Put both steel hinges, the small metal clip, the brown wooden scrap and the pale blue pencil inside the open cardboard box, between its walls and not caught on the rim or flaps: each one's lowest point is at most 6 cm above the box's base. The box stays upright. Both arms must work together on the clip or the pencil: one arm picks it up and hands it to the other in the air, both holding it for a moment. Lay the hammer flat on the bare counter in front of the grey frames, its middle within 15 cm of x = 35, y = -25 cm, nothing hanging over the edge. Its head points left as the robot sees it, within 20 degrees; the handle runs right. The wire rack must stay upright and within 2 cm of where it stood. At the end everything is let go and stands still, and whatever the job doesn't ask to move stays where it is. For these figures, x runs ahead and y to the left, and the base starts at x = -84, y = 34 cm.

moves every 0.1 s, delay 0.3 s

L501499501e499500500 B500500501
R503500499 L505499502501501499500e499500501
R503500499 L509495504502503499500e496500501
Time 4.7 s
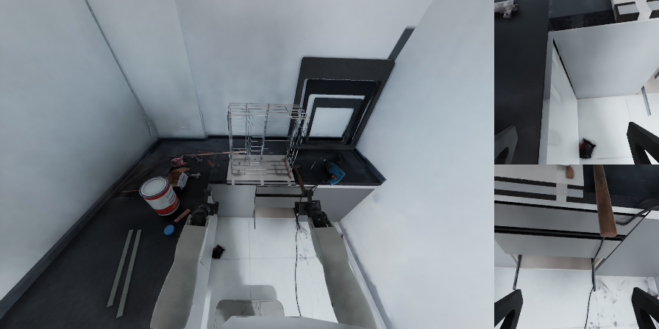C545 R591687359511561578599485498089e580655208 L446691359494565576599514497090e451655209 E500544

R502500499 L513491507503505499500e493499502
L517487509504507498500e490499504
L520483511506508498500e487498505
L522481511507509498500e484498505
L525479511507510498500e482497506
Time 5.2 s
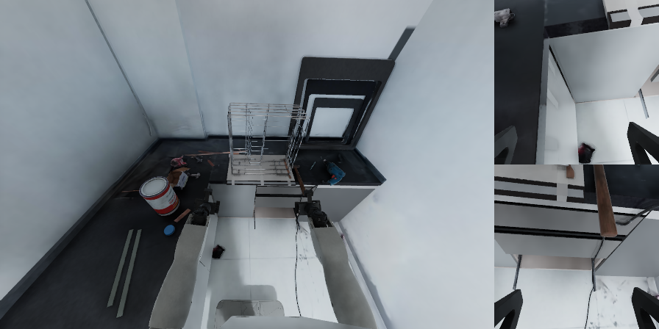C545 R591687359511561578599485498089e580655208 L450687361498562579599513492090e448654210 E500544

L528478510507511498500e480497507
L531475509508512497500e478496507
L532474506508514497500e476495508
L533475503508515498500e474494508
L534475500508515498500e473492508
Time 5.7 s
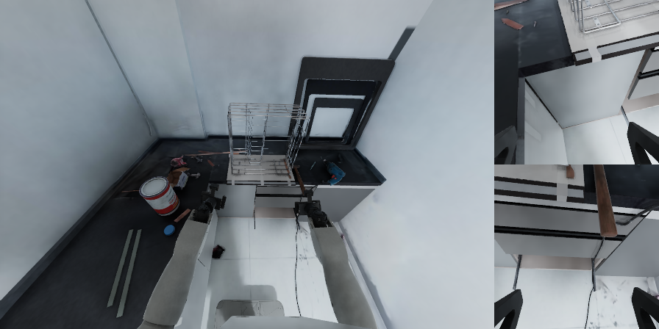C545 R591687359511561578599485498089e580655208 L465675367518549585596511473090e438652213 E500544

L537476496508516497500e472491508
L537477491507517497500e471490508
L536479487507517497500e469489508
L534480484507517497500e468487509
L533483479506518497500e468486509
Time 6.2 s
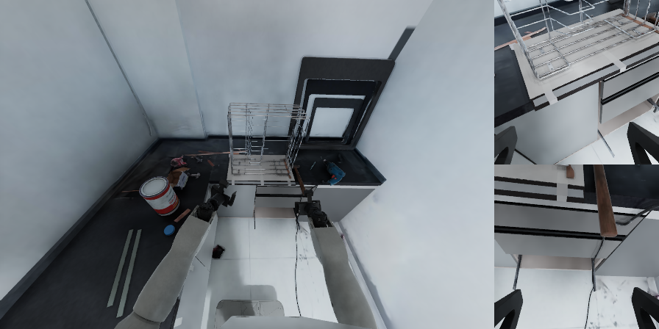C545 R591687359511561578599485498089e579655208 L484662365545535582585512449090e425648217 E500544

L531484475505518497500e468484508
L528486471504518497500e468483508
L525489468504518497500e468482507
L521492465503517497500e468480507
L517494463502517497500e468479506
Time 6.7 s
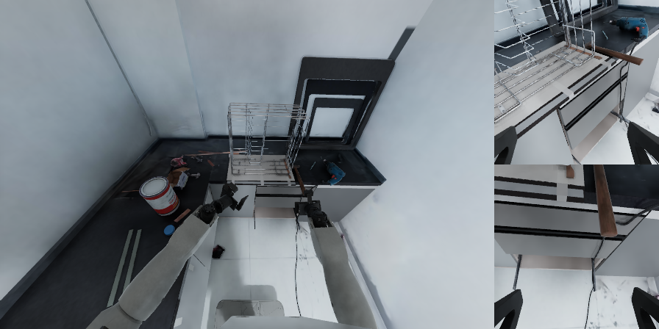C545 R591687359511561578599485498089e579655208 L502653352571523566565513425090e409641221 E500544

L514495461502517497500e469478506
L509496460501516496500e470477505
L506497459500515496500e471476504
L502499459500514497500e472476503
L498499460499513497500e474476502
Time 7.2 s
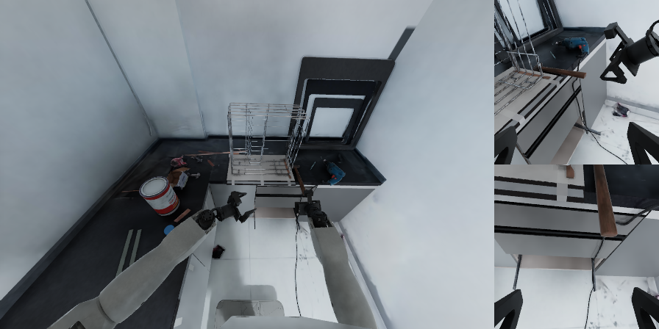C545 R591687359511561578599485498089e579655208 L510650334588516545543512411090e396632223 E500544

L495498461499512497500e475475502
L493499463499511497500e476475502
L491499464498511497500e478475501
L489499466498510497500e480476500
L487498469498508497500e481477499
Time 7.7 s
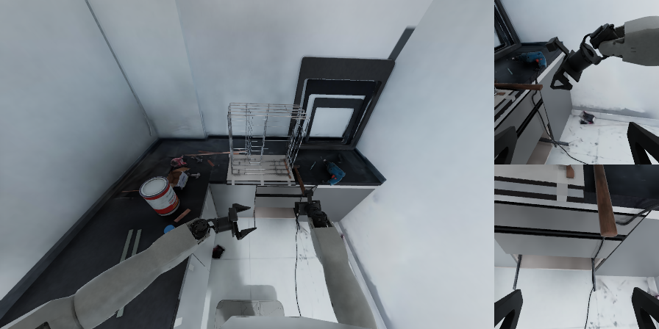C545 R591687359511561578599485498089e579655208 L510649313597510523522509403090e383620224 E500544

L487499470497507498500e483477499
L487498472497507498500e484478499
L487497475498506497500e486480499
L487497479498505497500e488482498
L489498481498504498500e490484498
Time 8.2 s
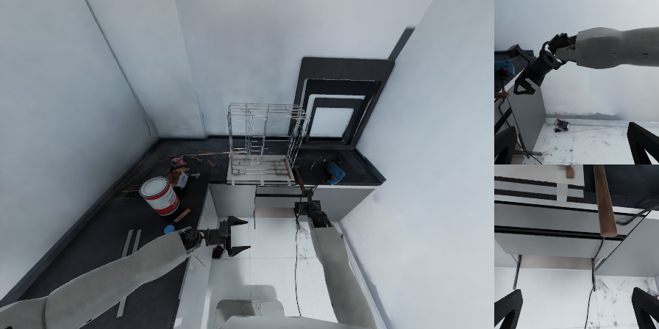C545 R591687359511561578599485498089e579655208 L505648296600505507507504400090e374609224 E500544

L490498484498503499500e491486498
L492498486498503499500e493488498
L493499489e495491498
L495500492499501499500e496494499
L497500495e498497500
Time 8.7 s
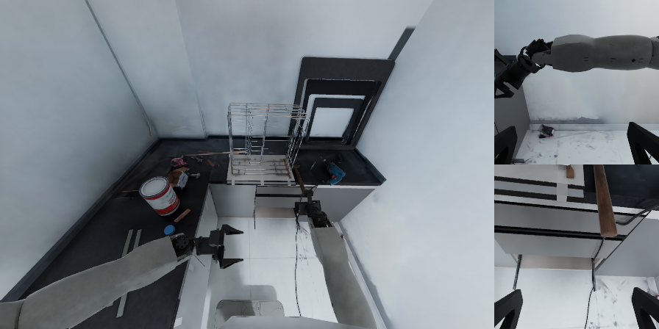C545 R591687359511561578599485498089e579655208 L499647287600502500500501400090e369601223 E500544

L500501497e500499500
hold
hold
hold
hold
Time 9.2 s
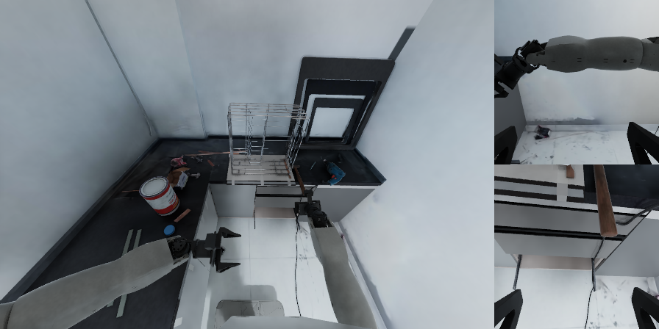C545 R591687359511561578599485498089e579656208 L498647285600501500500501400090e368600223 E500544

hold
R500507500e500507500 L500507500e500508500
R500514500e500514501 L500514500e500515500
R500521500e500520500 L500521499e500520500
R501523500e500522500 L500523499e500523500
R501524500e500523501 L500523500e500523500
R500524500e500523500 L500523500e500523500
R501524500e500523500 L500523500e500523500
R500524500e500523500 L500523500e500523500
R500523500e500523501 L500523499e500523500
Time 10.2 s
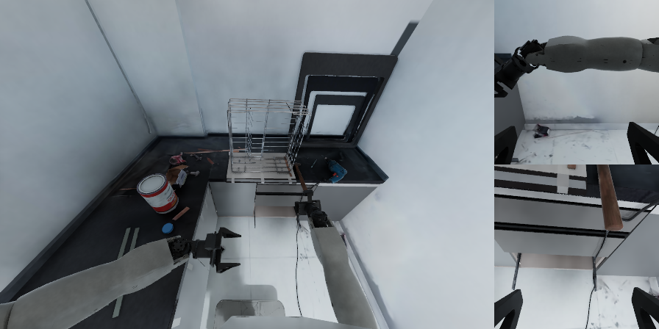C544 R594690358511561578599485498089e582658207 L501650285600501499499501400090e370603223 E500544

R500523500e500523500 L500523500e500524500
R500523501e500523501 L500523500e500524500
R500523501e500523501 L500524499e501524500
R500523500e500523500 L500524499e500523500
R500523501e500523500 L500524499e500523500
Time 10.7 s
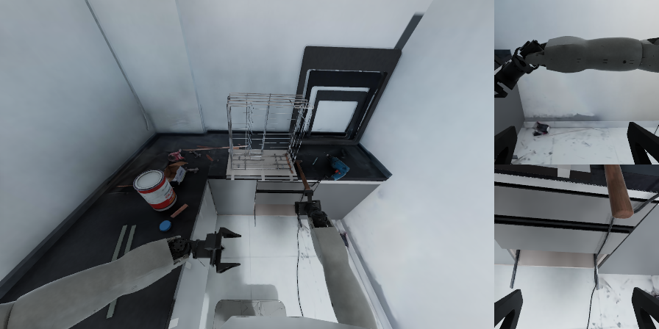C544 R590687360510561578599485499089e579655209 L498647286600501500500501400090e368600224 E500544

R500523500e500523500 L500523500e500523500
R501517500e500517500 L500517500e500517500
R500511501e500511501 L500512500e500511500
R501506501e500506501 L500508500e500507500
R500504501e500506500 L500506499e500506500
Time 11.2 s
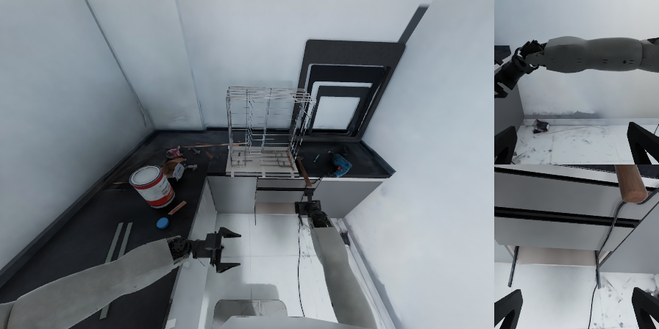C544 R590687361510561578599485499089e581654209 L498647286600501501501501400090e369598222 E500544

R500503501e500507500 L500506499e500506500
R500504501e500508500 L500506499e499506500
R500505501e500507500 L499507500e500507500
R500504501e500506500 L500506499e500506500
R500504500e500506500 L500506499e500506501
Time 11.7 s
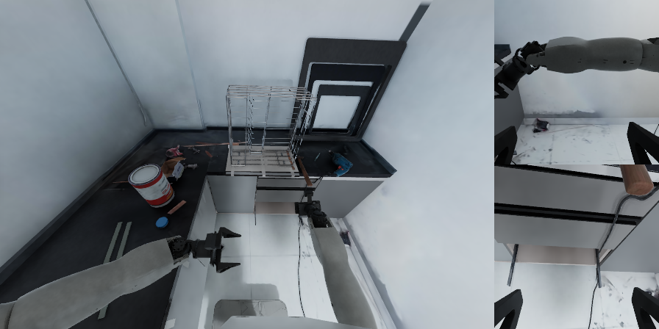C544 R593683362510561578599485499089e583651211 L501643288600501500500501400090e371595224 E500544

R500504500e500507500 L500506499e500506501
R500505501e500508501 L500506499e499506500
R500506501e500507501 L500507499e500507500
R500504501e500506501 L500505500e500506500
R500504500e500506500 L500506499e500505500
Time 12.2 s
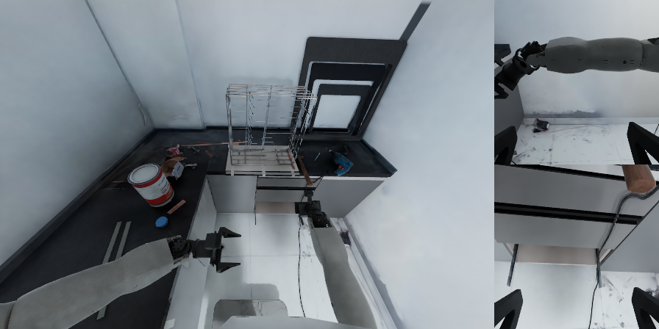C544 R593683362510561578599485499089e583651211 L501643288600501500500501400090e371595224 E500544

R500504501e500506501 L500506500e500506501
R500505501e500507501 L500506499e499506500
R500504501e500506500 L499506499e500506500
R500502500e500504500 L499504499e500504500
Re500503500 L500504500e500503501
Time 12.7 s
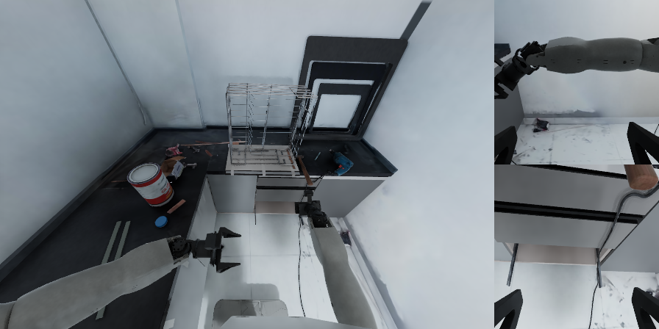C545 R591688359510561578599485499089e580656207 L498648285600501500500501400090e368600222 E500544

Re500503501 L500503500e500503501
Re500503501 L500503500e500503500
L500503499
L500503499
L500502499
L500502500
R500502501 L500503500
R500502501 L500502500
hold
hold
R500502500 L500502500
L500502500
R500502500 L500502500
L500502500
R500502500
hold
hold
R500502500 L500502500
R500502500 L500502499
hold
L500502500
L500502501
hold
R500502500
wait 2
R500502500
Re500502500
R499501501e501502500
R497499503501499500500e503502501
R496497504502498500500e506501502
R495495505502497500500e508501502
R494493507502496500500e510501504 L500502499
R494491510503495499500e512500506 L500502500
R492488512504495499500e513500507
R490488512504495500500e514500507
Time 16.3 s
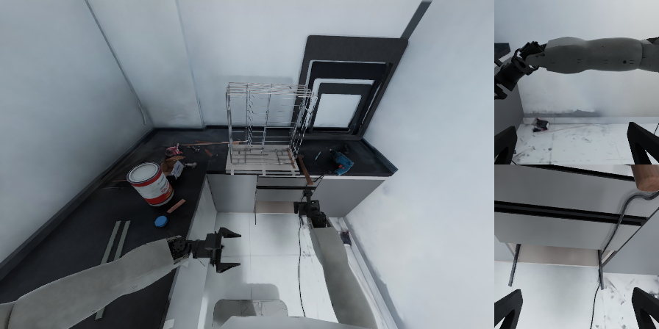C545 R588687360508560580599485502089e583655208 L498647285600501500500501400090e368600221 E500544

R489487511504494500500e516499507
R489486511504493499500e518499508
R489485512505492499500e520498508
R488485512505492499500e521497509
R487485511504492499500e522497510 L500502500
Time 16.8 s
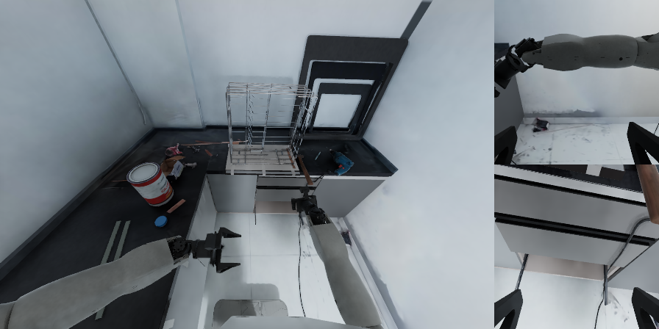C545 R582680365499555584598484512089e589654211 L498647285600501500500501400090e368600221 E500544

R486485510504492499500e522496510
R486484510505491500500e523495510
R485485508505490500500e525494510
R486486507504490499500e526493510
R486486505504490498500e527492511
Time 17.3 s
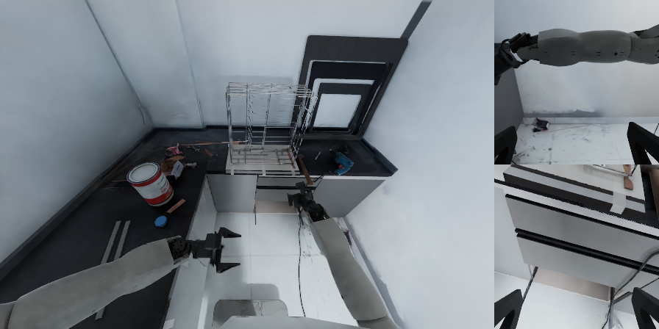C545 R573673370486548587595483525089e599651215 L498647285600501500500501400090e368600221 E500544

R486486505504490498500e528491511
R486488503504489499500e529489511
R487490501504489499500e529488511
R489491499503490498500e529487510 L500502500
R490493497502490498500e529486510
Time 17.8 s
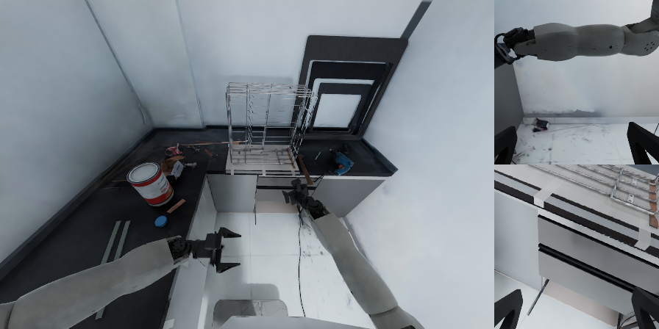C545 R564667371471543585589479541089e611647220 L498647285600501500500501400090e368600221 E500544

R491493496502489498500e530484511
R493495495502489498500e531483510
R496496493502489498500e531481510
R498498491501490498500e531480509 L500502500
R500500490501490498500e531479508
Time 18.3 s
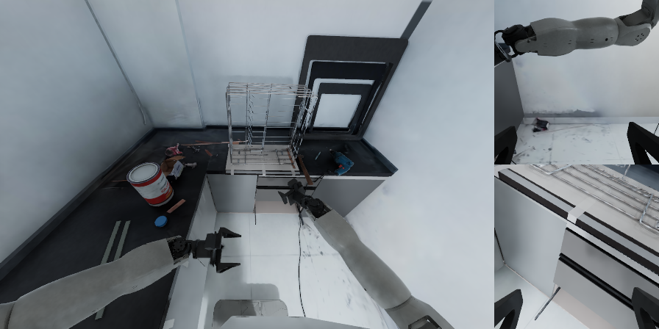C545 R557665368457541580580477555089e623640224 L498647285600501500500501400090e368600221 E500544

R502501488500490498500e530477507
R506502487500490498500e530476507
R509503486499491497500e530474506
R512504486499492497500e529473505
R514504485499492498500e528472504
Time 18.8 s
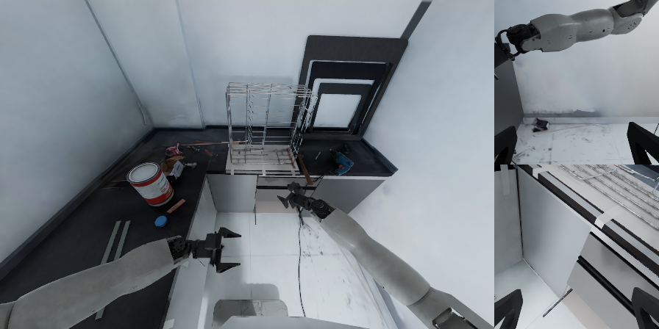C545 R554665362443542571568475569089e637630228 L498647285600501500500501400090e368600221 E500544

R517504484498492498500e528471502
R521505482497493497500e527470501
R524505482497494498500e526469500
R526505482497494498500e525468499
R529505481497494498500e524468498
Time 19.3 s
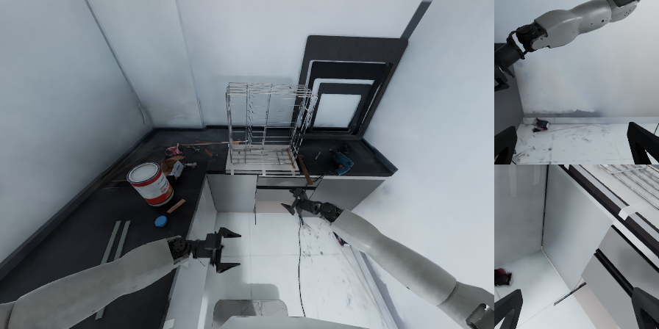C545 R559668352435546560556477579089e650616229 L498647285600501500500501400090e368600221 E500544

R532503481497495498500e523467496
R534503481497497498500e522466495
R535503480496497498500e521466494
R536501479496497498500e519466492
R539499480497498498500e518466491
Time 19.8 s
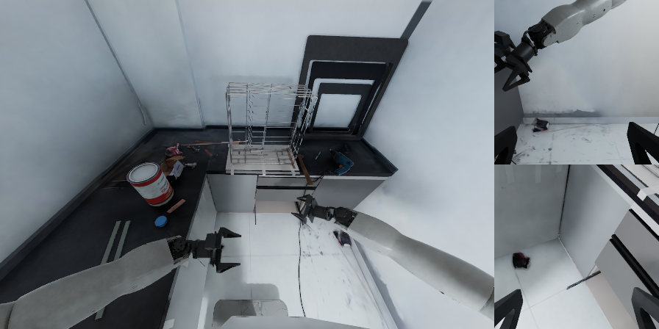C545 R571671341430551550548481586089e661601228 L498647285600501500500501400090e368600221 E500544

R540499480497499498500e517465489
R541499479496500499500e515466488
R541496479496501499500e514466487
R542495479497501499500e512466486
R542494478497501499500e511466485
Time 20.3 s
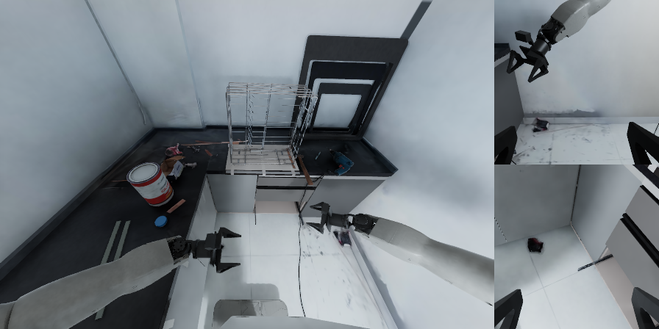C545 R589672328429556543544488589089e669583223 L498647285600501500500501400090e368600221 E500544

R542492479497502499500e509467484 L500502499
R542490479498502499500e508468483
R541489479498503500500e507469482
R541489478498504500500e505470481 L499502500
R539489478498504500500e504471481
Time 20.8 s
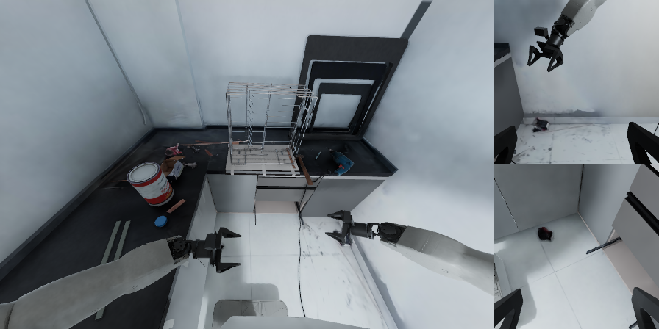C545 R606670317430558541545493589089e674569217 L498647285600501500500501400090e369600221 E500544

R538489477498504500500e503472481
R537490476498504500500e502474481 L500502500
R535491474497504500500e501475480 L500502500
R534489476498505500500e500476480
R532483483501505500500e499477480
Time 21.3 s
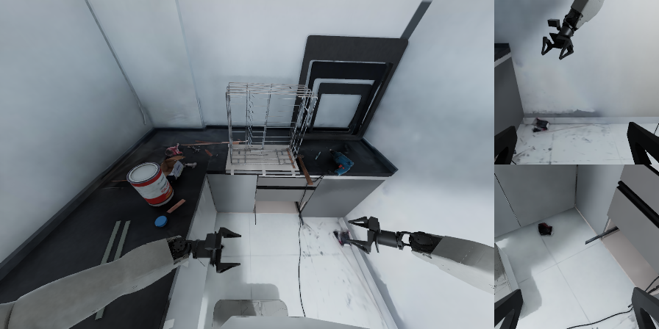C545 R624665306431559542550497586089e676555208 L498647285600501500500501400090e369600221 E500544

R531484481500505500500e498478480 L500502500
R529487478499505500500e497479480
R527487479500505501500e497481481
R526487481501505501500e496482482
R524488482501505500500e496484483
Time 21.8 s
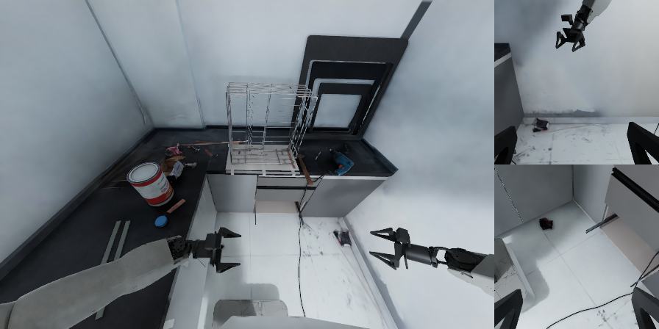C545 R639659292434560546557500582089e675543198 L498647285600501500500501400090e369600221 E500544

R523489482500504500500e495485483
R521488482500504500500e495486483
R519488485501505500500e495487484
R518490486501505500500e495488486
R515491486501504501500e495490487
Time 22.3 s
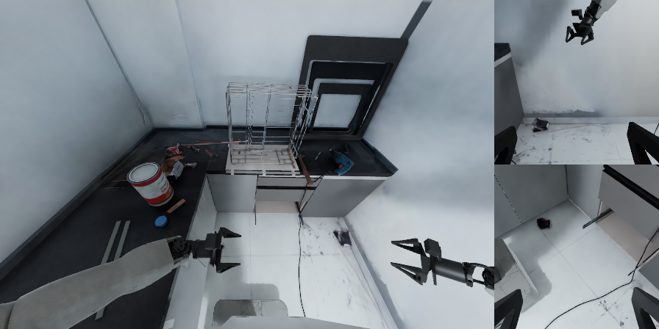C545 R648654284437559550562501578089e673536191 L498647285600501500500501400090e369600221 E500544

R513492487501503501500e496492488
R512493489e496493489
R511493491501503500500e496494490
R509495493501503500500e497495492
R508497493e497496493
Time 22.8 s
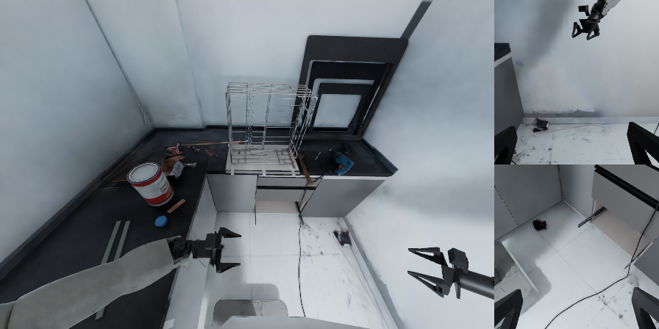C545 R655650277439558554566501575089e672531185 L498647285600501500500501400090e369600221 E500544

R505497496e498498495
R504498498e498499496
R503499499e499499498
R502500499
hold
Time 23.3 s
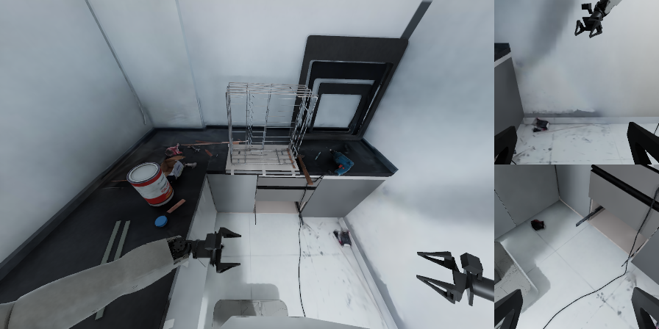C545 R657648275440558555568500574089e671529183 L498647285600501500500501400090e369600221 E500544

hold
hold
hold
hold
hold
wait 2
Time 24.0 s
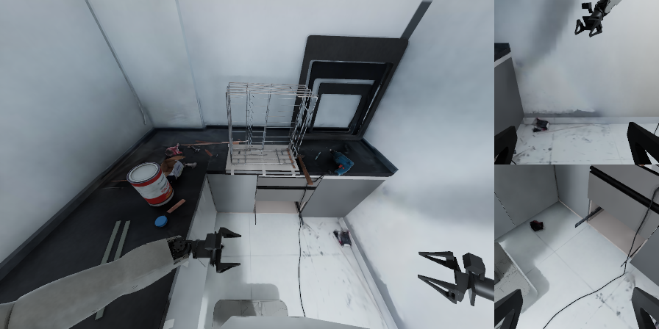C545 R657648275440558556568500573089e671529184 L498647285600501500500501400090e369600221 E500544

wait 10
L500502500
hold
hold
hold
hold
hold
B504496504
B507492508
B510489510
R499502500 B513486512
R499502500 B514485512
R500502501 B514485512
R500502501 B514485512
R500502500 B514485512
R500502500 B514485512
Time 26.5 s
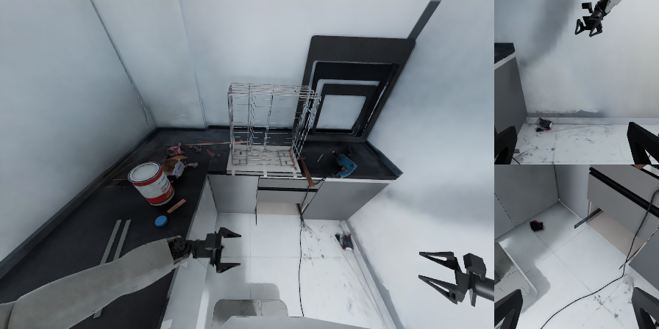C544 R660645276440558555568500574089e674526184 L501645284600501501501501400090e371598220 E500544

B514485512
R500502500 B514485511
R500502500 B514485511
B514485511
B514485512
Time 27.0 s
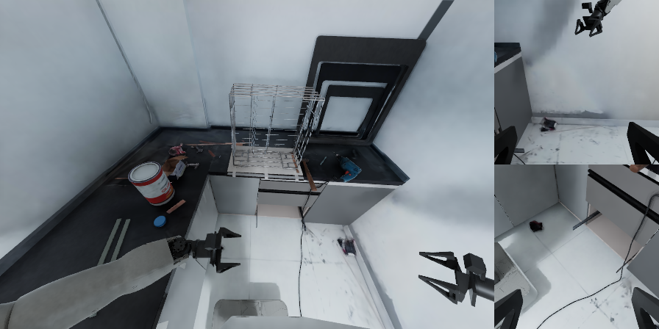C544 R659645279440558556568500573089e672526187 L500645290600501500500501400090e370598227 E500544

B514485512
B514485512
B514485512
B514485512
B514485512
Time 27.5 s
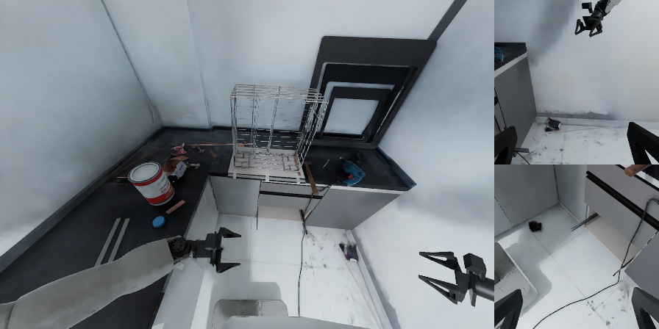C545 R656648278440558555568500574089e670529187 L497648287600501501501501400090e368601223 E500544

B514485511
R500502500 B513485512
B513485511
B513485512
B514485512
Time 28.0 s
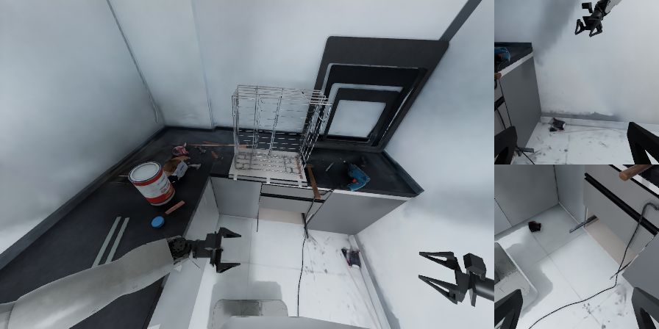C545 R659649281439558555567500574089e674530190 L500649289600501502502501400090e371602223 E500544

B514485512
B514485512
L500502500 B514485512
B514485512
B514485511
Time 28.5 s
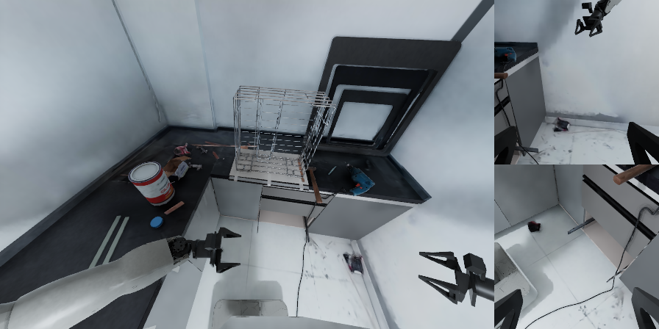C544 R659646278440558555568500574089e672527187 L500646287600501501501501400090e370598223 E500544

B514485511
B514485511
R500502499 B514485512
B514485512
B514485512
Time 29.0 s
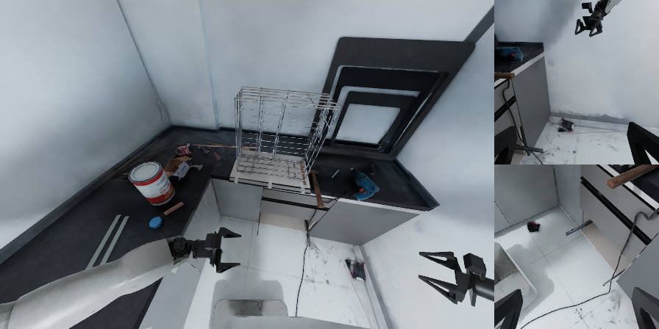C544 R659647281440558555568500574089e673528189 L500647290600501501501501400090e371600226 E500544

B514485512
B514485512
B513485512
B513485512
B513485512
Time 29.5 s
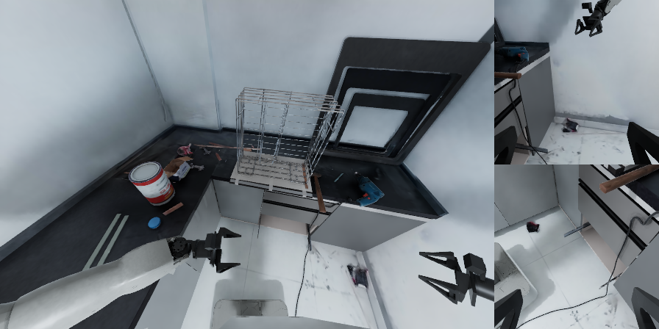C545 R657646278440558555568500574089e671527186 L498646287600501501501501400090e369599223 E500544

B514485512
B514485512
B514485511
B514485511
B514485511
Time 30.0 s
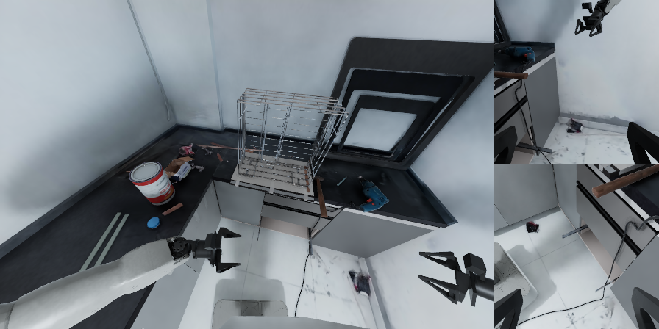C545 R663648281439558554566500575089e678529189 L503648287600501503503501400090e375600221 E500544

B514485512
B514485512
B513485512
B513485512
B513485512
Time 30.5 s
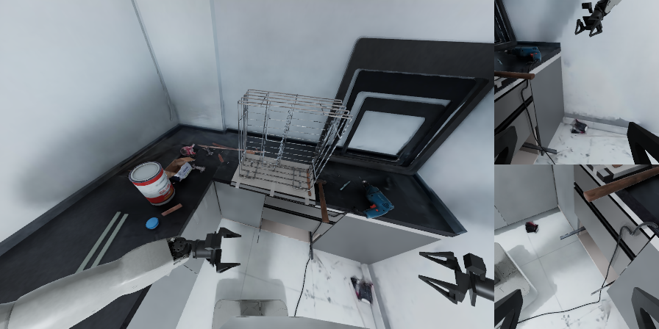C544 R658643277440558555567500574089e672524185 L498643286600501501501501400090e369596221 E500544

B514484512
B514484511
B514484512
B514485512
B514485512
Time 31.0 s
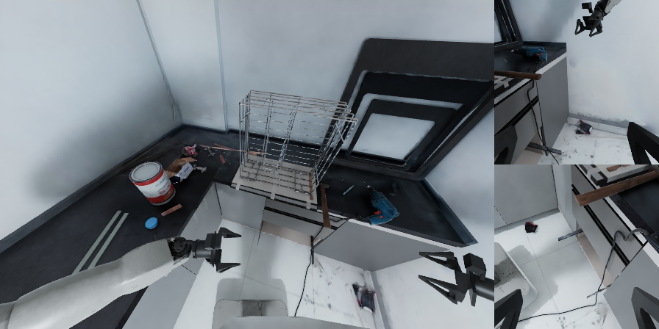C544 R658647278440558556568500573089e671528186 L499647288600501500500501400090e369600225 E500544

B514485512
B513485512
B513485512
B513485511
B514485511
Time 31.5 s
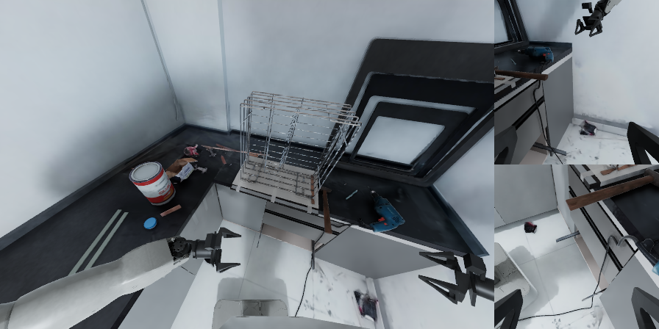C545 R661652278439558555567500574089e675533186 L501652286600501501501501400090e372605222 E500544

B514484511
B514484512
B514484512
B513485512
B513485512
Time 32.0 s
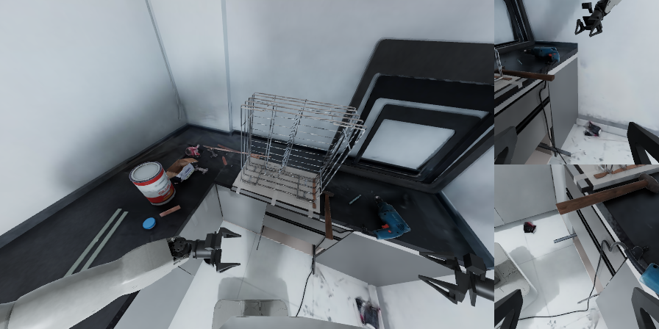C544 R658646278440558555568500574089e671527186 L499646287600501501501501400090e369598223 E500544

B513485512
B513485512
B514484512
B514484512
B514484512
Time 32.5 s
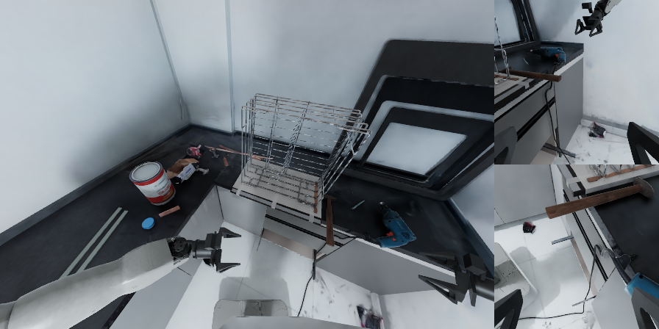C544 R657647278440558556568500573089e670527186 L498647289600501500500501400090e368599226 E500544

B514485511
B514485511
B513485512
B513485512
B513484512
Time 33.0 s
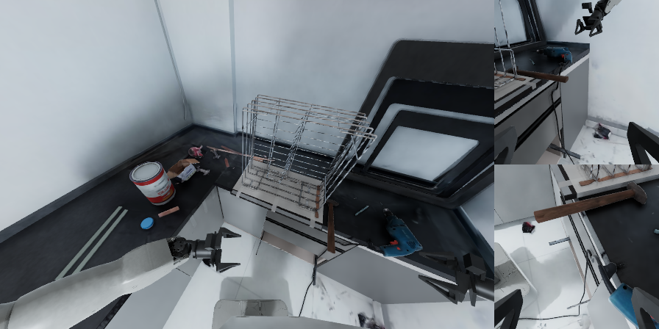C544 R658643278440558555567500574089e672524186 L498643286600501501501501400090e369596221 E500544

B513485512
B514484511
B514485511
B514484512
B513484512
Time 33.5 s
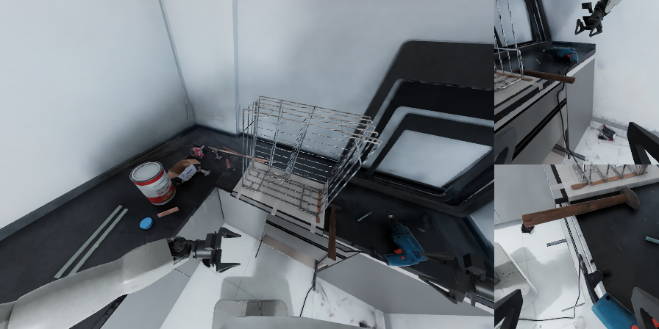C544 R657645277440558555568500574089e671526186 L498645286600501501501501400090e369598223 E500544

B513484512
B513485512
B513485512
B513485512
B513485511
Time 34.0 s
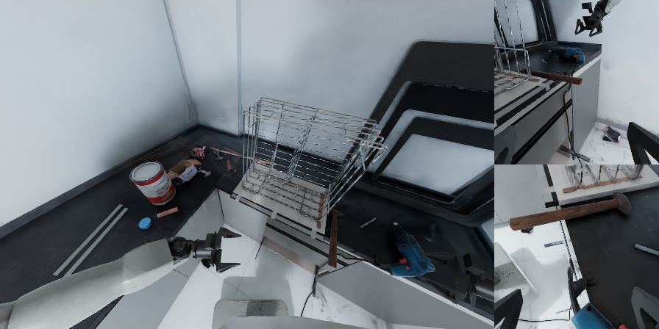C544 R657644278440558556568500573089e671525186 L498644288600501500500501400090e369596224 E500544

B514485511
B514484511
B514484512
B513484512
B513484512
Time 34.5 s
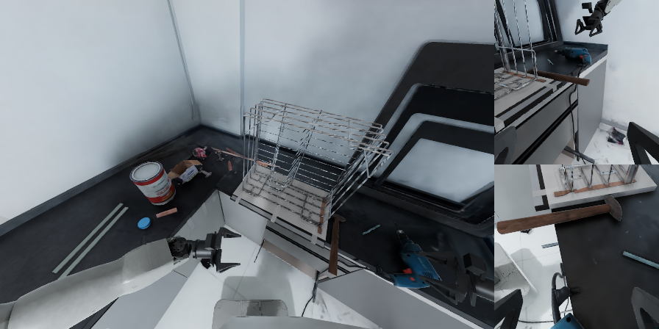C543 R660643281440558555568500574089e674524190 L501643290600501501501501400090e372596226 E500544

B513485512
B513485512
B513485512
B513485512
B513484512
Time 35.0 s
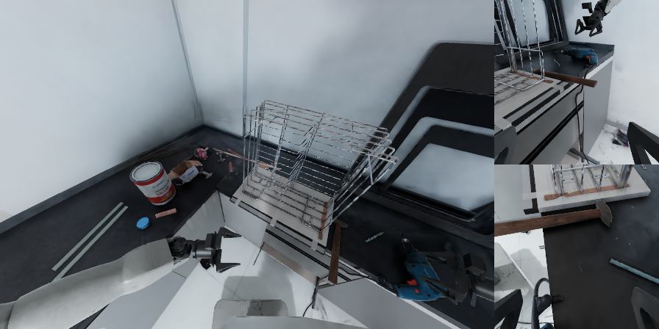C544 R657646278440558555568500574089e671527186 L498646287600501501501501400090e368599223 E500544

B514484512
B514484512
B514484511
B513485511
B513485512
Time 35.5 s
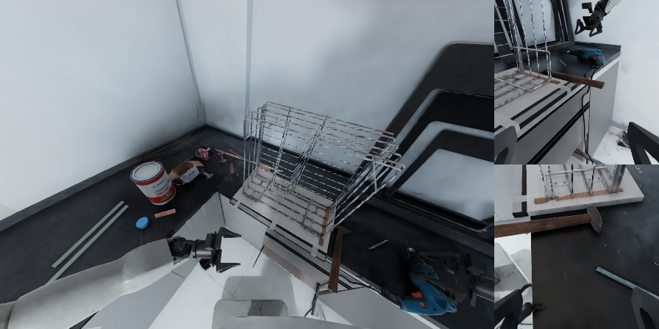C545 R658646277440558555568500573089e672527186 L499646287600501501501501400090e370599223 E500544

B513485512
B513485512
B513484512
B513484511
B513484512
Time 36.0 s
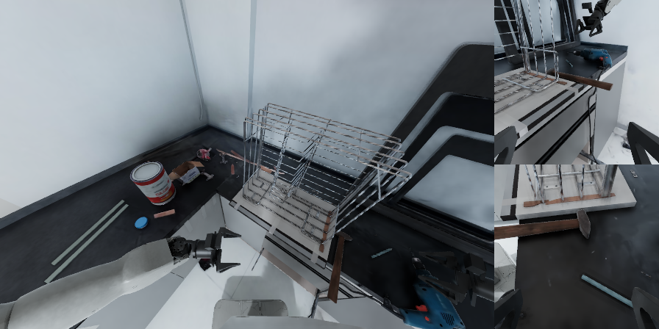C544 R657644276440558555568500574089e670525184 L497644285600501501501501400090e368597221 E500544

B513484511
B513485512
B513485512
B513485512
B513485512
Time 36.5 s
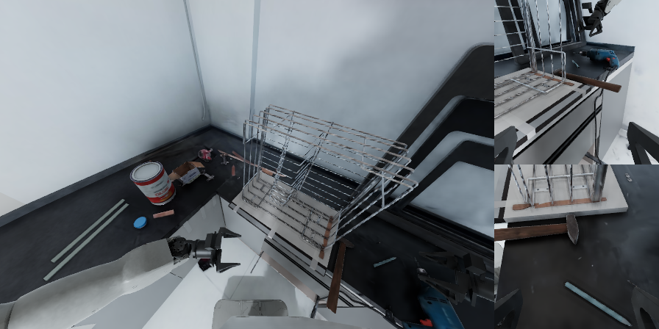C545 R659648280440558556568500573089e672529188 L500648290600501500500501400090e370601227 E500544

B513484512
B513484512
B513484511
B513484511
B513485511
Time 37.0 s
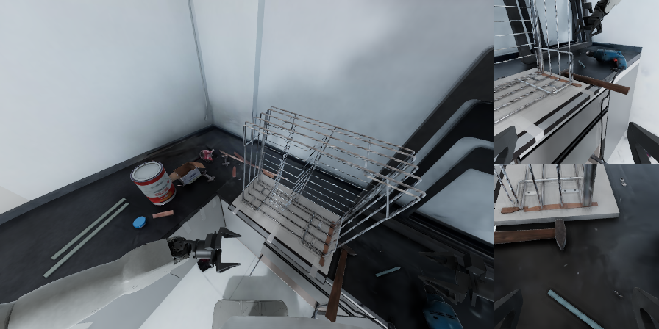C545 R660646277440558556568500573089e673527185 L501646287600501500500501400090e371598224 E500544

B513485512
B513485512
B513484512
B513484512
B513484512
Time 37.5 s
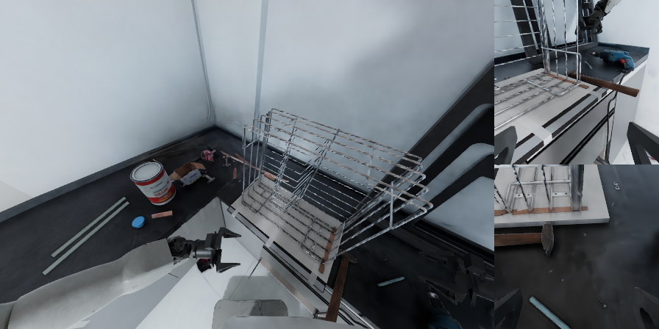C544 R660644279440558555567500574089e674525187 L501644288600501501501501400090e372597223 E500544

L500502500 B513484512
B513485512
B513485511
B513485511
B513484512
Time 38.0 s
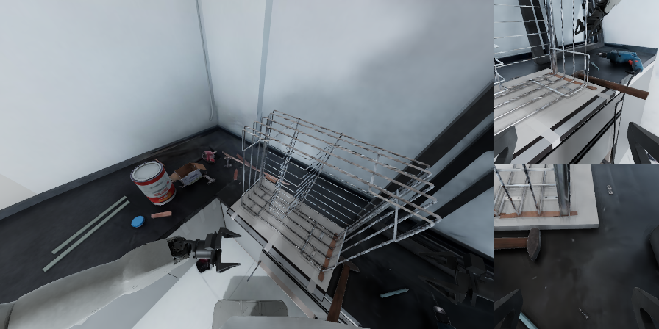C544 R658647278440558555568500574089e672528186 L499647287600501501501501400090e370600223 E500544

B513484512
B513484512
B513484512
B513485512
B510488508
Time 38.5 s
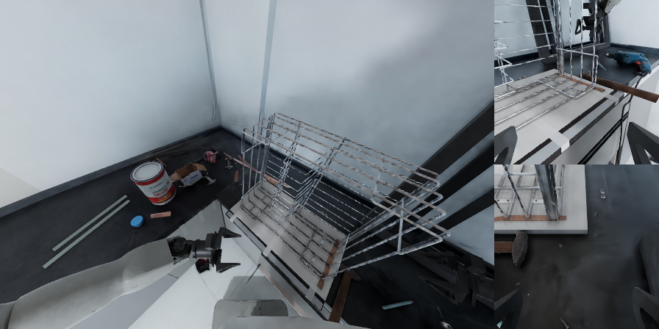C545 R661648279439558555567500574089e675528188 L501647287600501501501501400090e372600223 E500544

B506492504
B503495502
hold
hold
hold
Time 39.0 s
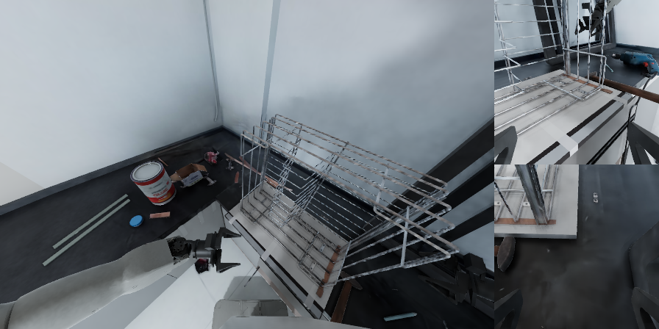C545 R659647277440558555568500574089e672528185 L500647286600501501501501400090e370599222 E500544

hold
R491501512498501498460
R483499525496501497460
R478497530495500496460
R478500529495499496477
R476502527495499496492e504507515
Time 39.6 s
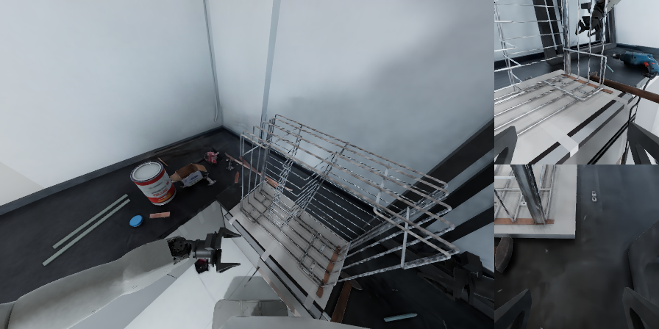C545 R656646281442560555569501573054e672528186 L499647286600501501501501400090e370599222 E500544

R477502527495499497500e505509515
R476503526494499497500
R477507524493500496500
R476504527495499496500
R476505530495499496500
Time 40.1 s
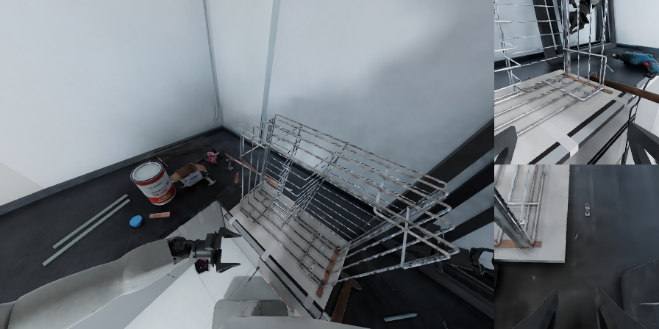C545 R646645295447569549569502573031e674531192 L499647286600501501501501400090e370599222 E500544

R476510529494499495500
R476512527494499495500
R475515527494499496500
R476519526494499495500
R477520526494499495500
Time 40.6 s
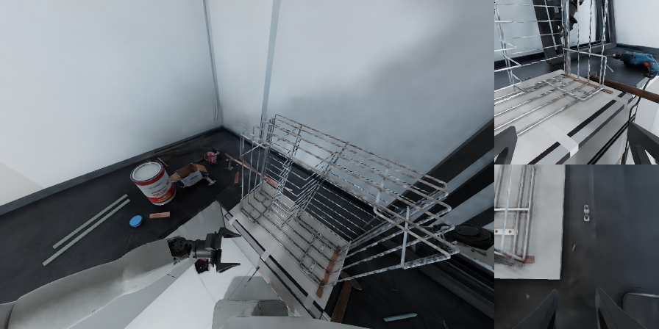C545 R636648309453579540569503573031e676541201 L499647286600501501501501400090e370599222 E500544

R478523524493499496500
R479525524493500495500
R480525523494500495500
R478526522494499495500
R479526522494499495500
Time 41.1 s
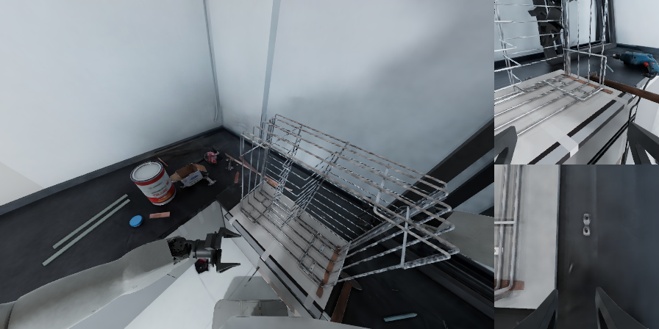C545 R627657320462587530569506572031e677556214 L499647286600501501501501400090e370599222 E500544

R481524521494499496500
R485515515497499498500
R489512512497500498500
R494512510497500497500
R494513512497500497500
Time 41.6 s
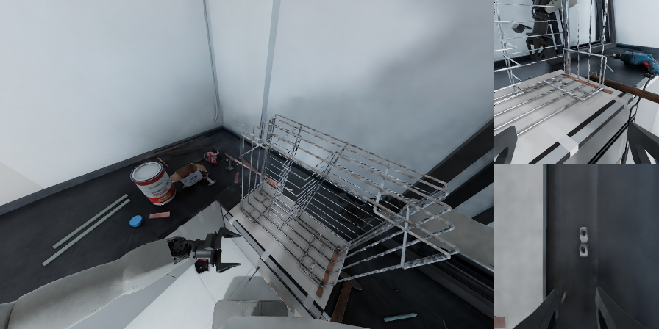C545 R618669329468593520568508573031e674571228 L499647286600501501501501400090e370599222 E500544

R490511510
R491509507498500499500
R495508505
R497508505498500498500
R496507505
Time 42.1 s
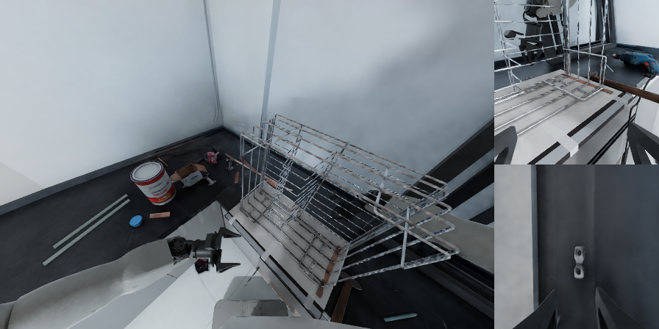C545 R615673334472594517569508572030e671577234 L499647286600501501501501400090e370599222 E500544

R495507505498499499500
R495506504
R497504503
R498502502e500498504
R501502501e500497503
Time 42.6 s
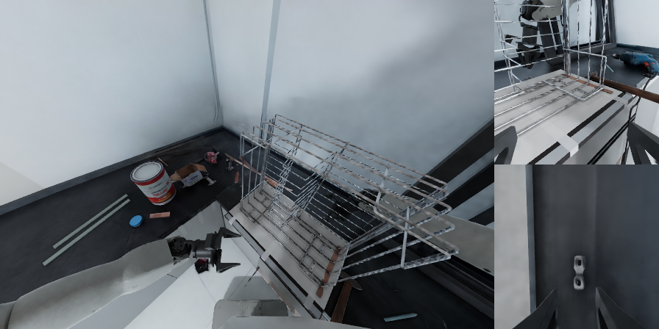C545 R614675336473595514568508572030e670579237 L499647286600501501501501400090e370599222 E500544

R501498504
R501496506
R501500502
R501502499
R500503499
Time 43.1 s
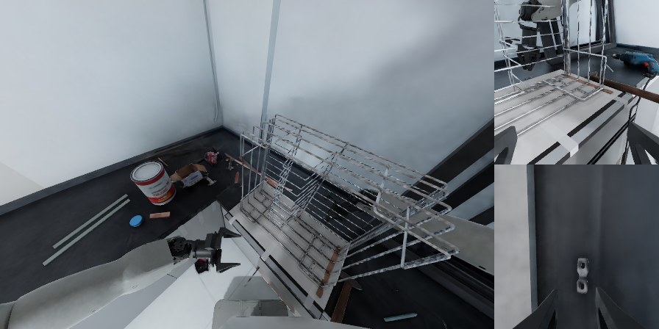C545 R613675336474596514568508573030e669579238 L499647286600501501501501400090e370599222 E500544

R500502500
hold
hold
hold
R500502499
hold
R499502500
R500502500
hold
hold
hold
hold
R499502500
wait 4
R500505500500501499500
R501508500
R500509500
R499510500500501500500
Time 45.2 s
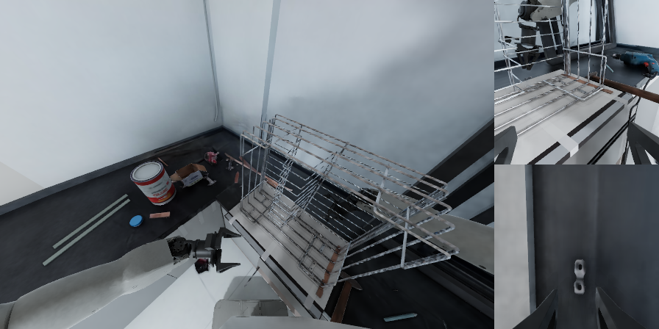C545 R614675336474596514569508572030e669579238 L499647286600501501501501400090e370599222 E500544

R498511500
R498512498499501501500
R498512499
R499511500
R499511500500501500500
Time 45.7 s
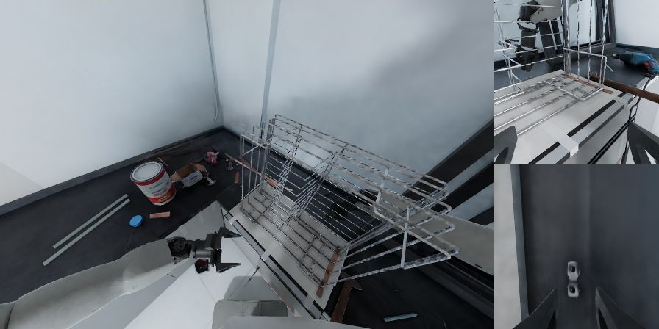C545 R615679337475596515570507571030e669580239 L499647286600501501501501400090e370599222 E500544

R499510500e499500505
R498510498e499499505
R499507501
R499500509
R498505504
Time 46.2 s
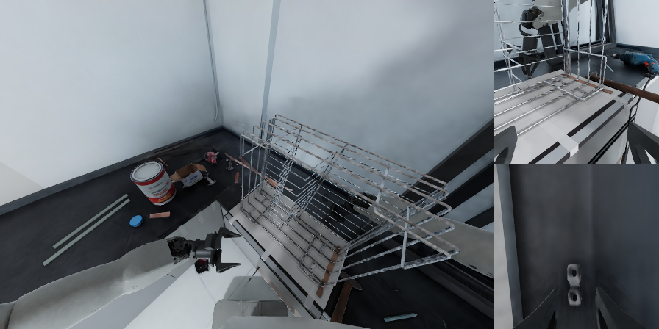C545 R615685333476596512571509570030e668581240 L499647286600501501501501400090e370599222 E500544

R498507501
R498508500
R499508500
R499508501
R499508500
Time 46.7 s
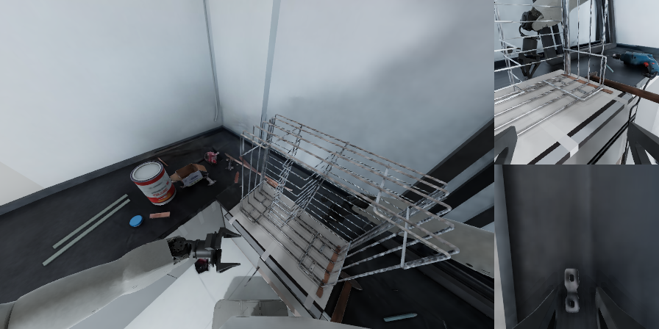C545 R615685336475596515571508570030e668582241 L499647286600501501501501400090e370599222 E500544

R498509499
R500500500
hold
hold
R500503499
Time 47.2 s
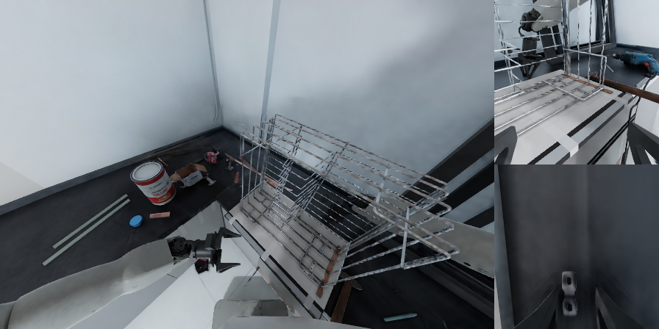C545 R615685337475596515571508569030e667582241 L499647286600501501501501400090e370599222 E500544

R500506499
R500509500
R500508500500500500495
R499507500500500500495
R499507499500500500495
R498507498500500500495
R498507498500500500495
R497507497499500500495
R497506497499500500495
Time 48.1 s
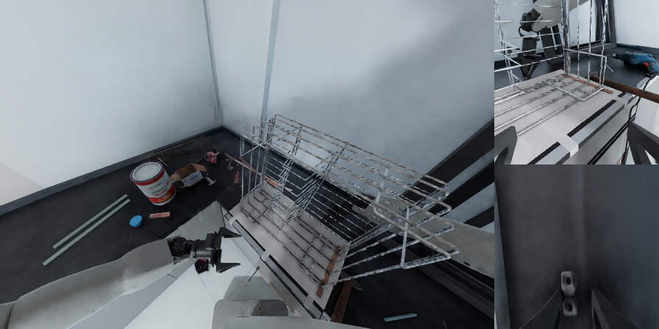C545 R615685338475596516572507569021e667582241 L499647286600501501501501400090e370599222 E500544

R497506496499499500495
R497507497499499500495
R498507498499500500495
R498506498500500500495
R498506498
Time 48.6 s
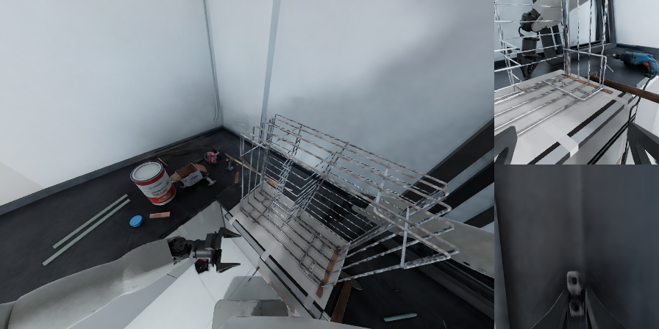C545 R615685337475596515572508569011e667582241 L499647286600501501501501400090e370599222 E500544

R499506499
R499507498
R499502498
R499496498
R500491499
R501487499
R504478501
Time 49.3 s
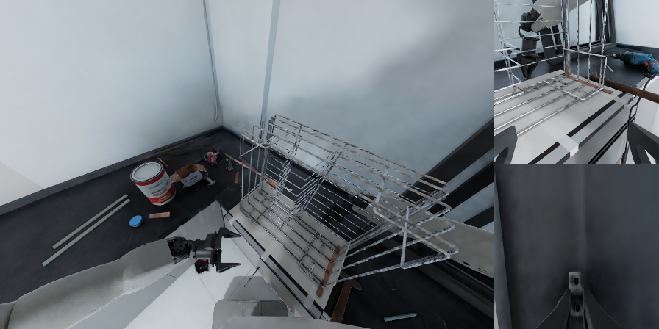C545 R614685337475595515571508570010e668581241 L499647286600501501501501400090e370599222 E500544

R505470502
R504476504e505486498
R503488504e502491501
R502496503
R502497504
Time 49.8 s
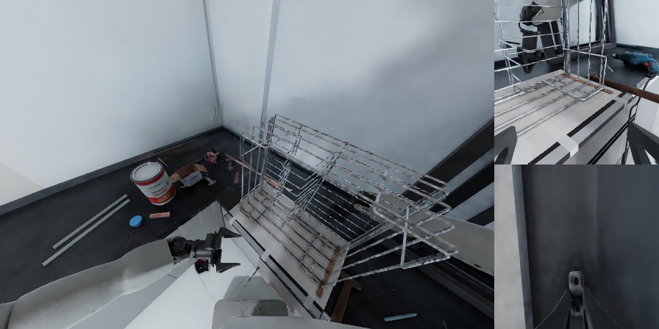C545 R614677336474596514571508570010e669579240 L499647286600501501501501400090e370599222 E500544

R501499502
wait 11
R500502500
hold
hold
hold
hold
hold
hold
hold
hold
R511487488503498499500
R522473477506497498500
R534464469507497497500
R540462468508497497500
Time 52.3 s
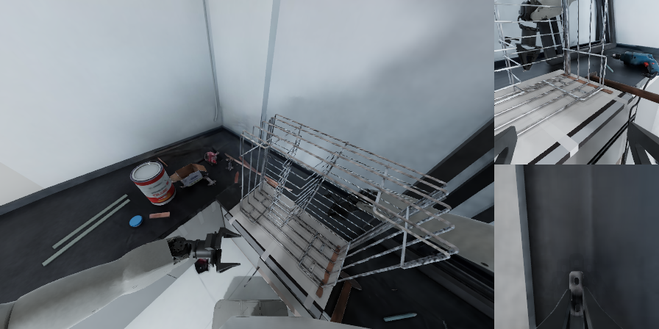C545 R614673334474595516570507571010e672572234 L499647286600501501501501400090e370599222 E500544

R536462468508497498500
R533461467508496498500e508461447
R532463466508496497500e505462446
R524475475506497498500e502473461
R524477474506497498500e499473460
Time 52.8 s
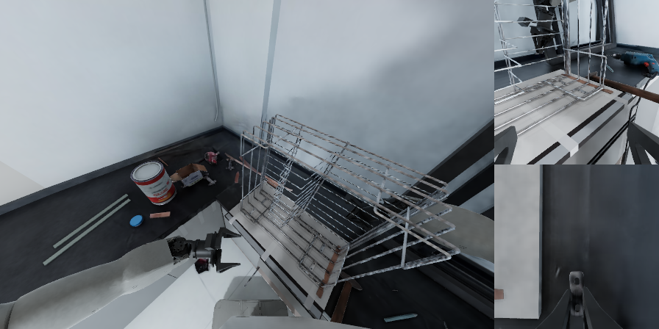C545 R628658321476594525566497575010e676559217 L499647286600501501501501400090e370599222 E500544

R516486481504498498500
R513490478506497498500
R516490475509496498500
R517490469508495498500
R522494466509496496500
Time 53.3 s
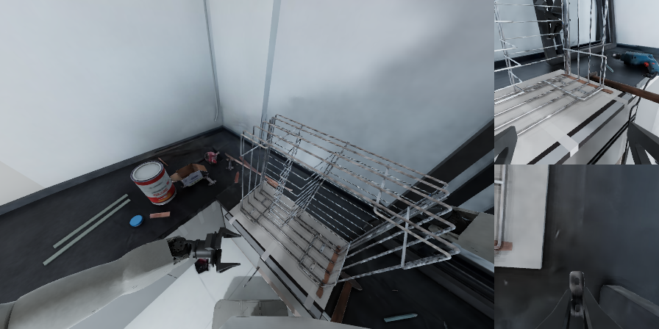C545 R638646310476590537561484578010e676544197 L499647286600501501501501400090e370599222 E500544

R520500465512495496500
R512505467509495498500
R512506468508495497500
R511506473510495497500
R507507474509495498500
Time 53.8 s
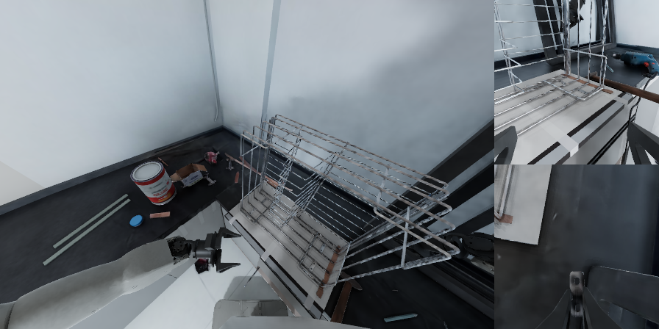C545 R645644296477584549554470578010e673535184 L499647286600501501501501400090e370599222 E500544

R506507481504498498500e496483500
R505504487504498498500e498483506
R503505487504497499500
R502511480502497499500
R503509484502498499500
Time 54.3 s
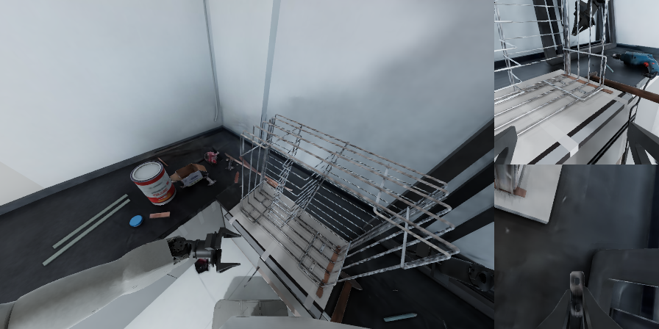C545 R650644289477576561548454575010e670528177 L499647286600501500500501400090e370599222 E500544

R503504490503498499500e499489507
R503503493503498499500e500488511
R503507488501498499500
R503509486500498499500
R502506489501498499500
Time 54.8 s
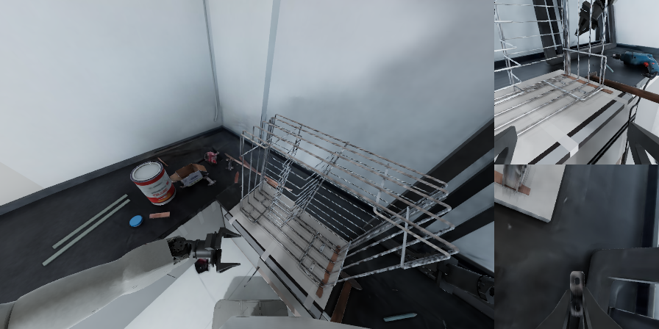C545 R650646283475572565544449574010e669523179 L499647286600501501501501400090e370599222 E500544

R501503496e500495507
R501502498e500496507
R500505496
R499506495
R500503498
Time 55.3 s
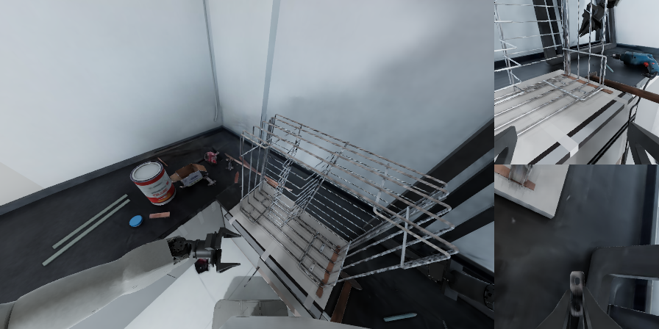C545 R651646281475571566541447574010e669520180 L499647286600501501501501400090e370599222 E500544

R499503499
R499502500
R500502500
R500502499
R500502499
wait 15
B500501494
B499503488
B498505484
B498507481
B497509480
B497509481
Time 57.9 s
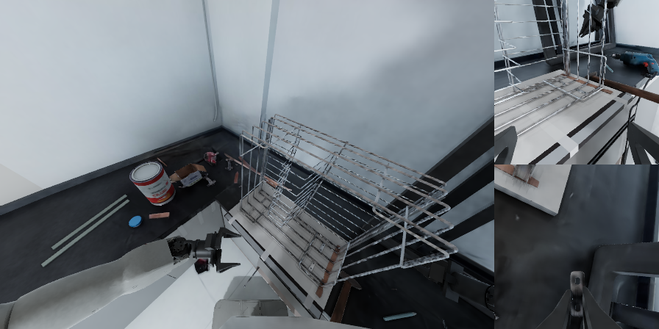C545 R651647278475572565542448574010e668519180 L500647286600501500500501400090e370599223 E500544

B497509481
B497509481
B497509481
B497509481
B497509481
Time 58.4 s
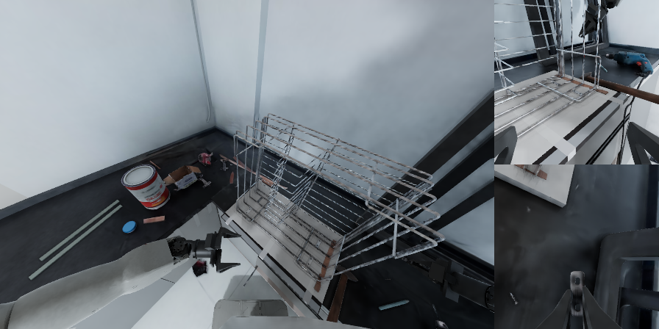C545 R651647277475572565543448574010e668519179 L500647286600501499499501400090e369599224 E500544

B497509481
B497510481
B497510481
B497510481
B497509481
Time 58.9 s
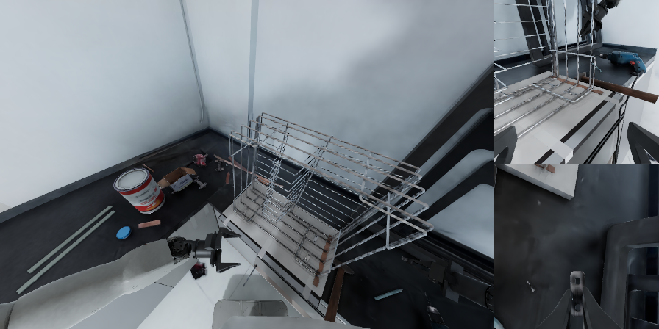C544 R651648276476572565544448573010e666520178 L500647287600501498498501400090e369600227 E500544

B497509481
B497509481
B497509481
B496509481
B496509481
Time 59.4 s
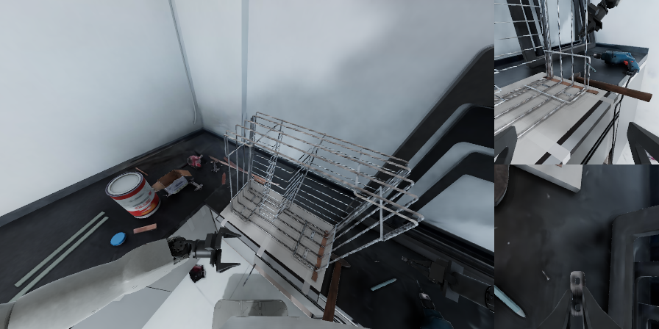C544 R651648277476572565544448573010e667520178 L500647287600501498498501400090e369600226 E500544

B496509481
B497509481
B497509481
B497509481
B497509481
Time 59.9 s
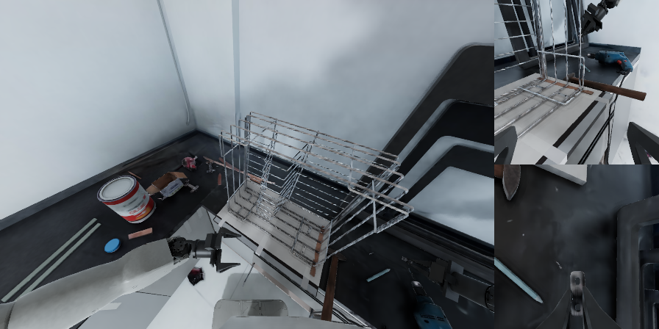C544 R651648277476572565544448573010e667520178 L500647287600501498498501400090e369600226 E500544

B497509480
B497509480
B497509481
B496509481
B496510481
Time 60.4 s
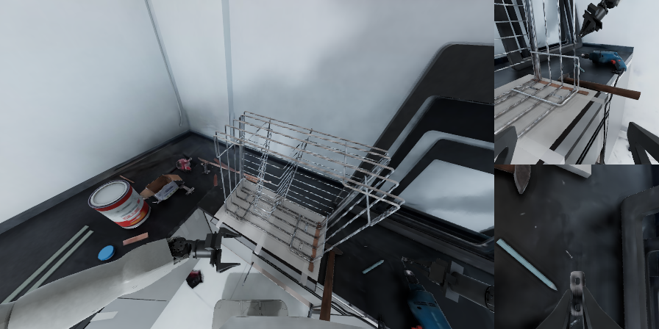C545 R651646276476572565543448574009e666517177 L499645286600501498498501400089e368598225 E500544

B496510481
B497510481
B497509481
B497509481
B497509481
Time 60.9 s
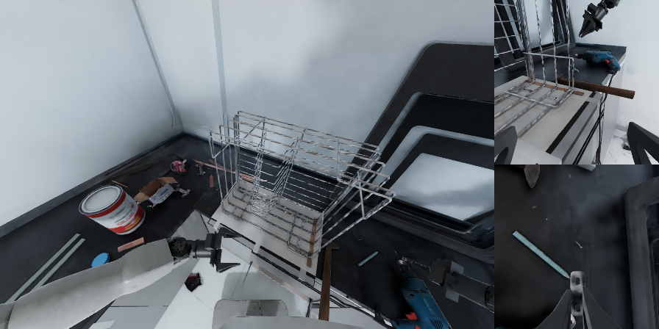C545 R650646276476572565543448574009e666517177 L499645286600501498498501400089e368598225 E500544

B496509481
B496509481
B496509481
B496509481
B497509481
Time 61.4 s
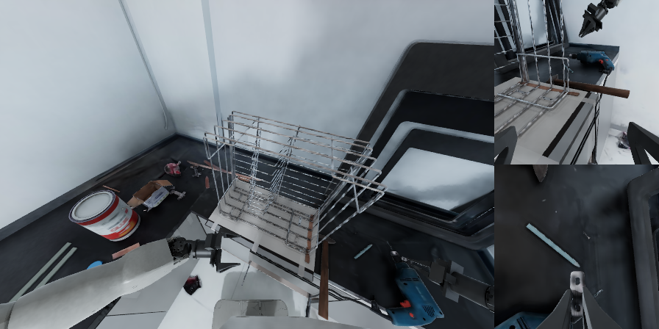C545 R649648275476572565544448573009e664520177 L497648285600501498498501400089e366600225 E500544

B497509480
B497509480
B496509481
B496509481
B496509481
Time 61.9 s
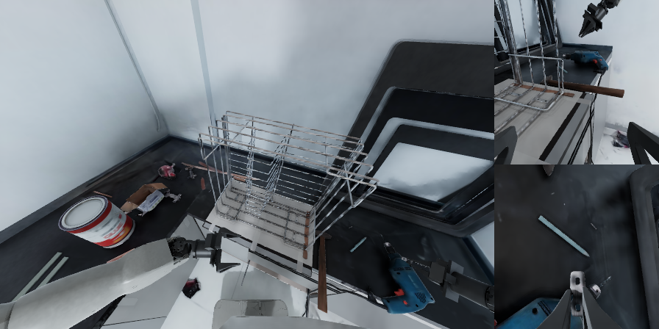C545 R649648274476572565544448573009e664520176 L497648285600501497497501400089e366600225 E500544

B496509481
B497509481
B497509481
B497509481
B496509481
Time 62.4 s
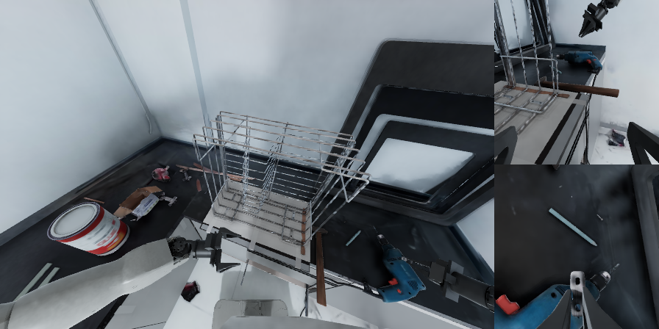C545 R649648275476572565544448573009e664520177 L497648285600501498498501400089e366600225 E500544

B496509481
B496509481
B496509481
B496509480
B496509480
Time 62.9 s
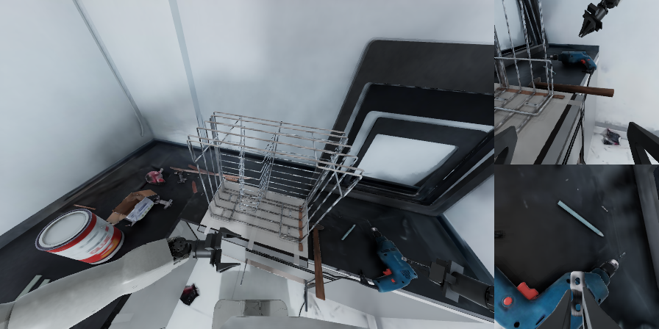C544 R650649278476572565544448573009e666520180 L499648288600501498498501400089e368601228 E500544

B496509481
B496509481
B497509481
B497509481
B497509481
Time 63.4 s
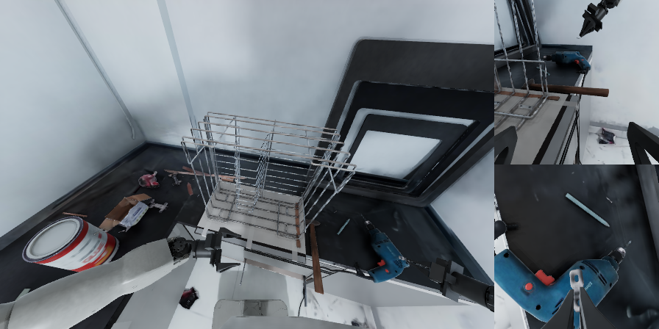C544 R649647275476572565544448573003e665519177 L498646286600501498498501400089e367599225 E500544

R500500500 L500500500 B500500500
B501498506
B501496510
B501496509
B501497506
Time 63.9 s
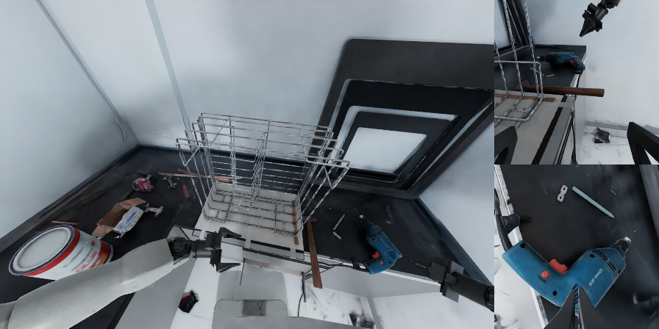C544 R650647276476572565543448574003e666518180 L498646286600501499499501400089e368599223 E500544

hold
R499502500
R500502500
hold
L500502500
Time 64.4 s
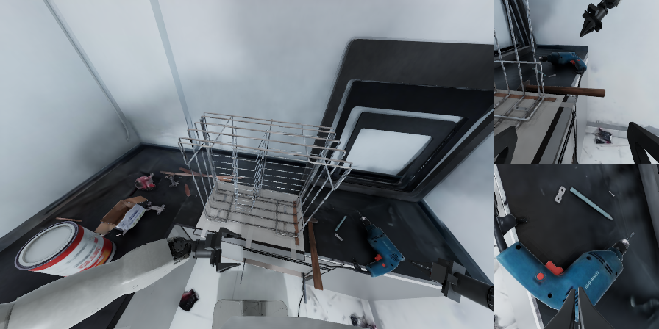C544 R650646277476572565543448574003e666519179 L498646286600500499499501400089e367599223 E500544

L500502500
L500502500
L500502500
hold
hold
L500502500
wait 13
R490507510498501500527
R481513520497502500527
R472516527497502501516
R476513518498500502500
R479512518497501502500
R481514521495503501500e508521521
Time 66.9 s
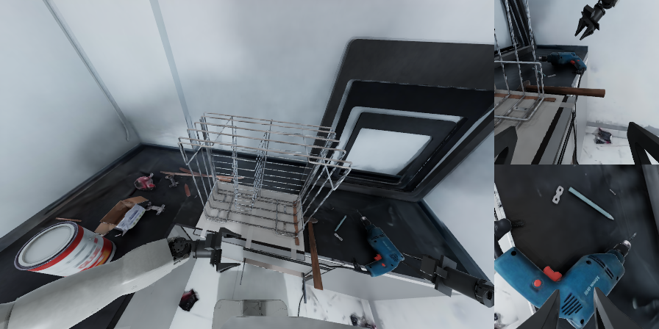C544 R645650283478575563545451575029e668522183 L498646286600500499499501400089e367599223 E500544

R477516527496503500500e509527525
R478514518
R479520512492503502500
R480520517489506502500
R481517524491506501500
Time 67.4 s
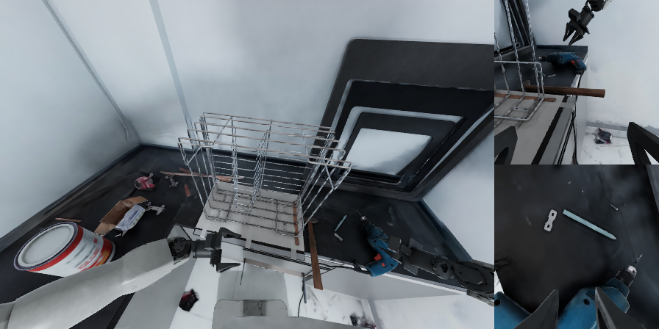C544 R634654294478577560548455575030e672533192 L498646286600500499499501400089e367599223 E500544

R476519522488507503500 L499502500
R479521519485509503500
R484520519485510503500
R485518516485509503500
R491511510491505502500
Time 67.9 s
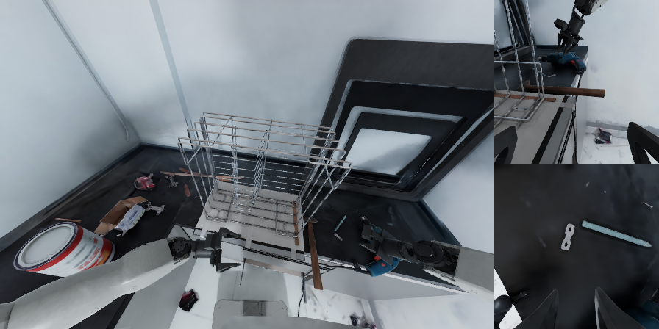C544 R626665301483590541561477576030e674547203 L498646286600500499499501400089e367599223 E500544

R493510510492505501500
R495511507490507501500
R496512509490506501500
R493507508495503502500
R495506506496503501500
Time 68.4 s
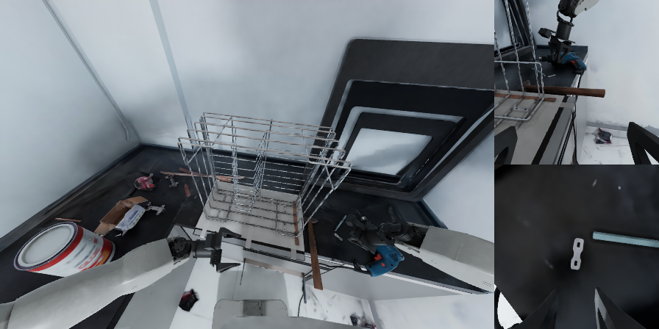C544 R623671305484596524571494570030e674557212 L498646286600500499499501400089e367599223 E500544

R497506504495503500500
R498506506494503500500
R494506507494503501500
R494507506494504501500
R496506505496503501500
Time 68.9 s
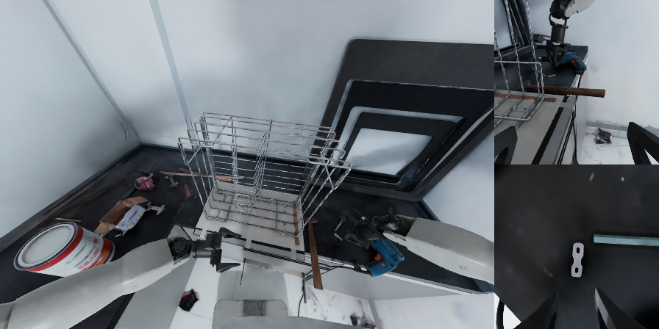C544 R621673307483597515575503566030e673563217 L498646286600500499499501400089e367599223 E500544

R498504503
R500502502
hold
hold
hold
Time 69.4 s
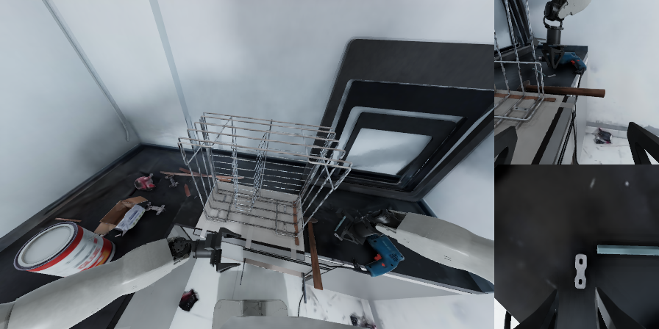C544 R620675308482598511577507564030e673566220 L498646286600500499499501400089e367599223 E500544

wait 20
R500505500
R500508500
R499510499
R499510498
R499511498
R500512498
R499512498499501500500
R499512498
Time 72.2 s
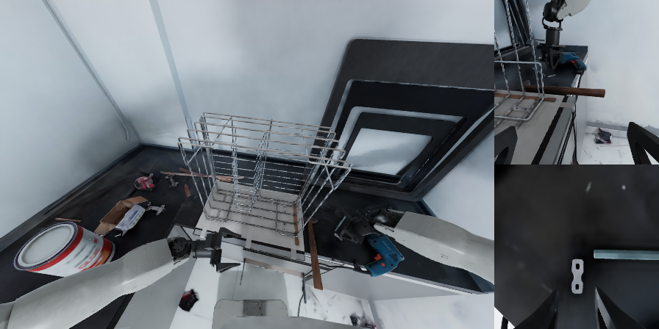C544 R620676310482598511577506563030e672568221 L498646286600500499499501400089e367599223 E500544

R499512498
R500510497
R500510497
R500510498
R500510498
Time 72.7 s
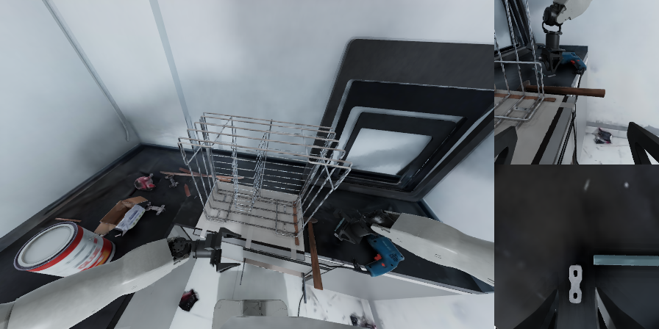C544 R620680310483598511578507563030e672569222 L498646286600500499499501400089e367599223 E500544

R499510497
R499510497
R500510498
R500510498
R500510498
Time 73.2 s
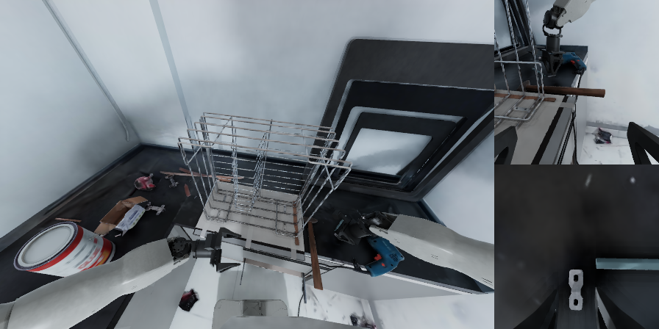C544 R620683310482598511578507563030e671571223 L498646286600500499499501400089e367599223 E500544

R500509498
R500510498
R500500500
hold
hold
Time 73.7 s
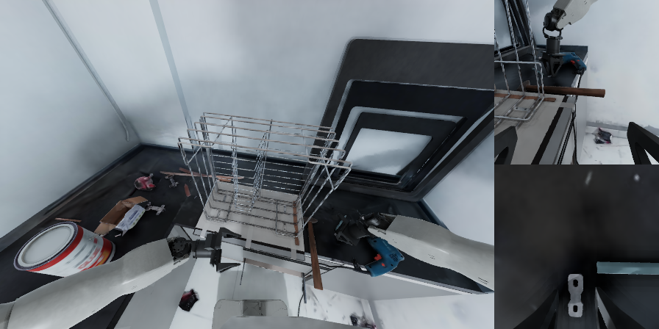C544 R619684310482598510578508562030e671572224 L498646286600500499499501400089e367599223 E500544

R501503499
R501506499
R501509499
R500508499500500500495
R499507499500500500495
R499507499500500500495
R498507498499500501495
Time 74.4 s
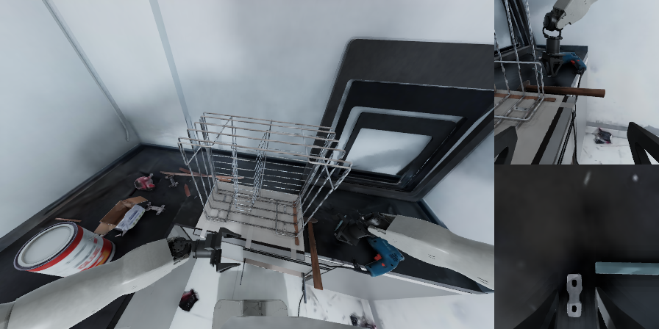C544 R620684310482598511578507562028e671572224 L498646286600500499499501400089e367599223 E500544

R498507498499500501495
R497507497499500501495
R497507497500500500495
R497507497500499500495
R496507496499499501495
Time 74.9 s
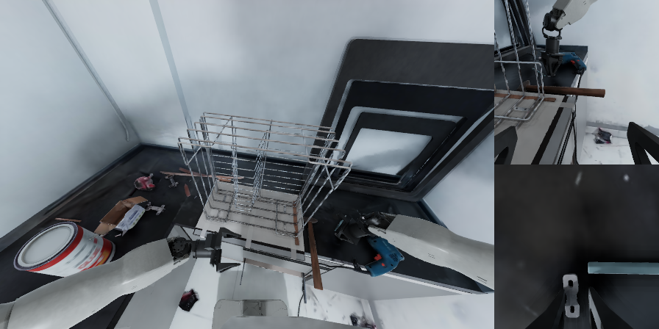C544 R621685311483598511578507562018e671572224 L498646286600500499499501400089e367599223 E500544

R496507496499500501495
R496507496499500501495
R497507497
R497507497
R497507497
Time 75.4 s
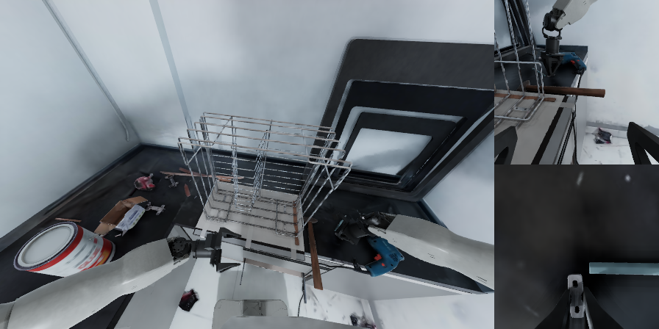C544 R620685311482598511578507562010e671572224 L498646286600500499499501400089e367599223 E500544

R497502497
R497497497
R498492497
R499488498
R503480498
R504471501
R503479502
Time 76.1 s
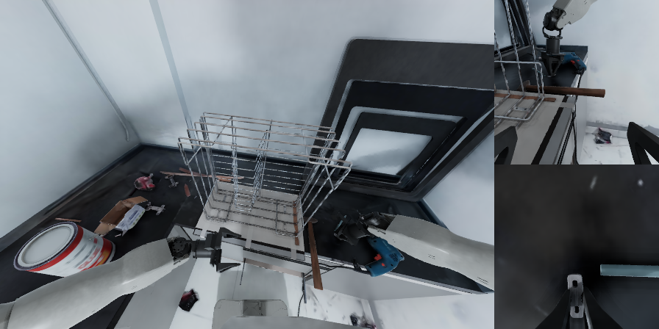C544 R619682309482598510577508563010e672570223 L498646286600500499499501400089e367599223 E500544

R503492502
R501502499
R499504498
R499503498
R499503498
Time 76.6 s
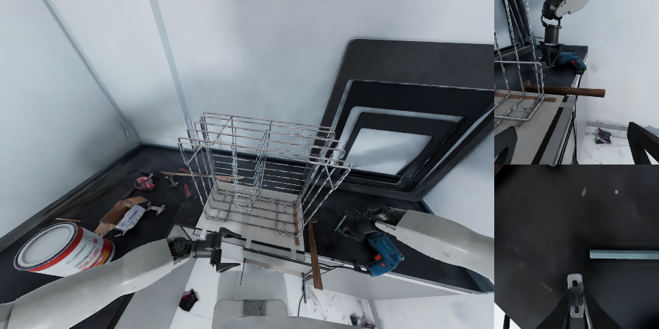C544 R620674311482598512578507563010e673566221 L498646286600500499499501400089e367599223 E500544

R500503499
R500502499
R500502500
R500502500
R500502500
R500502500
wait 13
R489498494506494501500 L507501498500503500473
R478494488512489502500 L513500497500506500473
R472491482514487504500 L517498496500507500486
R478491481514487503500 L519497497501507499500
R480491484514487502500 L518499496501507499500
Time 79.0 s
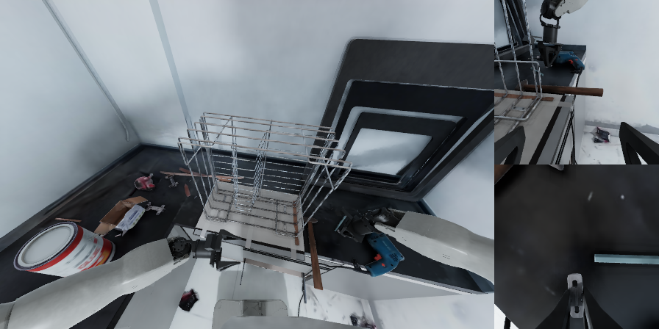C544 R612673308477596519571503571010e673564218 L500646284600501495495500400060e369601225 E500544

R477491483514487503500 L518499497500507500500
R475490483514487503500 L518499497500508500500
R476491483514488503500 L517498497501508499500
R476491484514488503500 L511500500501504499500
R475491483513487503500 L505501500
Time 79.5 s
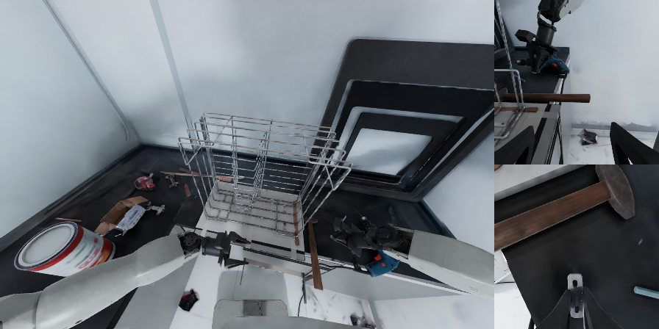C544 R601668301467588534554488583010e674559212 L507644282599500483483500401061e372606228 E500544

R475491483513487503500 L501503499
R475490484514487504500 L499503500
R475491484514487504500 L500503500
R475491483514487503500 L500503500
R474491483514487503500 L500503500
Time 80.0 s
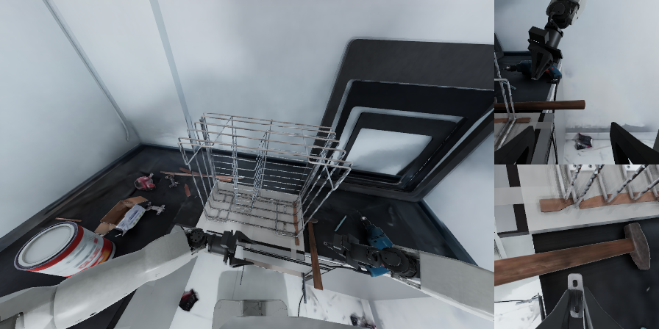C544 R588663294453575546536468588010e674556208 L510643282598499479479501402061e375609231 E500544

R474491483513487504500 L500502500
R474491484513488504500
R473491484514488504500
R472491483514487504500
R471491483513486504500
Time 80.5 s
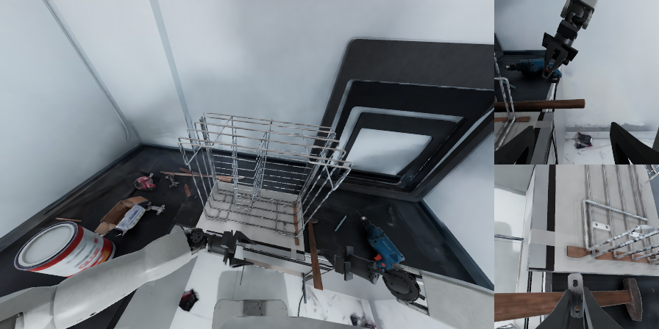C544 R575657286438560551518448583010e674555207 L510644282598499479479501402061e375609231 E500544

R472490484513487504500
R472490484514487504500
R471491483513486504500
R471491483513486504500 L500502500
R471491487514487505500
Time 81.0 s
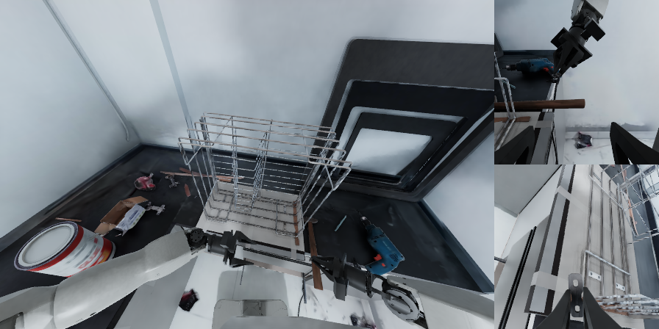C544 R562652278424544548503428570010e674559208 L510644282598499479479501402061e375609231 E500544

R471492488514487504500
R469494491513487504500
R470495494513487504500
R470495499514486505500
R469495502515486505500
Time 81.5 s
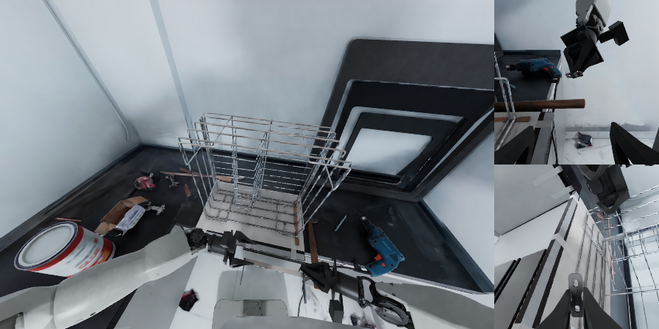C544 R546647271411527535492412548010e673568213 L510644282598499479479501402061e375609231 E500544

R469497507515487504500
R468497510515487504500
R470497510513487504500
R474498510511489504500
R479498509509492503500
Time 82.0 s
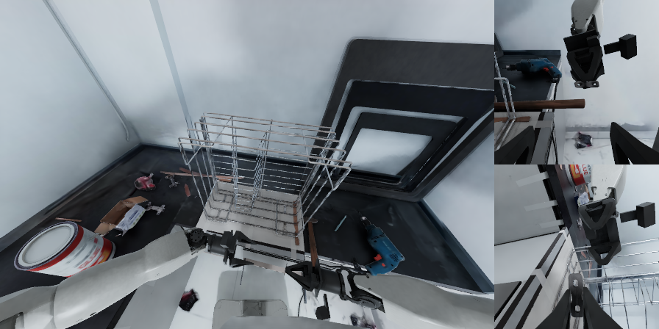C544 R533647271403516520489404525010e669580220 L510644282598499479479501402061e375609231 E500544

R488499505506495502500
R491499504505496502500
R491500504505495501500
R491500505505496501500
R490498505505496502500
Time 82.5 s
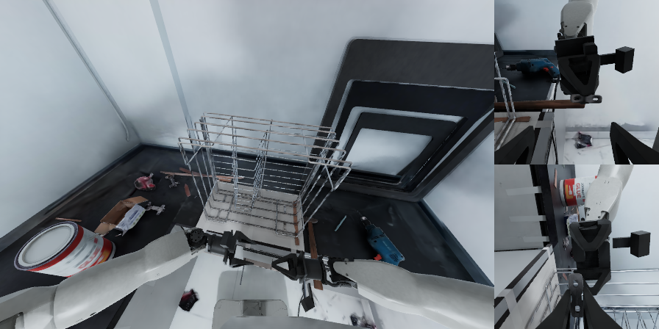C544 R524646274401509509492401511010e665589228 L510644282598499479479501402061e375609231 E500544

R492499503504496501500 L500502500
R493500504504496501500
R493499504504497501500e495510504
R494500503503497501500e496509502
R497500501
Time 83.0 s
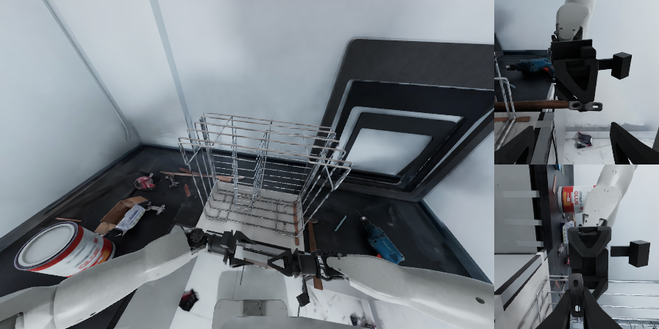C544 R520646276400508503492400503010e662593232 L510644282598499479479501402061e375609231 E500544

R499504496
R500503498
R500502499
R500502499
hold
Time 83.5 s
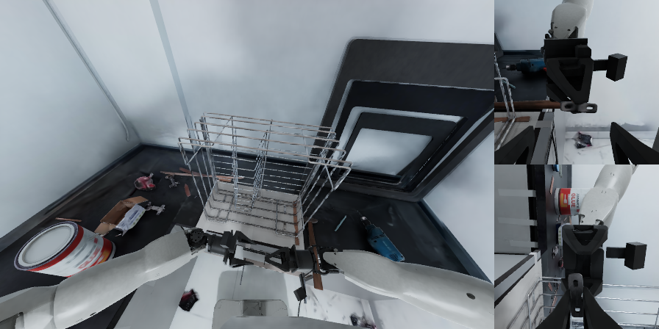C544 R519645278400507502493400500010e661595233 L510644282598499479479501402061e375609231 E500544

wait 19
L507504496
L513505493
L512505493
L512502494
L511503495
L510503495
L508502496
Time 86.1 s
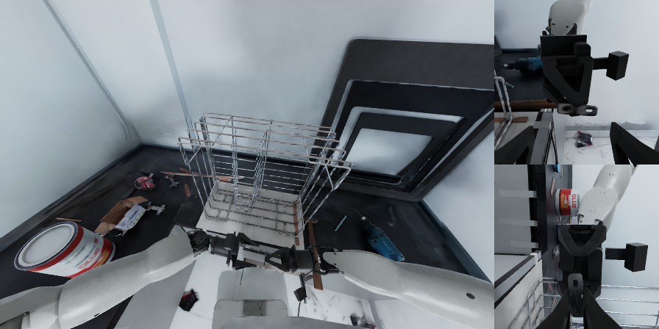C544 R519645278400507501493400500010e661595233 L514645280598500479479501402061e377611231 E500544

L507501497
L508502498
L509502497
L508501497
L505501498
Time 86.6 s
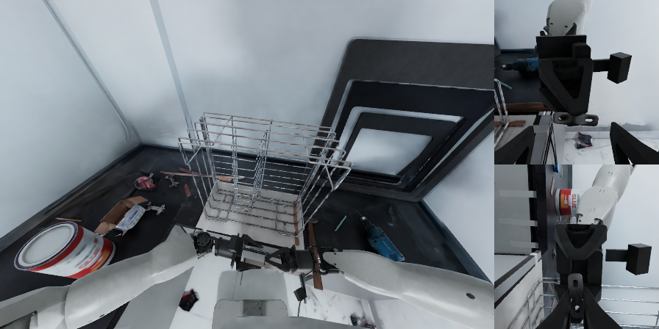C544 R519645278400507501493400500010e661595233 L517646279598501479479501402061e378613231 E500544

L502501499
L501502499500500500495
L501502499500500500495
L501502499500500500495
L501501499499500500495
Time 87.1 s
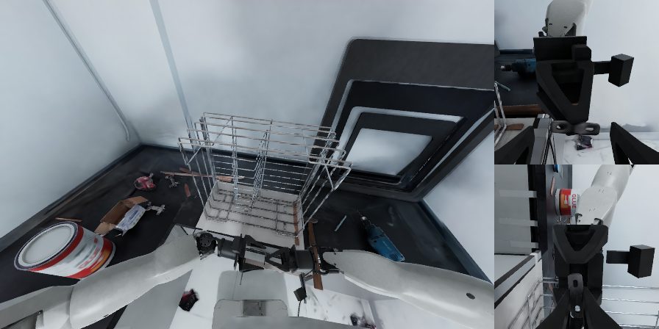C544 R519645278400507501493400500010e661595233 L519645279598500479479501402060e379614232 E500544

L501501499499500500495
L500501499500500500495
L500502500500500500495
L500502500500500500495
L500502500500500500495
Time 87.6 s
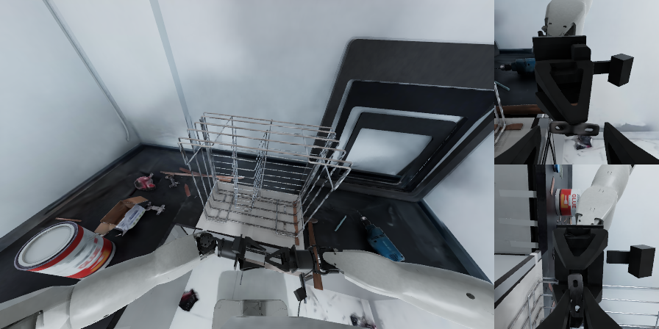C544 R519645278400507501493400500010e661595233 L519645278598501479479501402049e379614232 E500544

L500502500500500500495
L500502500500500500495
L500502500500500500495
L500501501500500500495
L500501501500500500495
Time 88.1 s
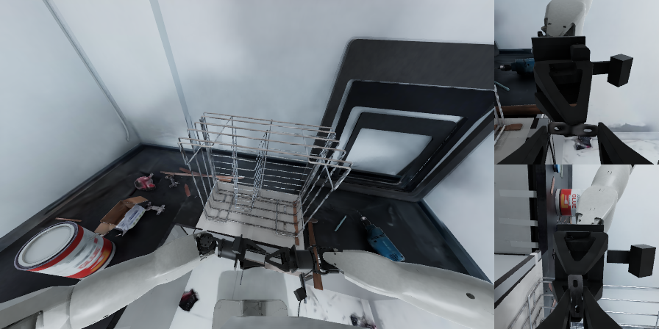C544 R519645278400507501493400500010e661595233 L519646278598500479479501402039e379614232 E500544

L500502500500500500495
L500501500500500500508
hold
hold
L500502500
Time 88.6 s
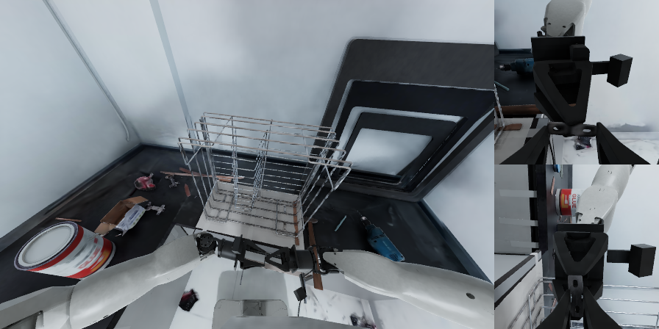C544 R519645278400507501493400500010e661595233 L519646278598500479479501402038e379614232 E500544

L500502500
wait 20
L500502500500500500514
L500502500500500500507
hold
hold
hold
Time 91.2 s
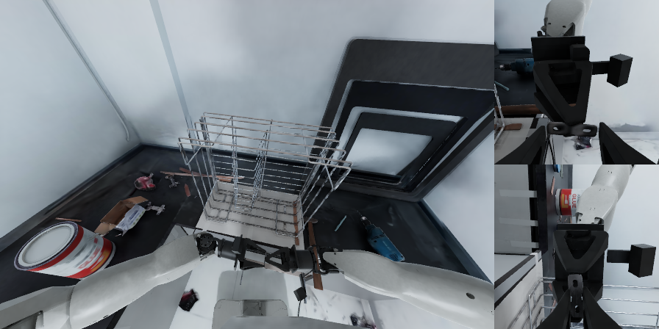C544 R519645278400507501493400500010e661595233 L519646278598501479479501402048e379614232 E500544

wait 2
L503501500504500499500
L505500499507500498500
L504500498505500499500
L502501498
L500501498500500500495
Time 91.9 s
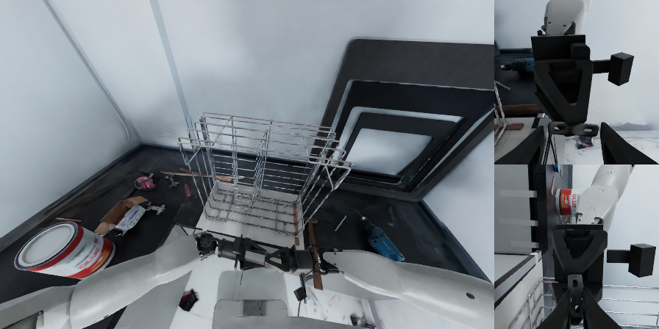C544 R519645278400507501493400500010e661595233 L521646278598501479479506402046e380614232 E500544

L500502499500500500495
L500502499500500500495
L500502499500500500495
L499502500500500500495
L500502500500500500495
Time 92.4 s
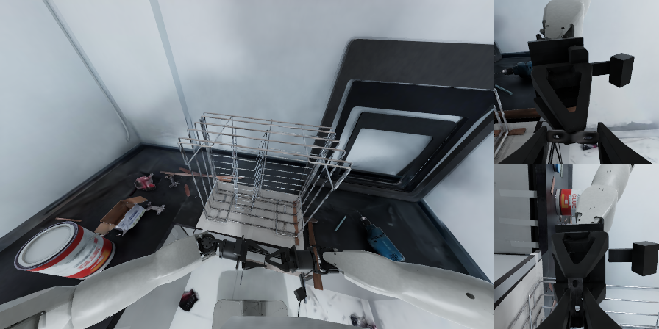C544 R519645278400507501493400500010e661595233 L521645278598501480480506402039e380615232 E500544

L500502500500500500495
L500502500500500500495
L500502500500500500508
hold
hold
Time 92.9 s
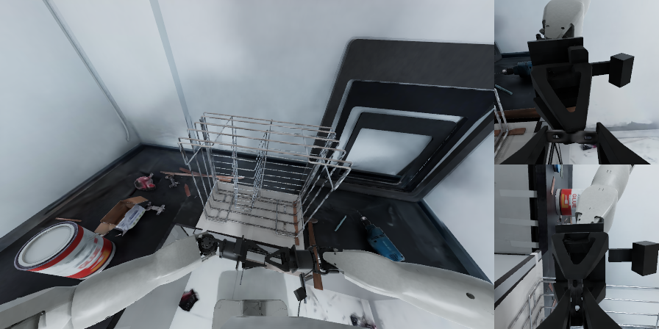C544 R519645278400507501493400500010e661595233 L521645278598501480480506402038e380615232 E500544

hold
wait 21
R500501500500500500517
R500502500500500500517
R501502500500500500512
hold
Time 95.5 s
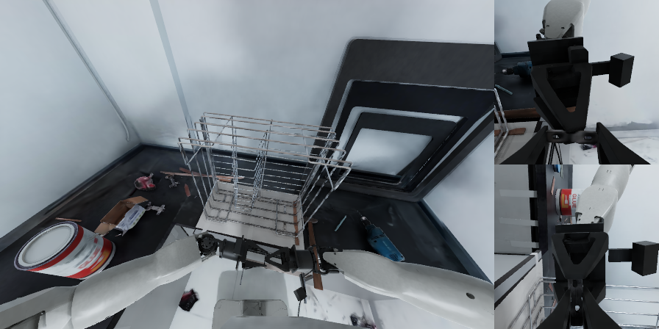C544 R519645278400507501493400500014e661595233 L521645278598501480480506402038e380615232 E500544

hold
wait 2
R515501500
R530499499
R541501501
R533505503496505499521 L486505504501500504500
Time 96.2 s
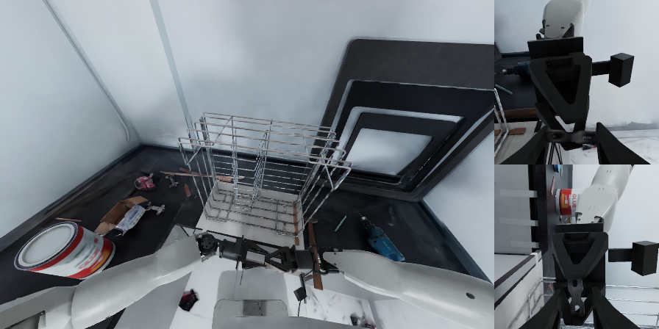C544 R519644277400505500495400500025e662593232 L521645278598501480480506402038e380614232 E500544

R520506505493508500521 L472509508502500508500
R511506503491508502512 L462512512502500511500
R506505500493505502500 L471509511502500508500
R508505501493506502500 L473507510502499507500
R511505503492508502500 L471508510502500508500
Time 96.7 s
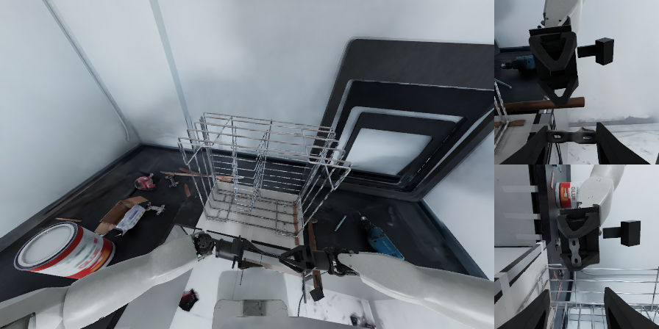C544 R532644278400505507496400508045e667585226 L513648279597508479479506402038e376610231 E500544

R513506503491509501500 L465511510502500510500
R509506501494506500500 L472508510502499508500
R509505502494506501500 L473507511502499508500
R510505503492507502500 L469509510502500509500
R512507502490508502500 L464510512502500510500
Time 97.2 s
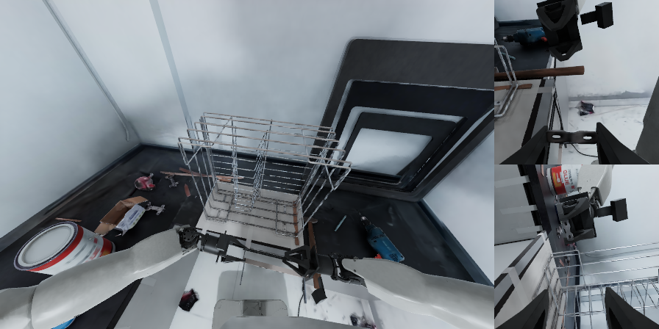C544 R537646280402503518500402520046e668584223 L499651284596522481479506402038e369600230 E500544

R509506501493506501500 L472508511502500507500
R509505501494506501500 L472508512502499508500
R510504503492507502500 L470509511502500509500
R512506503491508502500 L464510511502500510500
R509506501494506501500 L473507510502499507500
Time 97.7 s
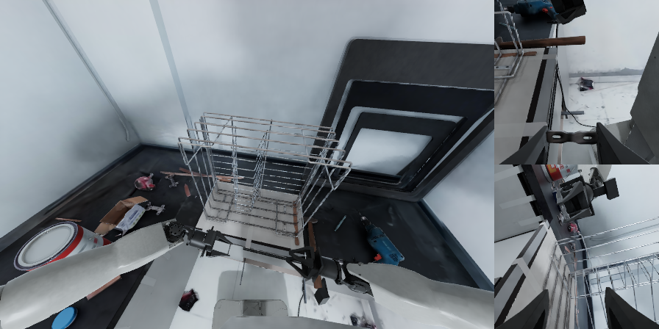C544 R540647281404503528506405532046e669582221 L486655288592535482479505402038e365592228 E500544

R509505501493506502500 L472507511502499508500
R510504503491508502500 L469509511502500509500
R512505503491508502500 L464509512502500510500
R509505501494505501500 L472507511502499507500
R509506501494506501500 L472506511502499507500
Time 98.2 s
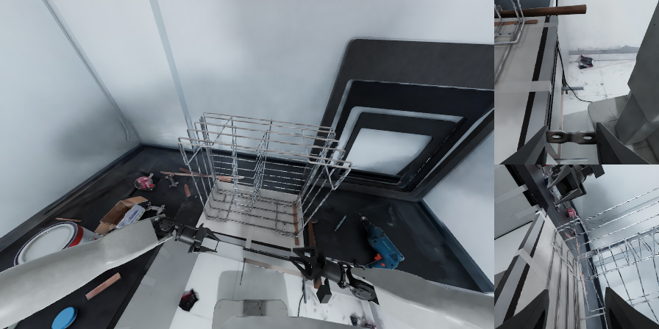C544 R545648283408504539515411544046e669580219 L473659291586547482477505403038e362585227 E500544

R510506503492508502500 L469507511502500509500
R512506502490508502500 L464508512502500510500
R509505500493505501500 L473505511502499507500
R509505501494506501500 L472504511502499508500
R511506502492508502500 L468505511502500509500
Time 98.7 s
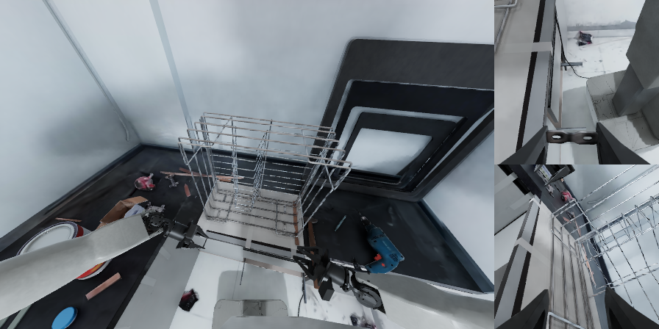C544 R550650285413506550524419553046e670578217 L458662296579560484477504403038e360580226 E500544

R512507502490508502500 L463505513502500510500
R509505501494505501500 L473503511502499507500
R509504502494505501500 L472502511502499508500
R510505502492507502500 L468502511502499509500
R512506502490509502500 L463501513502500510500
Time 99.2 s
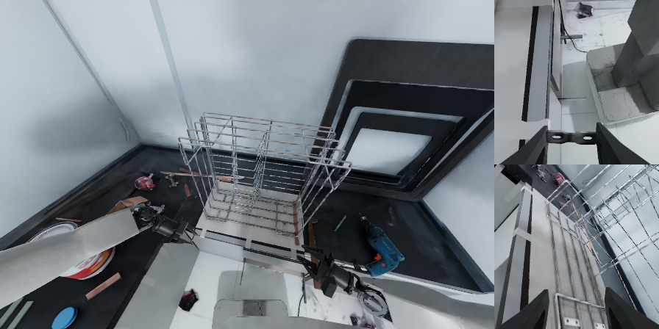C544 R554651286419510558534427559046e671575215 L442665301569571487478504403038e358575225 E500544

R509506500493506500500 L472500510502499507500
R508506500494505500500 L472499511502499508500
R510506502492507502500 L468499511502500509500
R512506502490508502500 L464499513502500510500
R509505500493505501500 L472499512502499507500
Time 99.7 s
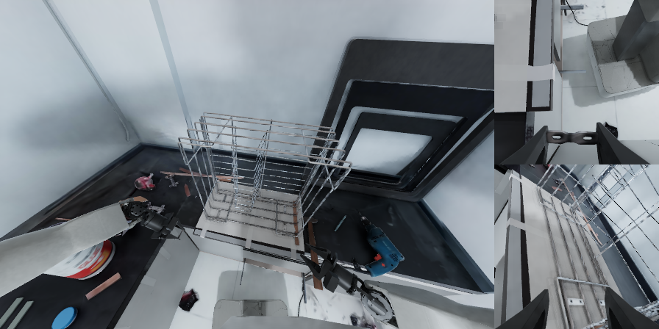C544 R558652288425515565542435563046e672573213 L429665305559580489478503403038e357571224 E500544

R509505501494505501500 L473497511502499507500
R511506502492508502500 L469497511502499509500
R512507502491508502500 L463496512502499510500
R508505500494505501500 L472495511502499507500
R509505501493505501500 L472495510502499507500
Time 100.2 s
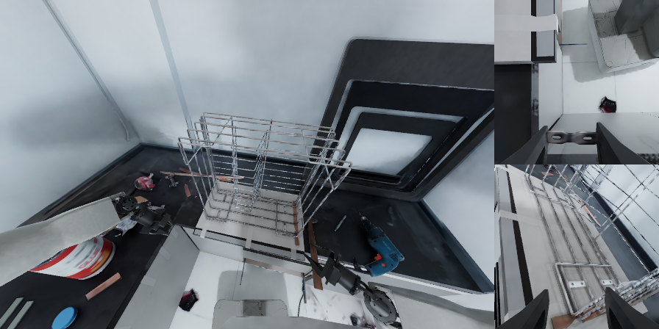C544 R563654289434522572554447566046e672570212 L414665310546589491477502403038e356568223 E500544

R510505502491507501500 L468495511501500509500
R512505502491508501500 L463494513502500510500
R508504501494506501500 L475495512502499507500
R508505502494505501500 L475495510502499507500
R510505503492507502500 L469495510502500509500
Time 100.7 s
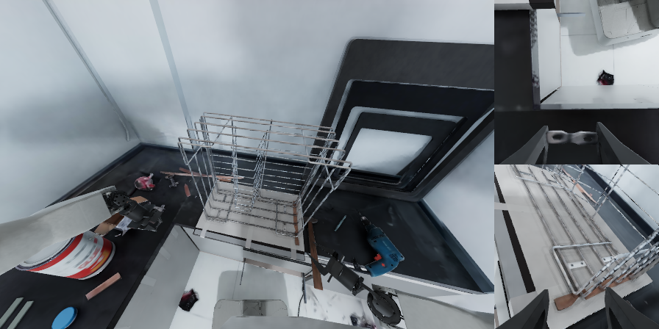C544 R568656290441530575562457566046e673568211 L400663314533594494477502403038e356566223 E500544

R513505503491508502500 L463494512502499510500
R509503502494505501500 L473494510502499507500
R509504503494505501500 L473494511502499507500
R510505503492507502500 L469494511502500508500
R512504504491508502500 L463494512502499510500
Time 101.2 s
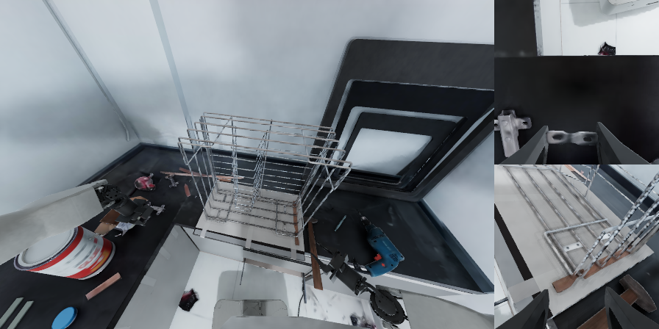C544 R572658290448538577570467563046e673566210 L385660319520598497478502402038e356564223 E500544

R508502503494505501500 L475495510502499507500
R508502504495505501500 L476495510501500506500
R509504504492507502500 L470495511501500508500
R511504505491508502500 L463494513502499510500
R507502505495505501500 L476495510502499507500
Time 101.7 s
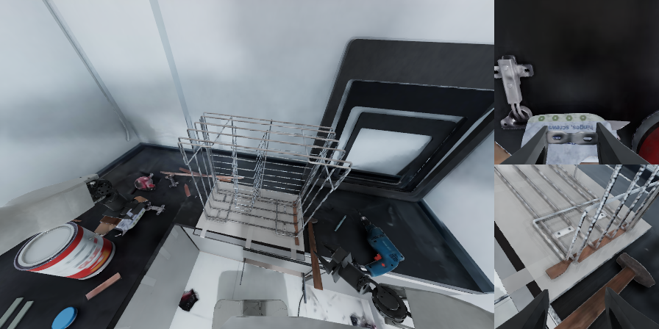C544 R576659292455546577578478559046e674564210 L372658323507600499478501402038e356564223 E500544

R507502505495505501500 L477495510502500506500
R508504505492507502500 L471495511502500508500
R509503506491508502500 L465494513502499510500
R506501505495505501500 L476495510502499506500
R507503507492507502500 L492498506
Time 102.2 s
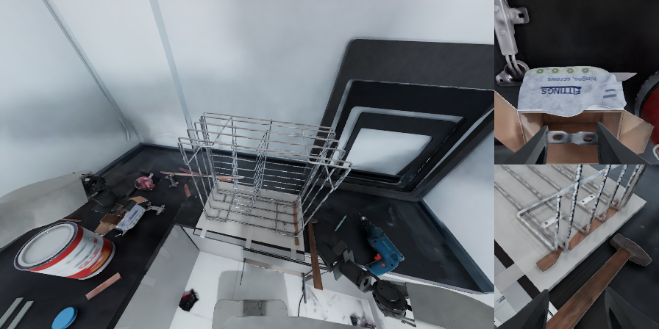C544 R581661294464556574586489550046e674563210 L354655328490599502479500402038e356564224 E500544

R510506509487511503500 L500500503
R509504514487512503500 L502501502
R507503515487512503500 L502501502
R505504515487513504500
R503504516487512504500
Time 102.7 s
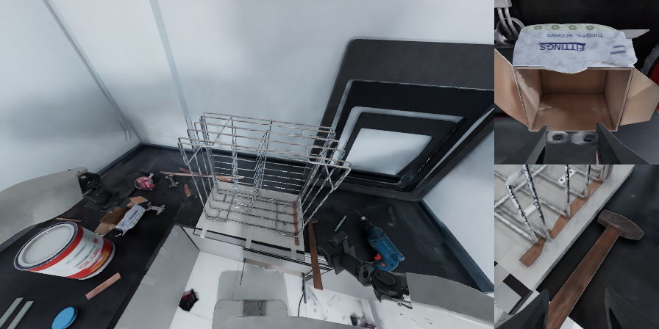C544 R586663297472567568593500537046e674563211 L349654330486599503480500402038e356565225 E500544

R503505517487512504500
R503505519487512504500
R502504519487512504500
R502504519487512504500
R500502512492507502500
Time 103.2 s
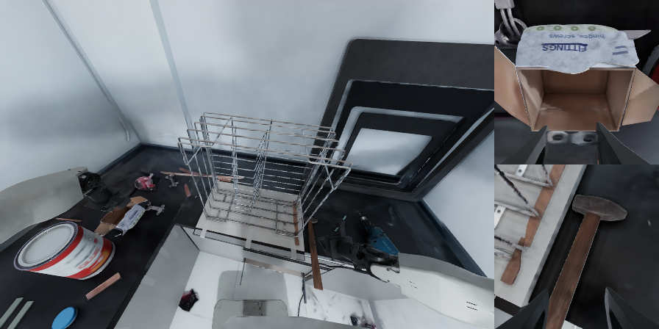C544 R589666303482582554598513512046e673566216 L349654330486599503480500402038e356565225 E500544

R500503511494506502500
R500504509492507503500
R501504511491507503500
R499501510496504502500
R499501508497503501500
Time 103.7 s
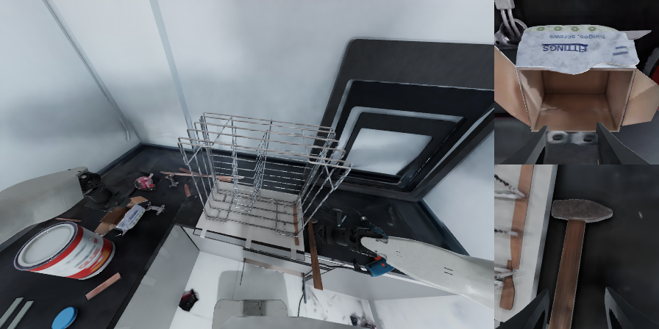C544 R591668308486590541598518493046e672571221 L349654330486599503480500402038e356565225 E500544

R501503505494505501500
R500503507493506502500
R500502510495505502500
R500502509496504502500
R499502505498502501500
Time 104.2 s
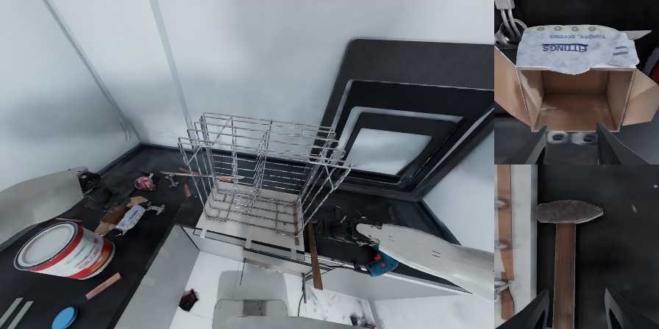C544 R591668312487594533596520482046e670574225 L350654330486599503480500402038e356565225 E500544

R498501502
hold
hold
R492510506500498501500 L500501500500500500490
R484520512500496502500
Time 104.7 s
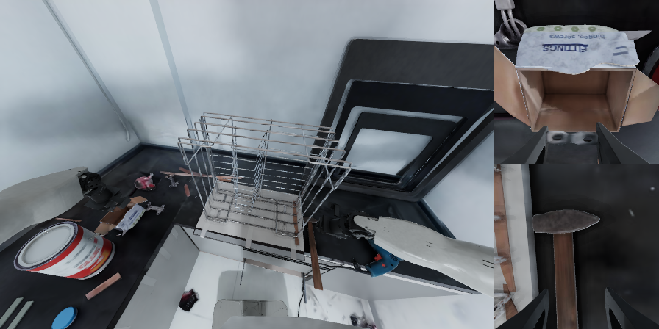C544 R592669314487594530595520477046e669577228 L350654330486599503480500402038e356565225 E500544

R482524513500496502500
R483523508499497502500
R491518504 L496515499
R496514502 L492528499
R499513500 L492536498
R500513498 L493538495
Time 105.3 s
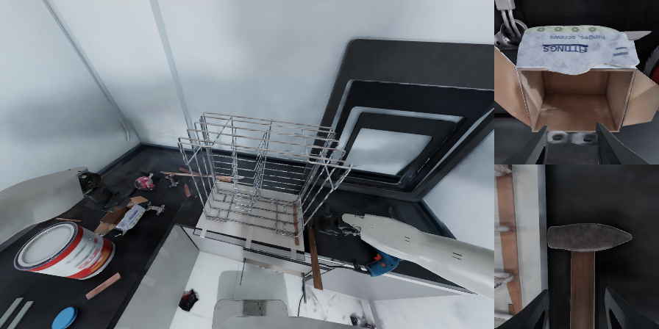C544 R585677320484594530596522482046e666583233 L349655331487599505480502402038e357567226 E500544

R499514498 L495534497
R497513499 L495530499
R499510499 L495529499
R498506498 L496529499
R499503499500500500460 L498520497499500501514
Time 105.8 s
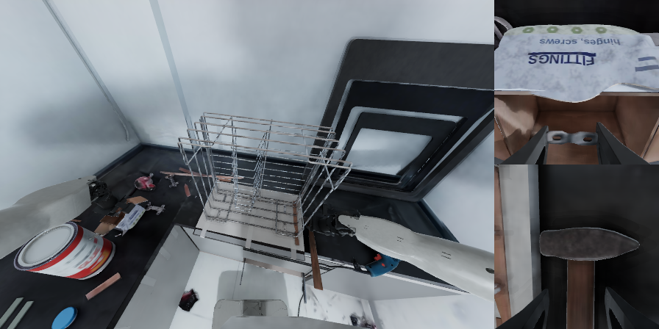C544 R586681320484594530596522482046e665585234 L347669331487599504480502402038e358572228 E500544

R500503499500500500460 L500511496499500501509
R500503499500500500469 L499504498499500501506
R499503499500500500477 L497502499
R499503499500500500477 L497502499
R499502499500500500477 L497502498
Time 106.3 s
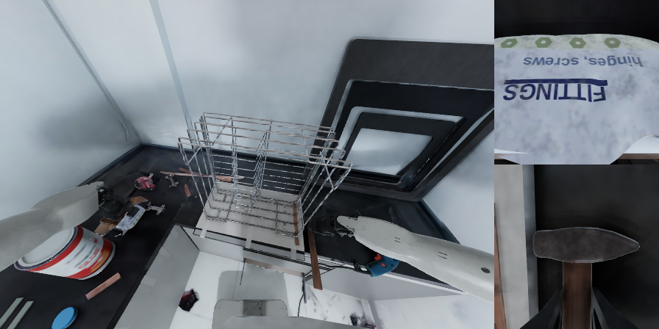C544 R586682320484594529596521482024e665586234 L347676331487599504479501402047e360577230 E500544

R499502499 L500487499
R499502499 L502472499
R500503499 L501469500
R504486499 L499462502
R508470498 L503458501
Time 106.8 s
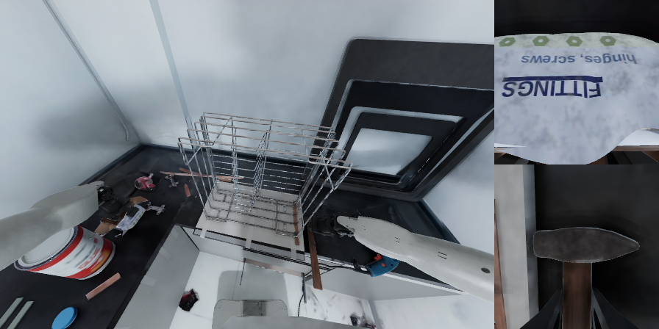C544 R586682320484594530596521482024e665585234 L348673330486599502479499402047e359574229 E500544

R516463498501495500490 L509470499502494498500
R528461505504491499490 L512485501505487497500
R527470508505493498490 L510498498503489497500
R530478504504490497490 L514501496503489496500
R530481499503484498490 L518501496505485495500
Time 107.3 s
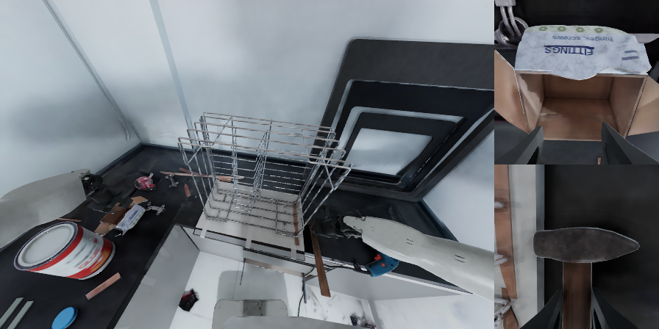C544 R589673316481594527597523489024e668579230 L349655331487599506489504401047e356566226 E500544

R534479498503482498490 L519499496505483495500
R542478501505483496490 L515497495504482496500
R542478501505483496490 L516497496504482496500
R540478501504483497490 L518498495505483496500
R537479503504483497490 L518497496505483495500
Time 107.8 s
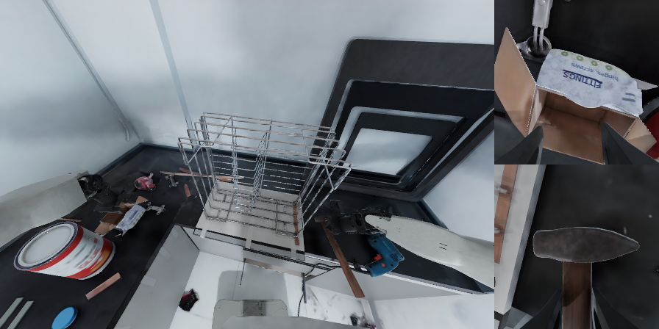C544 R604664314475594525596519522024e672566221 L359654330494599512519513403047e355562222 E500544

R536480506504484497490 L517497494504483495500
R530484513503484498490 L516497495504483496500
R525487518502483498490 L517498495505483496500
R518492527501483498490 L518499495505483495500
R509496534500483499490 L518499494504483495500
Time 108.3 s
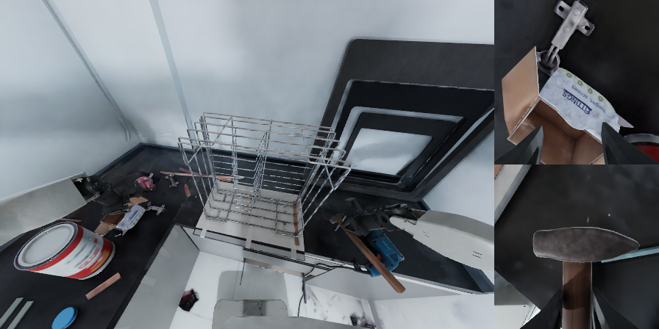C544 R619658313470593519584516552024e674560217 L368651330498598521550519416047e355557219 E500544

R502499539500482500490 L517498495504483496500
R498500541500482500490 L518497496504483496500
R499499543500482500490 L518497495504483495500
R499498544500482501490 L518497496505483495500
R500498545500483500490 L518495497505483495500
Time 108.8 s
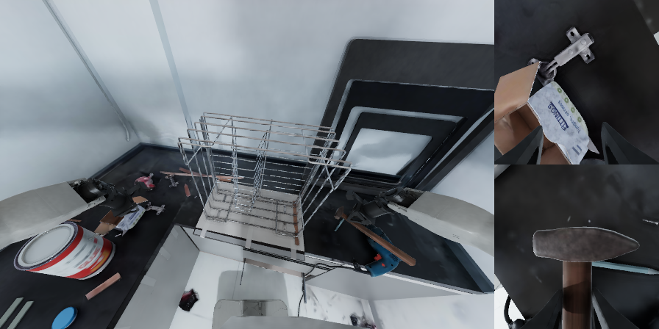C544 R624660326468595504562517577024e671568228 L377650328498596529576520438047e354553216 E500544

R499498544500483500490 L518495498505483495500
R498497544500482501490 L519496500505483495500
R498496544500482501490 L520497501505483495500
R498502544500483500490 L522500506505483495500
R498507543500483500490e472509549 L523503510505484495500
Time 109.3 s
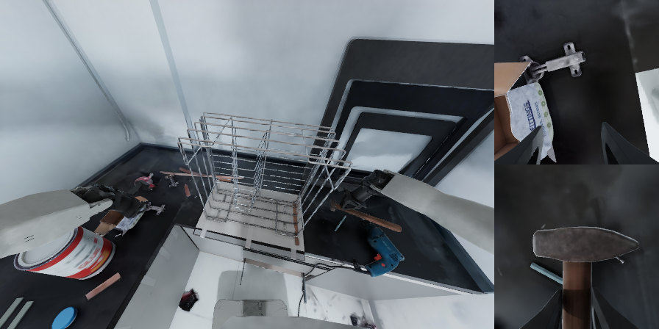C544 R626663341469595490536521591024e664578245 L384648327496593536592518464047e354552215 E500544

R497504529500490501490e482503532 L518505508503491496500
R496509518501496501490 L518508511502493496500
R498518512 L515509516503490497500
R504530509501500500490 L517510520504489497500
R501520504 L523515525504490495500
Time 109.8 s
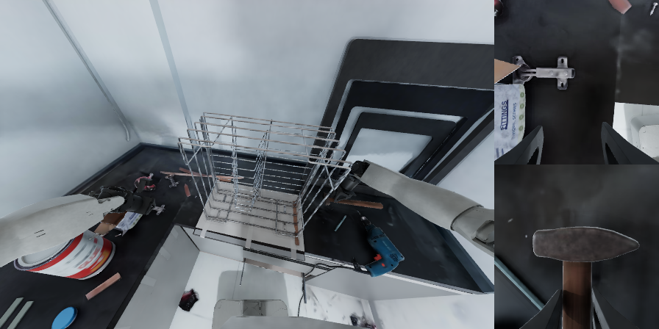C544 R624668354472594481513524596024e654584262 L393648330493591540598513488047e355557218 E500544

R497507502 L522517530504490495500
R496497504 L520518533503490496500
R499491509 L515512521502495497500
R499491508 L515512521502496498500
R500492507 L511514525502494498500
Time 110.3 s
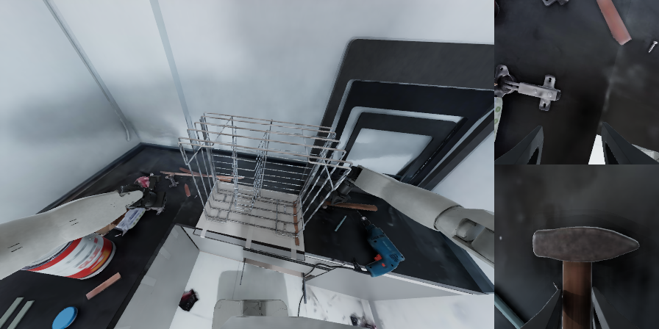C544 R626679354473594480513524596024e651587265 L399655342488589544599509509047e357569227 E500544

R500494505 L512518533502492498500
R501497503 L517514522501496497500
L516513521502496497500
L512515526502495498500
L510516530502493499500
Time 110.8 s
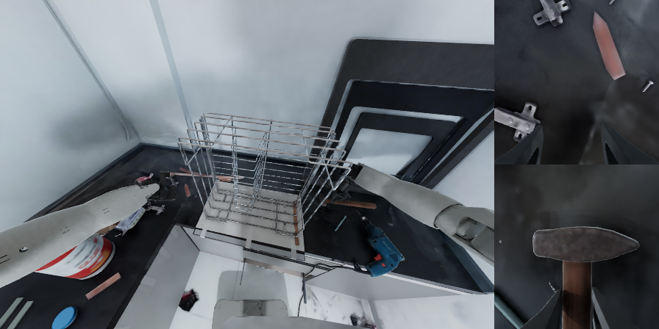C544 R625676356472594481513523597024e650587265 L406661354487588546598505518047e364583238 E500544

L515512522502496498500
L516510518501498497500
L508510517501497498500
L503509517501496499500
L506507513501497499500
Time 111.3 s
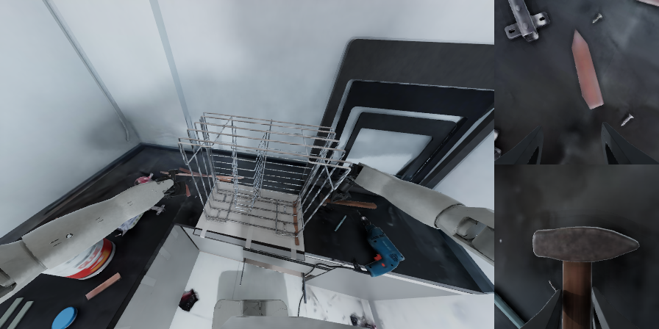C544 R626676356472594481513523597024e651586265 L411667363486587547597502525047e370592245 E500544

L507506511e506503511
L506505509501499499500e504501510
L503501510
L503501510501498499500
L504503509
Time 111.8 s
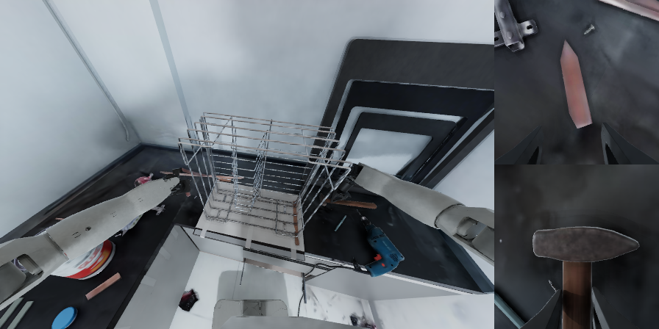C544 R626676356472594481513523596024e651586265 L412671369484587547596502529047e373596250 E500544

L506505507501498499500
L504504505
L502502502e500498504
Le499497503
R500502500 L499499502
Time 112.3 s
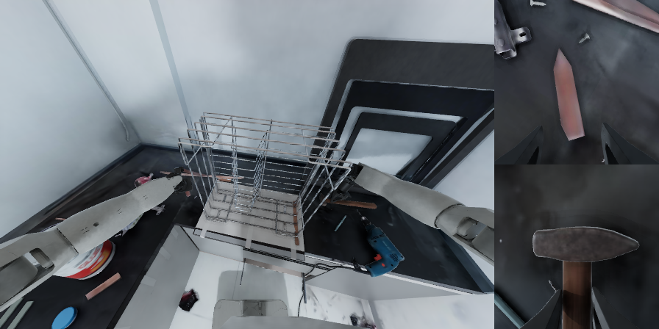C544 R626676356472594481513523596024e651586265 L414671372484586548595500532047e375596252 E500544

L498499502
L499499502
hold
L499502500
L500502500
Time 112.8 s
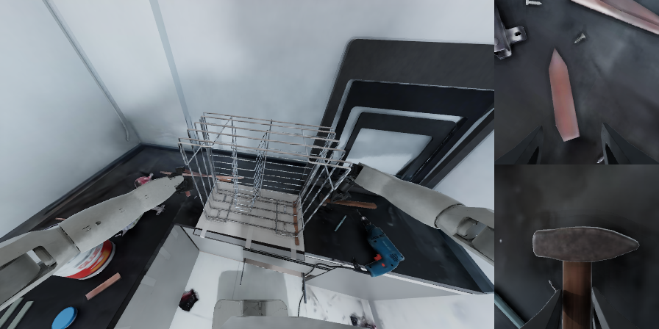C544 R626676356472594481513523596024e651586265 L414671372484586548595500532047e375596253 E500544

L500502500
L500502500
L500502500
R499502500 L500502499
L500502499
L500502500
L501502500
L501502500
hold
L501502500
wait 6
R500505500
R499507501
R499510501
R498511501
R497512500
R497512499
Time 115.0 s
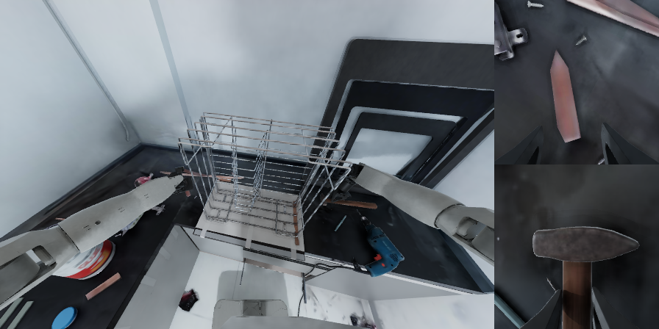C544 R627677357473594482514522596024e650587266 L414671373484586548595500532047e375596253 E500544

R499512498
R500511498
R500511498
R499511498
R498509498
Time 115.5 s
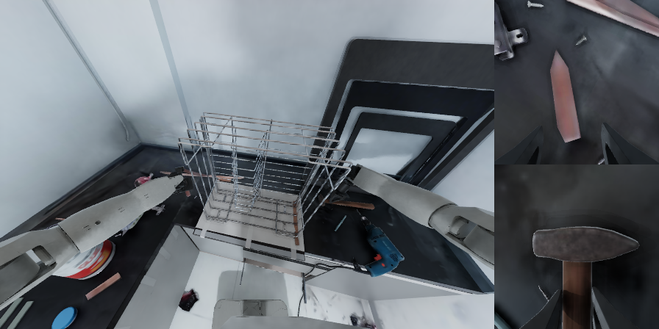C544 R626680357472594482514522596024e649588267 L414671373484586548595500532047e375596253 E500544

R499510497
R499510498
R500511498
R499513497
R499514498
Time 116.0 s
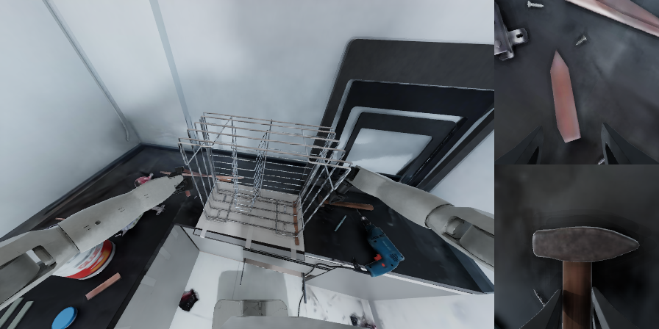C544 R626682357472594482513523596024e648589267 L414671373484586548595500532047e375596253 E500544

R500514498
R500500500500500500490
R500500500
R501503499
R500506497
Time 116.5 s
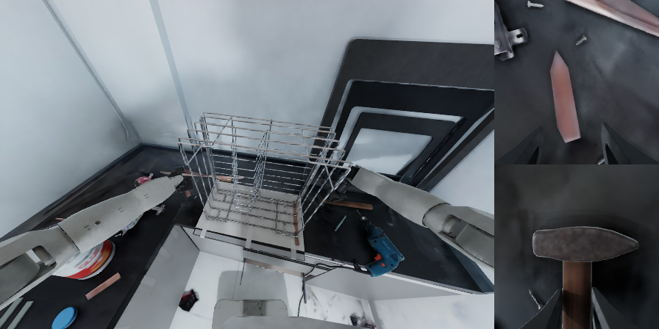C544 R626682359471594482514523596024e647590268 L414671373484586548595500532047e375596253 E500544

R501506497500500500519
R501506497500500500519
R500505497499500500517
R501504498
R500503499
R501503499
R501502500
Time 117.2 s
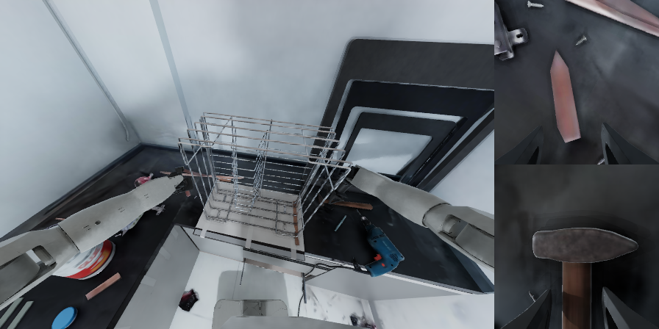C544 R625682359471594482514522596041e648589268 L414671373484586548595500532047e375596253 E500544

R500495500
R500487500
R501468500
R506450503
R508462505
R506482507
R502499501
R499507496
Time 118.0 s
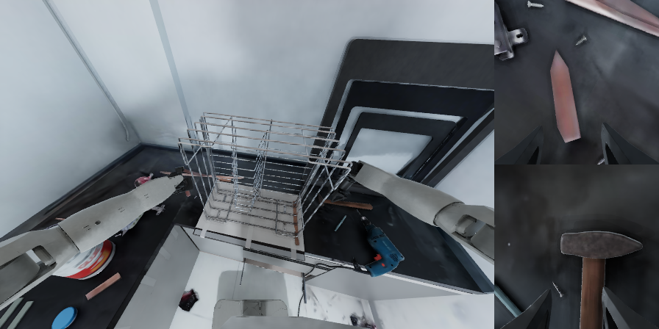C544 R626667359470594481513523596041e650585266 L414671373484586548595500532047e375596253 E500544

R498505498
R499502500
R499502501
R499502501
R499502500
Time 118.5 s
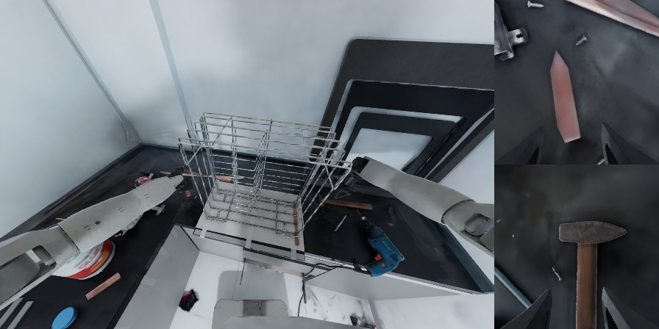C544 R627667359471594482513523596041e652583266 L414671373484586548595500532047e375596253 E500544

hold
R501502500
R501502500
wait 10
L499504500
L498507501
L498509501
L497510501
L499510502499500501500
L499510502
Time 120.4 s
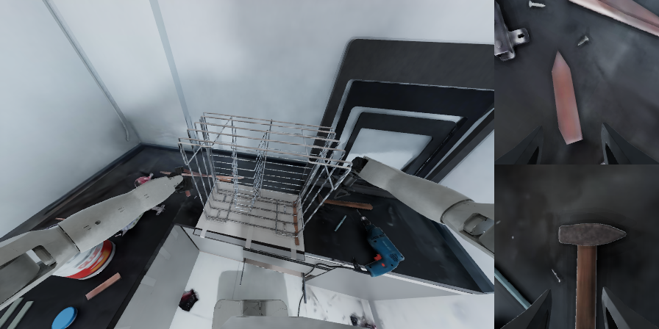C544 R626667359471594482513523596041e652583266 L412672373483586548595500533047e375596253 E500544

L501509501e501499505
L500508501e500498504
L498505503
L497504505
L498506504501500501500
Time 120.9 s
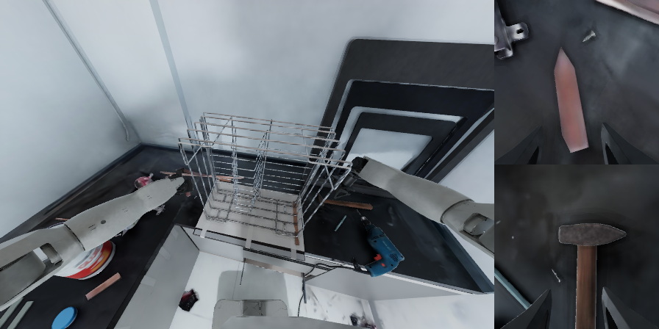C544 R626667359471594482513523596041e652583266 L412677372483587546595502532047e376597255 E500544

L498508503
L500509502
L501508501
L500508501
L500509501e501500505
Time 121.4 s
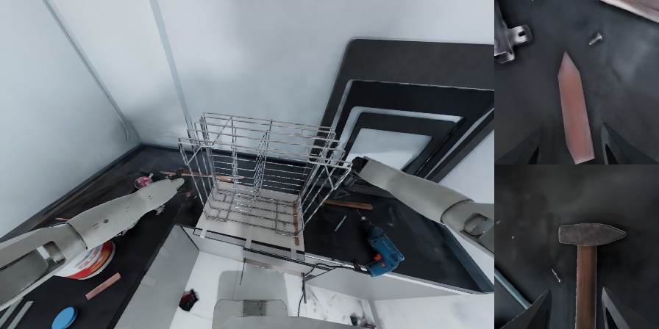C544 R626667359471594482513523596041e652583266 L410679374482586547595502533047e377597255 E500544

L501509500e501499505
L502506501
L501502504
L501504503
L502507501
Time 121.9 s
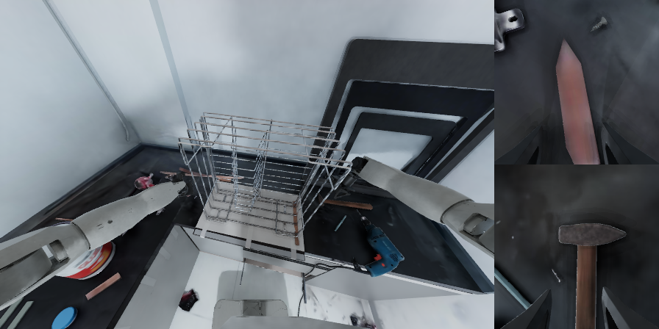C544 R626667359471594482513523596041e652583266 L410683374481586547595503532047e378597256 E500544

L502507501
L501508500
L501508499
L501508500
L501509499
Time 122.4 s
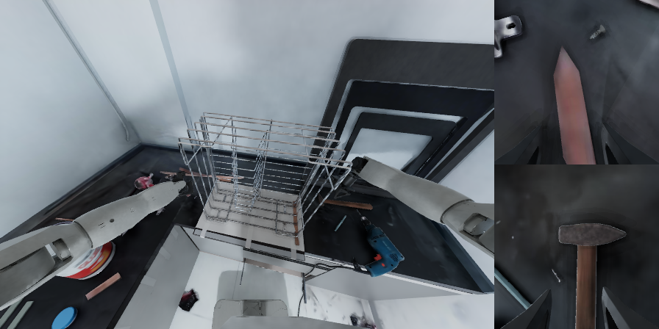C544 R626667359471594482513523596041e652583266 L410684375482586547595502533047e378597257 E500544

L502510499e501500504
L500500500
L500500500
L499502499
L502504498
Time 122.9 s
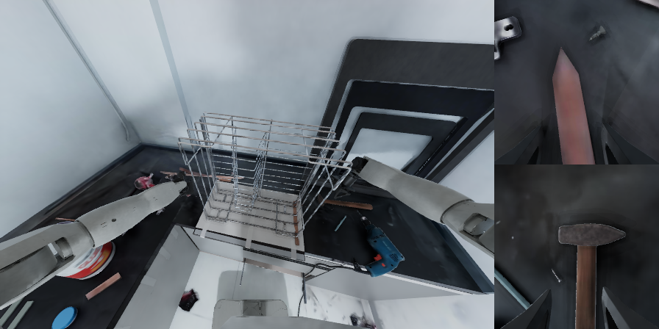C544 R626667359471594482513523596041e652583266 L410684375481586548595503532047e378597258 E500544

L502506498
L502508498
L502507498500500500495
L500506499500500500495
L500506499500500500494
L501506498499500500494
L502506499499500500494
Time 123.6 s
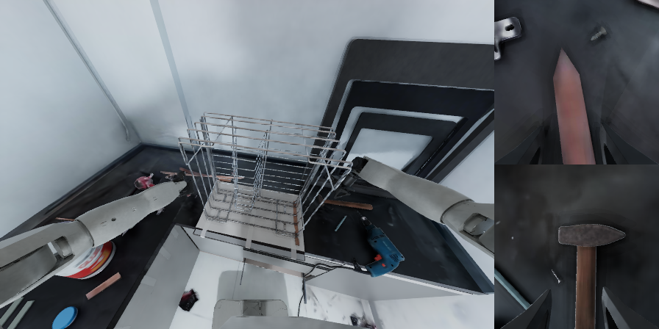C544 R626667359471594482513523596041e652583266 L410684376481586548594503533042e378597258 E500544

L502506499500501499494
L503506499500501499494
L504506499500501499494
L504506499500501499494
L505506499500501499494
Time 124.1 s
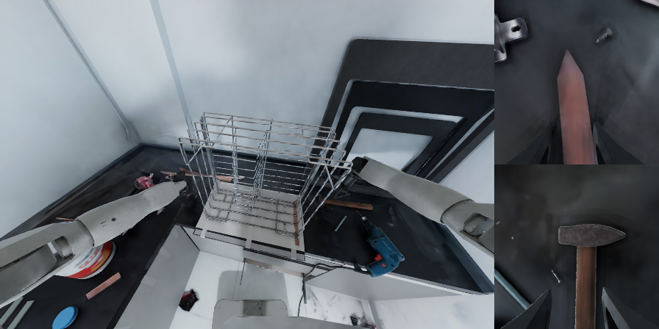C544 R626667359471594482513523596041e652583266 L409684376480586548594504533030e378597258 E500544

L505506499500501499494
L505505498499501499494
L505505498499501499494
L505505498500501499495
L505505499500500499507
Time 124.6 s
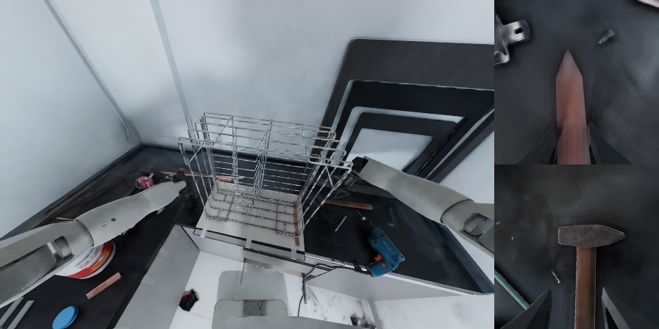C544 R626667359471594482513523596041e652583266 L408684376480585548594504533024e378597258 E500544

L505502498
L505499498
L504493498
L503488499
L499478500
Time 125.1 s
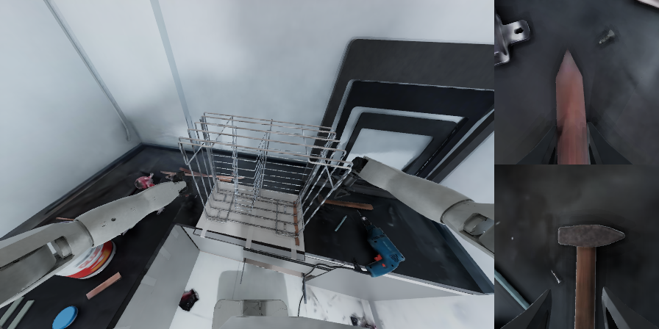C544 R626667359471594482513523596041e652583266 L409684376480585548594503533024e378596258 E500544

L494469500
L493474503
L493487503
L495498500
L498501499
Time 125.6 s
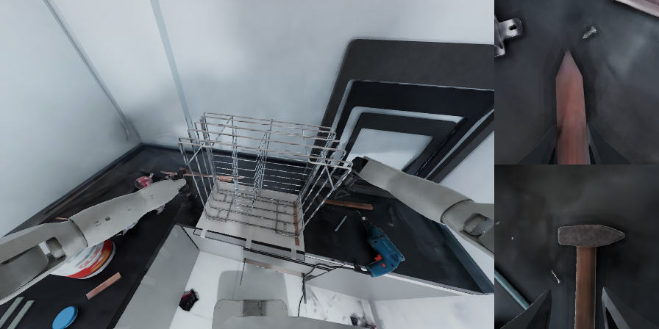C544 R626667359471594482513523596041e652583266 L411676375482586548595502532024e376594257 E500544

L498500499
L498500499
hold
L498501500
hold
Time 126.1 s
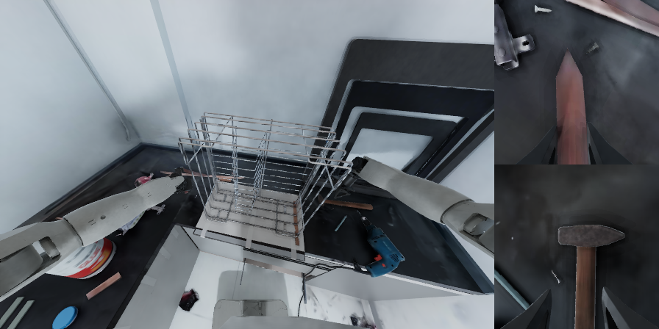C544 R626667359471594482513523596041e652583266 L410675375481586548594503533024e376593257 E500544

hold
R507505487501497499489 L494498507
R514508474502494498489 L488495514
R520510464502493498494 L483492519
R520509474500497498500 L490491515
R515506481501494498500 L483491509500502500500
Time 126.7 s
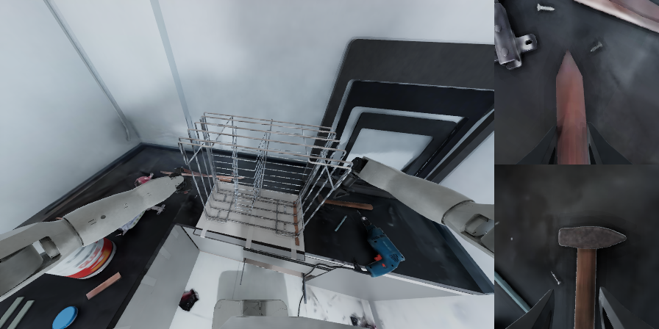C544 R627668354473595483508520598030e654582262 L407675377480586546594504533024e376592258 E500544

R508504484504489497500 L473492504499504501500
R503503484504488498500 L468491503500503502500
R505502487503489498500 L459489498500501503500
R508503489504490497500 L460491492499503502500
R506503489504489497500 L461492489498504502500
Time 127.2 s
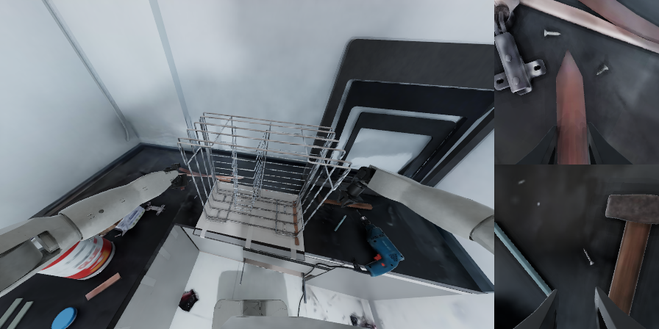C544 R631670345478596483495516599030e659580254 L400671380483587547596504529024e374590257 E500544

R502502492502492499500 L471495492499502502500
R502502493502493499500 L471494494500502502500
R502502493503490498500 L469493492499504502500
R502502491503488497500 L464493489498504502500
R503502494502493498500 L472494493
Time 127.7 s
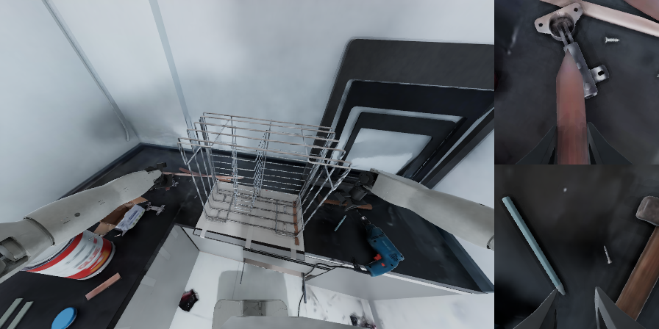C544 R634671341486598486478510597030e662578250 L383668375483588545597507523024e368583251 E500544

R502501495503493498500 L468492493500502502500
R502501494504490498500 L468493492499504502500
R502501491503489498500 L463493489498504502500
R503501494502493498500 L473494493
R502502495502493498500 L469492493500502503500
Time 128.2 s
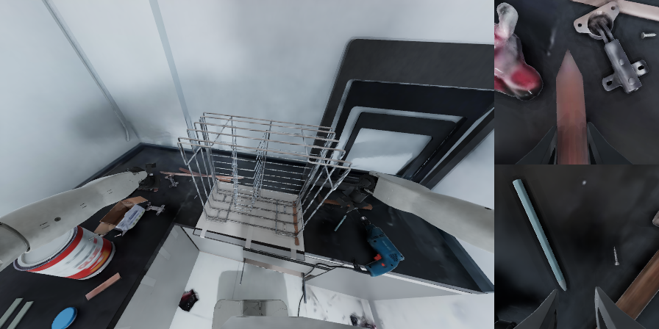C544 R634671338491599490463507593030e664576247 L371666371485588544598509517024e365579247 E500544

R501502494503490498500 L468493491499504502500
R501502492504489498500 L464493488498504502500
R503502493502493498500 L473495492
R504502493502493498500 L471492491499503503500
R502502493503490497500 L470492489498507503500e495487494
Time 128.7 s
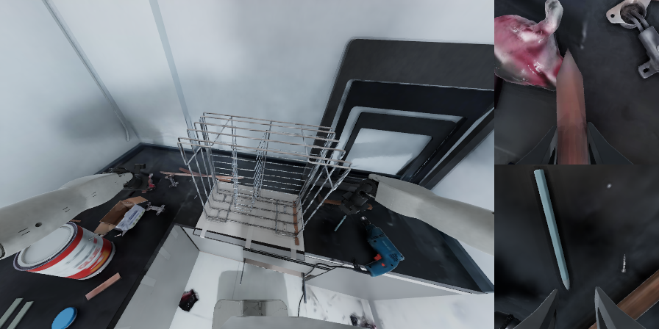C544 R635672336497600495448503585030e666575243 L356663366485589543599512510024e362575242 E500544

R501502491503488497500 L465491487497508503500e495487493
R502502493502493499500 L473490494498505502500
R502502497 L473484494498508505500
R502501499 L478487490495514506500
L485491486493516506500
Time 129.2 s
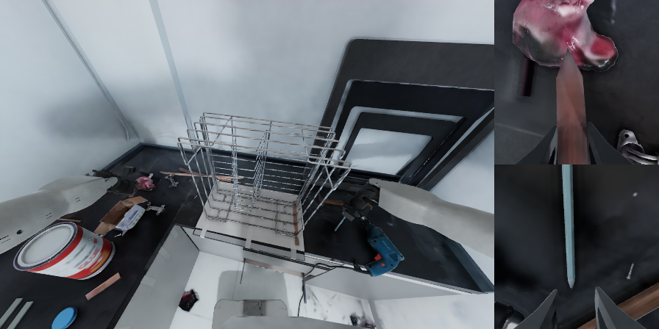C544 R635672333501600499436502577030e667573240 L344661360486591539599516500024e360571239 E500544

L492492489493516506500
L498491491494517506500
L500491492494517506500
L500491492494517506500
L500491492494516507500
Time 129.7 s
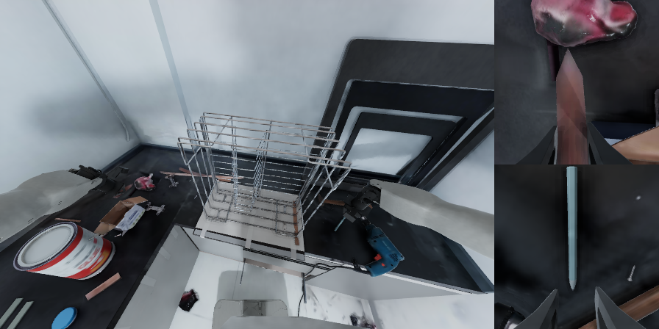C544 R636672333501600499436502577030e667573240 L338657354486594532592524470024e359567236 E500544

L501491492494516506500
L502492491493517506500
L500492491493517506500
L500492492494517506500
L500492491494517506500
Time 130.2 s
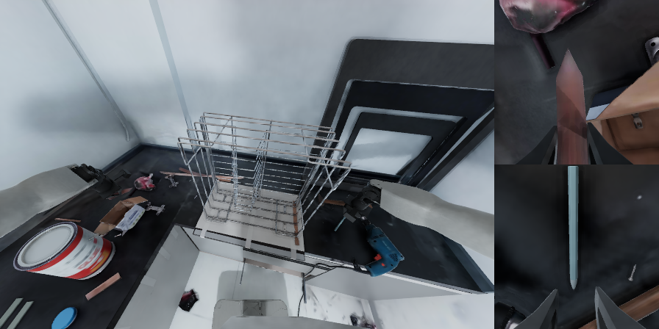C544 R636672333501600499436502577030e667573240 L339654349484596524575528441024e358564234 E500544

R500502500 L501493490493517506500
L501493490493517506500
L501493491493517506500
L501493490493517506500
L500493490493517506500
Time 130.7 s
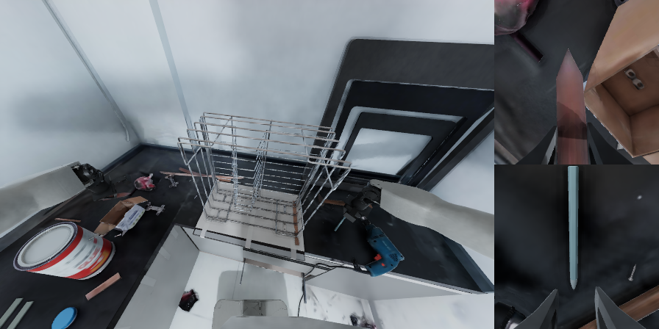C544 R636672333501600499436502577030e667573239 L340651343479596517547525416024e357562231 E500544

L500493489493517506500
L500494489493517506500
L500494489493517506500
L500494489493517506500
L500494489493517506500
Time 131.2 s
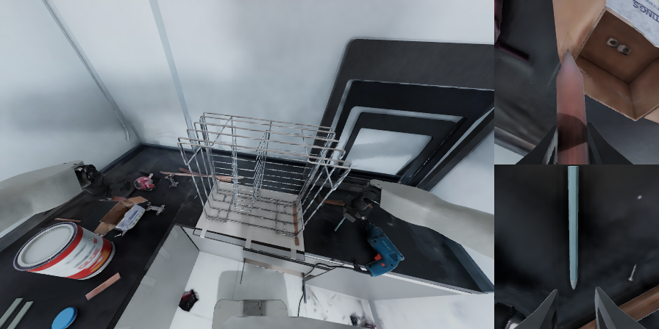C544 R636672333501600499436502577030e667573239 L340648338473596512519518404024e356560229 E500544

L500494489492517506500
L500494489492516507500
L501494489493516507500
L501510493496510503500
L499526497499503501500
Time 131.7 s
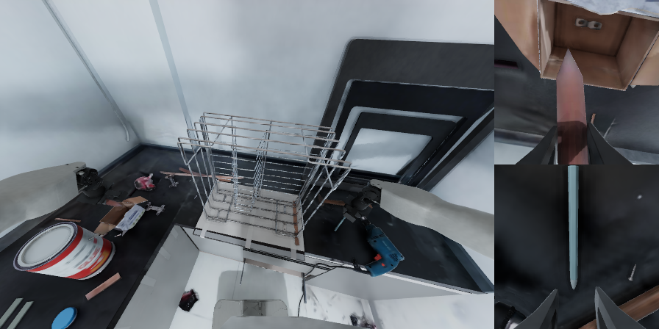C544 R636672333501600499436502577030e667573239 L340645333466594509488505401024e355559226 E500544

L498532498
L503533498
L505526500
L505521501
L503519500
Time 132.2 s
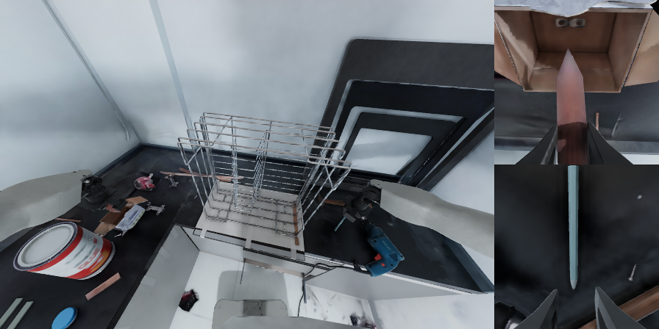C544 R636672333501600499436502577030e667573239 L340654330463593509479501402024e356560226 E500544

L503520499
L504521497e502513504
L504521498e502513504
L502517497499500500514e502511502
L500516494498500500513
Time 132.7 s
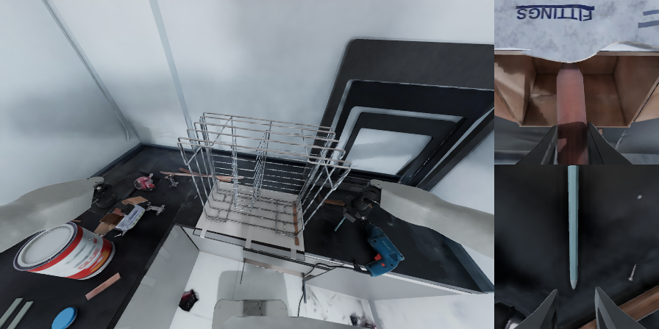C544 R636672333501600499436502577030e667573239 L342662331464593509479501402024e356563229 E500544

L500513492497500501508
L499506497
hold
hold
L502491500
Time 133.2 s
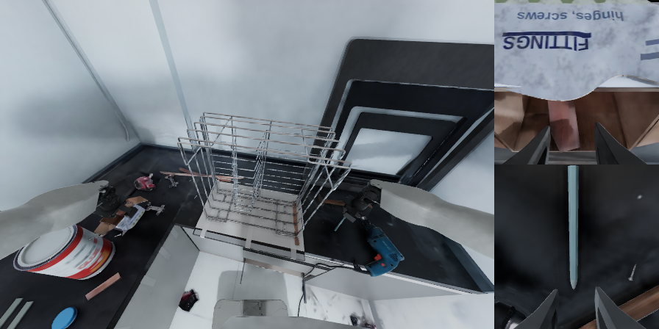C544 R636672333501600499436502577030e667573239 L343666330464593508479500402036e357565229 E500544

L505484499
L507482500
L502488500
L500491499
L502492499
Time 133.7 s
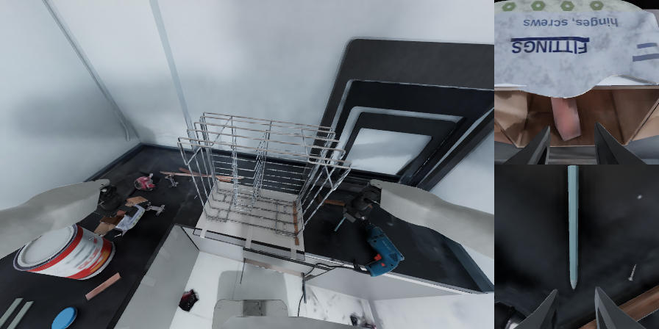C544 R636672333501600499436502577030e667573239 L346662330464593508479500402036e357564229 E500544

L503492499
L502492500
L501492501
L501492500
L502492500
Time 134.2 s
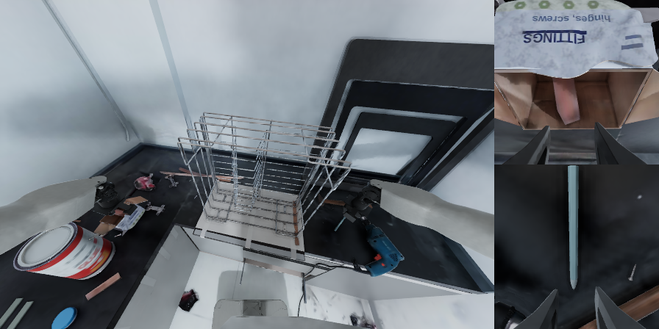C544 R636672333501600499436502577030e667573239 L347658329464593507479500402036e356563227 E500544

L501494500
L500497500
hold
hold
hold
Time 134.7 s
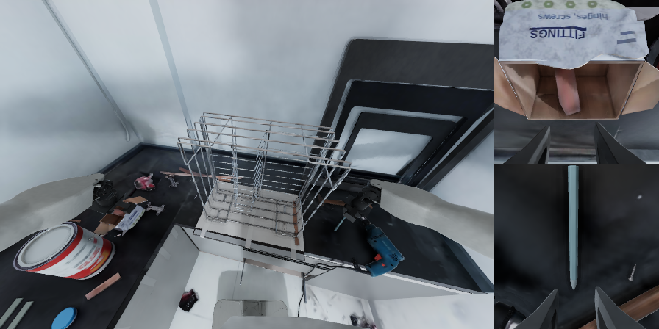C544 R636672333501600499436502577030e667573239 L347655329464593508479500402036e356562226 E500544

hold
hold
hold
hold
L500502500
L499502500
L500502500
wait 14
R500505500
R501507500
R501510498
R502511498
R500511498
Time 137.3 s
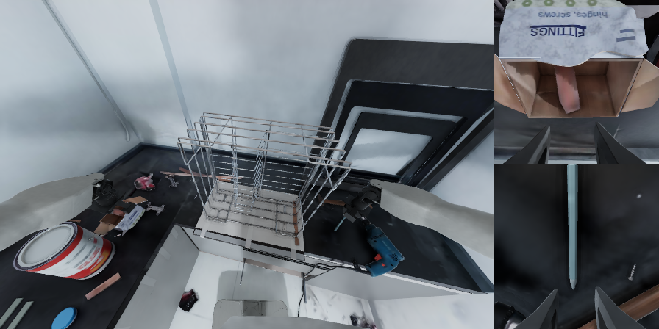C544 R636672333501600499437501577030e667573240 L347655329463593508479500402036e356562226 E500544

R500511499
R499509499
R500509499
R500510499
R500511500
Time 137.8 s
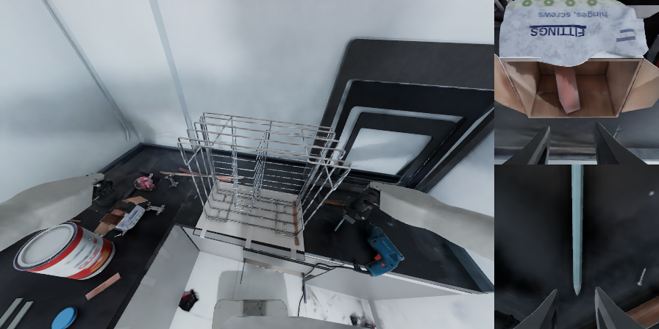C544 R638676332501600499437501578030e667574240 L347655329463593508479500402036e356562226 E500544

R500511499
R500511499
R500511499
R500509499499501499500
R498509499
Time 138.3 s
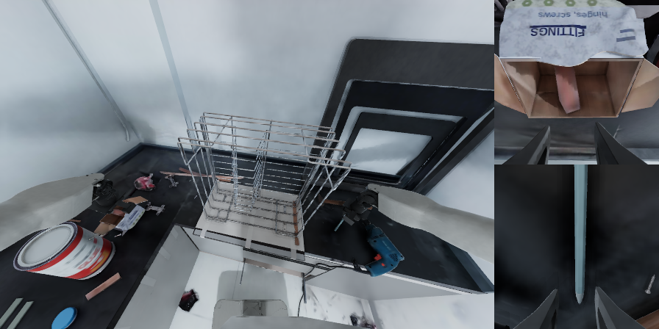C544 R638679332501600499437501578030e666575240 L347655329463593508479500402036e356562226 E500544

R497509500
R498509499
R500509499
R500509500
R499509500
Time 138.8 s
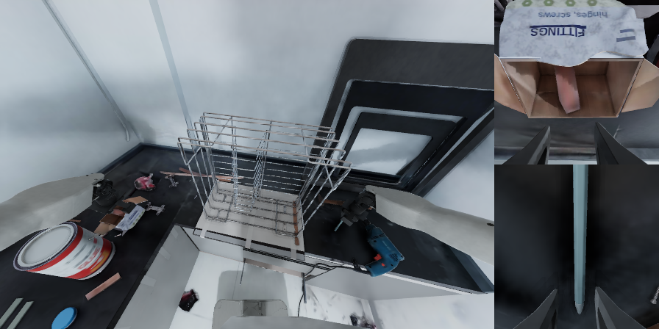C544 R638682332501600498437502578030e666576241 L347655329463593508479500402036e356562226 E500544

R498509500
R499509499
R499508499
R499509500
R500500500
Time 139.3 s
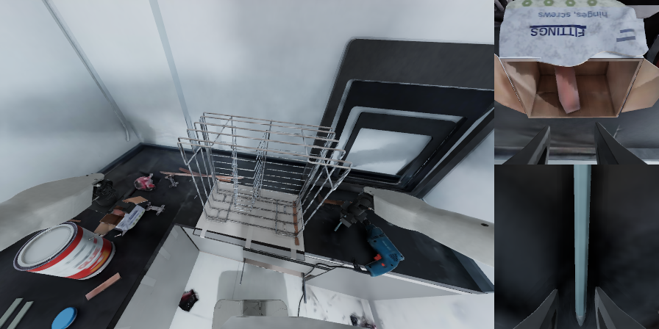C544 R638685332501600498437502578030e665577242 L347655329463593508479500402036e356562226 E500544

hold
hold
hold
hold
hold
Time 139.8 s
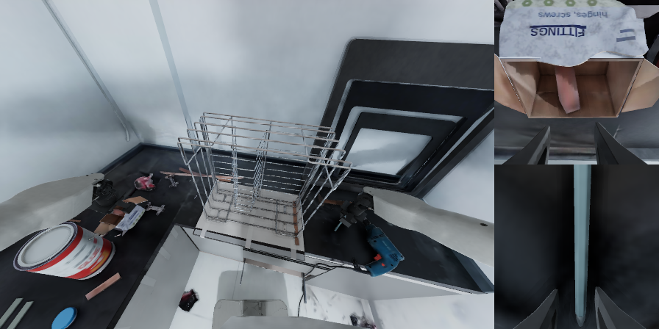C544 R638685332501600498437502578030e665578242 L347655329463593508479500402036e356562226 E500544

R500502500500500500495
R501502500500500500495
R500502500500500500490
R501502500500500500490
R500502500500500500490
R500501501500500501492
R500501501500500501494
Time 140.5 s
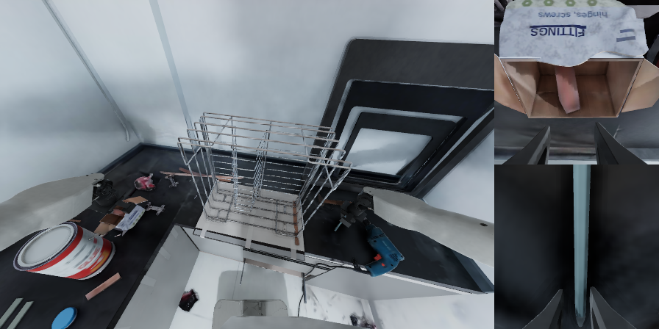C544 R638685332502600498437503578015e665578242 L347655329463593508479500402036e356562226 E500544

R500502501500500500495
R500502501500500500495
R499502500500500500495
R500502500500500500505
R500500501
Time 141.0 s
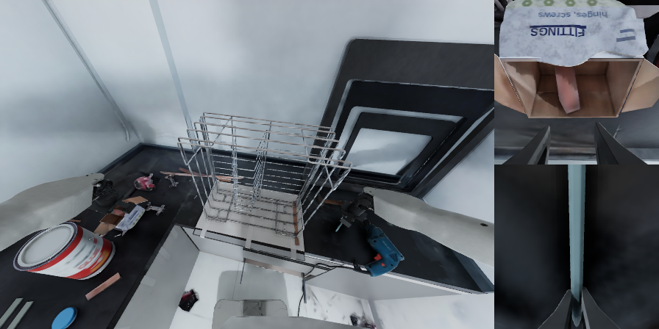C544 R638685332502600498437503578008e665577242 L347655329463593508479500402036e356562226 E500544

R500498500
R500493500
R500488499
R500479499
R503470501
R503478502
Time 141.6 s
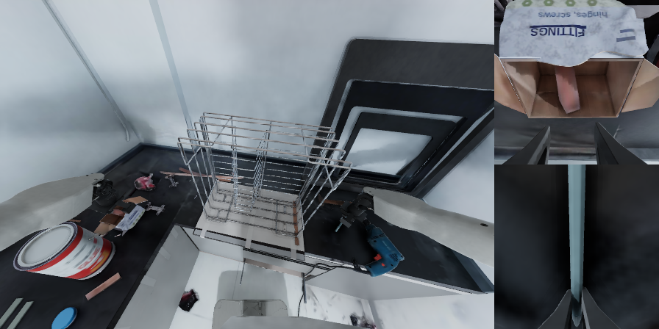C544 R637683331501600497437503577008e666576241 L347655329463593508479500402036e356562226 E500544

R503491501
R501500498
R501502497
R501502497
R500502497
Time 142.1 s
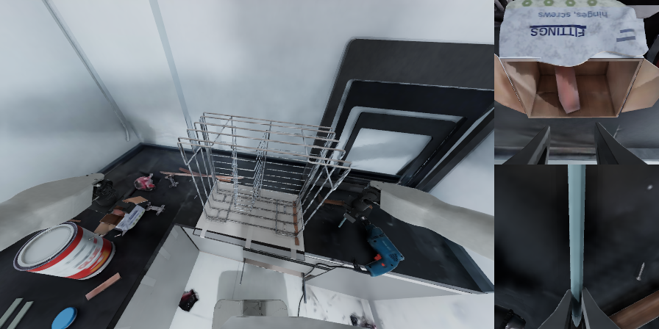C544 R638675333501600499437501578008e667574240 L347655329463593508479500402036e356562226 E500544

R500502498
R500502499
R500502499
R500502499
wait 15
R489501489500502503500 L510503507
R478501479499505506500 L520505515
R474502472498506508500 L527506520
R486502481499504505500 L524505518
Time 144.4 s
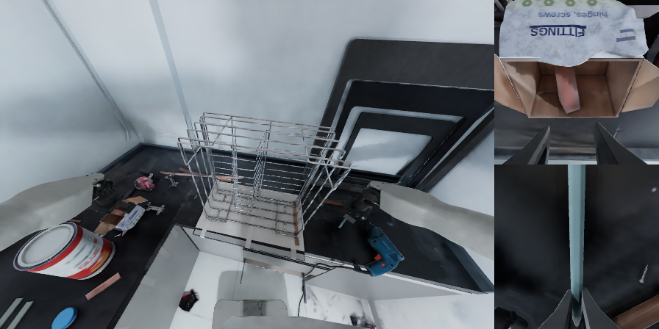C544 R636675332500600498438502578008e667573239 L347655329463593507480500402036e356562227 E500544

R487502482499504504500 L522504516501501500500
R481501479499506506500 L522504516
R474501473498506508500 L525505519
R485502480499504505500 L521504516
R486503481499504504500 L524506516501500501500
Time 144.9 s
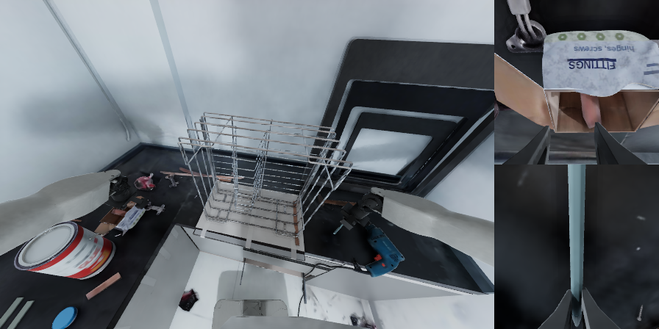C544 R624675321488599496445497583008e669571234 L357657336462592508480500402036e358566234 E500544

R481501479499505506500 L524508514
R475500474498506508500 L528509516
R485502481499504505500 L522507512
R486503481499504504500 L522511509
R480502479499506506500 L523515506500500501500
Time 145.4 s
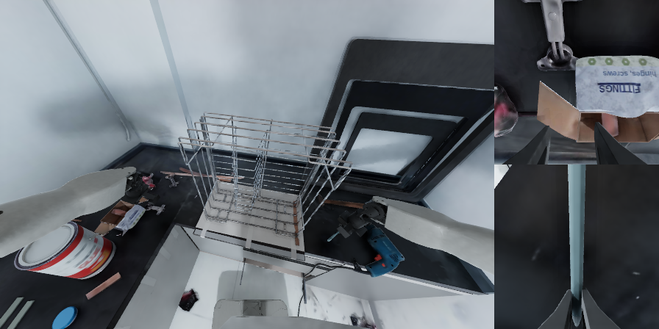C544 R613674309476597495453493588008e671569228 L368659343461592508481501402036e361569241 E500544

R475500474498506508500 L525518505
R485502480498503505500 L521514503
R485502481499504504500 L521518499499500501500
R479501480499506506500 L520522496
R474500474498506508500 L523526493
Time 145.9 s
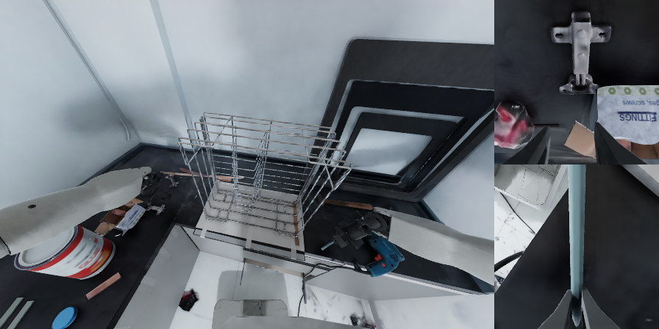C544 R603675298465594494460491591008e672567224 L379663348461591509480501402036e364573248 E500544

R484503481499504504500 L519521494
R484502483499504504500 L511511498
R476499483499506507500 L503504500
R471498479498506508500
R481501483498504505500
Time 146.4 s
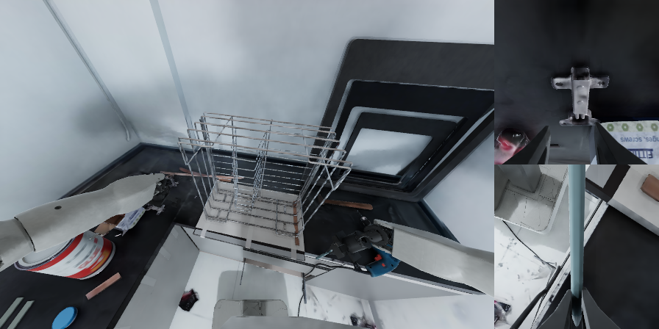C544 R591674289454589497471489595008e673566220 L387671346459591508481500402036e366577251 E500544

R480500487499504505500
R474498488499506506500
R468497484498506508500
R478499487498503505500
R477500491498504505500
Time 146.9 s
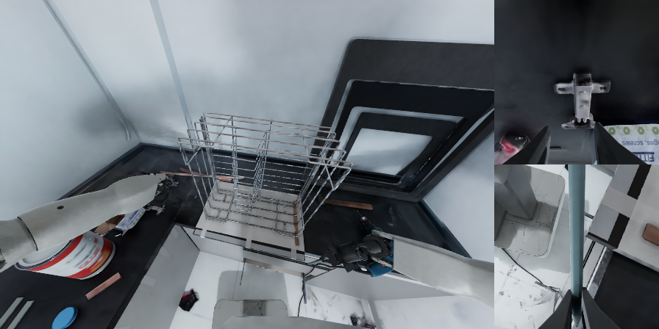C544 R580673282445583499481488597008e673566219 L387671346459591508481500402036e367577252 E500544

R469497494499506507500
R462495491499506509500
R473497491499503506500 L500502499
R475498495498503505500
R469495499499505506500
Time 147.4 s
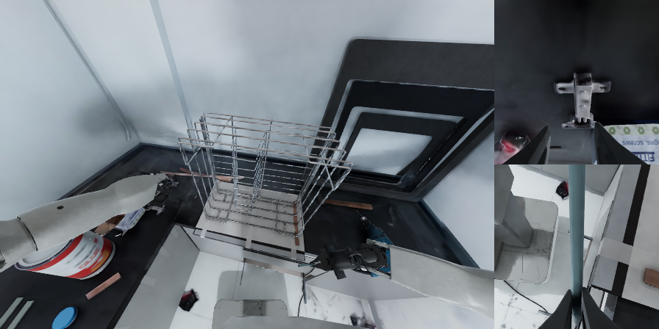C544 R565670277435576503492489599008e672569220 L386671346459591508481500402036e366577252 E500544

R462494498499506508500
R472495496499503506500
R474496499499503505500e495518504
R469494502499505506500e493522506
R460494500498506508500
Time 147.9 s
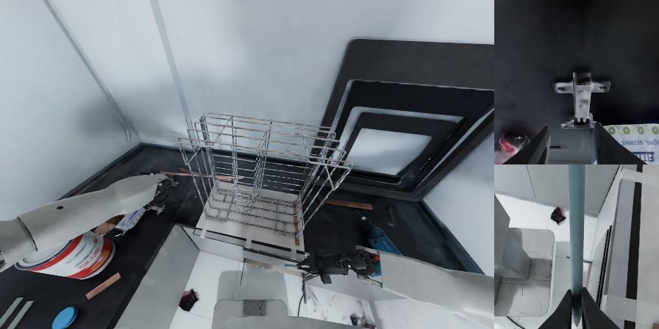C544 R550667275427568506500491600008e670575223 L386671346459591508481500402036e366577252 E500544

R467497493497502507500
R471496496498502506500
R470494502499505506500
R466493503499506506500
R470494499499503506500
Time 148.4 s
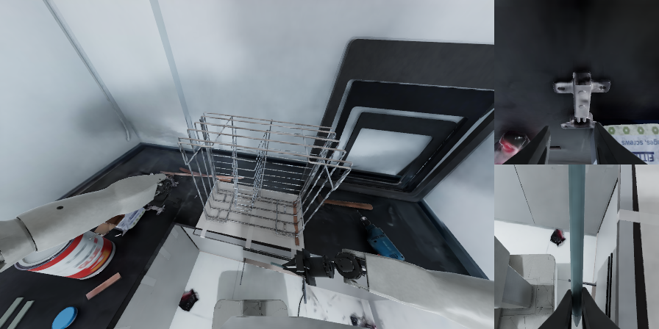C544 R537664275421561510508494600008e667583227 L386671346459591508481500402036e366577252 E500544

R476495499499502505500
R481496502499503504500
R482497503500503503500
R483498501500502503500
R486498500500501503500
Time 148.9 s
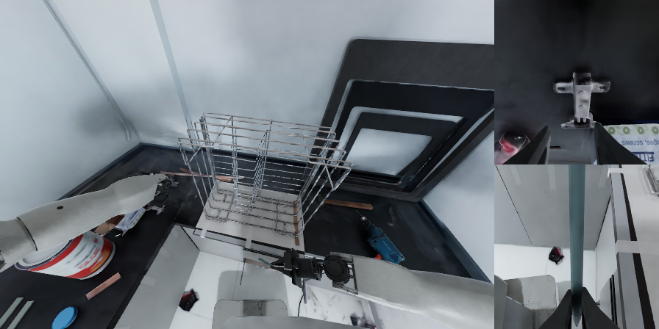C544 R525661276417555515516498599008e664590231 L386671346459591508481500402036e366577252 E500544

R490498501500501502500
R492499502500502502500
R491499502
R491499501500501502500
R491499501
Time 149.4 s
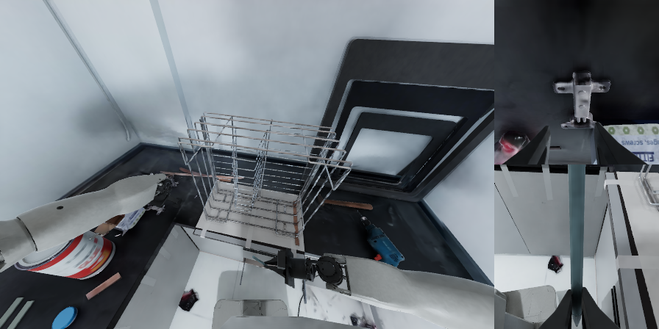C544 R519659277416551517519499598008e661594233 L386671346459591508481500402036e366577252 E500544

R494500502500501501500
R497500502
R499501502
R500502502
R500501502
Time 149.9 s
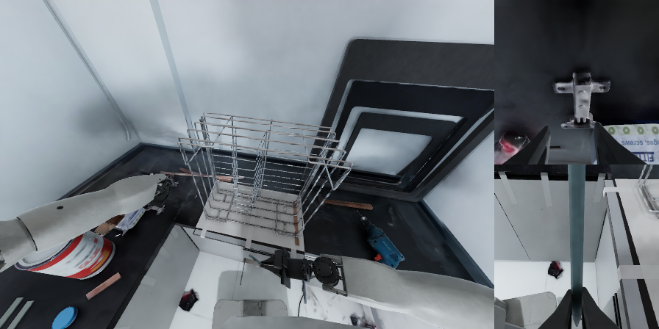C544 R516658276415550518520500598008e660596233 L386671346459591508481500402036e366577252 E500544

R500501501
hold
hold
hold
hold
hold
R500502501
R500502500
hold
R500502500
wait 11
L494511498501501501500
L489520495
L487524492
L487524492
L493518497
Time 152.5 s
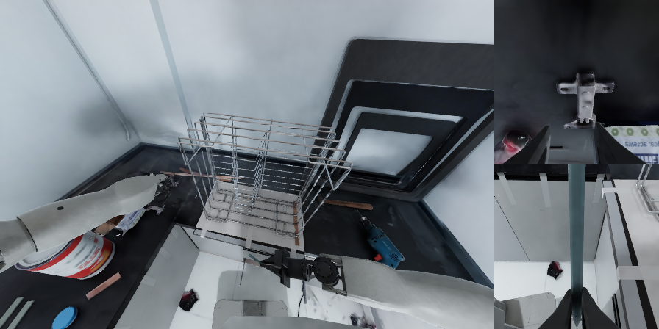C544 R516658277415550518520499598008e660597233 L385673346459591511479502402036e366578251 E500544

L497514499
L500513501
L501513501
L502509500
L502505500
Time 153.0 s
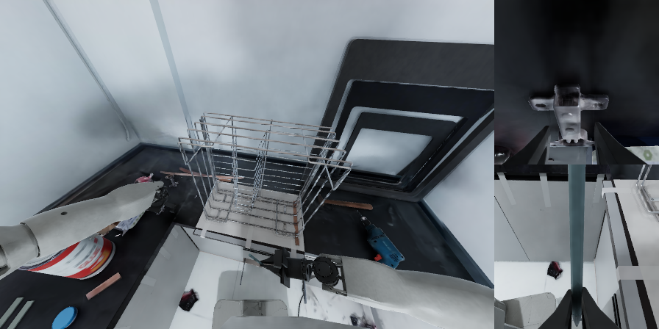C544 R516658277415550518520499598008e660597233 L380681344458590510480501402036e367580250 E500544

L502503500499500499492
L501503500499500499492
L501503500500500499485
L502502500500500499485
L501502500500500500488
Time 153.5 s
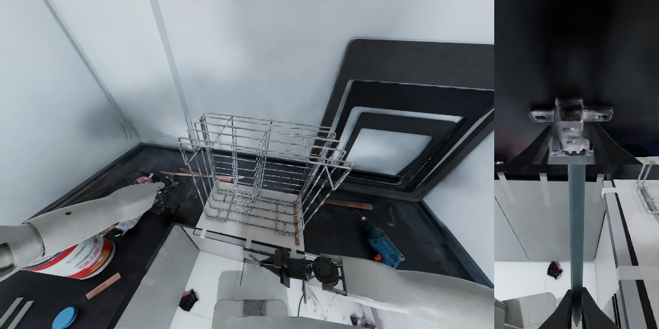C544 R516658277415550518520499598008e660597233 L380683344458590509480501402027e367581251 E500544

L500502500500500500492
L501502500500500500493
L501502500500500500493
hold
hold
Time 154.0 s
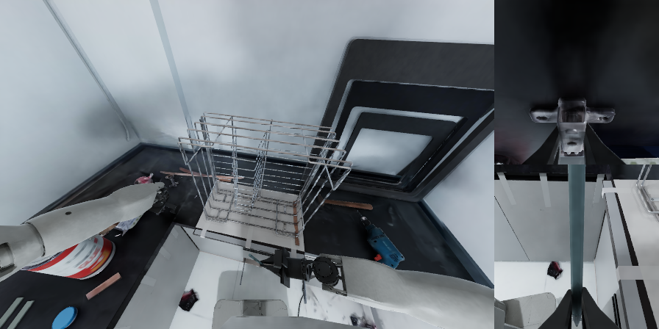C544 R516658277415550518520499598008e660597234 L380683344458590509480501402018e368581252 E500544

L501495513
L502488526
R500502500 L503483536
L504479540
L502484527
L495479524505500498490
L489473525508500496490
L477466518514498493490
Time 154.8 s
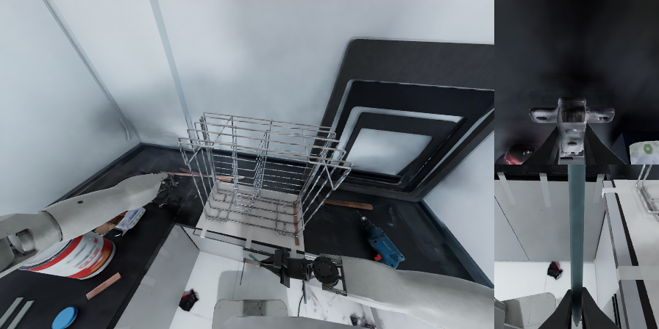C544 R516658277415550518520499598008e660597233 L382677357459591509480501402018e370581257 E500544

L468459513519497492490
L457461496517497493490
L465478490509497497490
L464480485508498496490
L464475484511499494490
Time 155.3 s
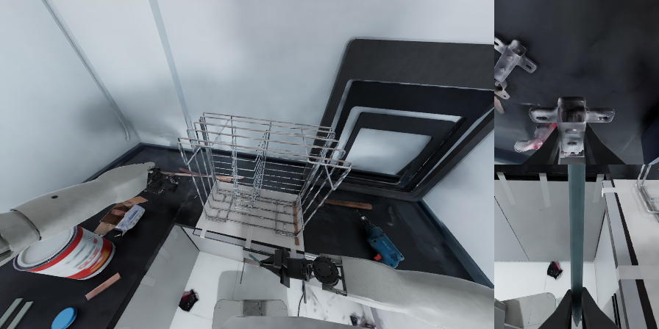C544 R516658277415550518520499598008e660597234 L372659365471590532483528406018e365574249 E500544

L456466480513499494490
L440464474511496496490
L437464472511495496490
L453474475509491493490
L467482479508487491490
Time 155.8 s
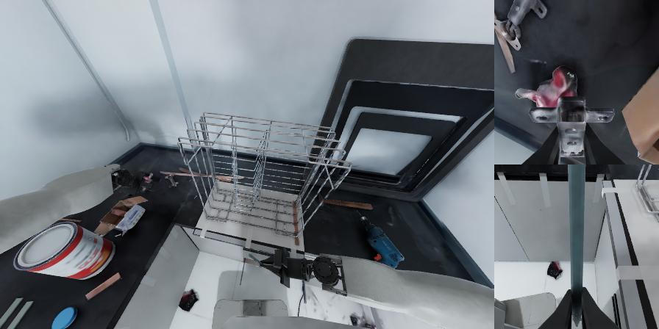C544 R516658277415550518520499598008e660597234 L355646357480585548489546412018e357564231 E500544

L485491491505491495490
L495497496503490495490
L500500497503486492490
L500500497504484491490
L497499496504484492490
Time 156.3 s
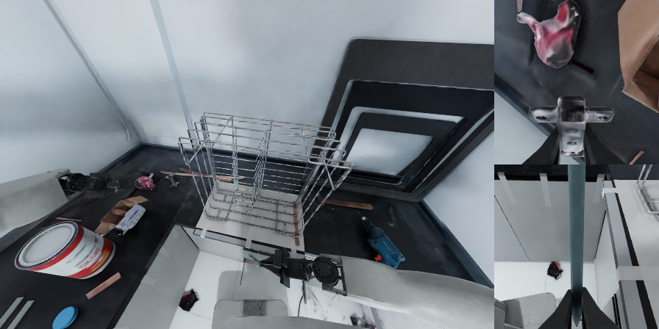C544 R516658277415550518520499598008e660597234 L342640350480583552509554416018e354557219 E500544

L497500495504483491490
L496499494503483491490
L495499494503483491490
L495498495504483492490
L496499495504483492490
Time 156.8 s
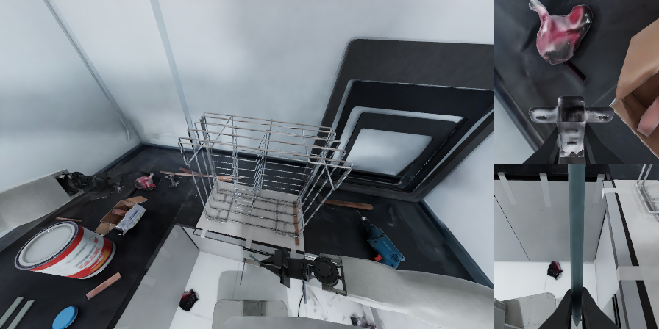C544 R516658277415550518520499598008e660597234 L344641348481584551542554427018e354557219 E500544

L496499495503484491490
L496498495503483491490
L494497496504483492490
L495496496504483492490
L496497496504483491490
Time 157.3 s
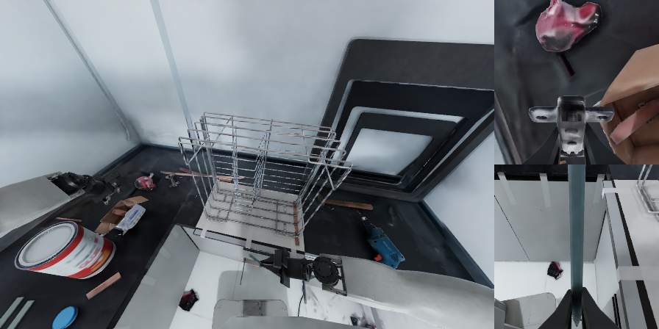C544 R516658277415550518520499598008e660597234 L344642346480585549571547448018e354556217 E500544

L496497496504483491490
L495497496504483492490
L495496496504483492490
L496497496504484491490
L496497496504484491490
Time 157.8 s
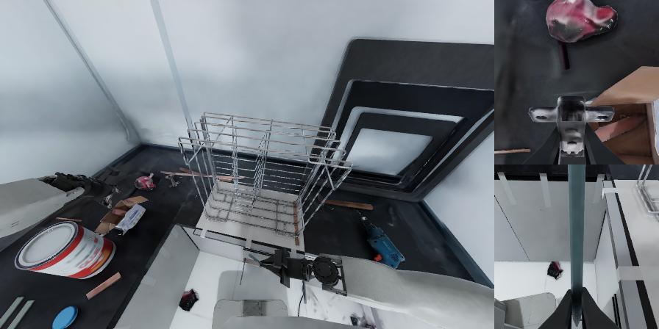C544 R516658277415550518520499598008e660597234 L343642343479585548592534479018e354556216 E500544

L496497496504483491490
L496497496504483491490
L496497496504483491490
L496496496504483492490
L496496496504484492490
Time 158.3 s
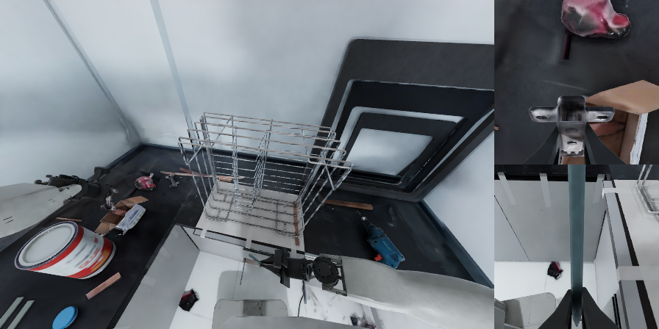C544 R516658277415550518520499598008e660597233 L342642341480586546598519506018e354555215 E500544

L497496497504484491490
L496497497504483491490
L496497499503490495490
L496497500501497499490
L497497501
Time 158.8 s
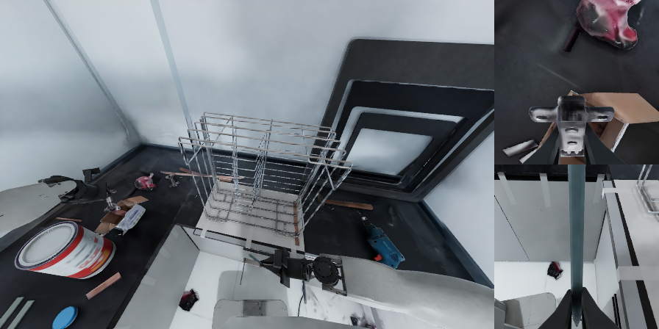C544 R516658277415550518520499598008e660597233 L342642339481587545593500538018e354554213 E500544

L497497501
L497497501
L497497501
L498498500
L498499500
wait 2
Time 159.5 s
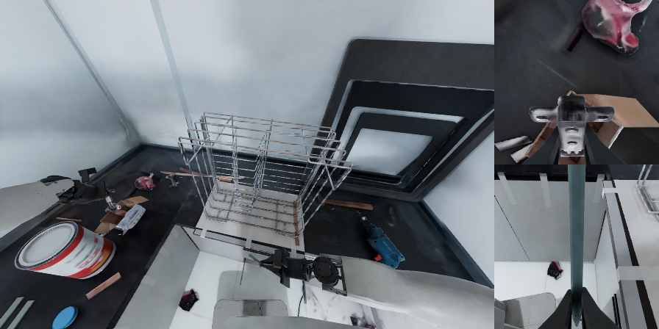C544 R516658277415550518520499598008e660597233 L341641339481587546592499539018e354554213 E500544

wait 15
L501515500
L501525499500501500490
L502527498
L505527496
L505522497
L503517498
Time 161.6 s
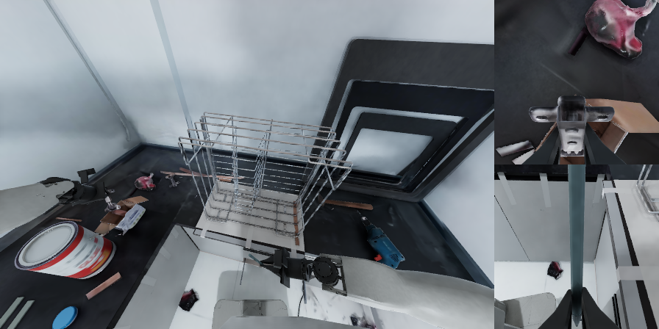C544 R516658277415550518520499598008e660597233 L340645339480586546592500539018e354555214 E500544

L502515497
L502514497
L503513497
L503512496
L503512496
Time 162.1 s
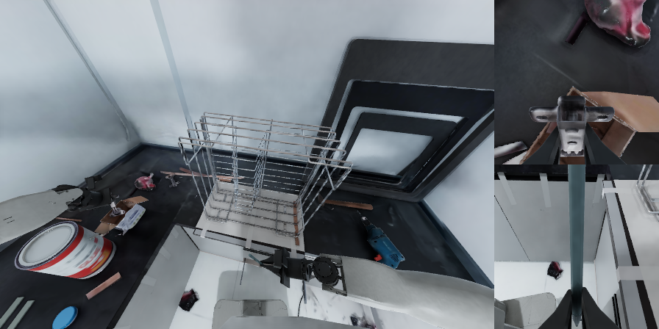C544 R516658277415550518520499598008e660597233 L341652338481587546592500539018e354556215 E500544

L503512496
L503510497
L503508498500501500519
L502506499500501500519
L502505499500500500515
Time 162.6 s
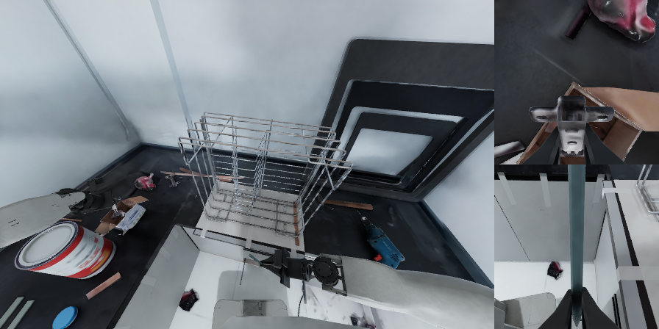C544 R516658277415550518520499598008e660597233 L342655336481587546592500539018e354557215 E500544

L502506498
L502506498
L501505499
L501503500
L501503500
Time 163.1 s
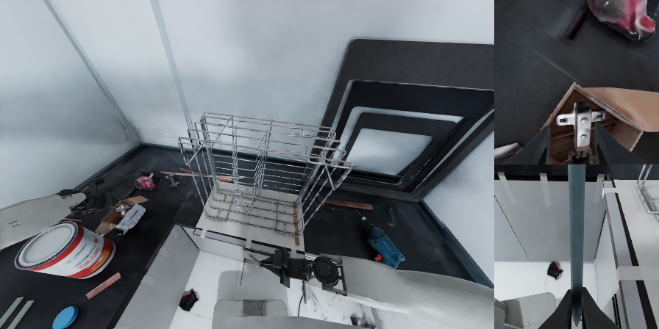C544 R516658277415550518520499598008e660597233 L342655337481586547592500538036e354557215 E500544

L501502500
hold
L500502499
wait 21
L502491495
L504480490
L504472487
L499468487
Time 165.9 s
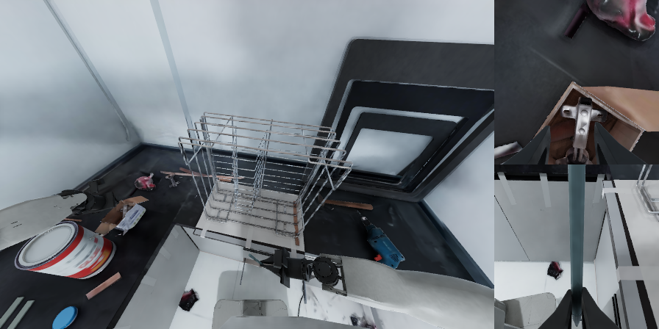C544 R516658277415550518520499598008e660597233 L344655335481587546593500538036e354555213 E500544

L505485505503498502500
L511504522505497503500
L521517533505497502500
L528521535505498501500
L523518535505497502500
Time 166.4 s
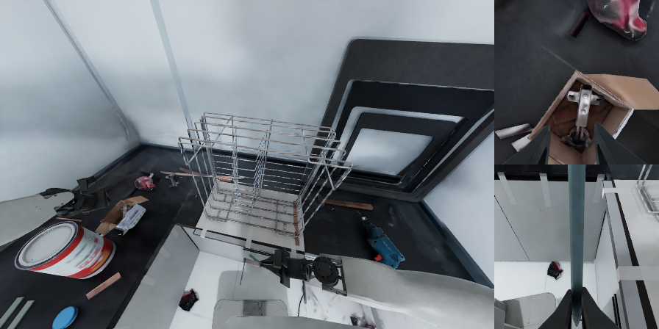C544 R516658277415550518520499598008e660597234 L343646334475584548591502542036e354554211 E500544

L517517532505496503500
L519518530505496503500
L521519529505497502500
L523518529504497502500
L525517529504497502500
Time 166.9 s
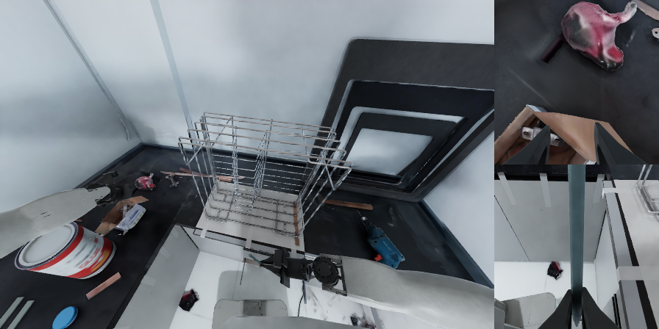C544 R516658277415550518520499598008e660597233 L355655352468577555588501548036e356563226 E500544

L526516529504498502500
L526516528504498502500
L527516527503498502500
L528516527503498502500
L529515526503498502500
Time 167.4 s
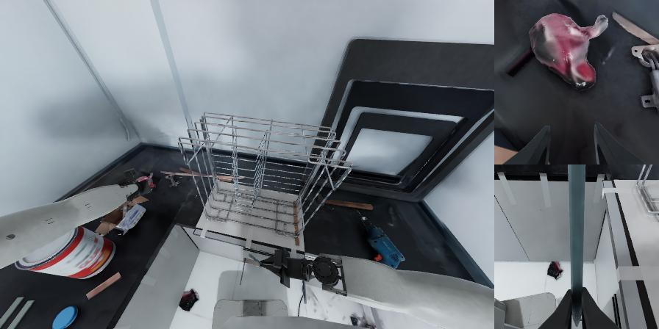C544 R516658277415550518520499598008e660597234 L365661365462572558584501554036e361572240 E500544

L529514526503499501500
L530513526503499501500
L526512523503498502500
L519508516
L516507513502500501500
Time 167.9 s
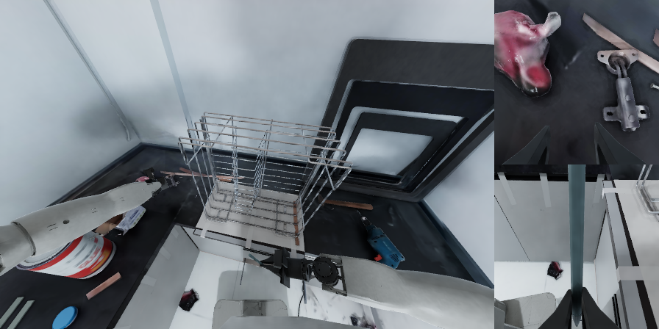C544 R516658277415550518520499598008e660597234 L377667375458569560582500557036e367580251 E500544

L512505512
L509505512501499502500
L510505511501499501500
L511504510
L509503508501500500500
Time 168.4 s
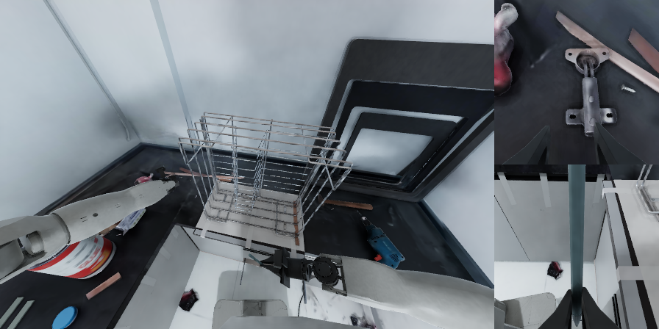C544 R516658277415550518520499598008e660597234 L384671381456566561581500559036e373585258 E500544

L505503506
L504503506501499501500
L505503506
L506503506
L505501505
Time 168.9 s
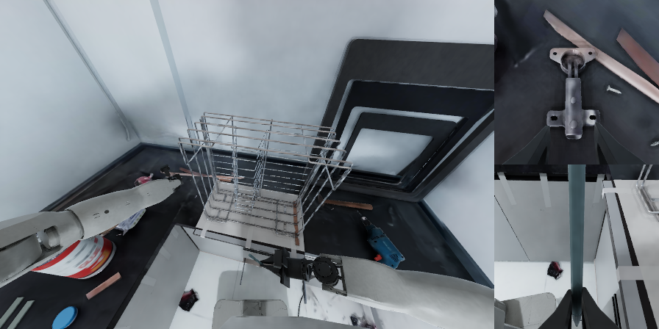C544 R516658277415550518520499598008e660597234 L388672384455565561580500560036e376587262 E500544

L501500503
L499500502
L498500501
L498500501
hold
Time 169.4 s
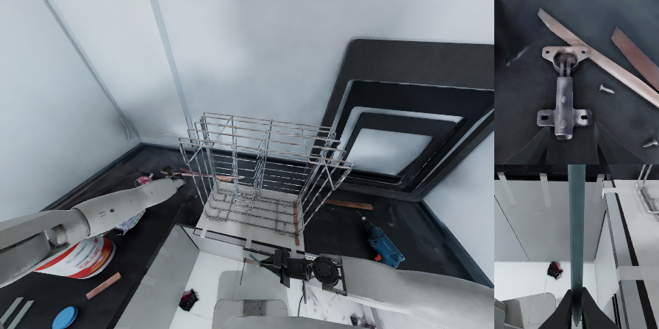C544 R516658277415550518520499598008e660597234 L390673386455565561580500559036e377588263 E500544

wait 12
L495510501501499500500
L491519502
L492522502
L497521502499499500500
L500515503
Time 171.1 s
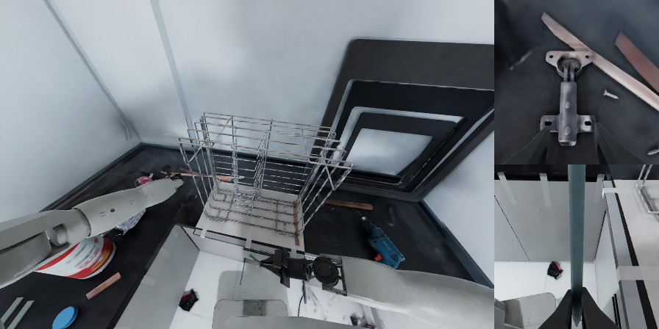C544 R516658277415550518520499598008e660597234 L387674387454564561579499561036e378589264 E500544

L502512504
L501510504
L499511504
L500508502
L502505500
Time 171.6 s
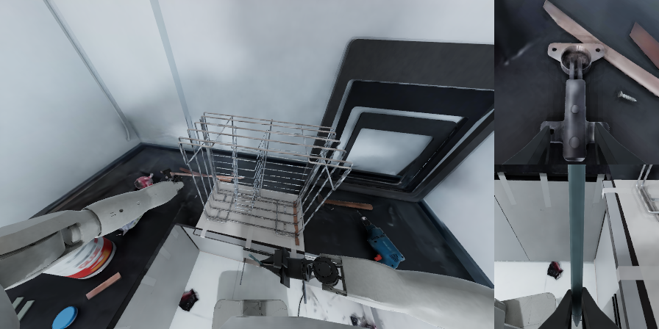C544 R516658277415550518520499598008e660597234 L385681388453564560579500562036e381593265 E500544

L503503500500501500492
L503503500500501500492
L503502500500501499485
L502502500500500499485
L501502500500500500487
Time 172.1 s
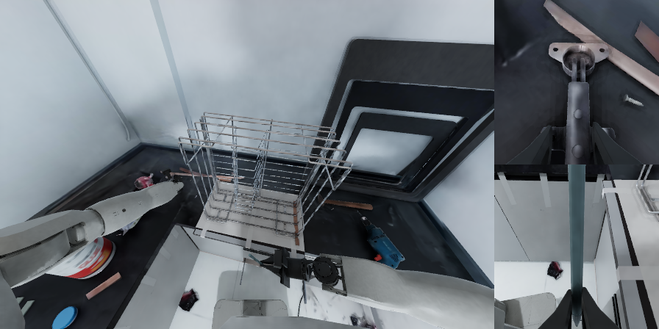C544 R516658277415550518520499598008e660597234 L384682389452564561579500562025e382593266 E500544

L500503499500500500492
L500502500500500500493
L500502500500500500493
hold
L500502500
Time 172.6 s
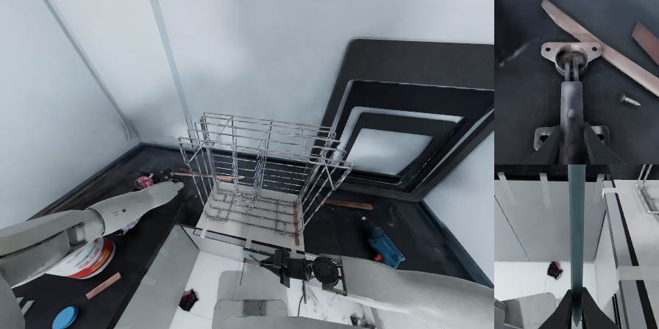C544 R516658277415550518520499598008e660597234 L385682389453564561579500561018e381593266 E500544

L491490506498502501490
L483479513497505501490
L475470510495511503490
L465462506495513505490
L458458502494514507490
L460459501494515507490
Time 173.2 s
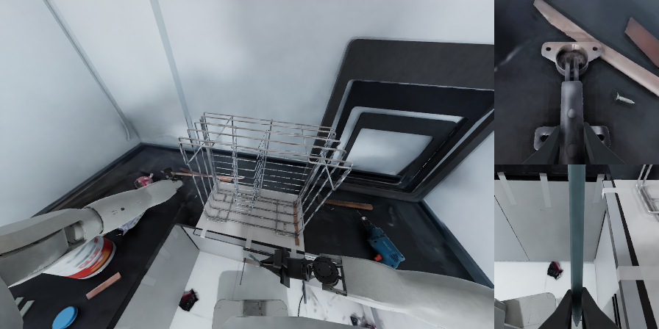C544 R516658277415550518520499598008e660597233 L384680391459568561585504553018e379590265 E500544

L464460501494515506490
L468461501494515505490
L467461501494515505490
L469462501494516505490
L469464498494515506490
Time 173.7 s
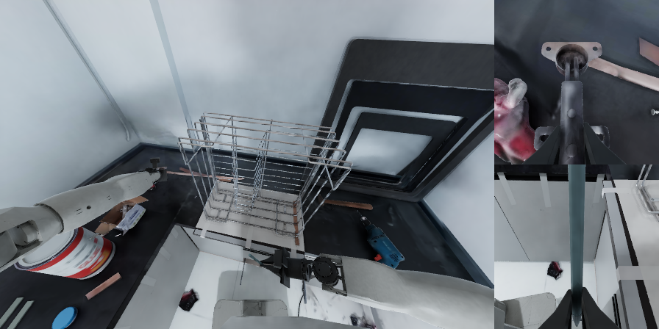C544 R516658277415550518520499598008e660597234 L366662389471573561596520522018e370577258 E500544

L470467495494514506490e490489486
L475472492494515506490e491491485
L477480487494515506490
L482492479492515506490
L485489480493515506490
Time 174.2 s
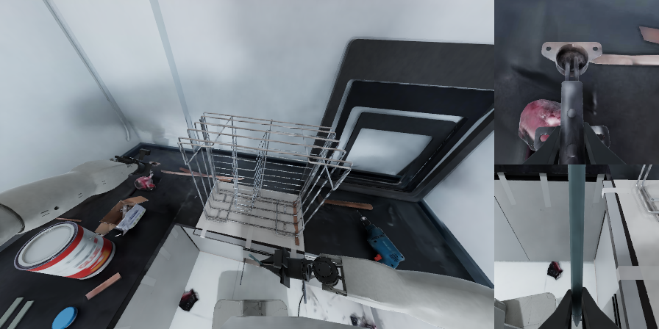C544 R516658277415550518520499598008e660597234 L356647388482578560595529489018e365569252 E500544

L488486483494515505490
L492485484494515505490
L492489481494515505490e494498484
L492491480494516505490e494500483
L491496476493517506490
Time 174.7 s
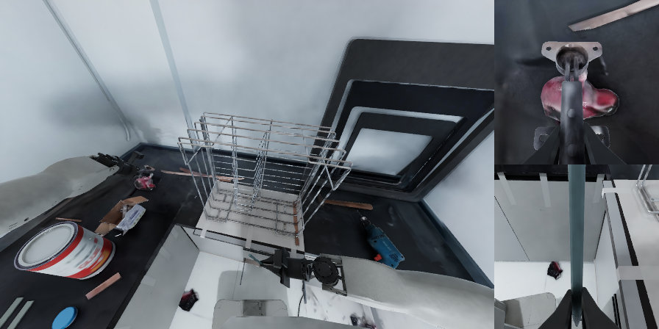C544 R516658277415550518520499598008e660597234 L351647377489586551586534461018e361565246 E500544

L490503470491516506490
L491499473492515505490
L492491480493516505490
L492486484495516505490
L493490481494516505490
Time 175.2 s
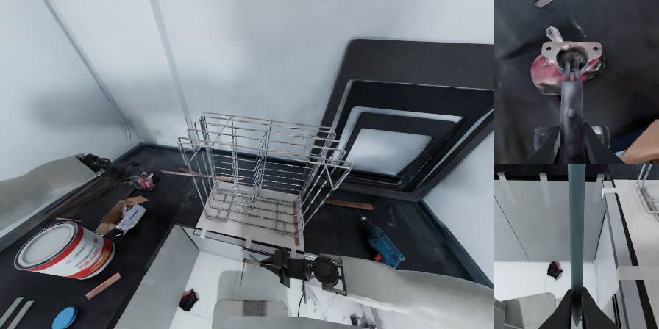C544 R516658277415550518520499598008e660597234 L349647363495592539567532433018e359563239 E500544

L493493478493516505490
L491494478493515505490
L492493479494515505490
L493492480494516505490
L493493478493516505490
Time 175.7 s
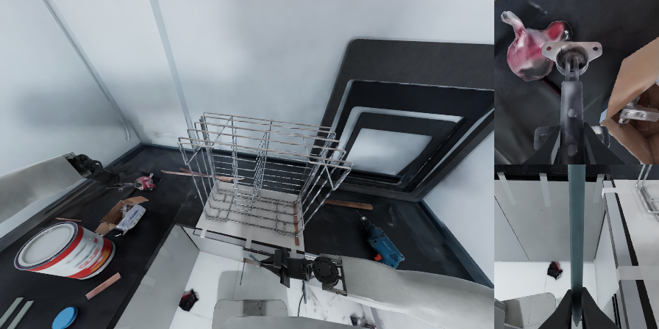C544 R516658277415550518520499598008e660597234 L345644352496596527538526411018e357560233 E500544

L492494478493516505490
L492494478493516505490
L493494478493516506490
L493495480493514505490
L495495483495512504490
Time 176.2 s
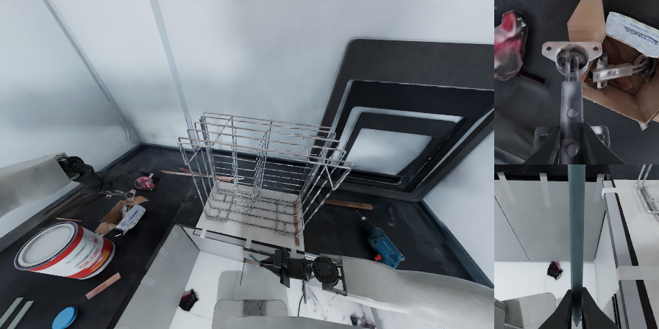C544 R516658277415550518520499598008e660597234 L343642341494599516510516402018e356559229 E500544

L495496487496510503490
L497496493498506502490
L497497495498504502490
L497497494498505502490
L497497493498505502490
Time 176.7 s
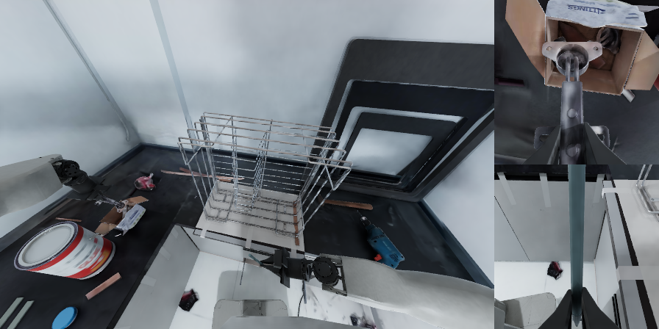C544 R516658277415550518520499598008e660597234 L341641333490599507490506401018e355558225 E500544

L496497493498505502490
L496497493498505502490
L496497493498505502490
L497497496499503501490
L498497499
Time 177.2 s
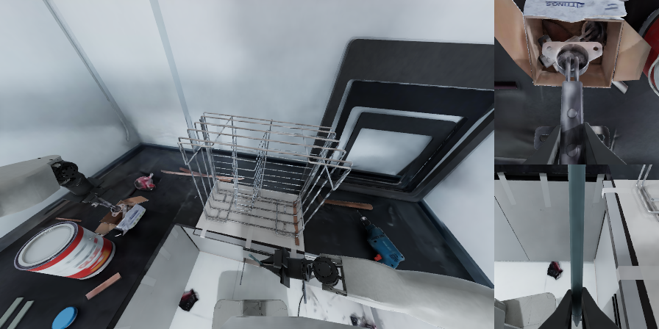C544 R516658277415550518520499598008e660597233 L340641329487599504480501402018e355557223 E500544

L498498501
L499498501
L499498501
L498498501
L498499500
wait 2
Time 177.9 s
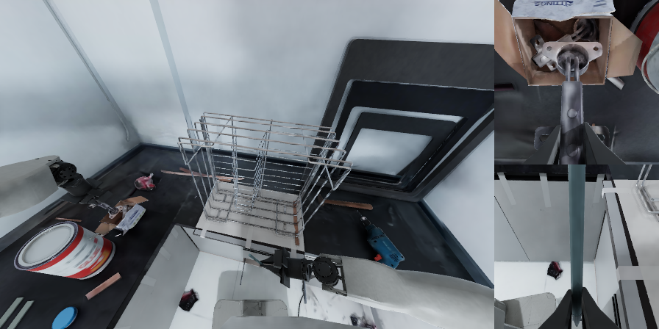C544 R516658277415550518520499598008e660597233 L340640329487599503478500402018e355557222 E500544

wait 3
L499513500
L499524500
L500521500
L502522497
L502520500
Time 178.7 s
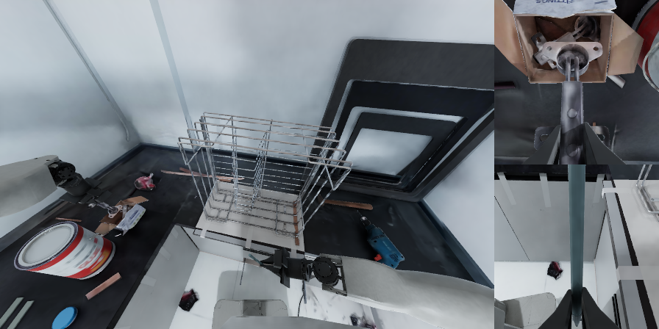C544 R516658277415550518520499598008e660597233 L339641329486599505478502402018e355557223 E500544

L502519500
L502517499
L503516498
L503514499
L503510499
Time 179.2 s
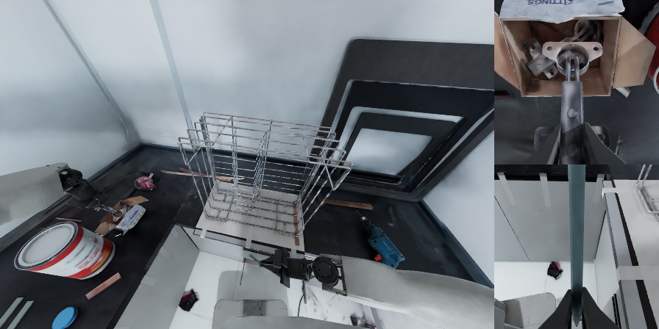C544 R516658277415550518520499598008e660597234 L339650328487599504478501403018e355559224 E500544

L503509500
L503510500
L504512499
L504513499
L503510498
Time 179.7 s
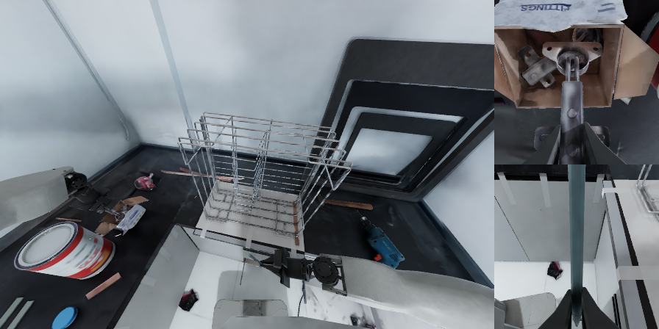C544 R516658277415550518520499598008e660597234 L341653328487599504478501402018e355559225 E500544

L501507499500499500519
L500505500500499500519
L501504500500500500515
L502504500
L502504500
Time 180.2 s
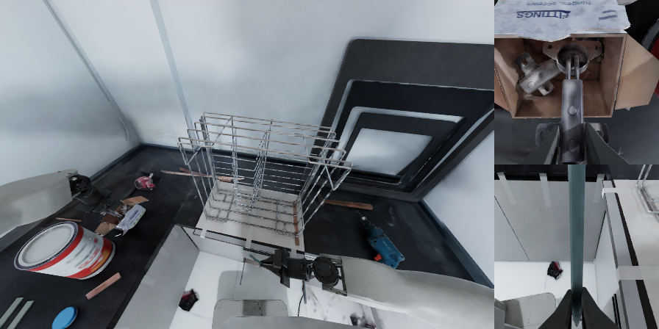C544 R516658277415550518520499598008e660597234 L341655328486599503478500402034e355560226 E500544

L501504500
L501503500
L501502500
L500502500
L500502499
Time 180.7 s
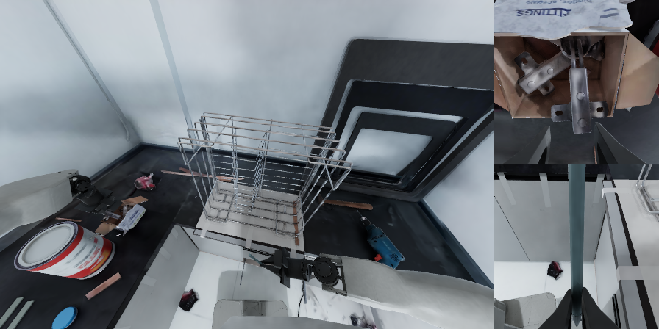C544 R516658277415550518520499598008e660597234 L341656328486599503478500402036e355559225 E500544

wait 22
L501489500
L503477500
L504469500
L502466501
L515477497500499497505
L529488495499500494505
L537493494499501492500
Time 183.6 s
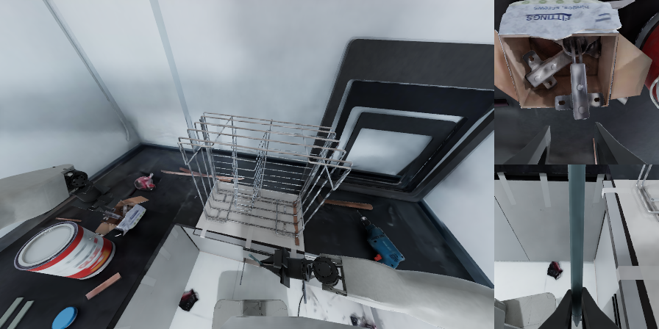C544 R516658277415550518520499598008e660597234 L343646328486599503478500402036e355558223 E500544

L524496496499500495500
L524495496499500496500
L529493495499500495500
L537491494499500492500
L523494497499500495500
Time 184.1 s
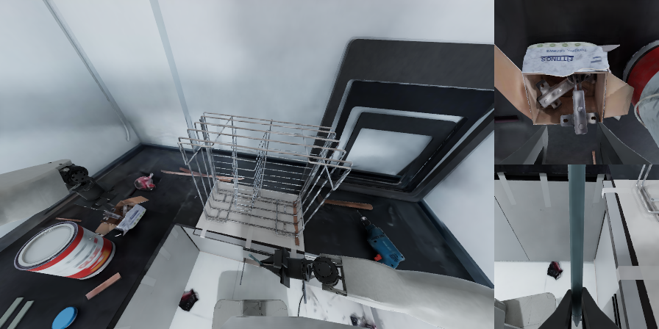C544 R516658277415550518520499598008e660597234 L356642325495600501479500402040e355557220 E500544

L521495496499500496500
L528494494499500494500
L538492493499500492500
L524495496500501496500
L522496496499501496500
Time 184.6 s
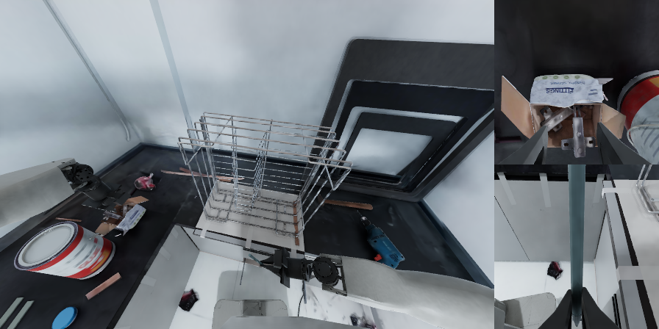C544 R516658277415550518520499598008e660597234 L371639322506600499479500402040e354557219 E500544

L529495493499500494500
L536494492498500492500
L524496495499500495500
L522497495499500496500
L529497493499500494500
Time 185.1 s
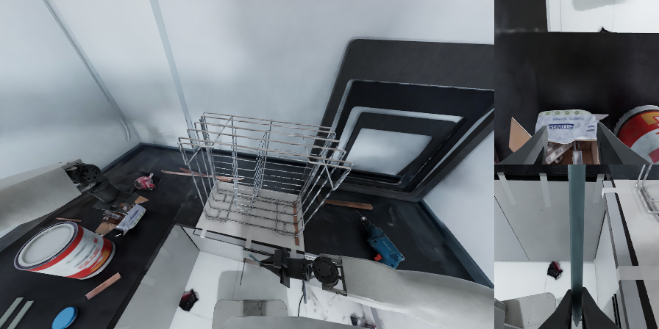C544 R516658277415550518520499598008e660597233 L386637318517598496478500402040e354556218 E500544

L538496491499501492500
L524498494500501495500
L523500494499500495500
L529500491499499494500
L536499489499500492500
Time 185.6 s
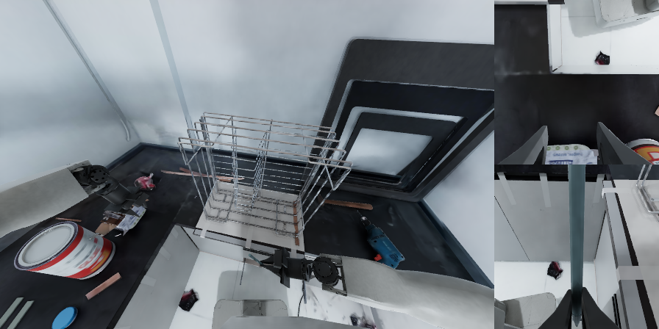C544 R516658277415550518520499598008e660597233 L400635315527596494478501402040e354556217 E500544

L524500491499501495500
L522502491498500495500
L528502491498500494500
L537502487498501492500
L524502491499501495500
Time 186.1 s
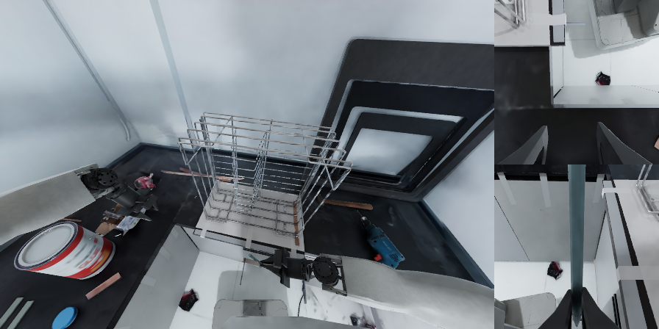C544 R516658277415550518520499598008e660597233 L412634312535593494479501402040e354556217 E500544

L524502492499500495500
L530502490498500494500
L537502486498501492500
L526503490498501495500
L524502491498500495500
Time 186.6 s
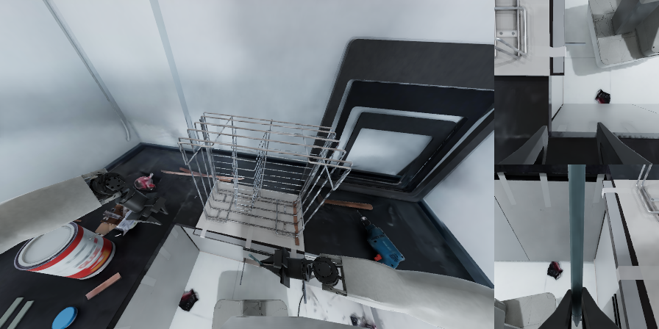C544 R516658277415550518520499598008e660597233 L426634307545589492480501402040e354557218 E500544

L530502490499500493500
L537502487498501492500
L525503489498502495500
L524502492499501495500
L531502490499500493500
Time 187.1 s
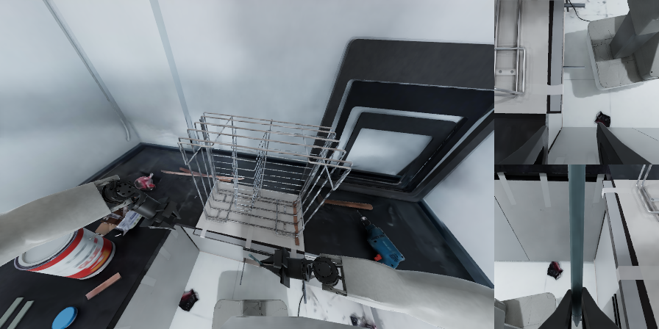C544 R516658277415550518520499598008e660597234 L442635301556582489479501402040e355558220 E500544

L537502486498500492500
L525503489498501495500
L525502490498501495500
L530501490498500494500
L536501487498501492500
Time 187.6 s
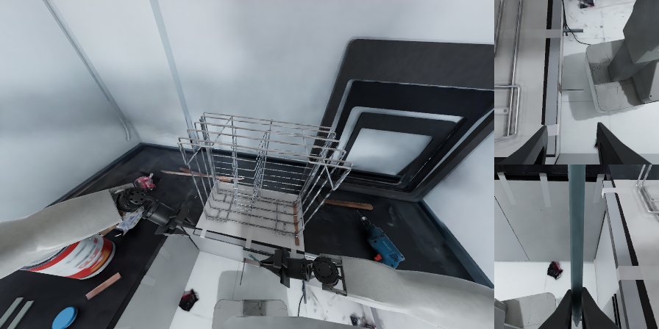C544 R516658277415550518520499598008e660597234 L455635296563576487479501402040e355559223 E500544

L526502489498502495500e502513507
L525502490499501495500e503515507
L531503488498500493500e504517508
L541507481496500491500e505520512
L537507480496501492500e504517511
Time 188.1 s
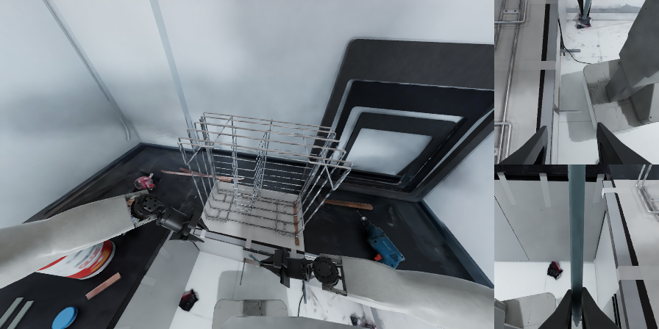C544 R516658277415550518520499598008e660597234 L467634294570570487479503402040e356563228 E500544

L542505479496502491500e506519515
L540503482497501491500
L535503486498501492500
L524501490498501495500
L520501491498501496500
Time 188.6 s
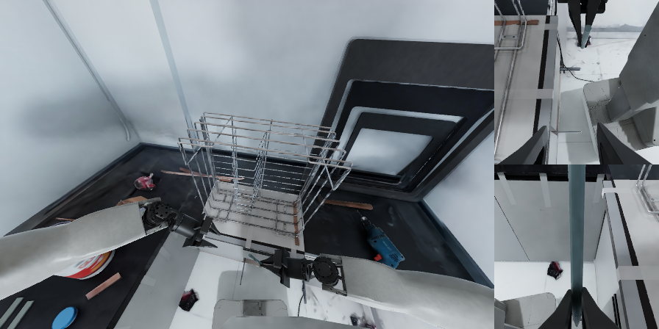C544 R516658277415550518520499598008e660597234 L481636288577561485480501402040e358568232 E500544

L519501493499500496500
L518501493499500496500
L516501493499501496500
L514501494499501497500
L511501496
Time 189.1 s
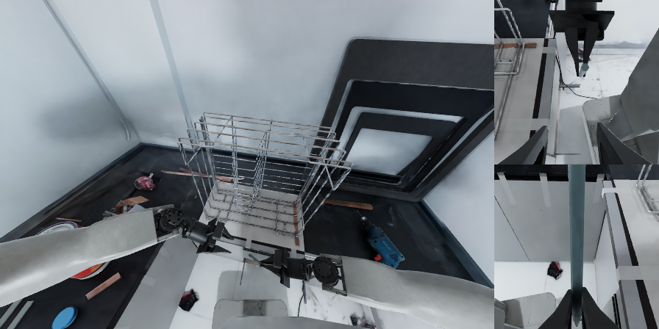C544 R516658277415550518520499598008e660597234 L491636285582555484480501402040e360572237 E500544

L509501496499500498500
L508500496
L508501496499501498500
L509501495499501497500
L507501497
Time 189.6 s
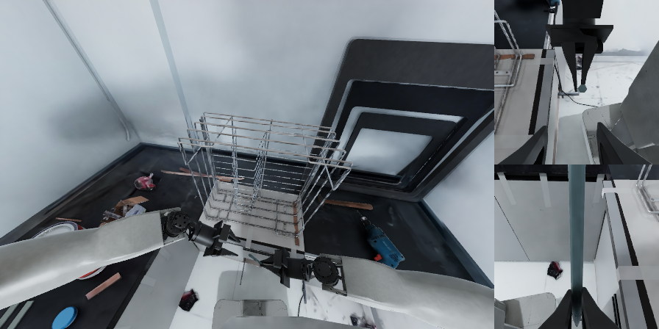C544 R516658277415550518520499598008e660597234 L496636283584552483480501402040e361575239 E500544

L503501498
hold
hold
hold
hold
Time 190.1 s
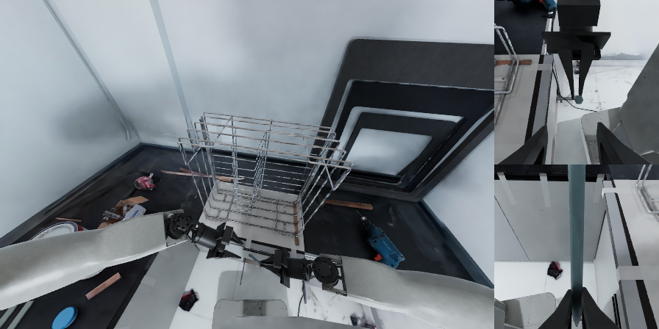C544 R516658277415550518520499598008e660597234 L499636282585550482479500402040e362577241 E500544

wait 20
L507506496
L514510493
L513509492
L512509492
L510509495
L509509496
L507507497
L506506498e503511500
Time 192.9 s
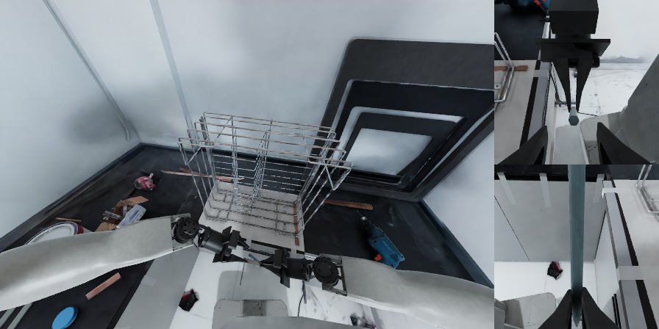C544 R516658277415550518520499598008e660597234 L504638280585549482479501402040e364580243 E500544

L505506499e503511499
L505509496
L506510495
L506508498
L504505499
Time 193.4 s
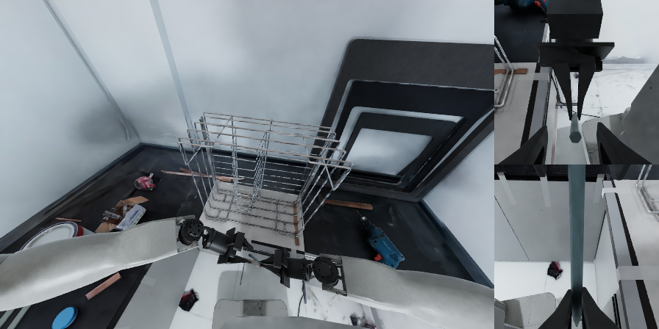C544 R516658277415550518520499598008e660597234 L507640278585549482479500402040e366583245 E500544

L501505500
L499504500
L499504500501500501495
L499504500501500501495
L500504500500500501490
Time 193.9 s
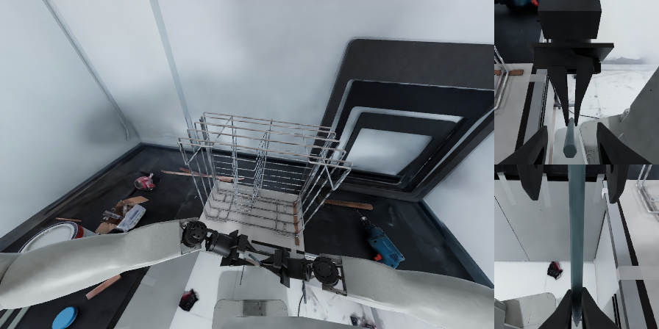C544 R516658277415550518520499598008e660597234 L509641278585549482479500402039e367585246 E500544

L500503500500500500490
L500502500500500500490
L500502500500500500490
L500502500500500500490
L500502500500500500491
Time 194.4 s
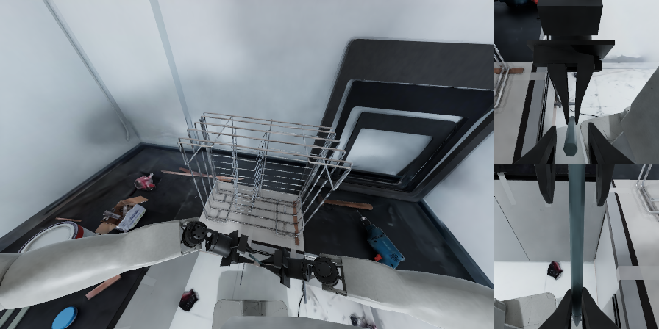C544 R516658277415550518520499598008e660597234 L509641278585550482479501402020e367585246 E500544

L500502500500500500494
L500502500500500500495
L500502500500500500495
L500501500500500500495
L500501500500500500495
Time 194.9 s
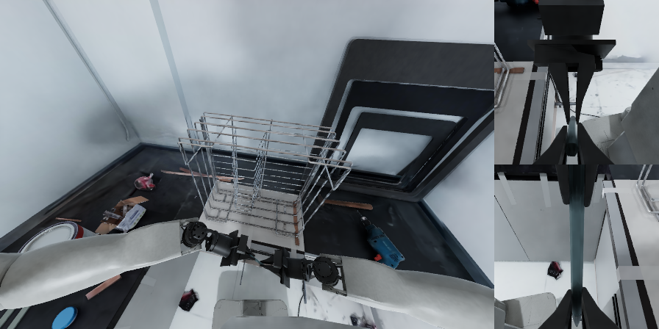C544 R516658277415550518520500598008e660597234 L509641278585550482479501402008e367585246 E500544

L500501500500500500505
hold
hold
hold
hold
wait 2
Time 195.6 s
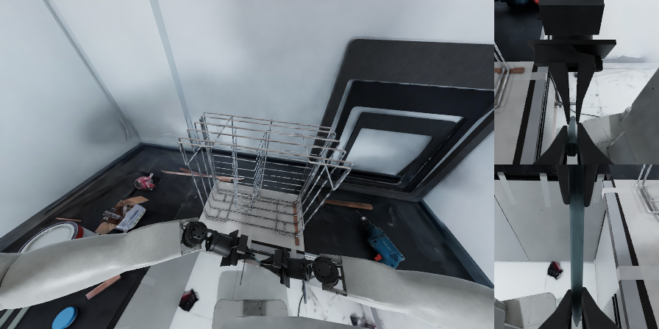C544 R516658277415550518520500598008e660597234 L509641278585550482479501402008e367585246 E500544

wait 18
R500502500500500500528
R500502500500500500528
R500501500500500500518 L500502500
L500502500
hold
hold
hold
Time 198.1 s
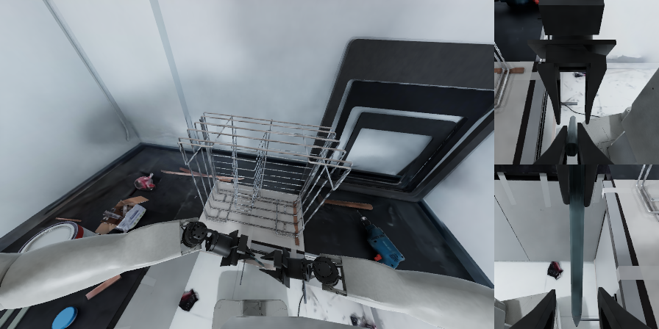C544 R516658277415550518520500598034e661594232 L509641278585550482479501402008e367585246 E500544

R513494498
R526487495
R532486495
R533488497 L486503504501500502500
R529487496 L471505509501500505500
R528485495 L461507514502499507500
R521491498 L471505514502498505500
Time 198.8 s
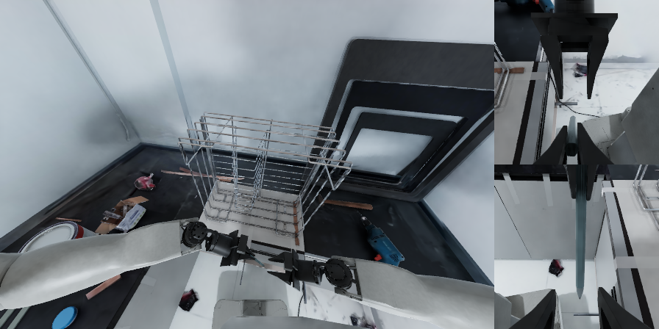C544 R527653274415550518521500598034e666586227 L507642277584551481478500403008e366583244 E500544

R512498501 L474503513502499504500
R502500501 L471504512501500504500
L464505516502500505500
L471505514502498505500
L473504513502498505500
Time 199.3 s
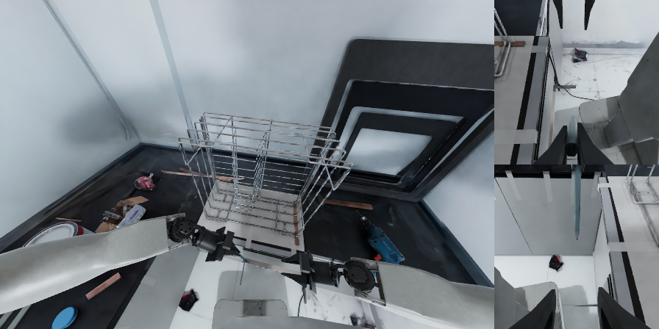C544 R534649273416551518521500598034e670577222 L494643281580557481477499403008e362577239 E500544

L470504512502500505500
L464504515502500505500
L472504514502499504500
L472504512502499505500
L469504512502500505500
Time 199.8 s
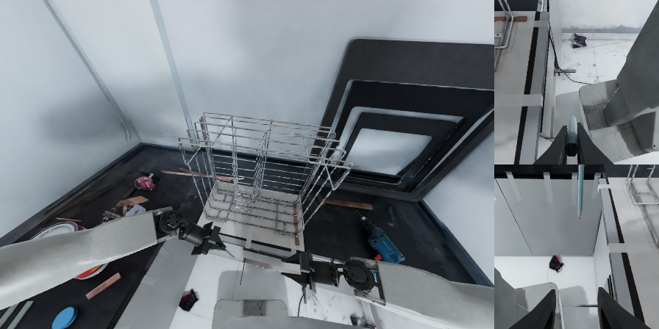C544 R533649273415550518521500598034e670577222 L477646288575565483479500402008e359571233 E500544

L465504514502500505500
L472504513502499504500
L473503512502499505500
L470502512501500505500
L464502515502499505500
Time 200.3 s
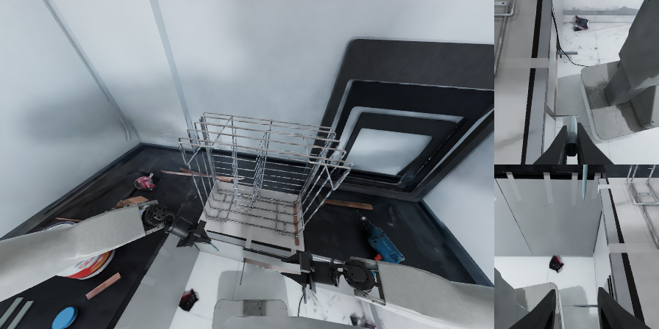C544 R533649273415550518521500598034e670577222 L464647293570570485479500402008e357567229 E500544

L472503513502499504500
L472502511502499505500
L470501513502500505500
L465499516502500506500
L473500513502499504500
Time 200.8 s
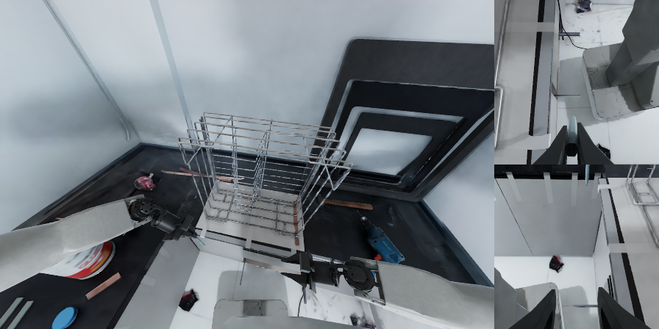C544 R533649273415550518521500598034e670577222 L451648297564575486479499402008e356564225 E500544

L473500512502499504500
L469499512501500505500
L464499514501500506500
L473498513502499504500
L474497512502499504500
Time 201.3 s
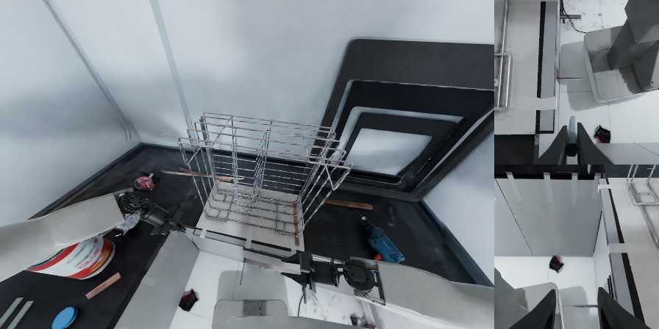C544 R533649273415550518521500598034e670577222 L436648303557581486478499402008e355561223 E500544

L470496512502500505500
L465496515502500506500
L473496513502499504500
L475496512502499503500
L471495513501500504500
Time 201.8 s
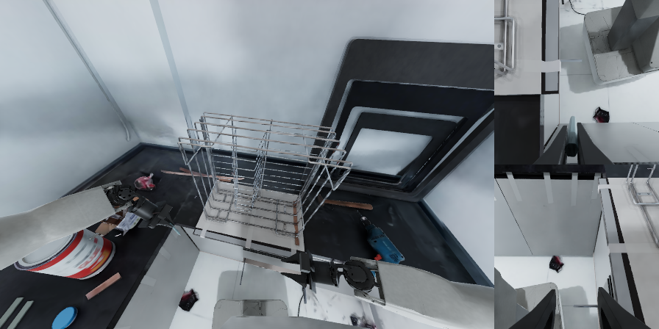C544 R533649273415550518521500598034e670577222 L421646309551586489479500402008e355560222 E500544

L464494515501500506500
L474494514502499505500
L476494512502500504500
L471493512502500504500
L464493516502500506500
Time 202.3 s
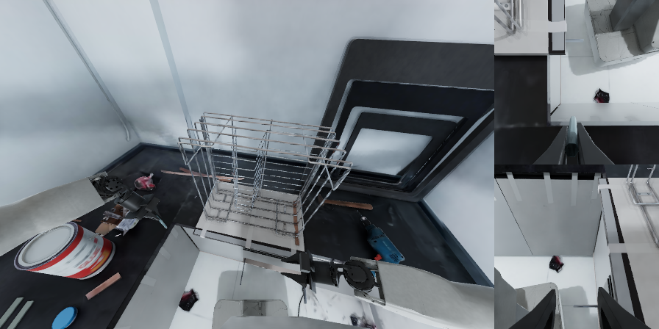C544 R533649273415550518521500598034e670577222 L409643315545589490479500402008e355559222 E500544

L475494513502499504500
L476494512502499503500
L472493513501500504500
L465493515501500506500
L476494513502500504500
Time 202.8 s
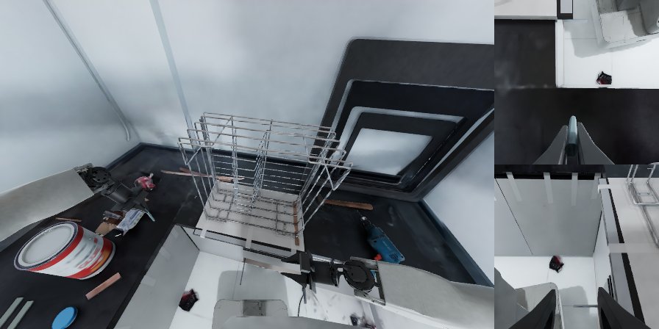C544 R533649273415550518521500598034e670577222 L397640320539592492479500402008e355558223 E500544

L478494513502500504500
L473494513501501504500
L469493515502500505500
L477493513502499504500
L481495510501500503500
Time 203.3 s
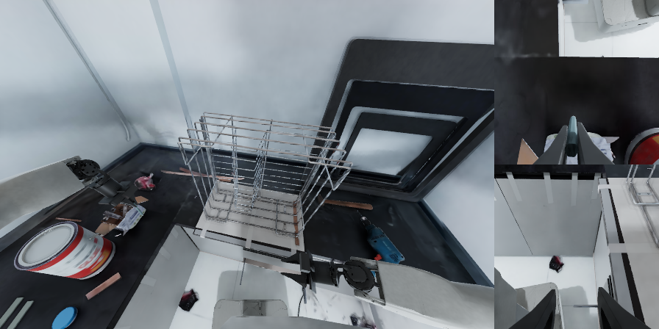C544 R533649273415550518521500598034e670577222 L380637326530595493479499402008e355558224 E500544

L483497509501501503500
L484497510501500503500
L487496508
L490497507501500501500
L491498505
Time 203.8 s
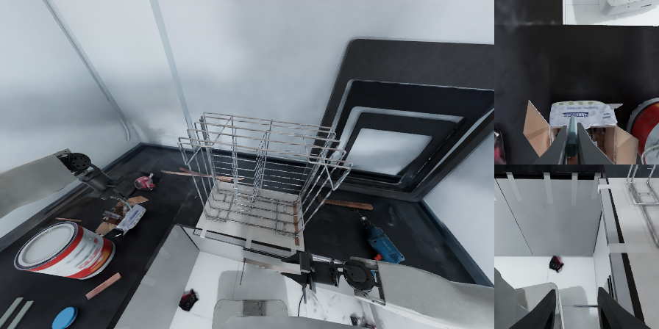C544 R533649273415550518521500598034e670577222 L372635329525597494479499402008e355559226 E500544

L493499505501501502500
L493498505
L494498505
L493498505501500501500
L495499504
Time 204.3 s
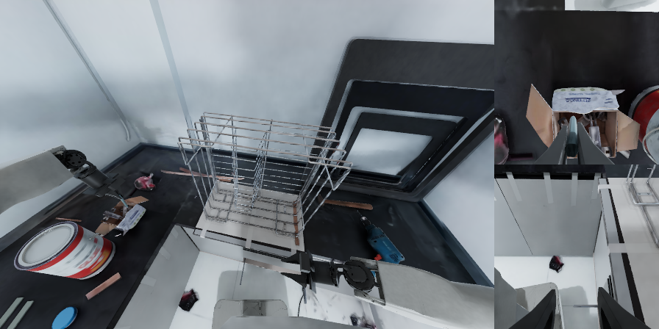C544 R533649273415550518521500598034e670577222 L367634331523597495479500402008e356559228 E500544

L498499503
hold
hold
hold
hold
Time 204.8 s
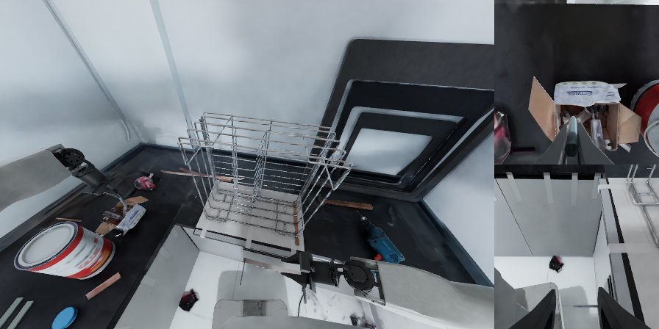C544 R533649273415550518521500598034e670577222 L365633332522597495479500402008e356559228 E500544

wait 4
L495514501
L489526502500499500500
L488532501
L492533498
L495528499
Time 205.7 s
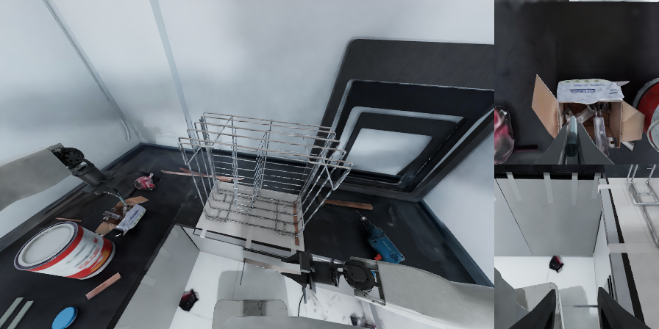C544 R533649273415550518521500598034e670577222 L362637334522597497479502402008e356561230 E500544

L494526500
L494526500
L494527499
L495528499
L495527500
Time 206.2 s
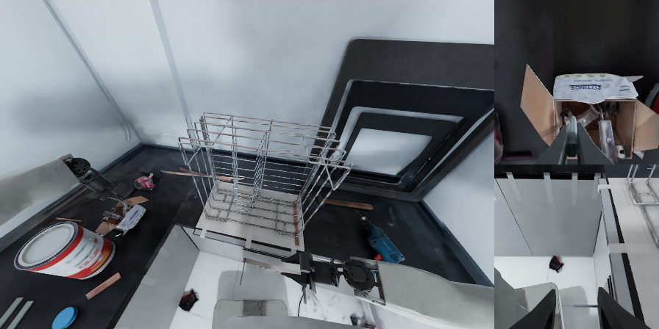C544 R533649273415550518521500598034e670577222 L359648335522597497479501402008e357564233 E500544

L497518500499499500523
L500509499500499500523
L501503499500500500515
L500502499
L500503499
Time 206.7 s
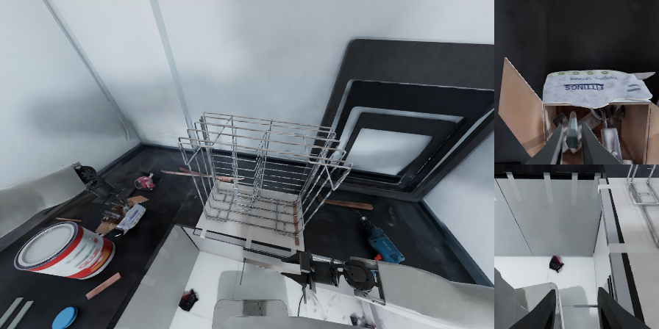C544 R533649273415550518521500598034e670577222 L357656335522597496479500402029e358566236 E500544

L500503498
L500503499
L500480499
L500457499
L498442501
L496437505503499500500
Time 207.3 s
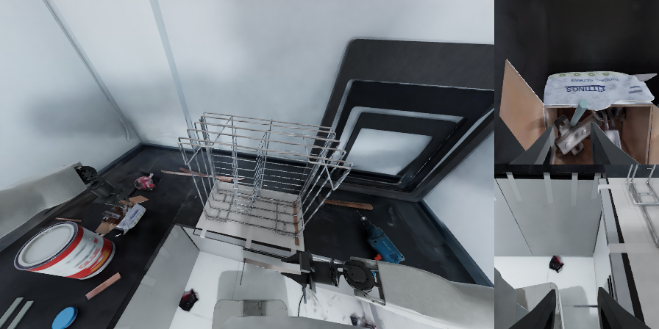C544 R533649273415550518521500598034e670577222 L358653334522597494478498402030e358565234 E500544

L497464502
L500489501
L501503498
L503504499
L502501501
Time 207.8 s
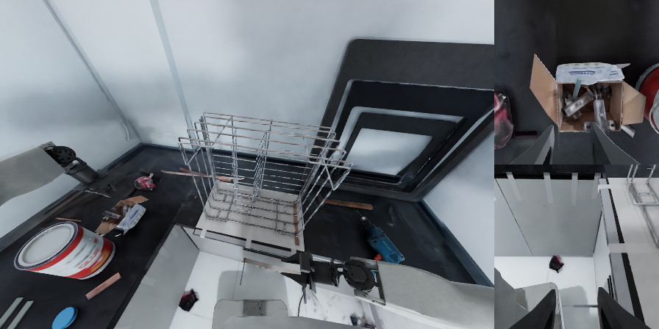C544 R533649273415550518521500598034e670577222 L356633334521598497479501402030e356560231 E500544

hold
hold
hold
hold
hold
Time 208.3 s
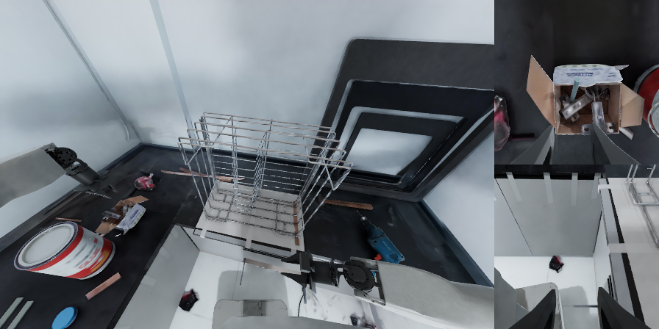C544 R533649273415550518521500598034e670577222 L357634334522598496479501402030e356560230 E500544

hold
hold
hold
hold
hold
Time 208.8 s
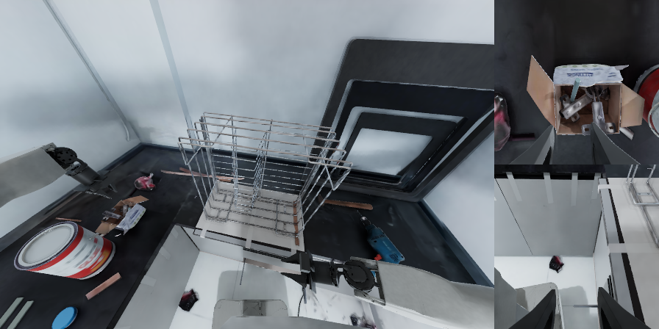C544 R533649273415550518521500598034e670577222 L357634334522598496479501402030e356560230 E500544

hold
hold
hold
hold
hold
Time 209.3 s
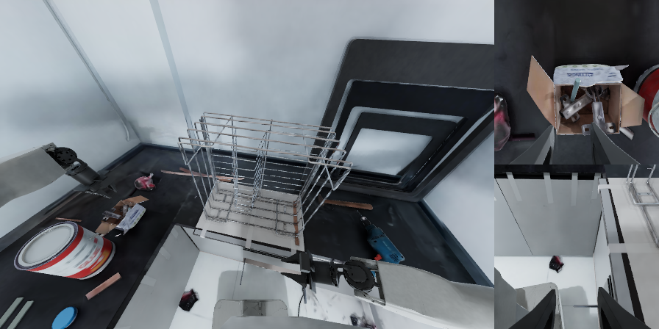C544 R533649273415550518521500598034e670577222 L357634334522598496479501402030e356560230 E500544

done
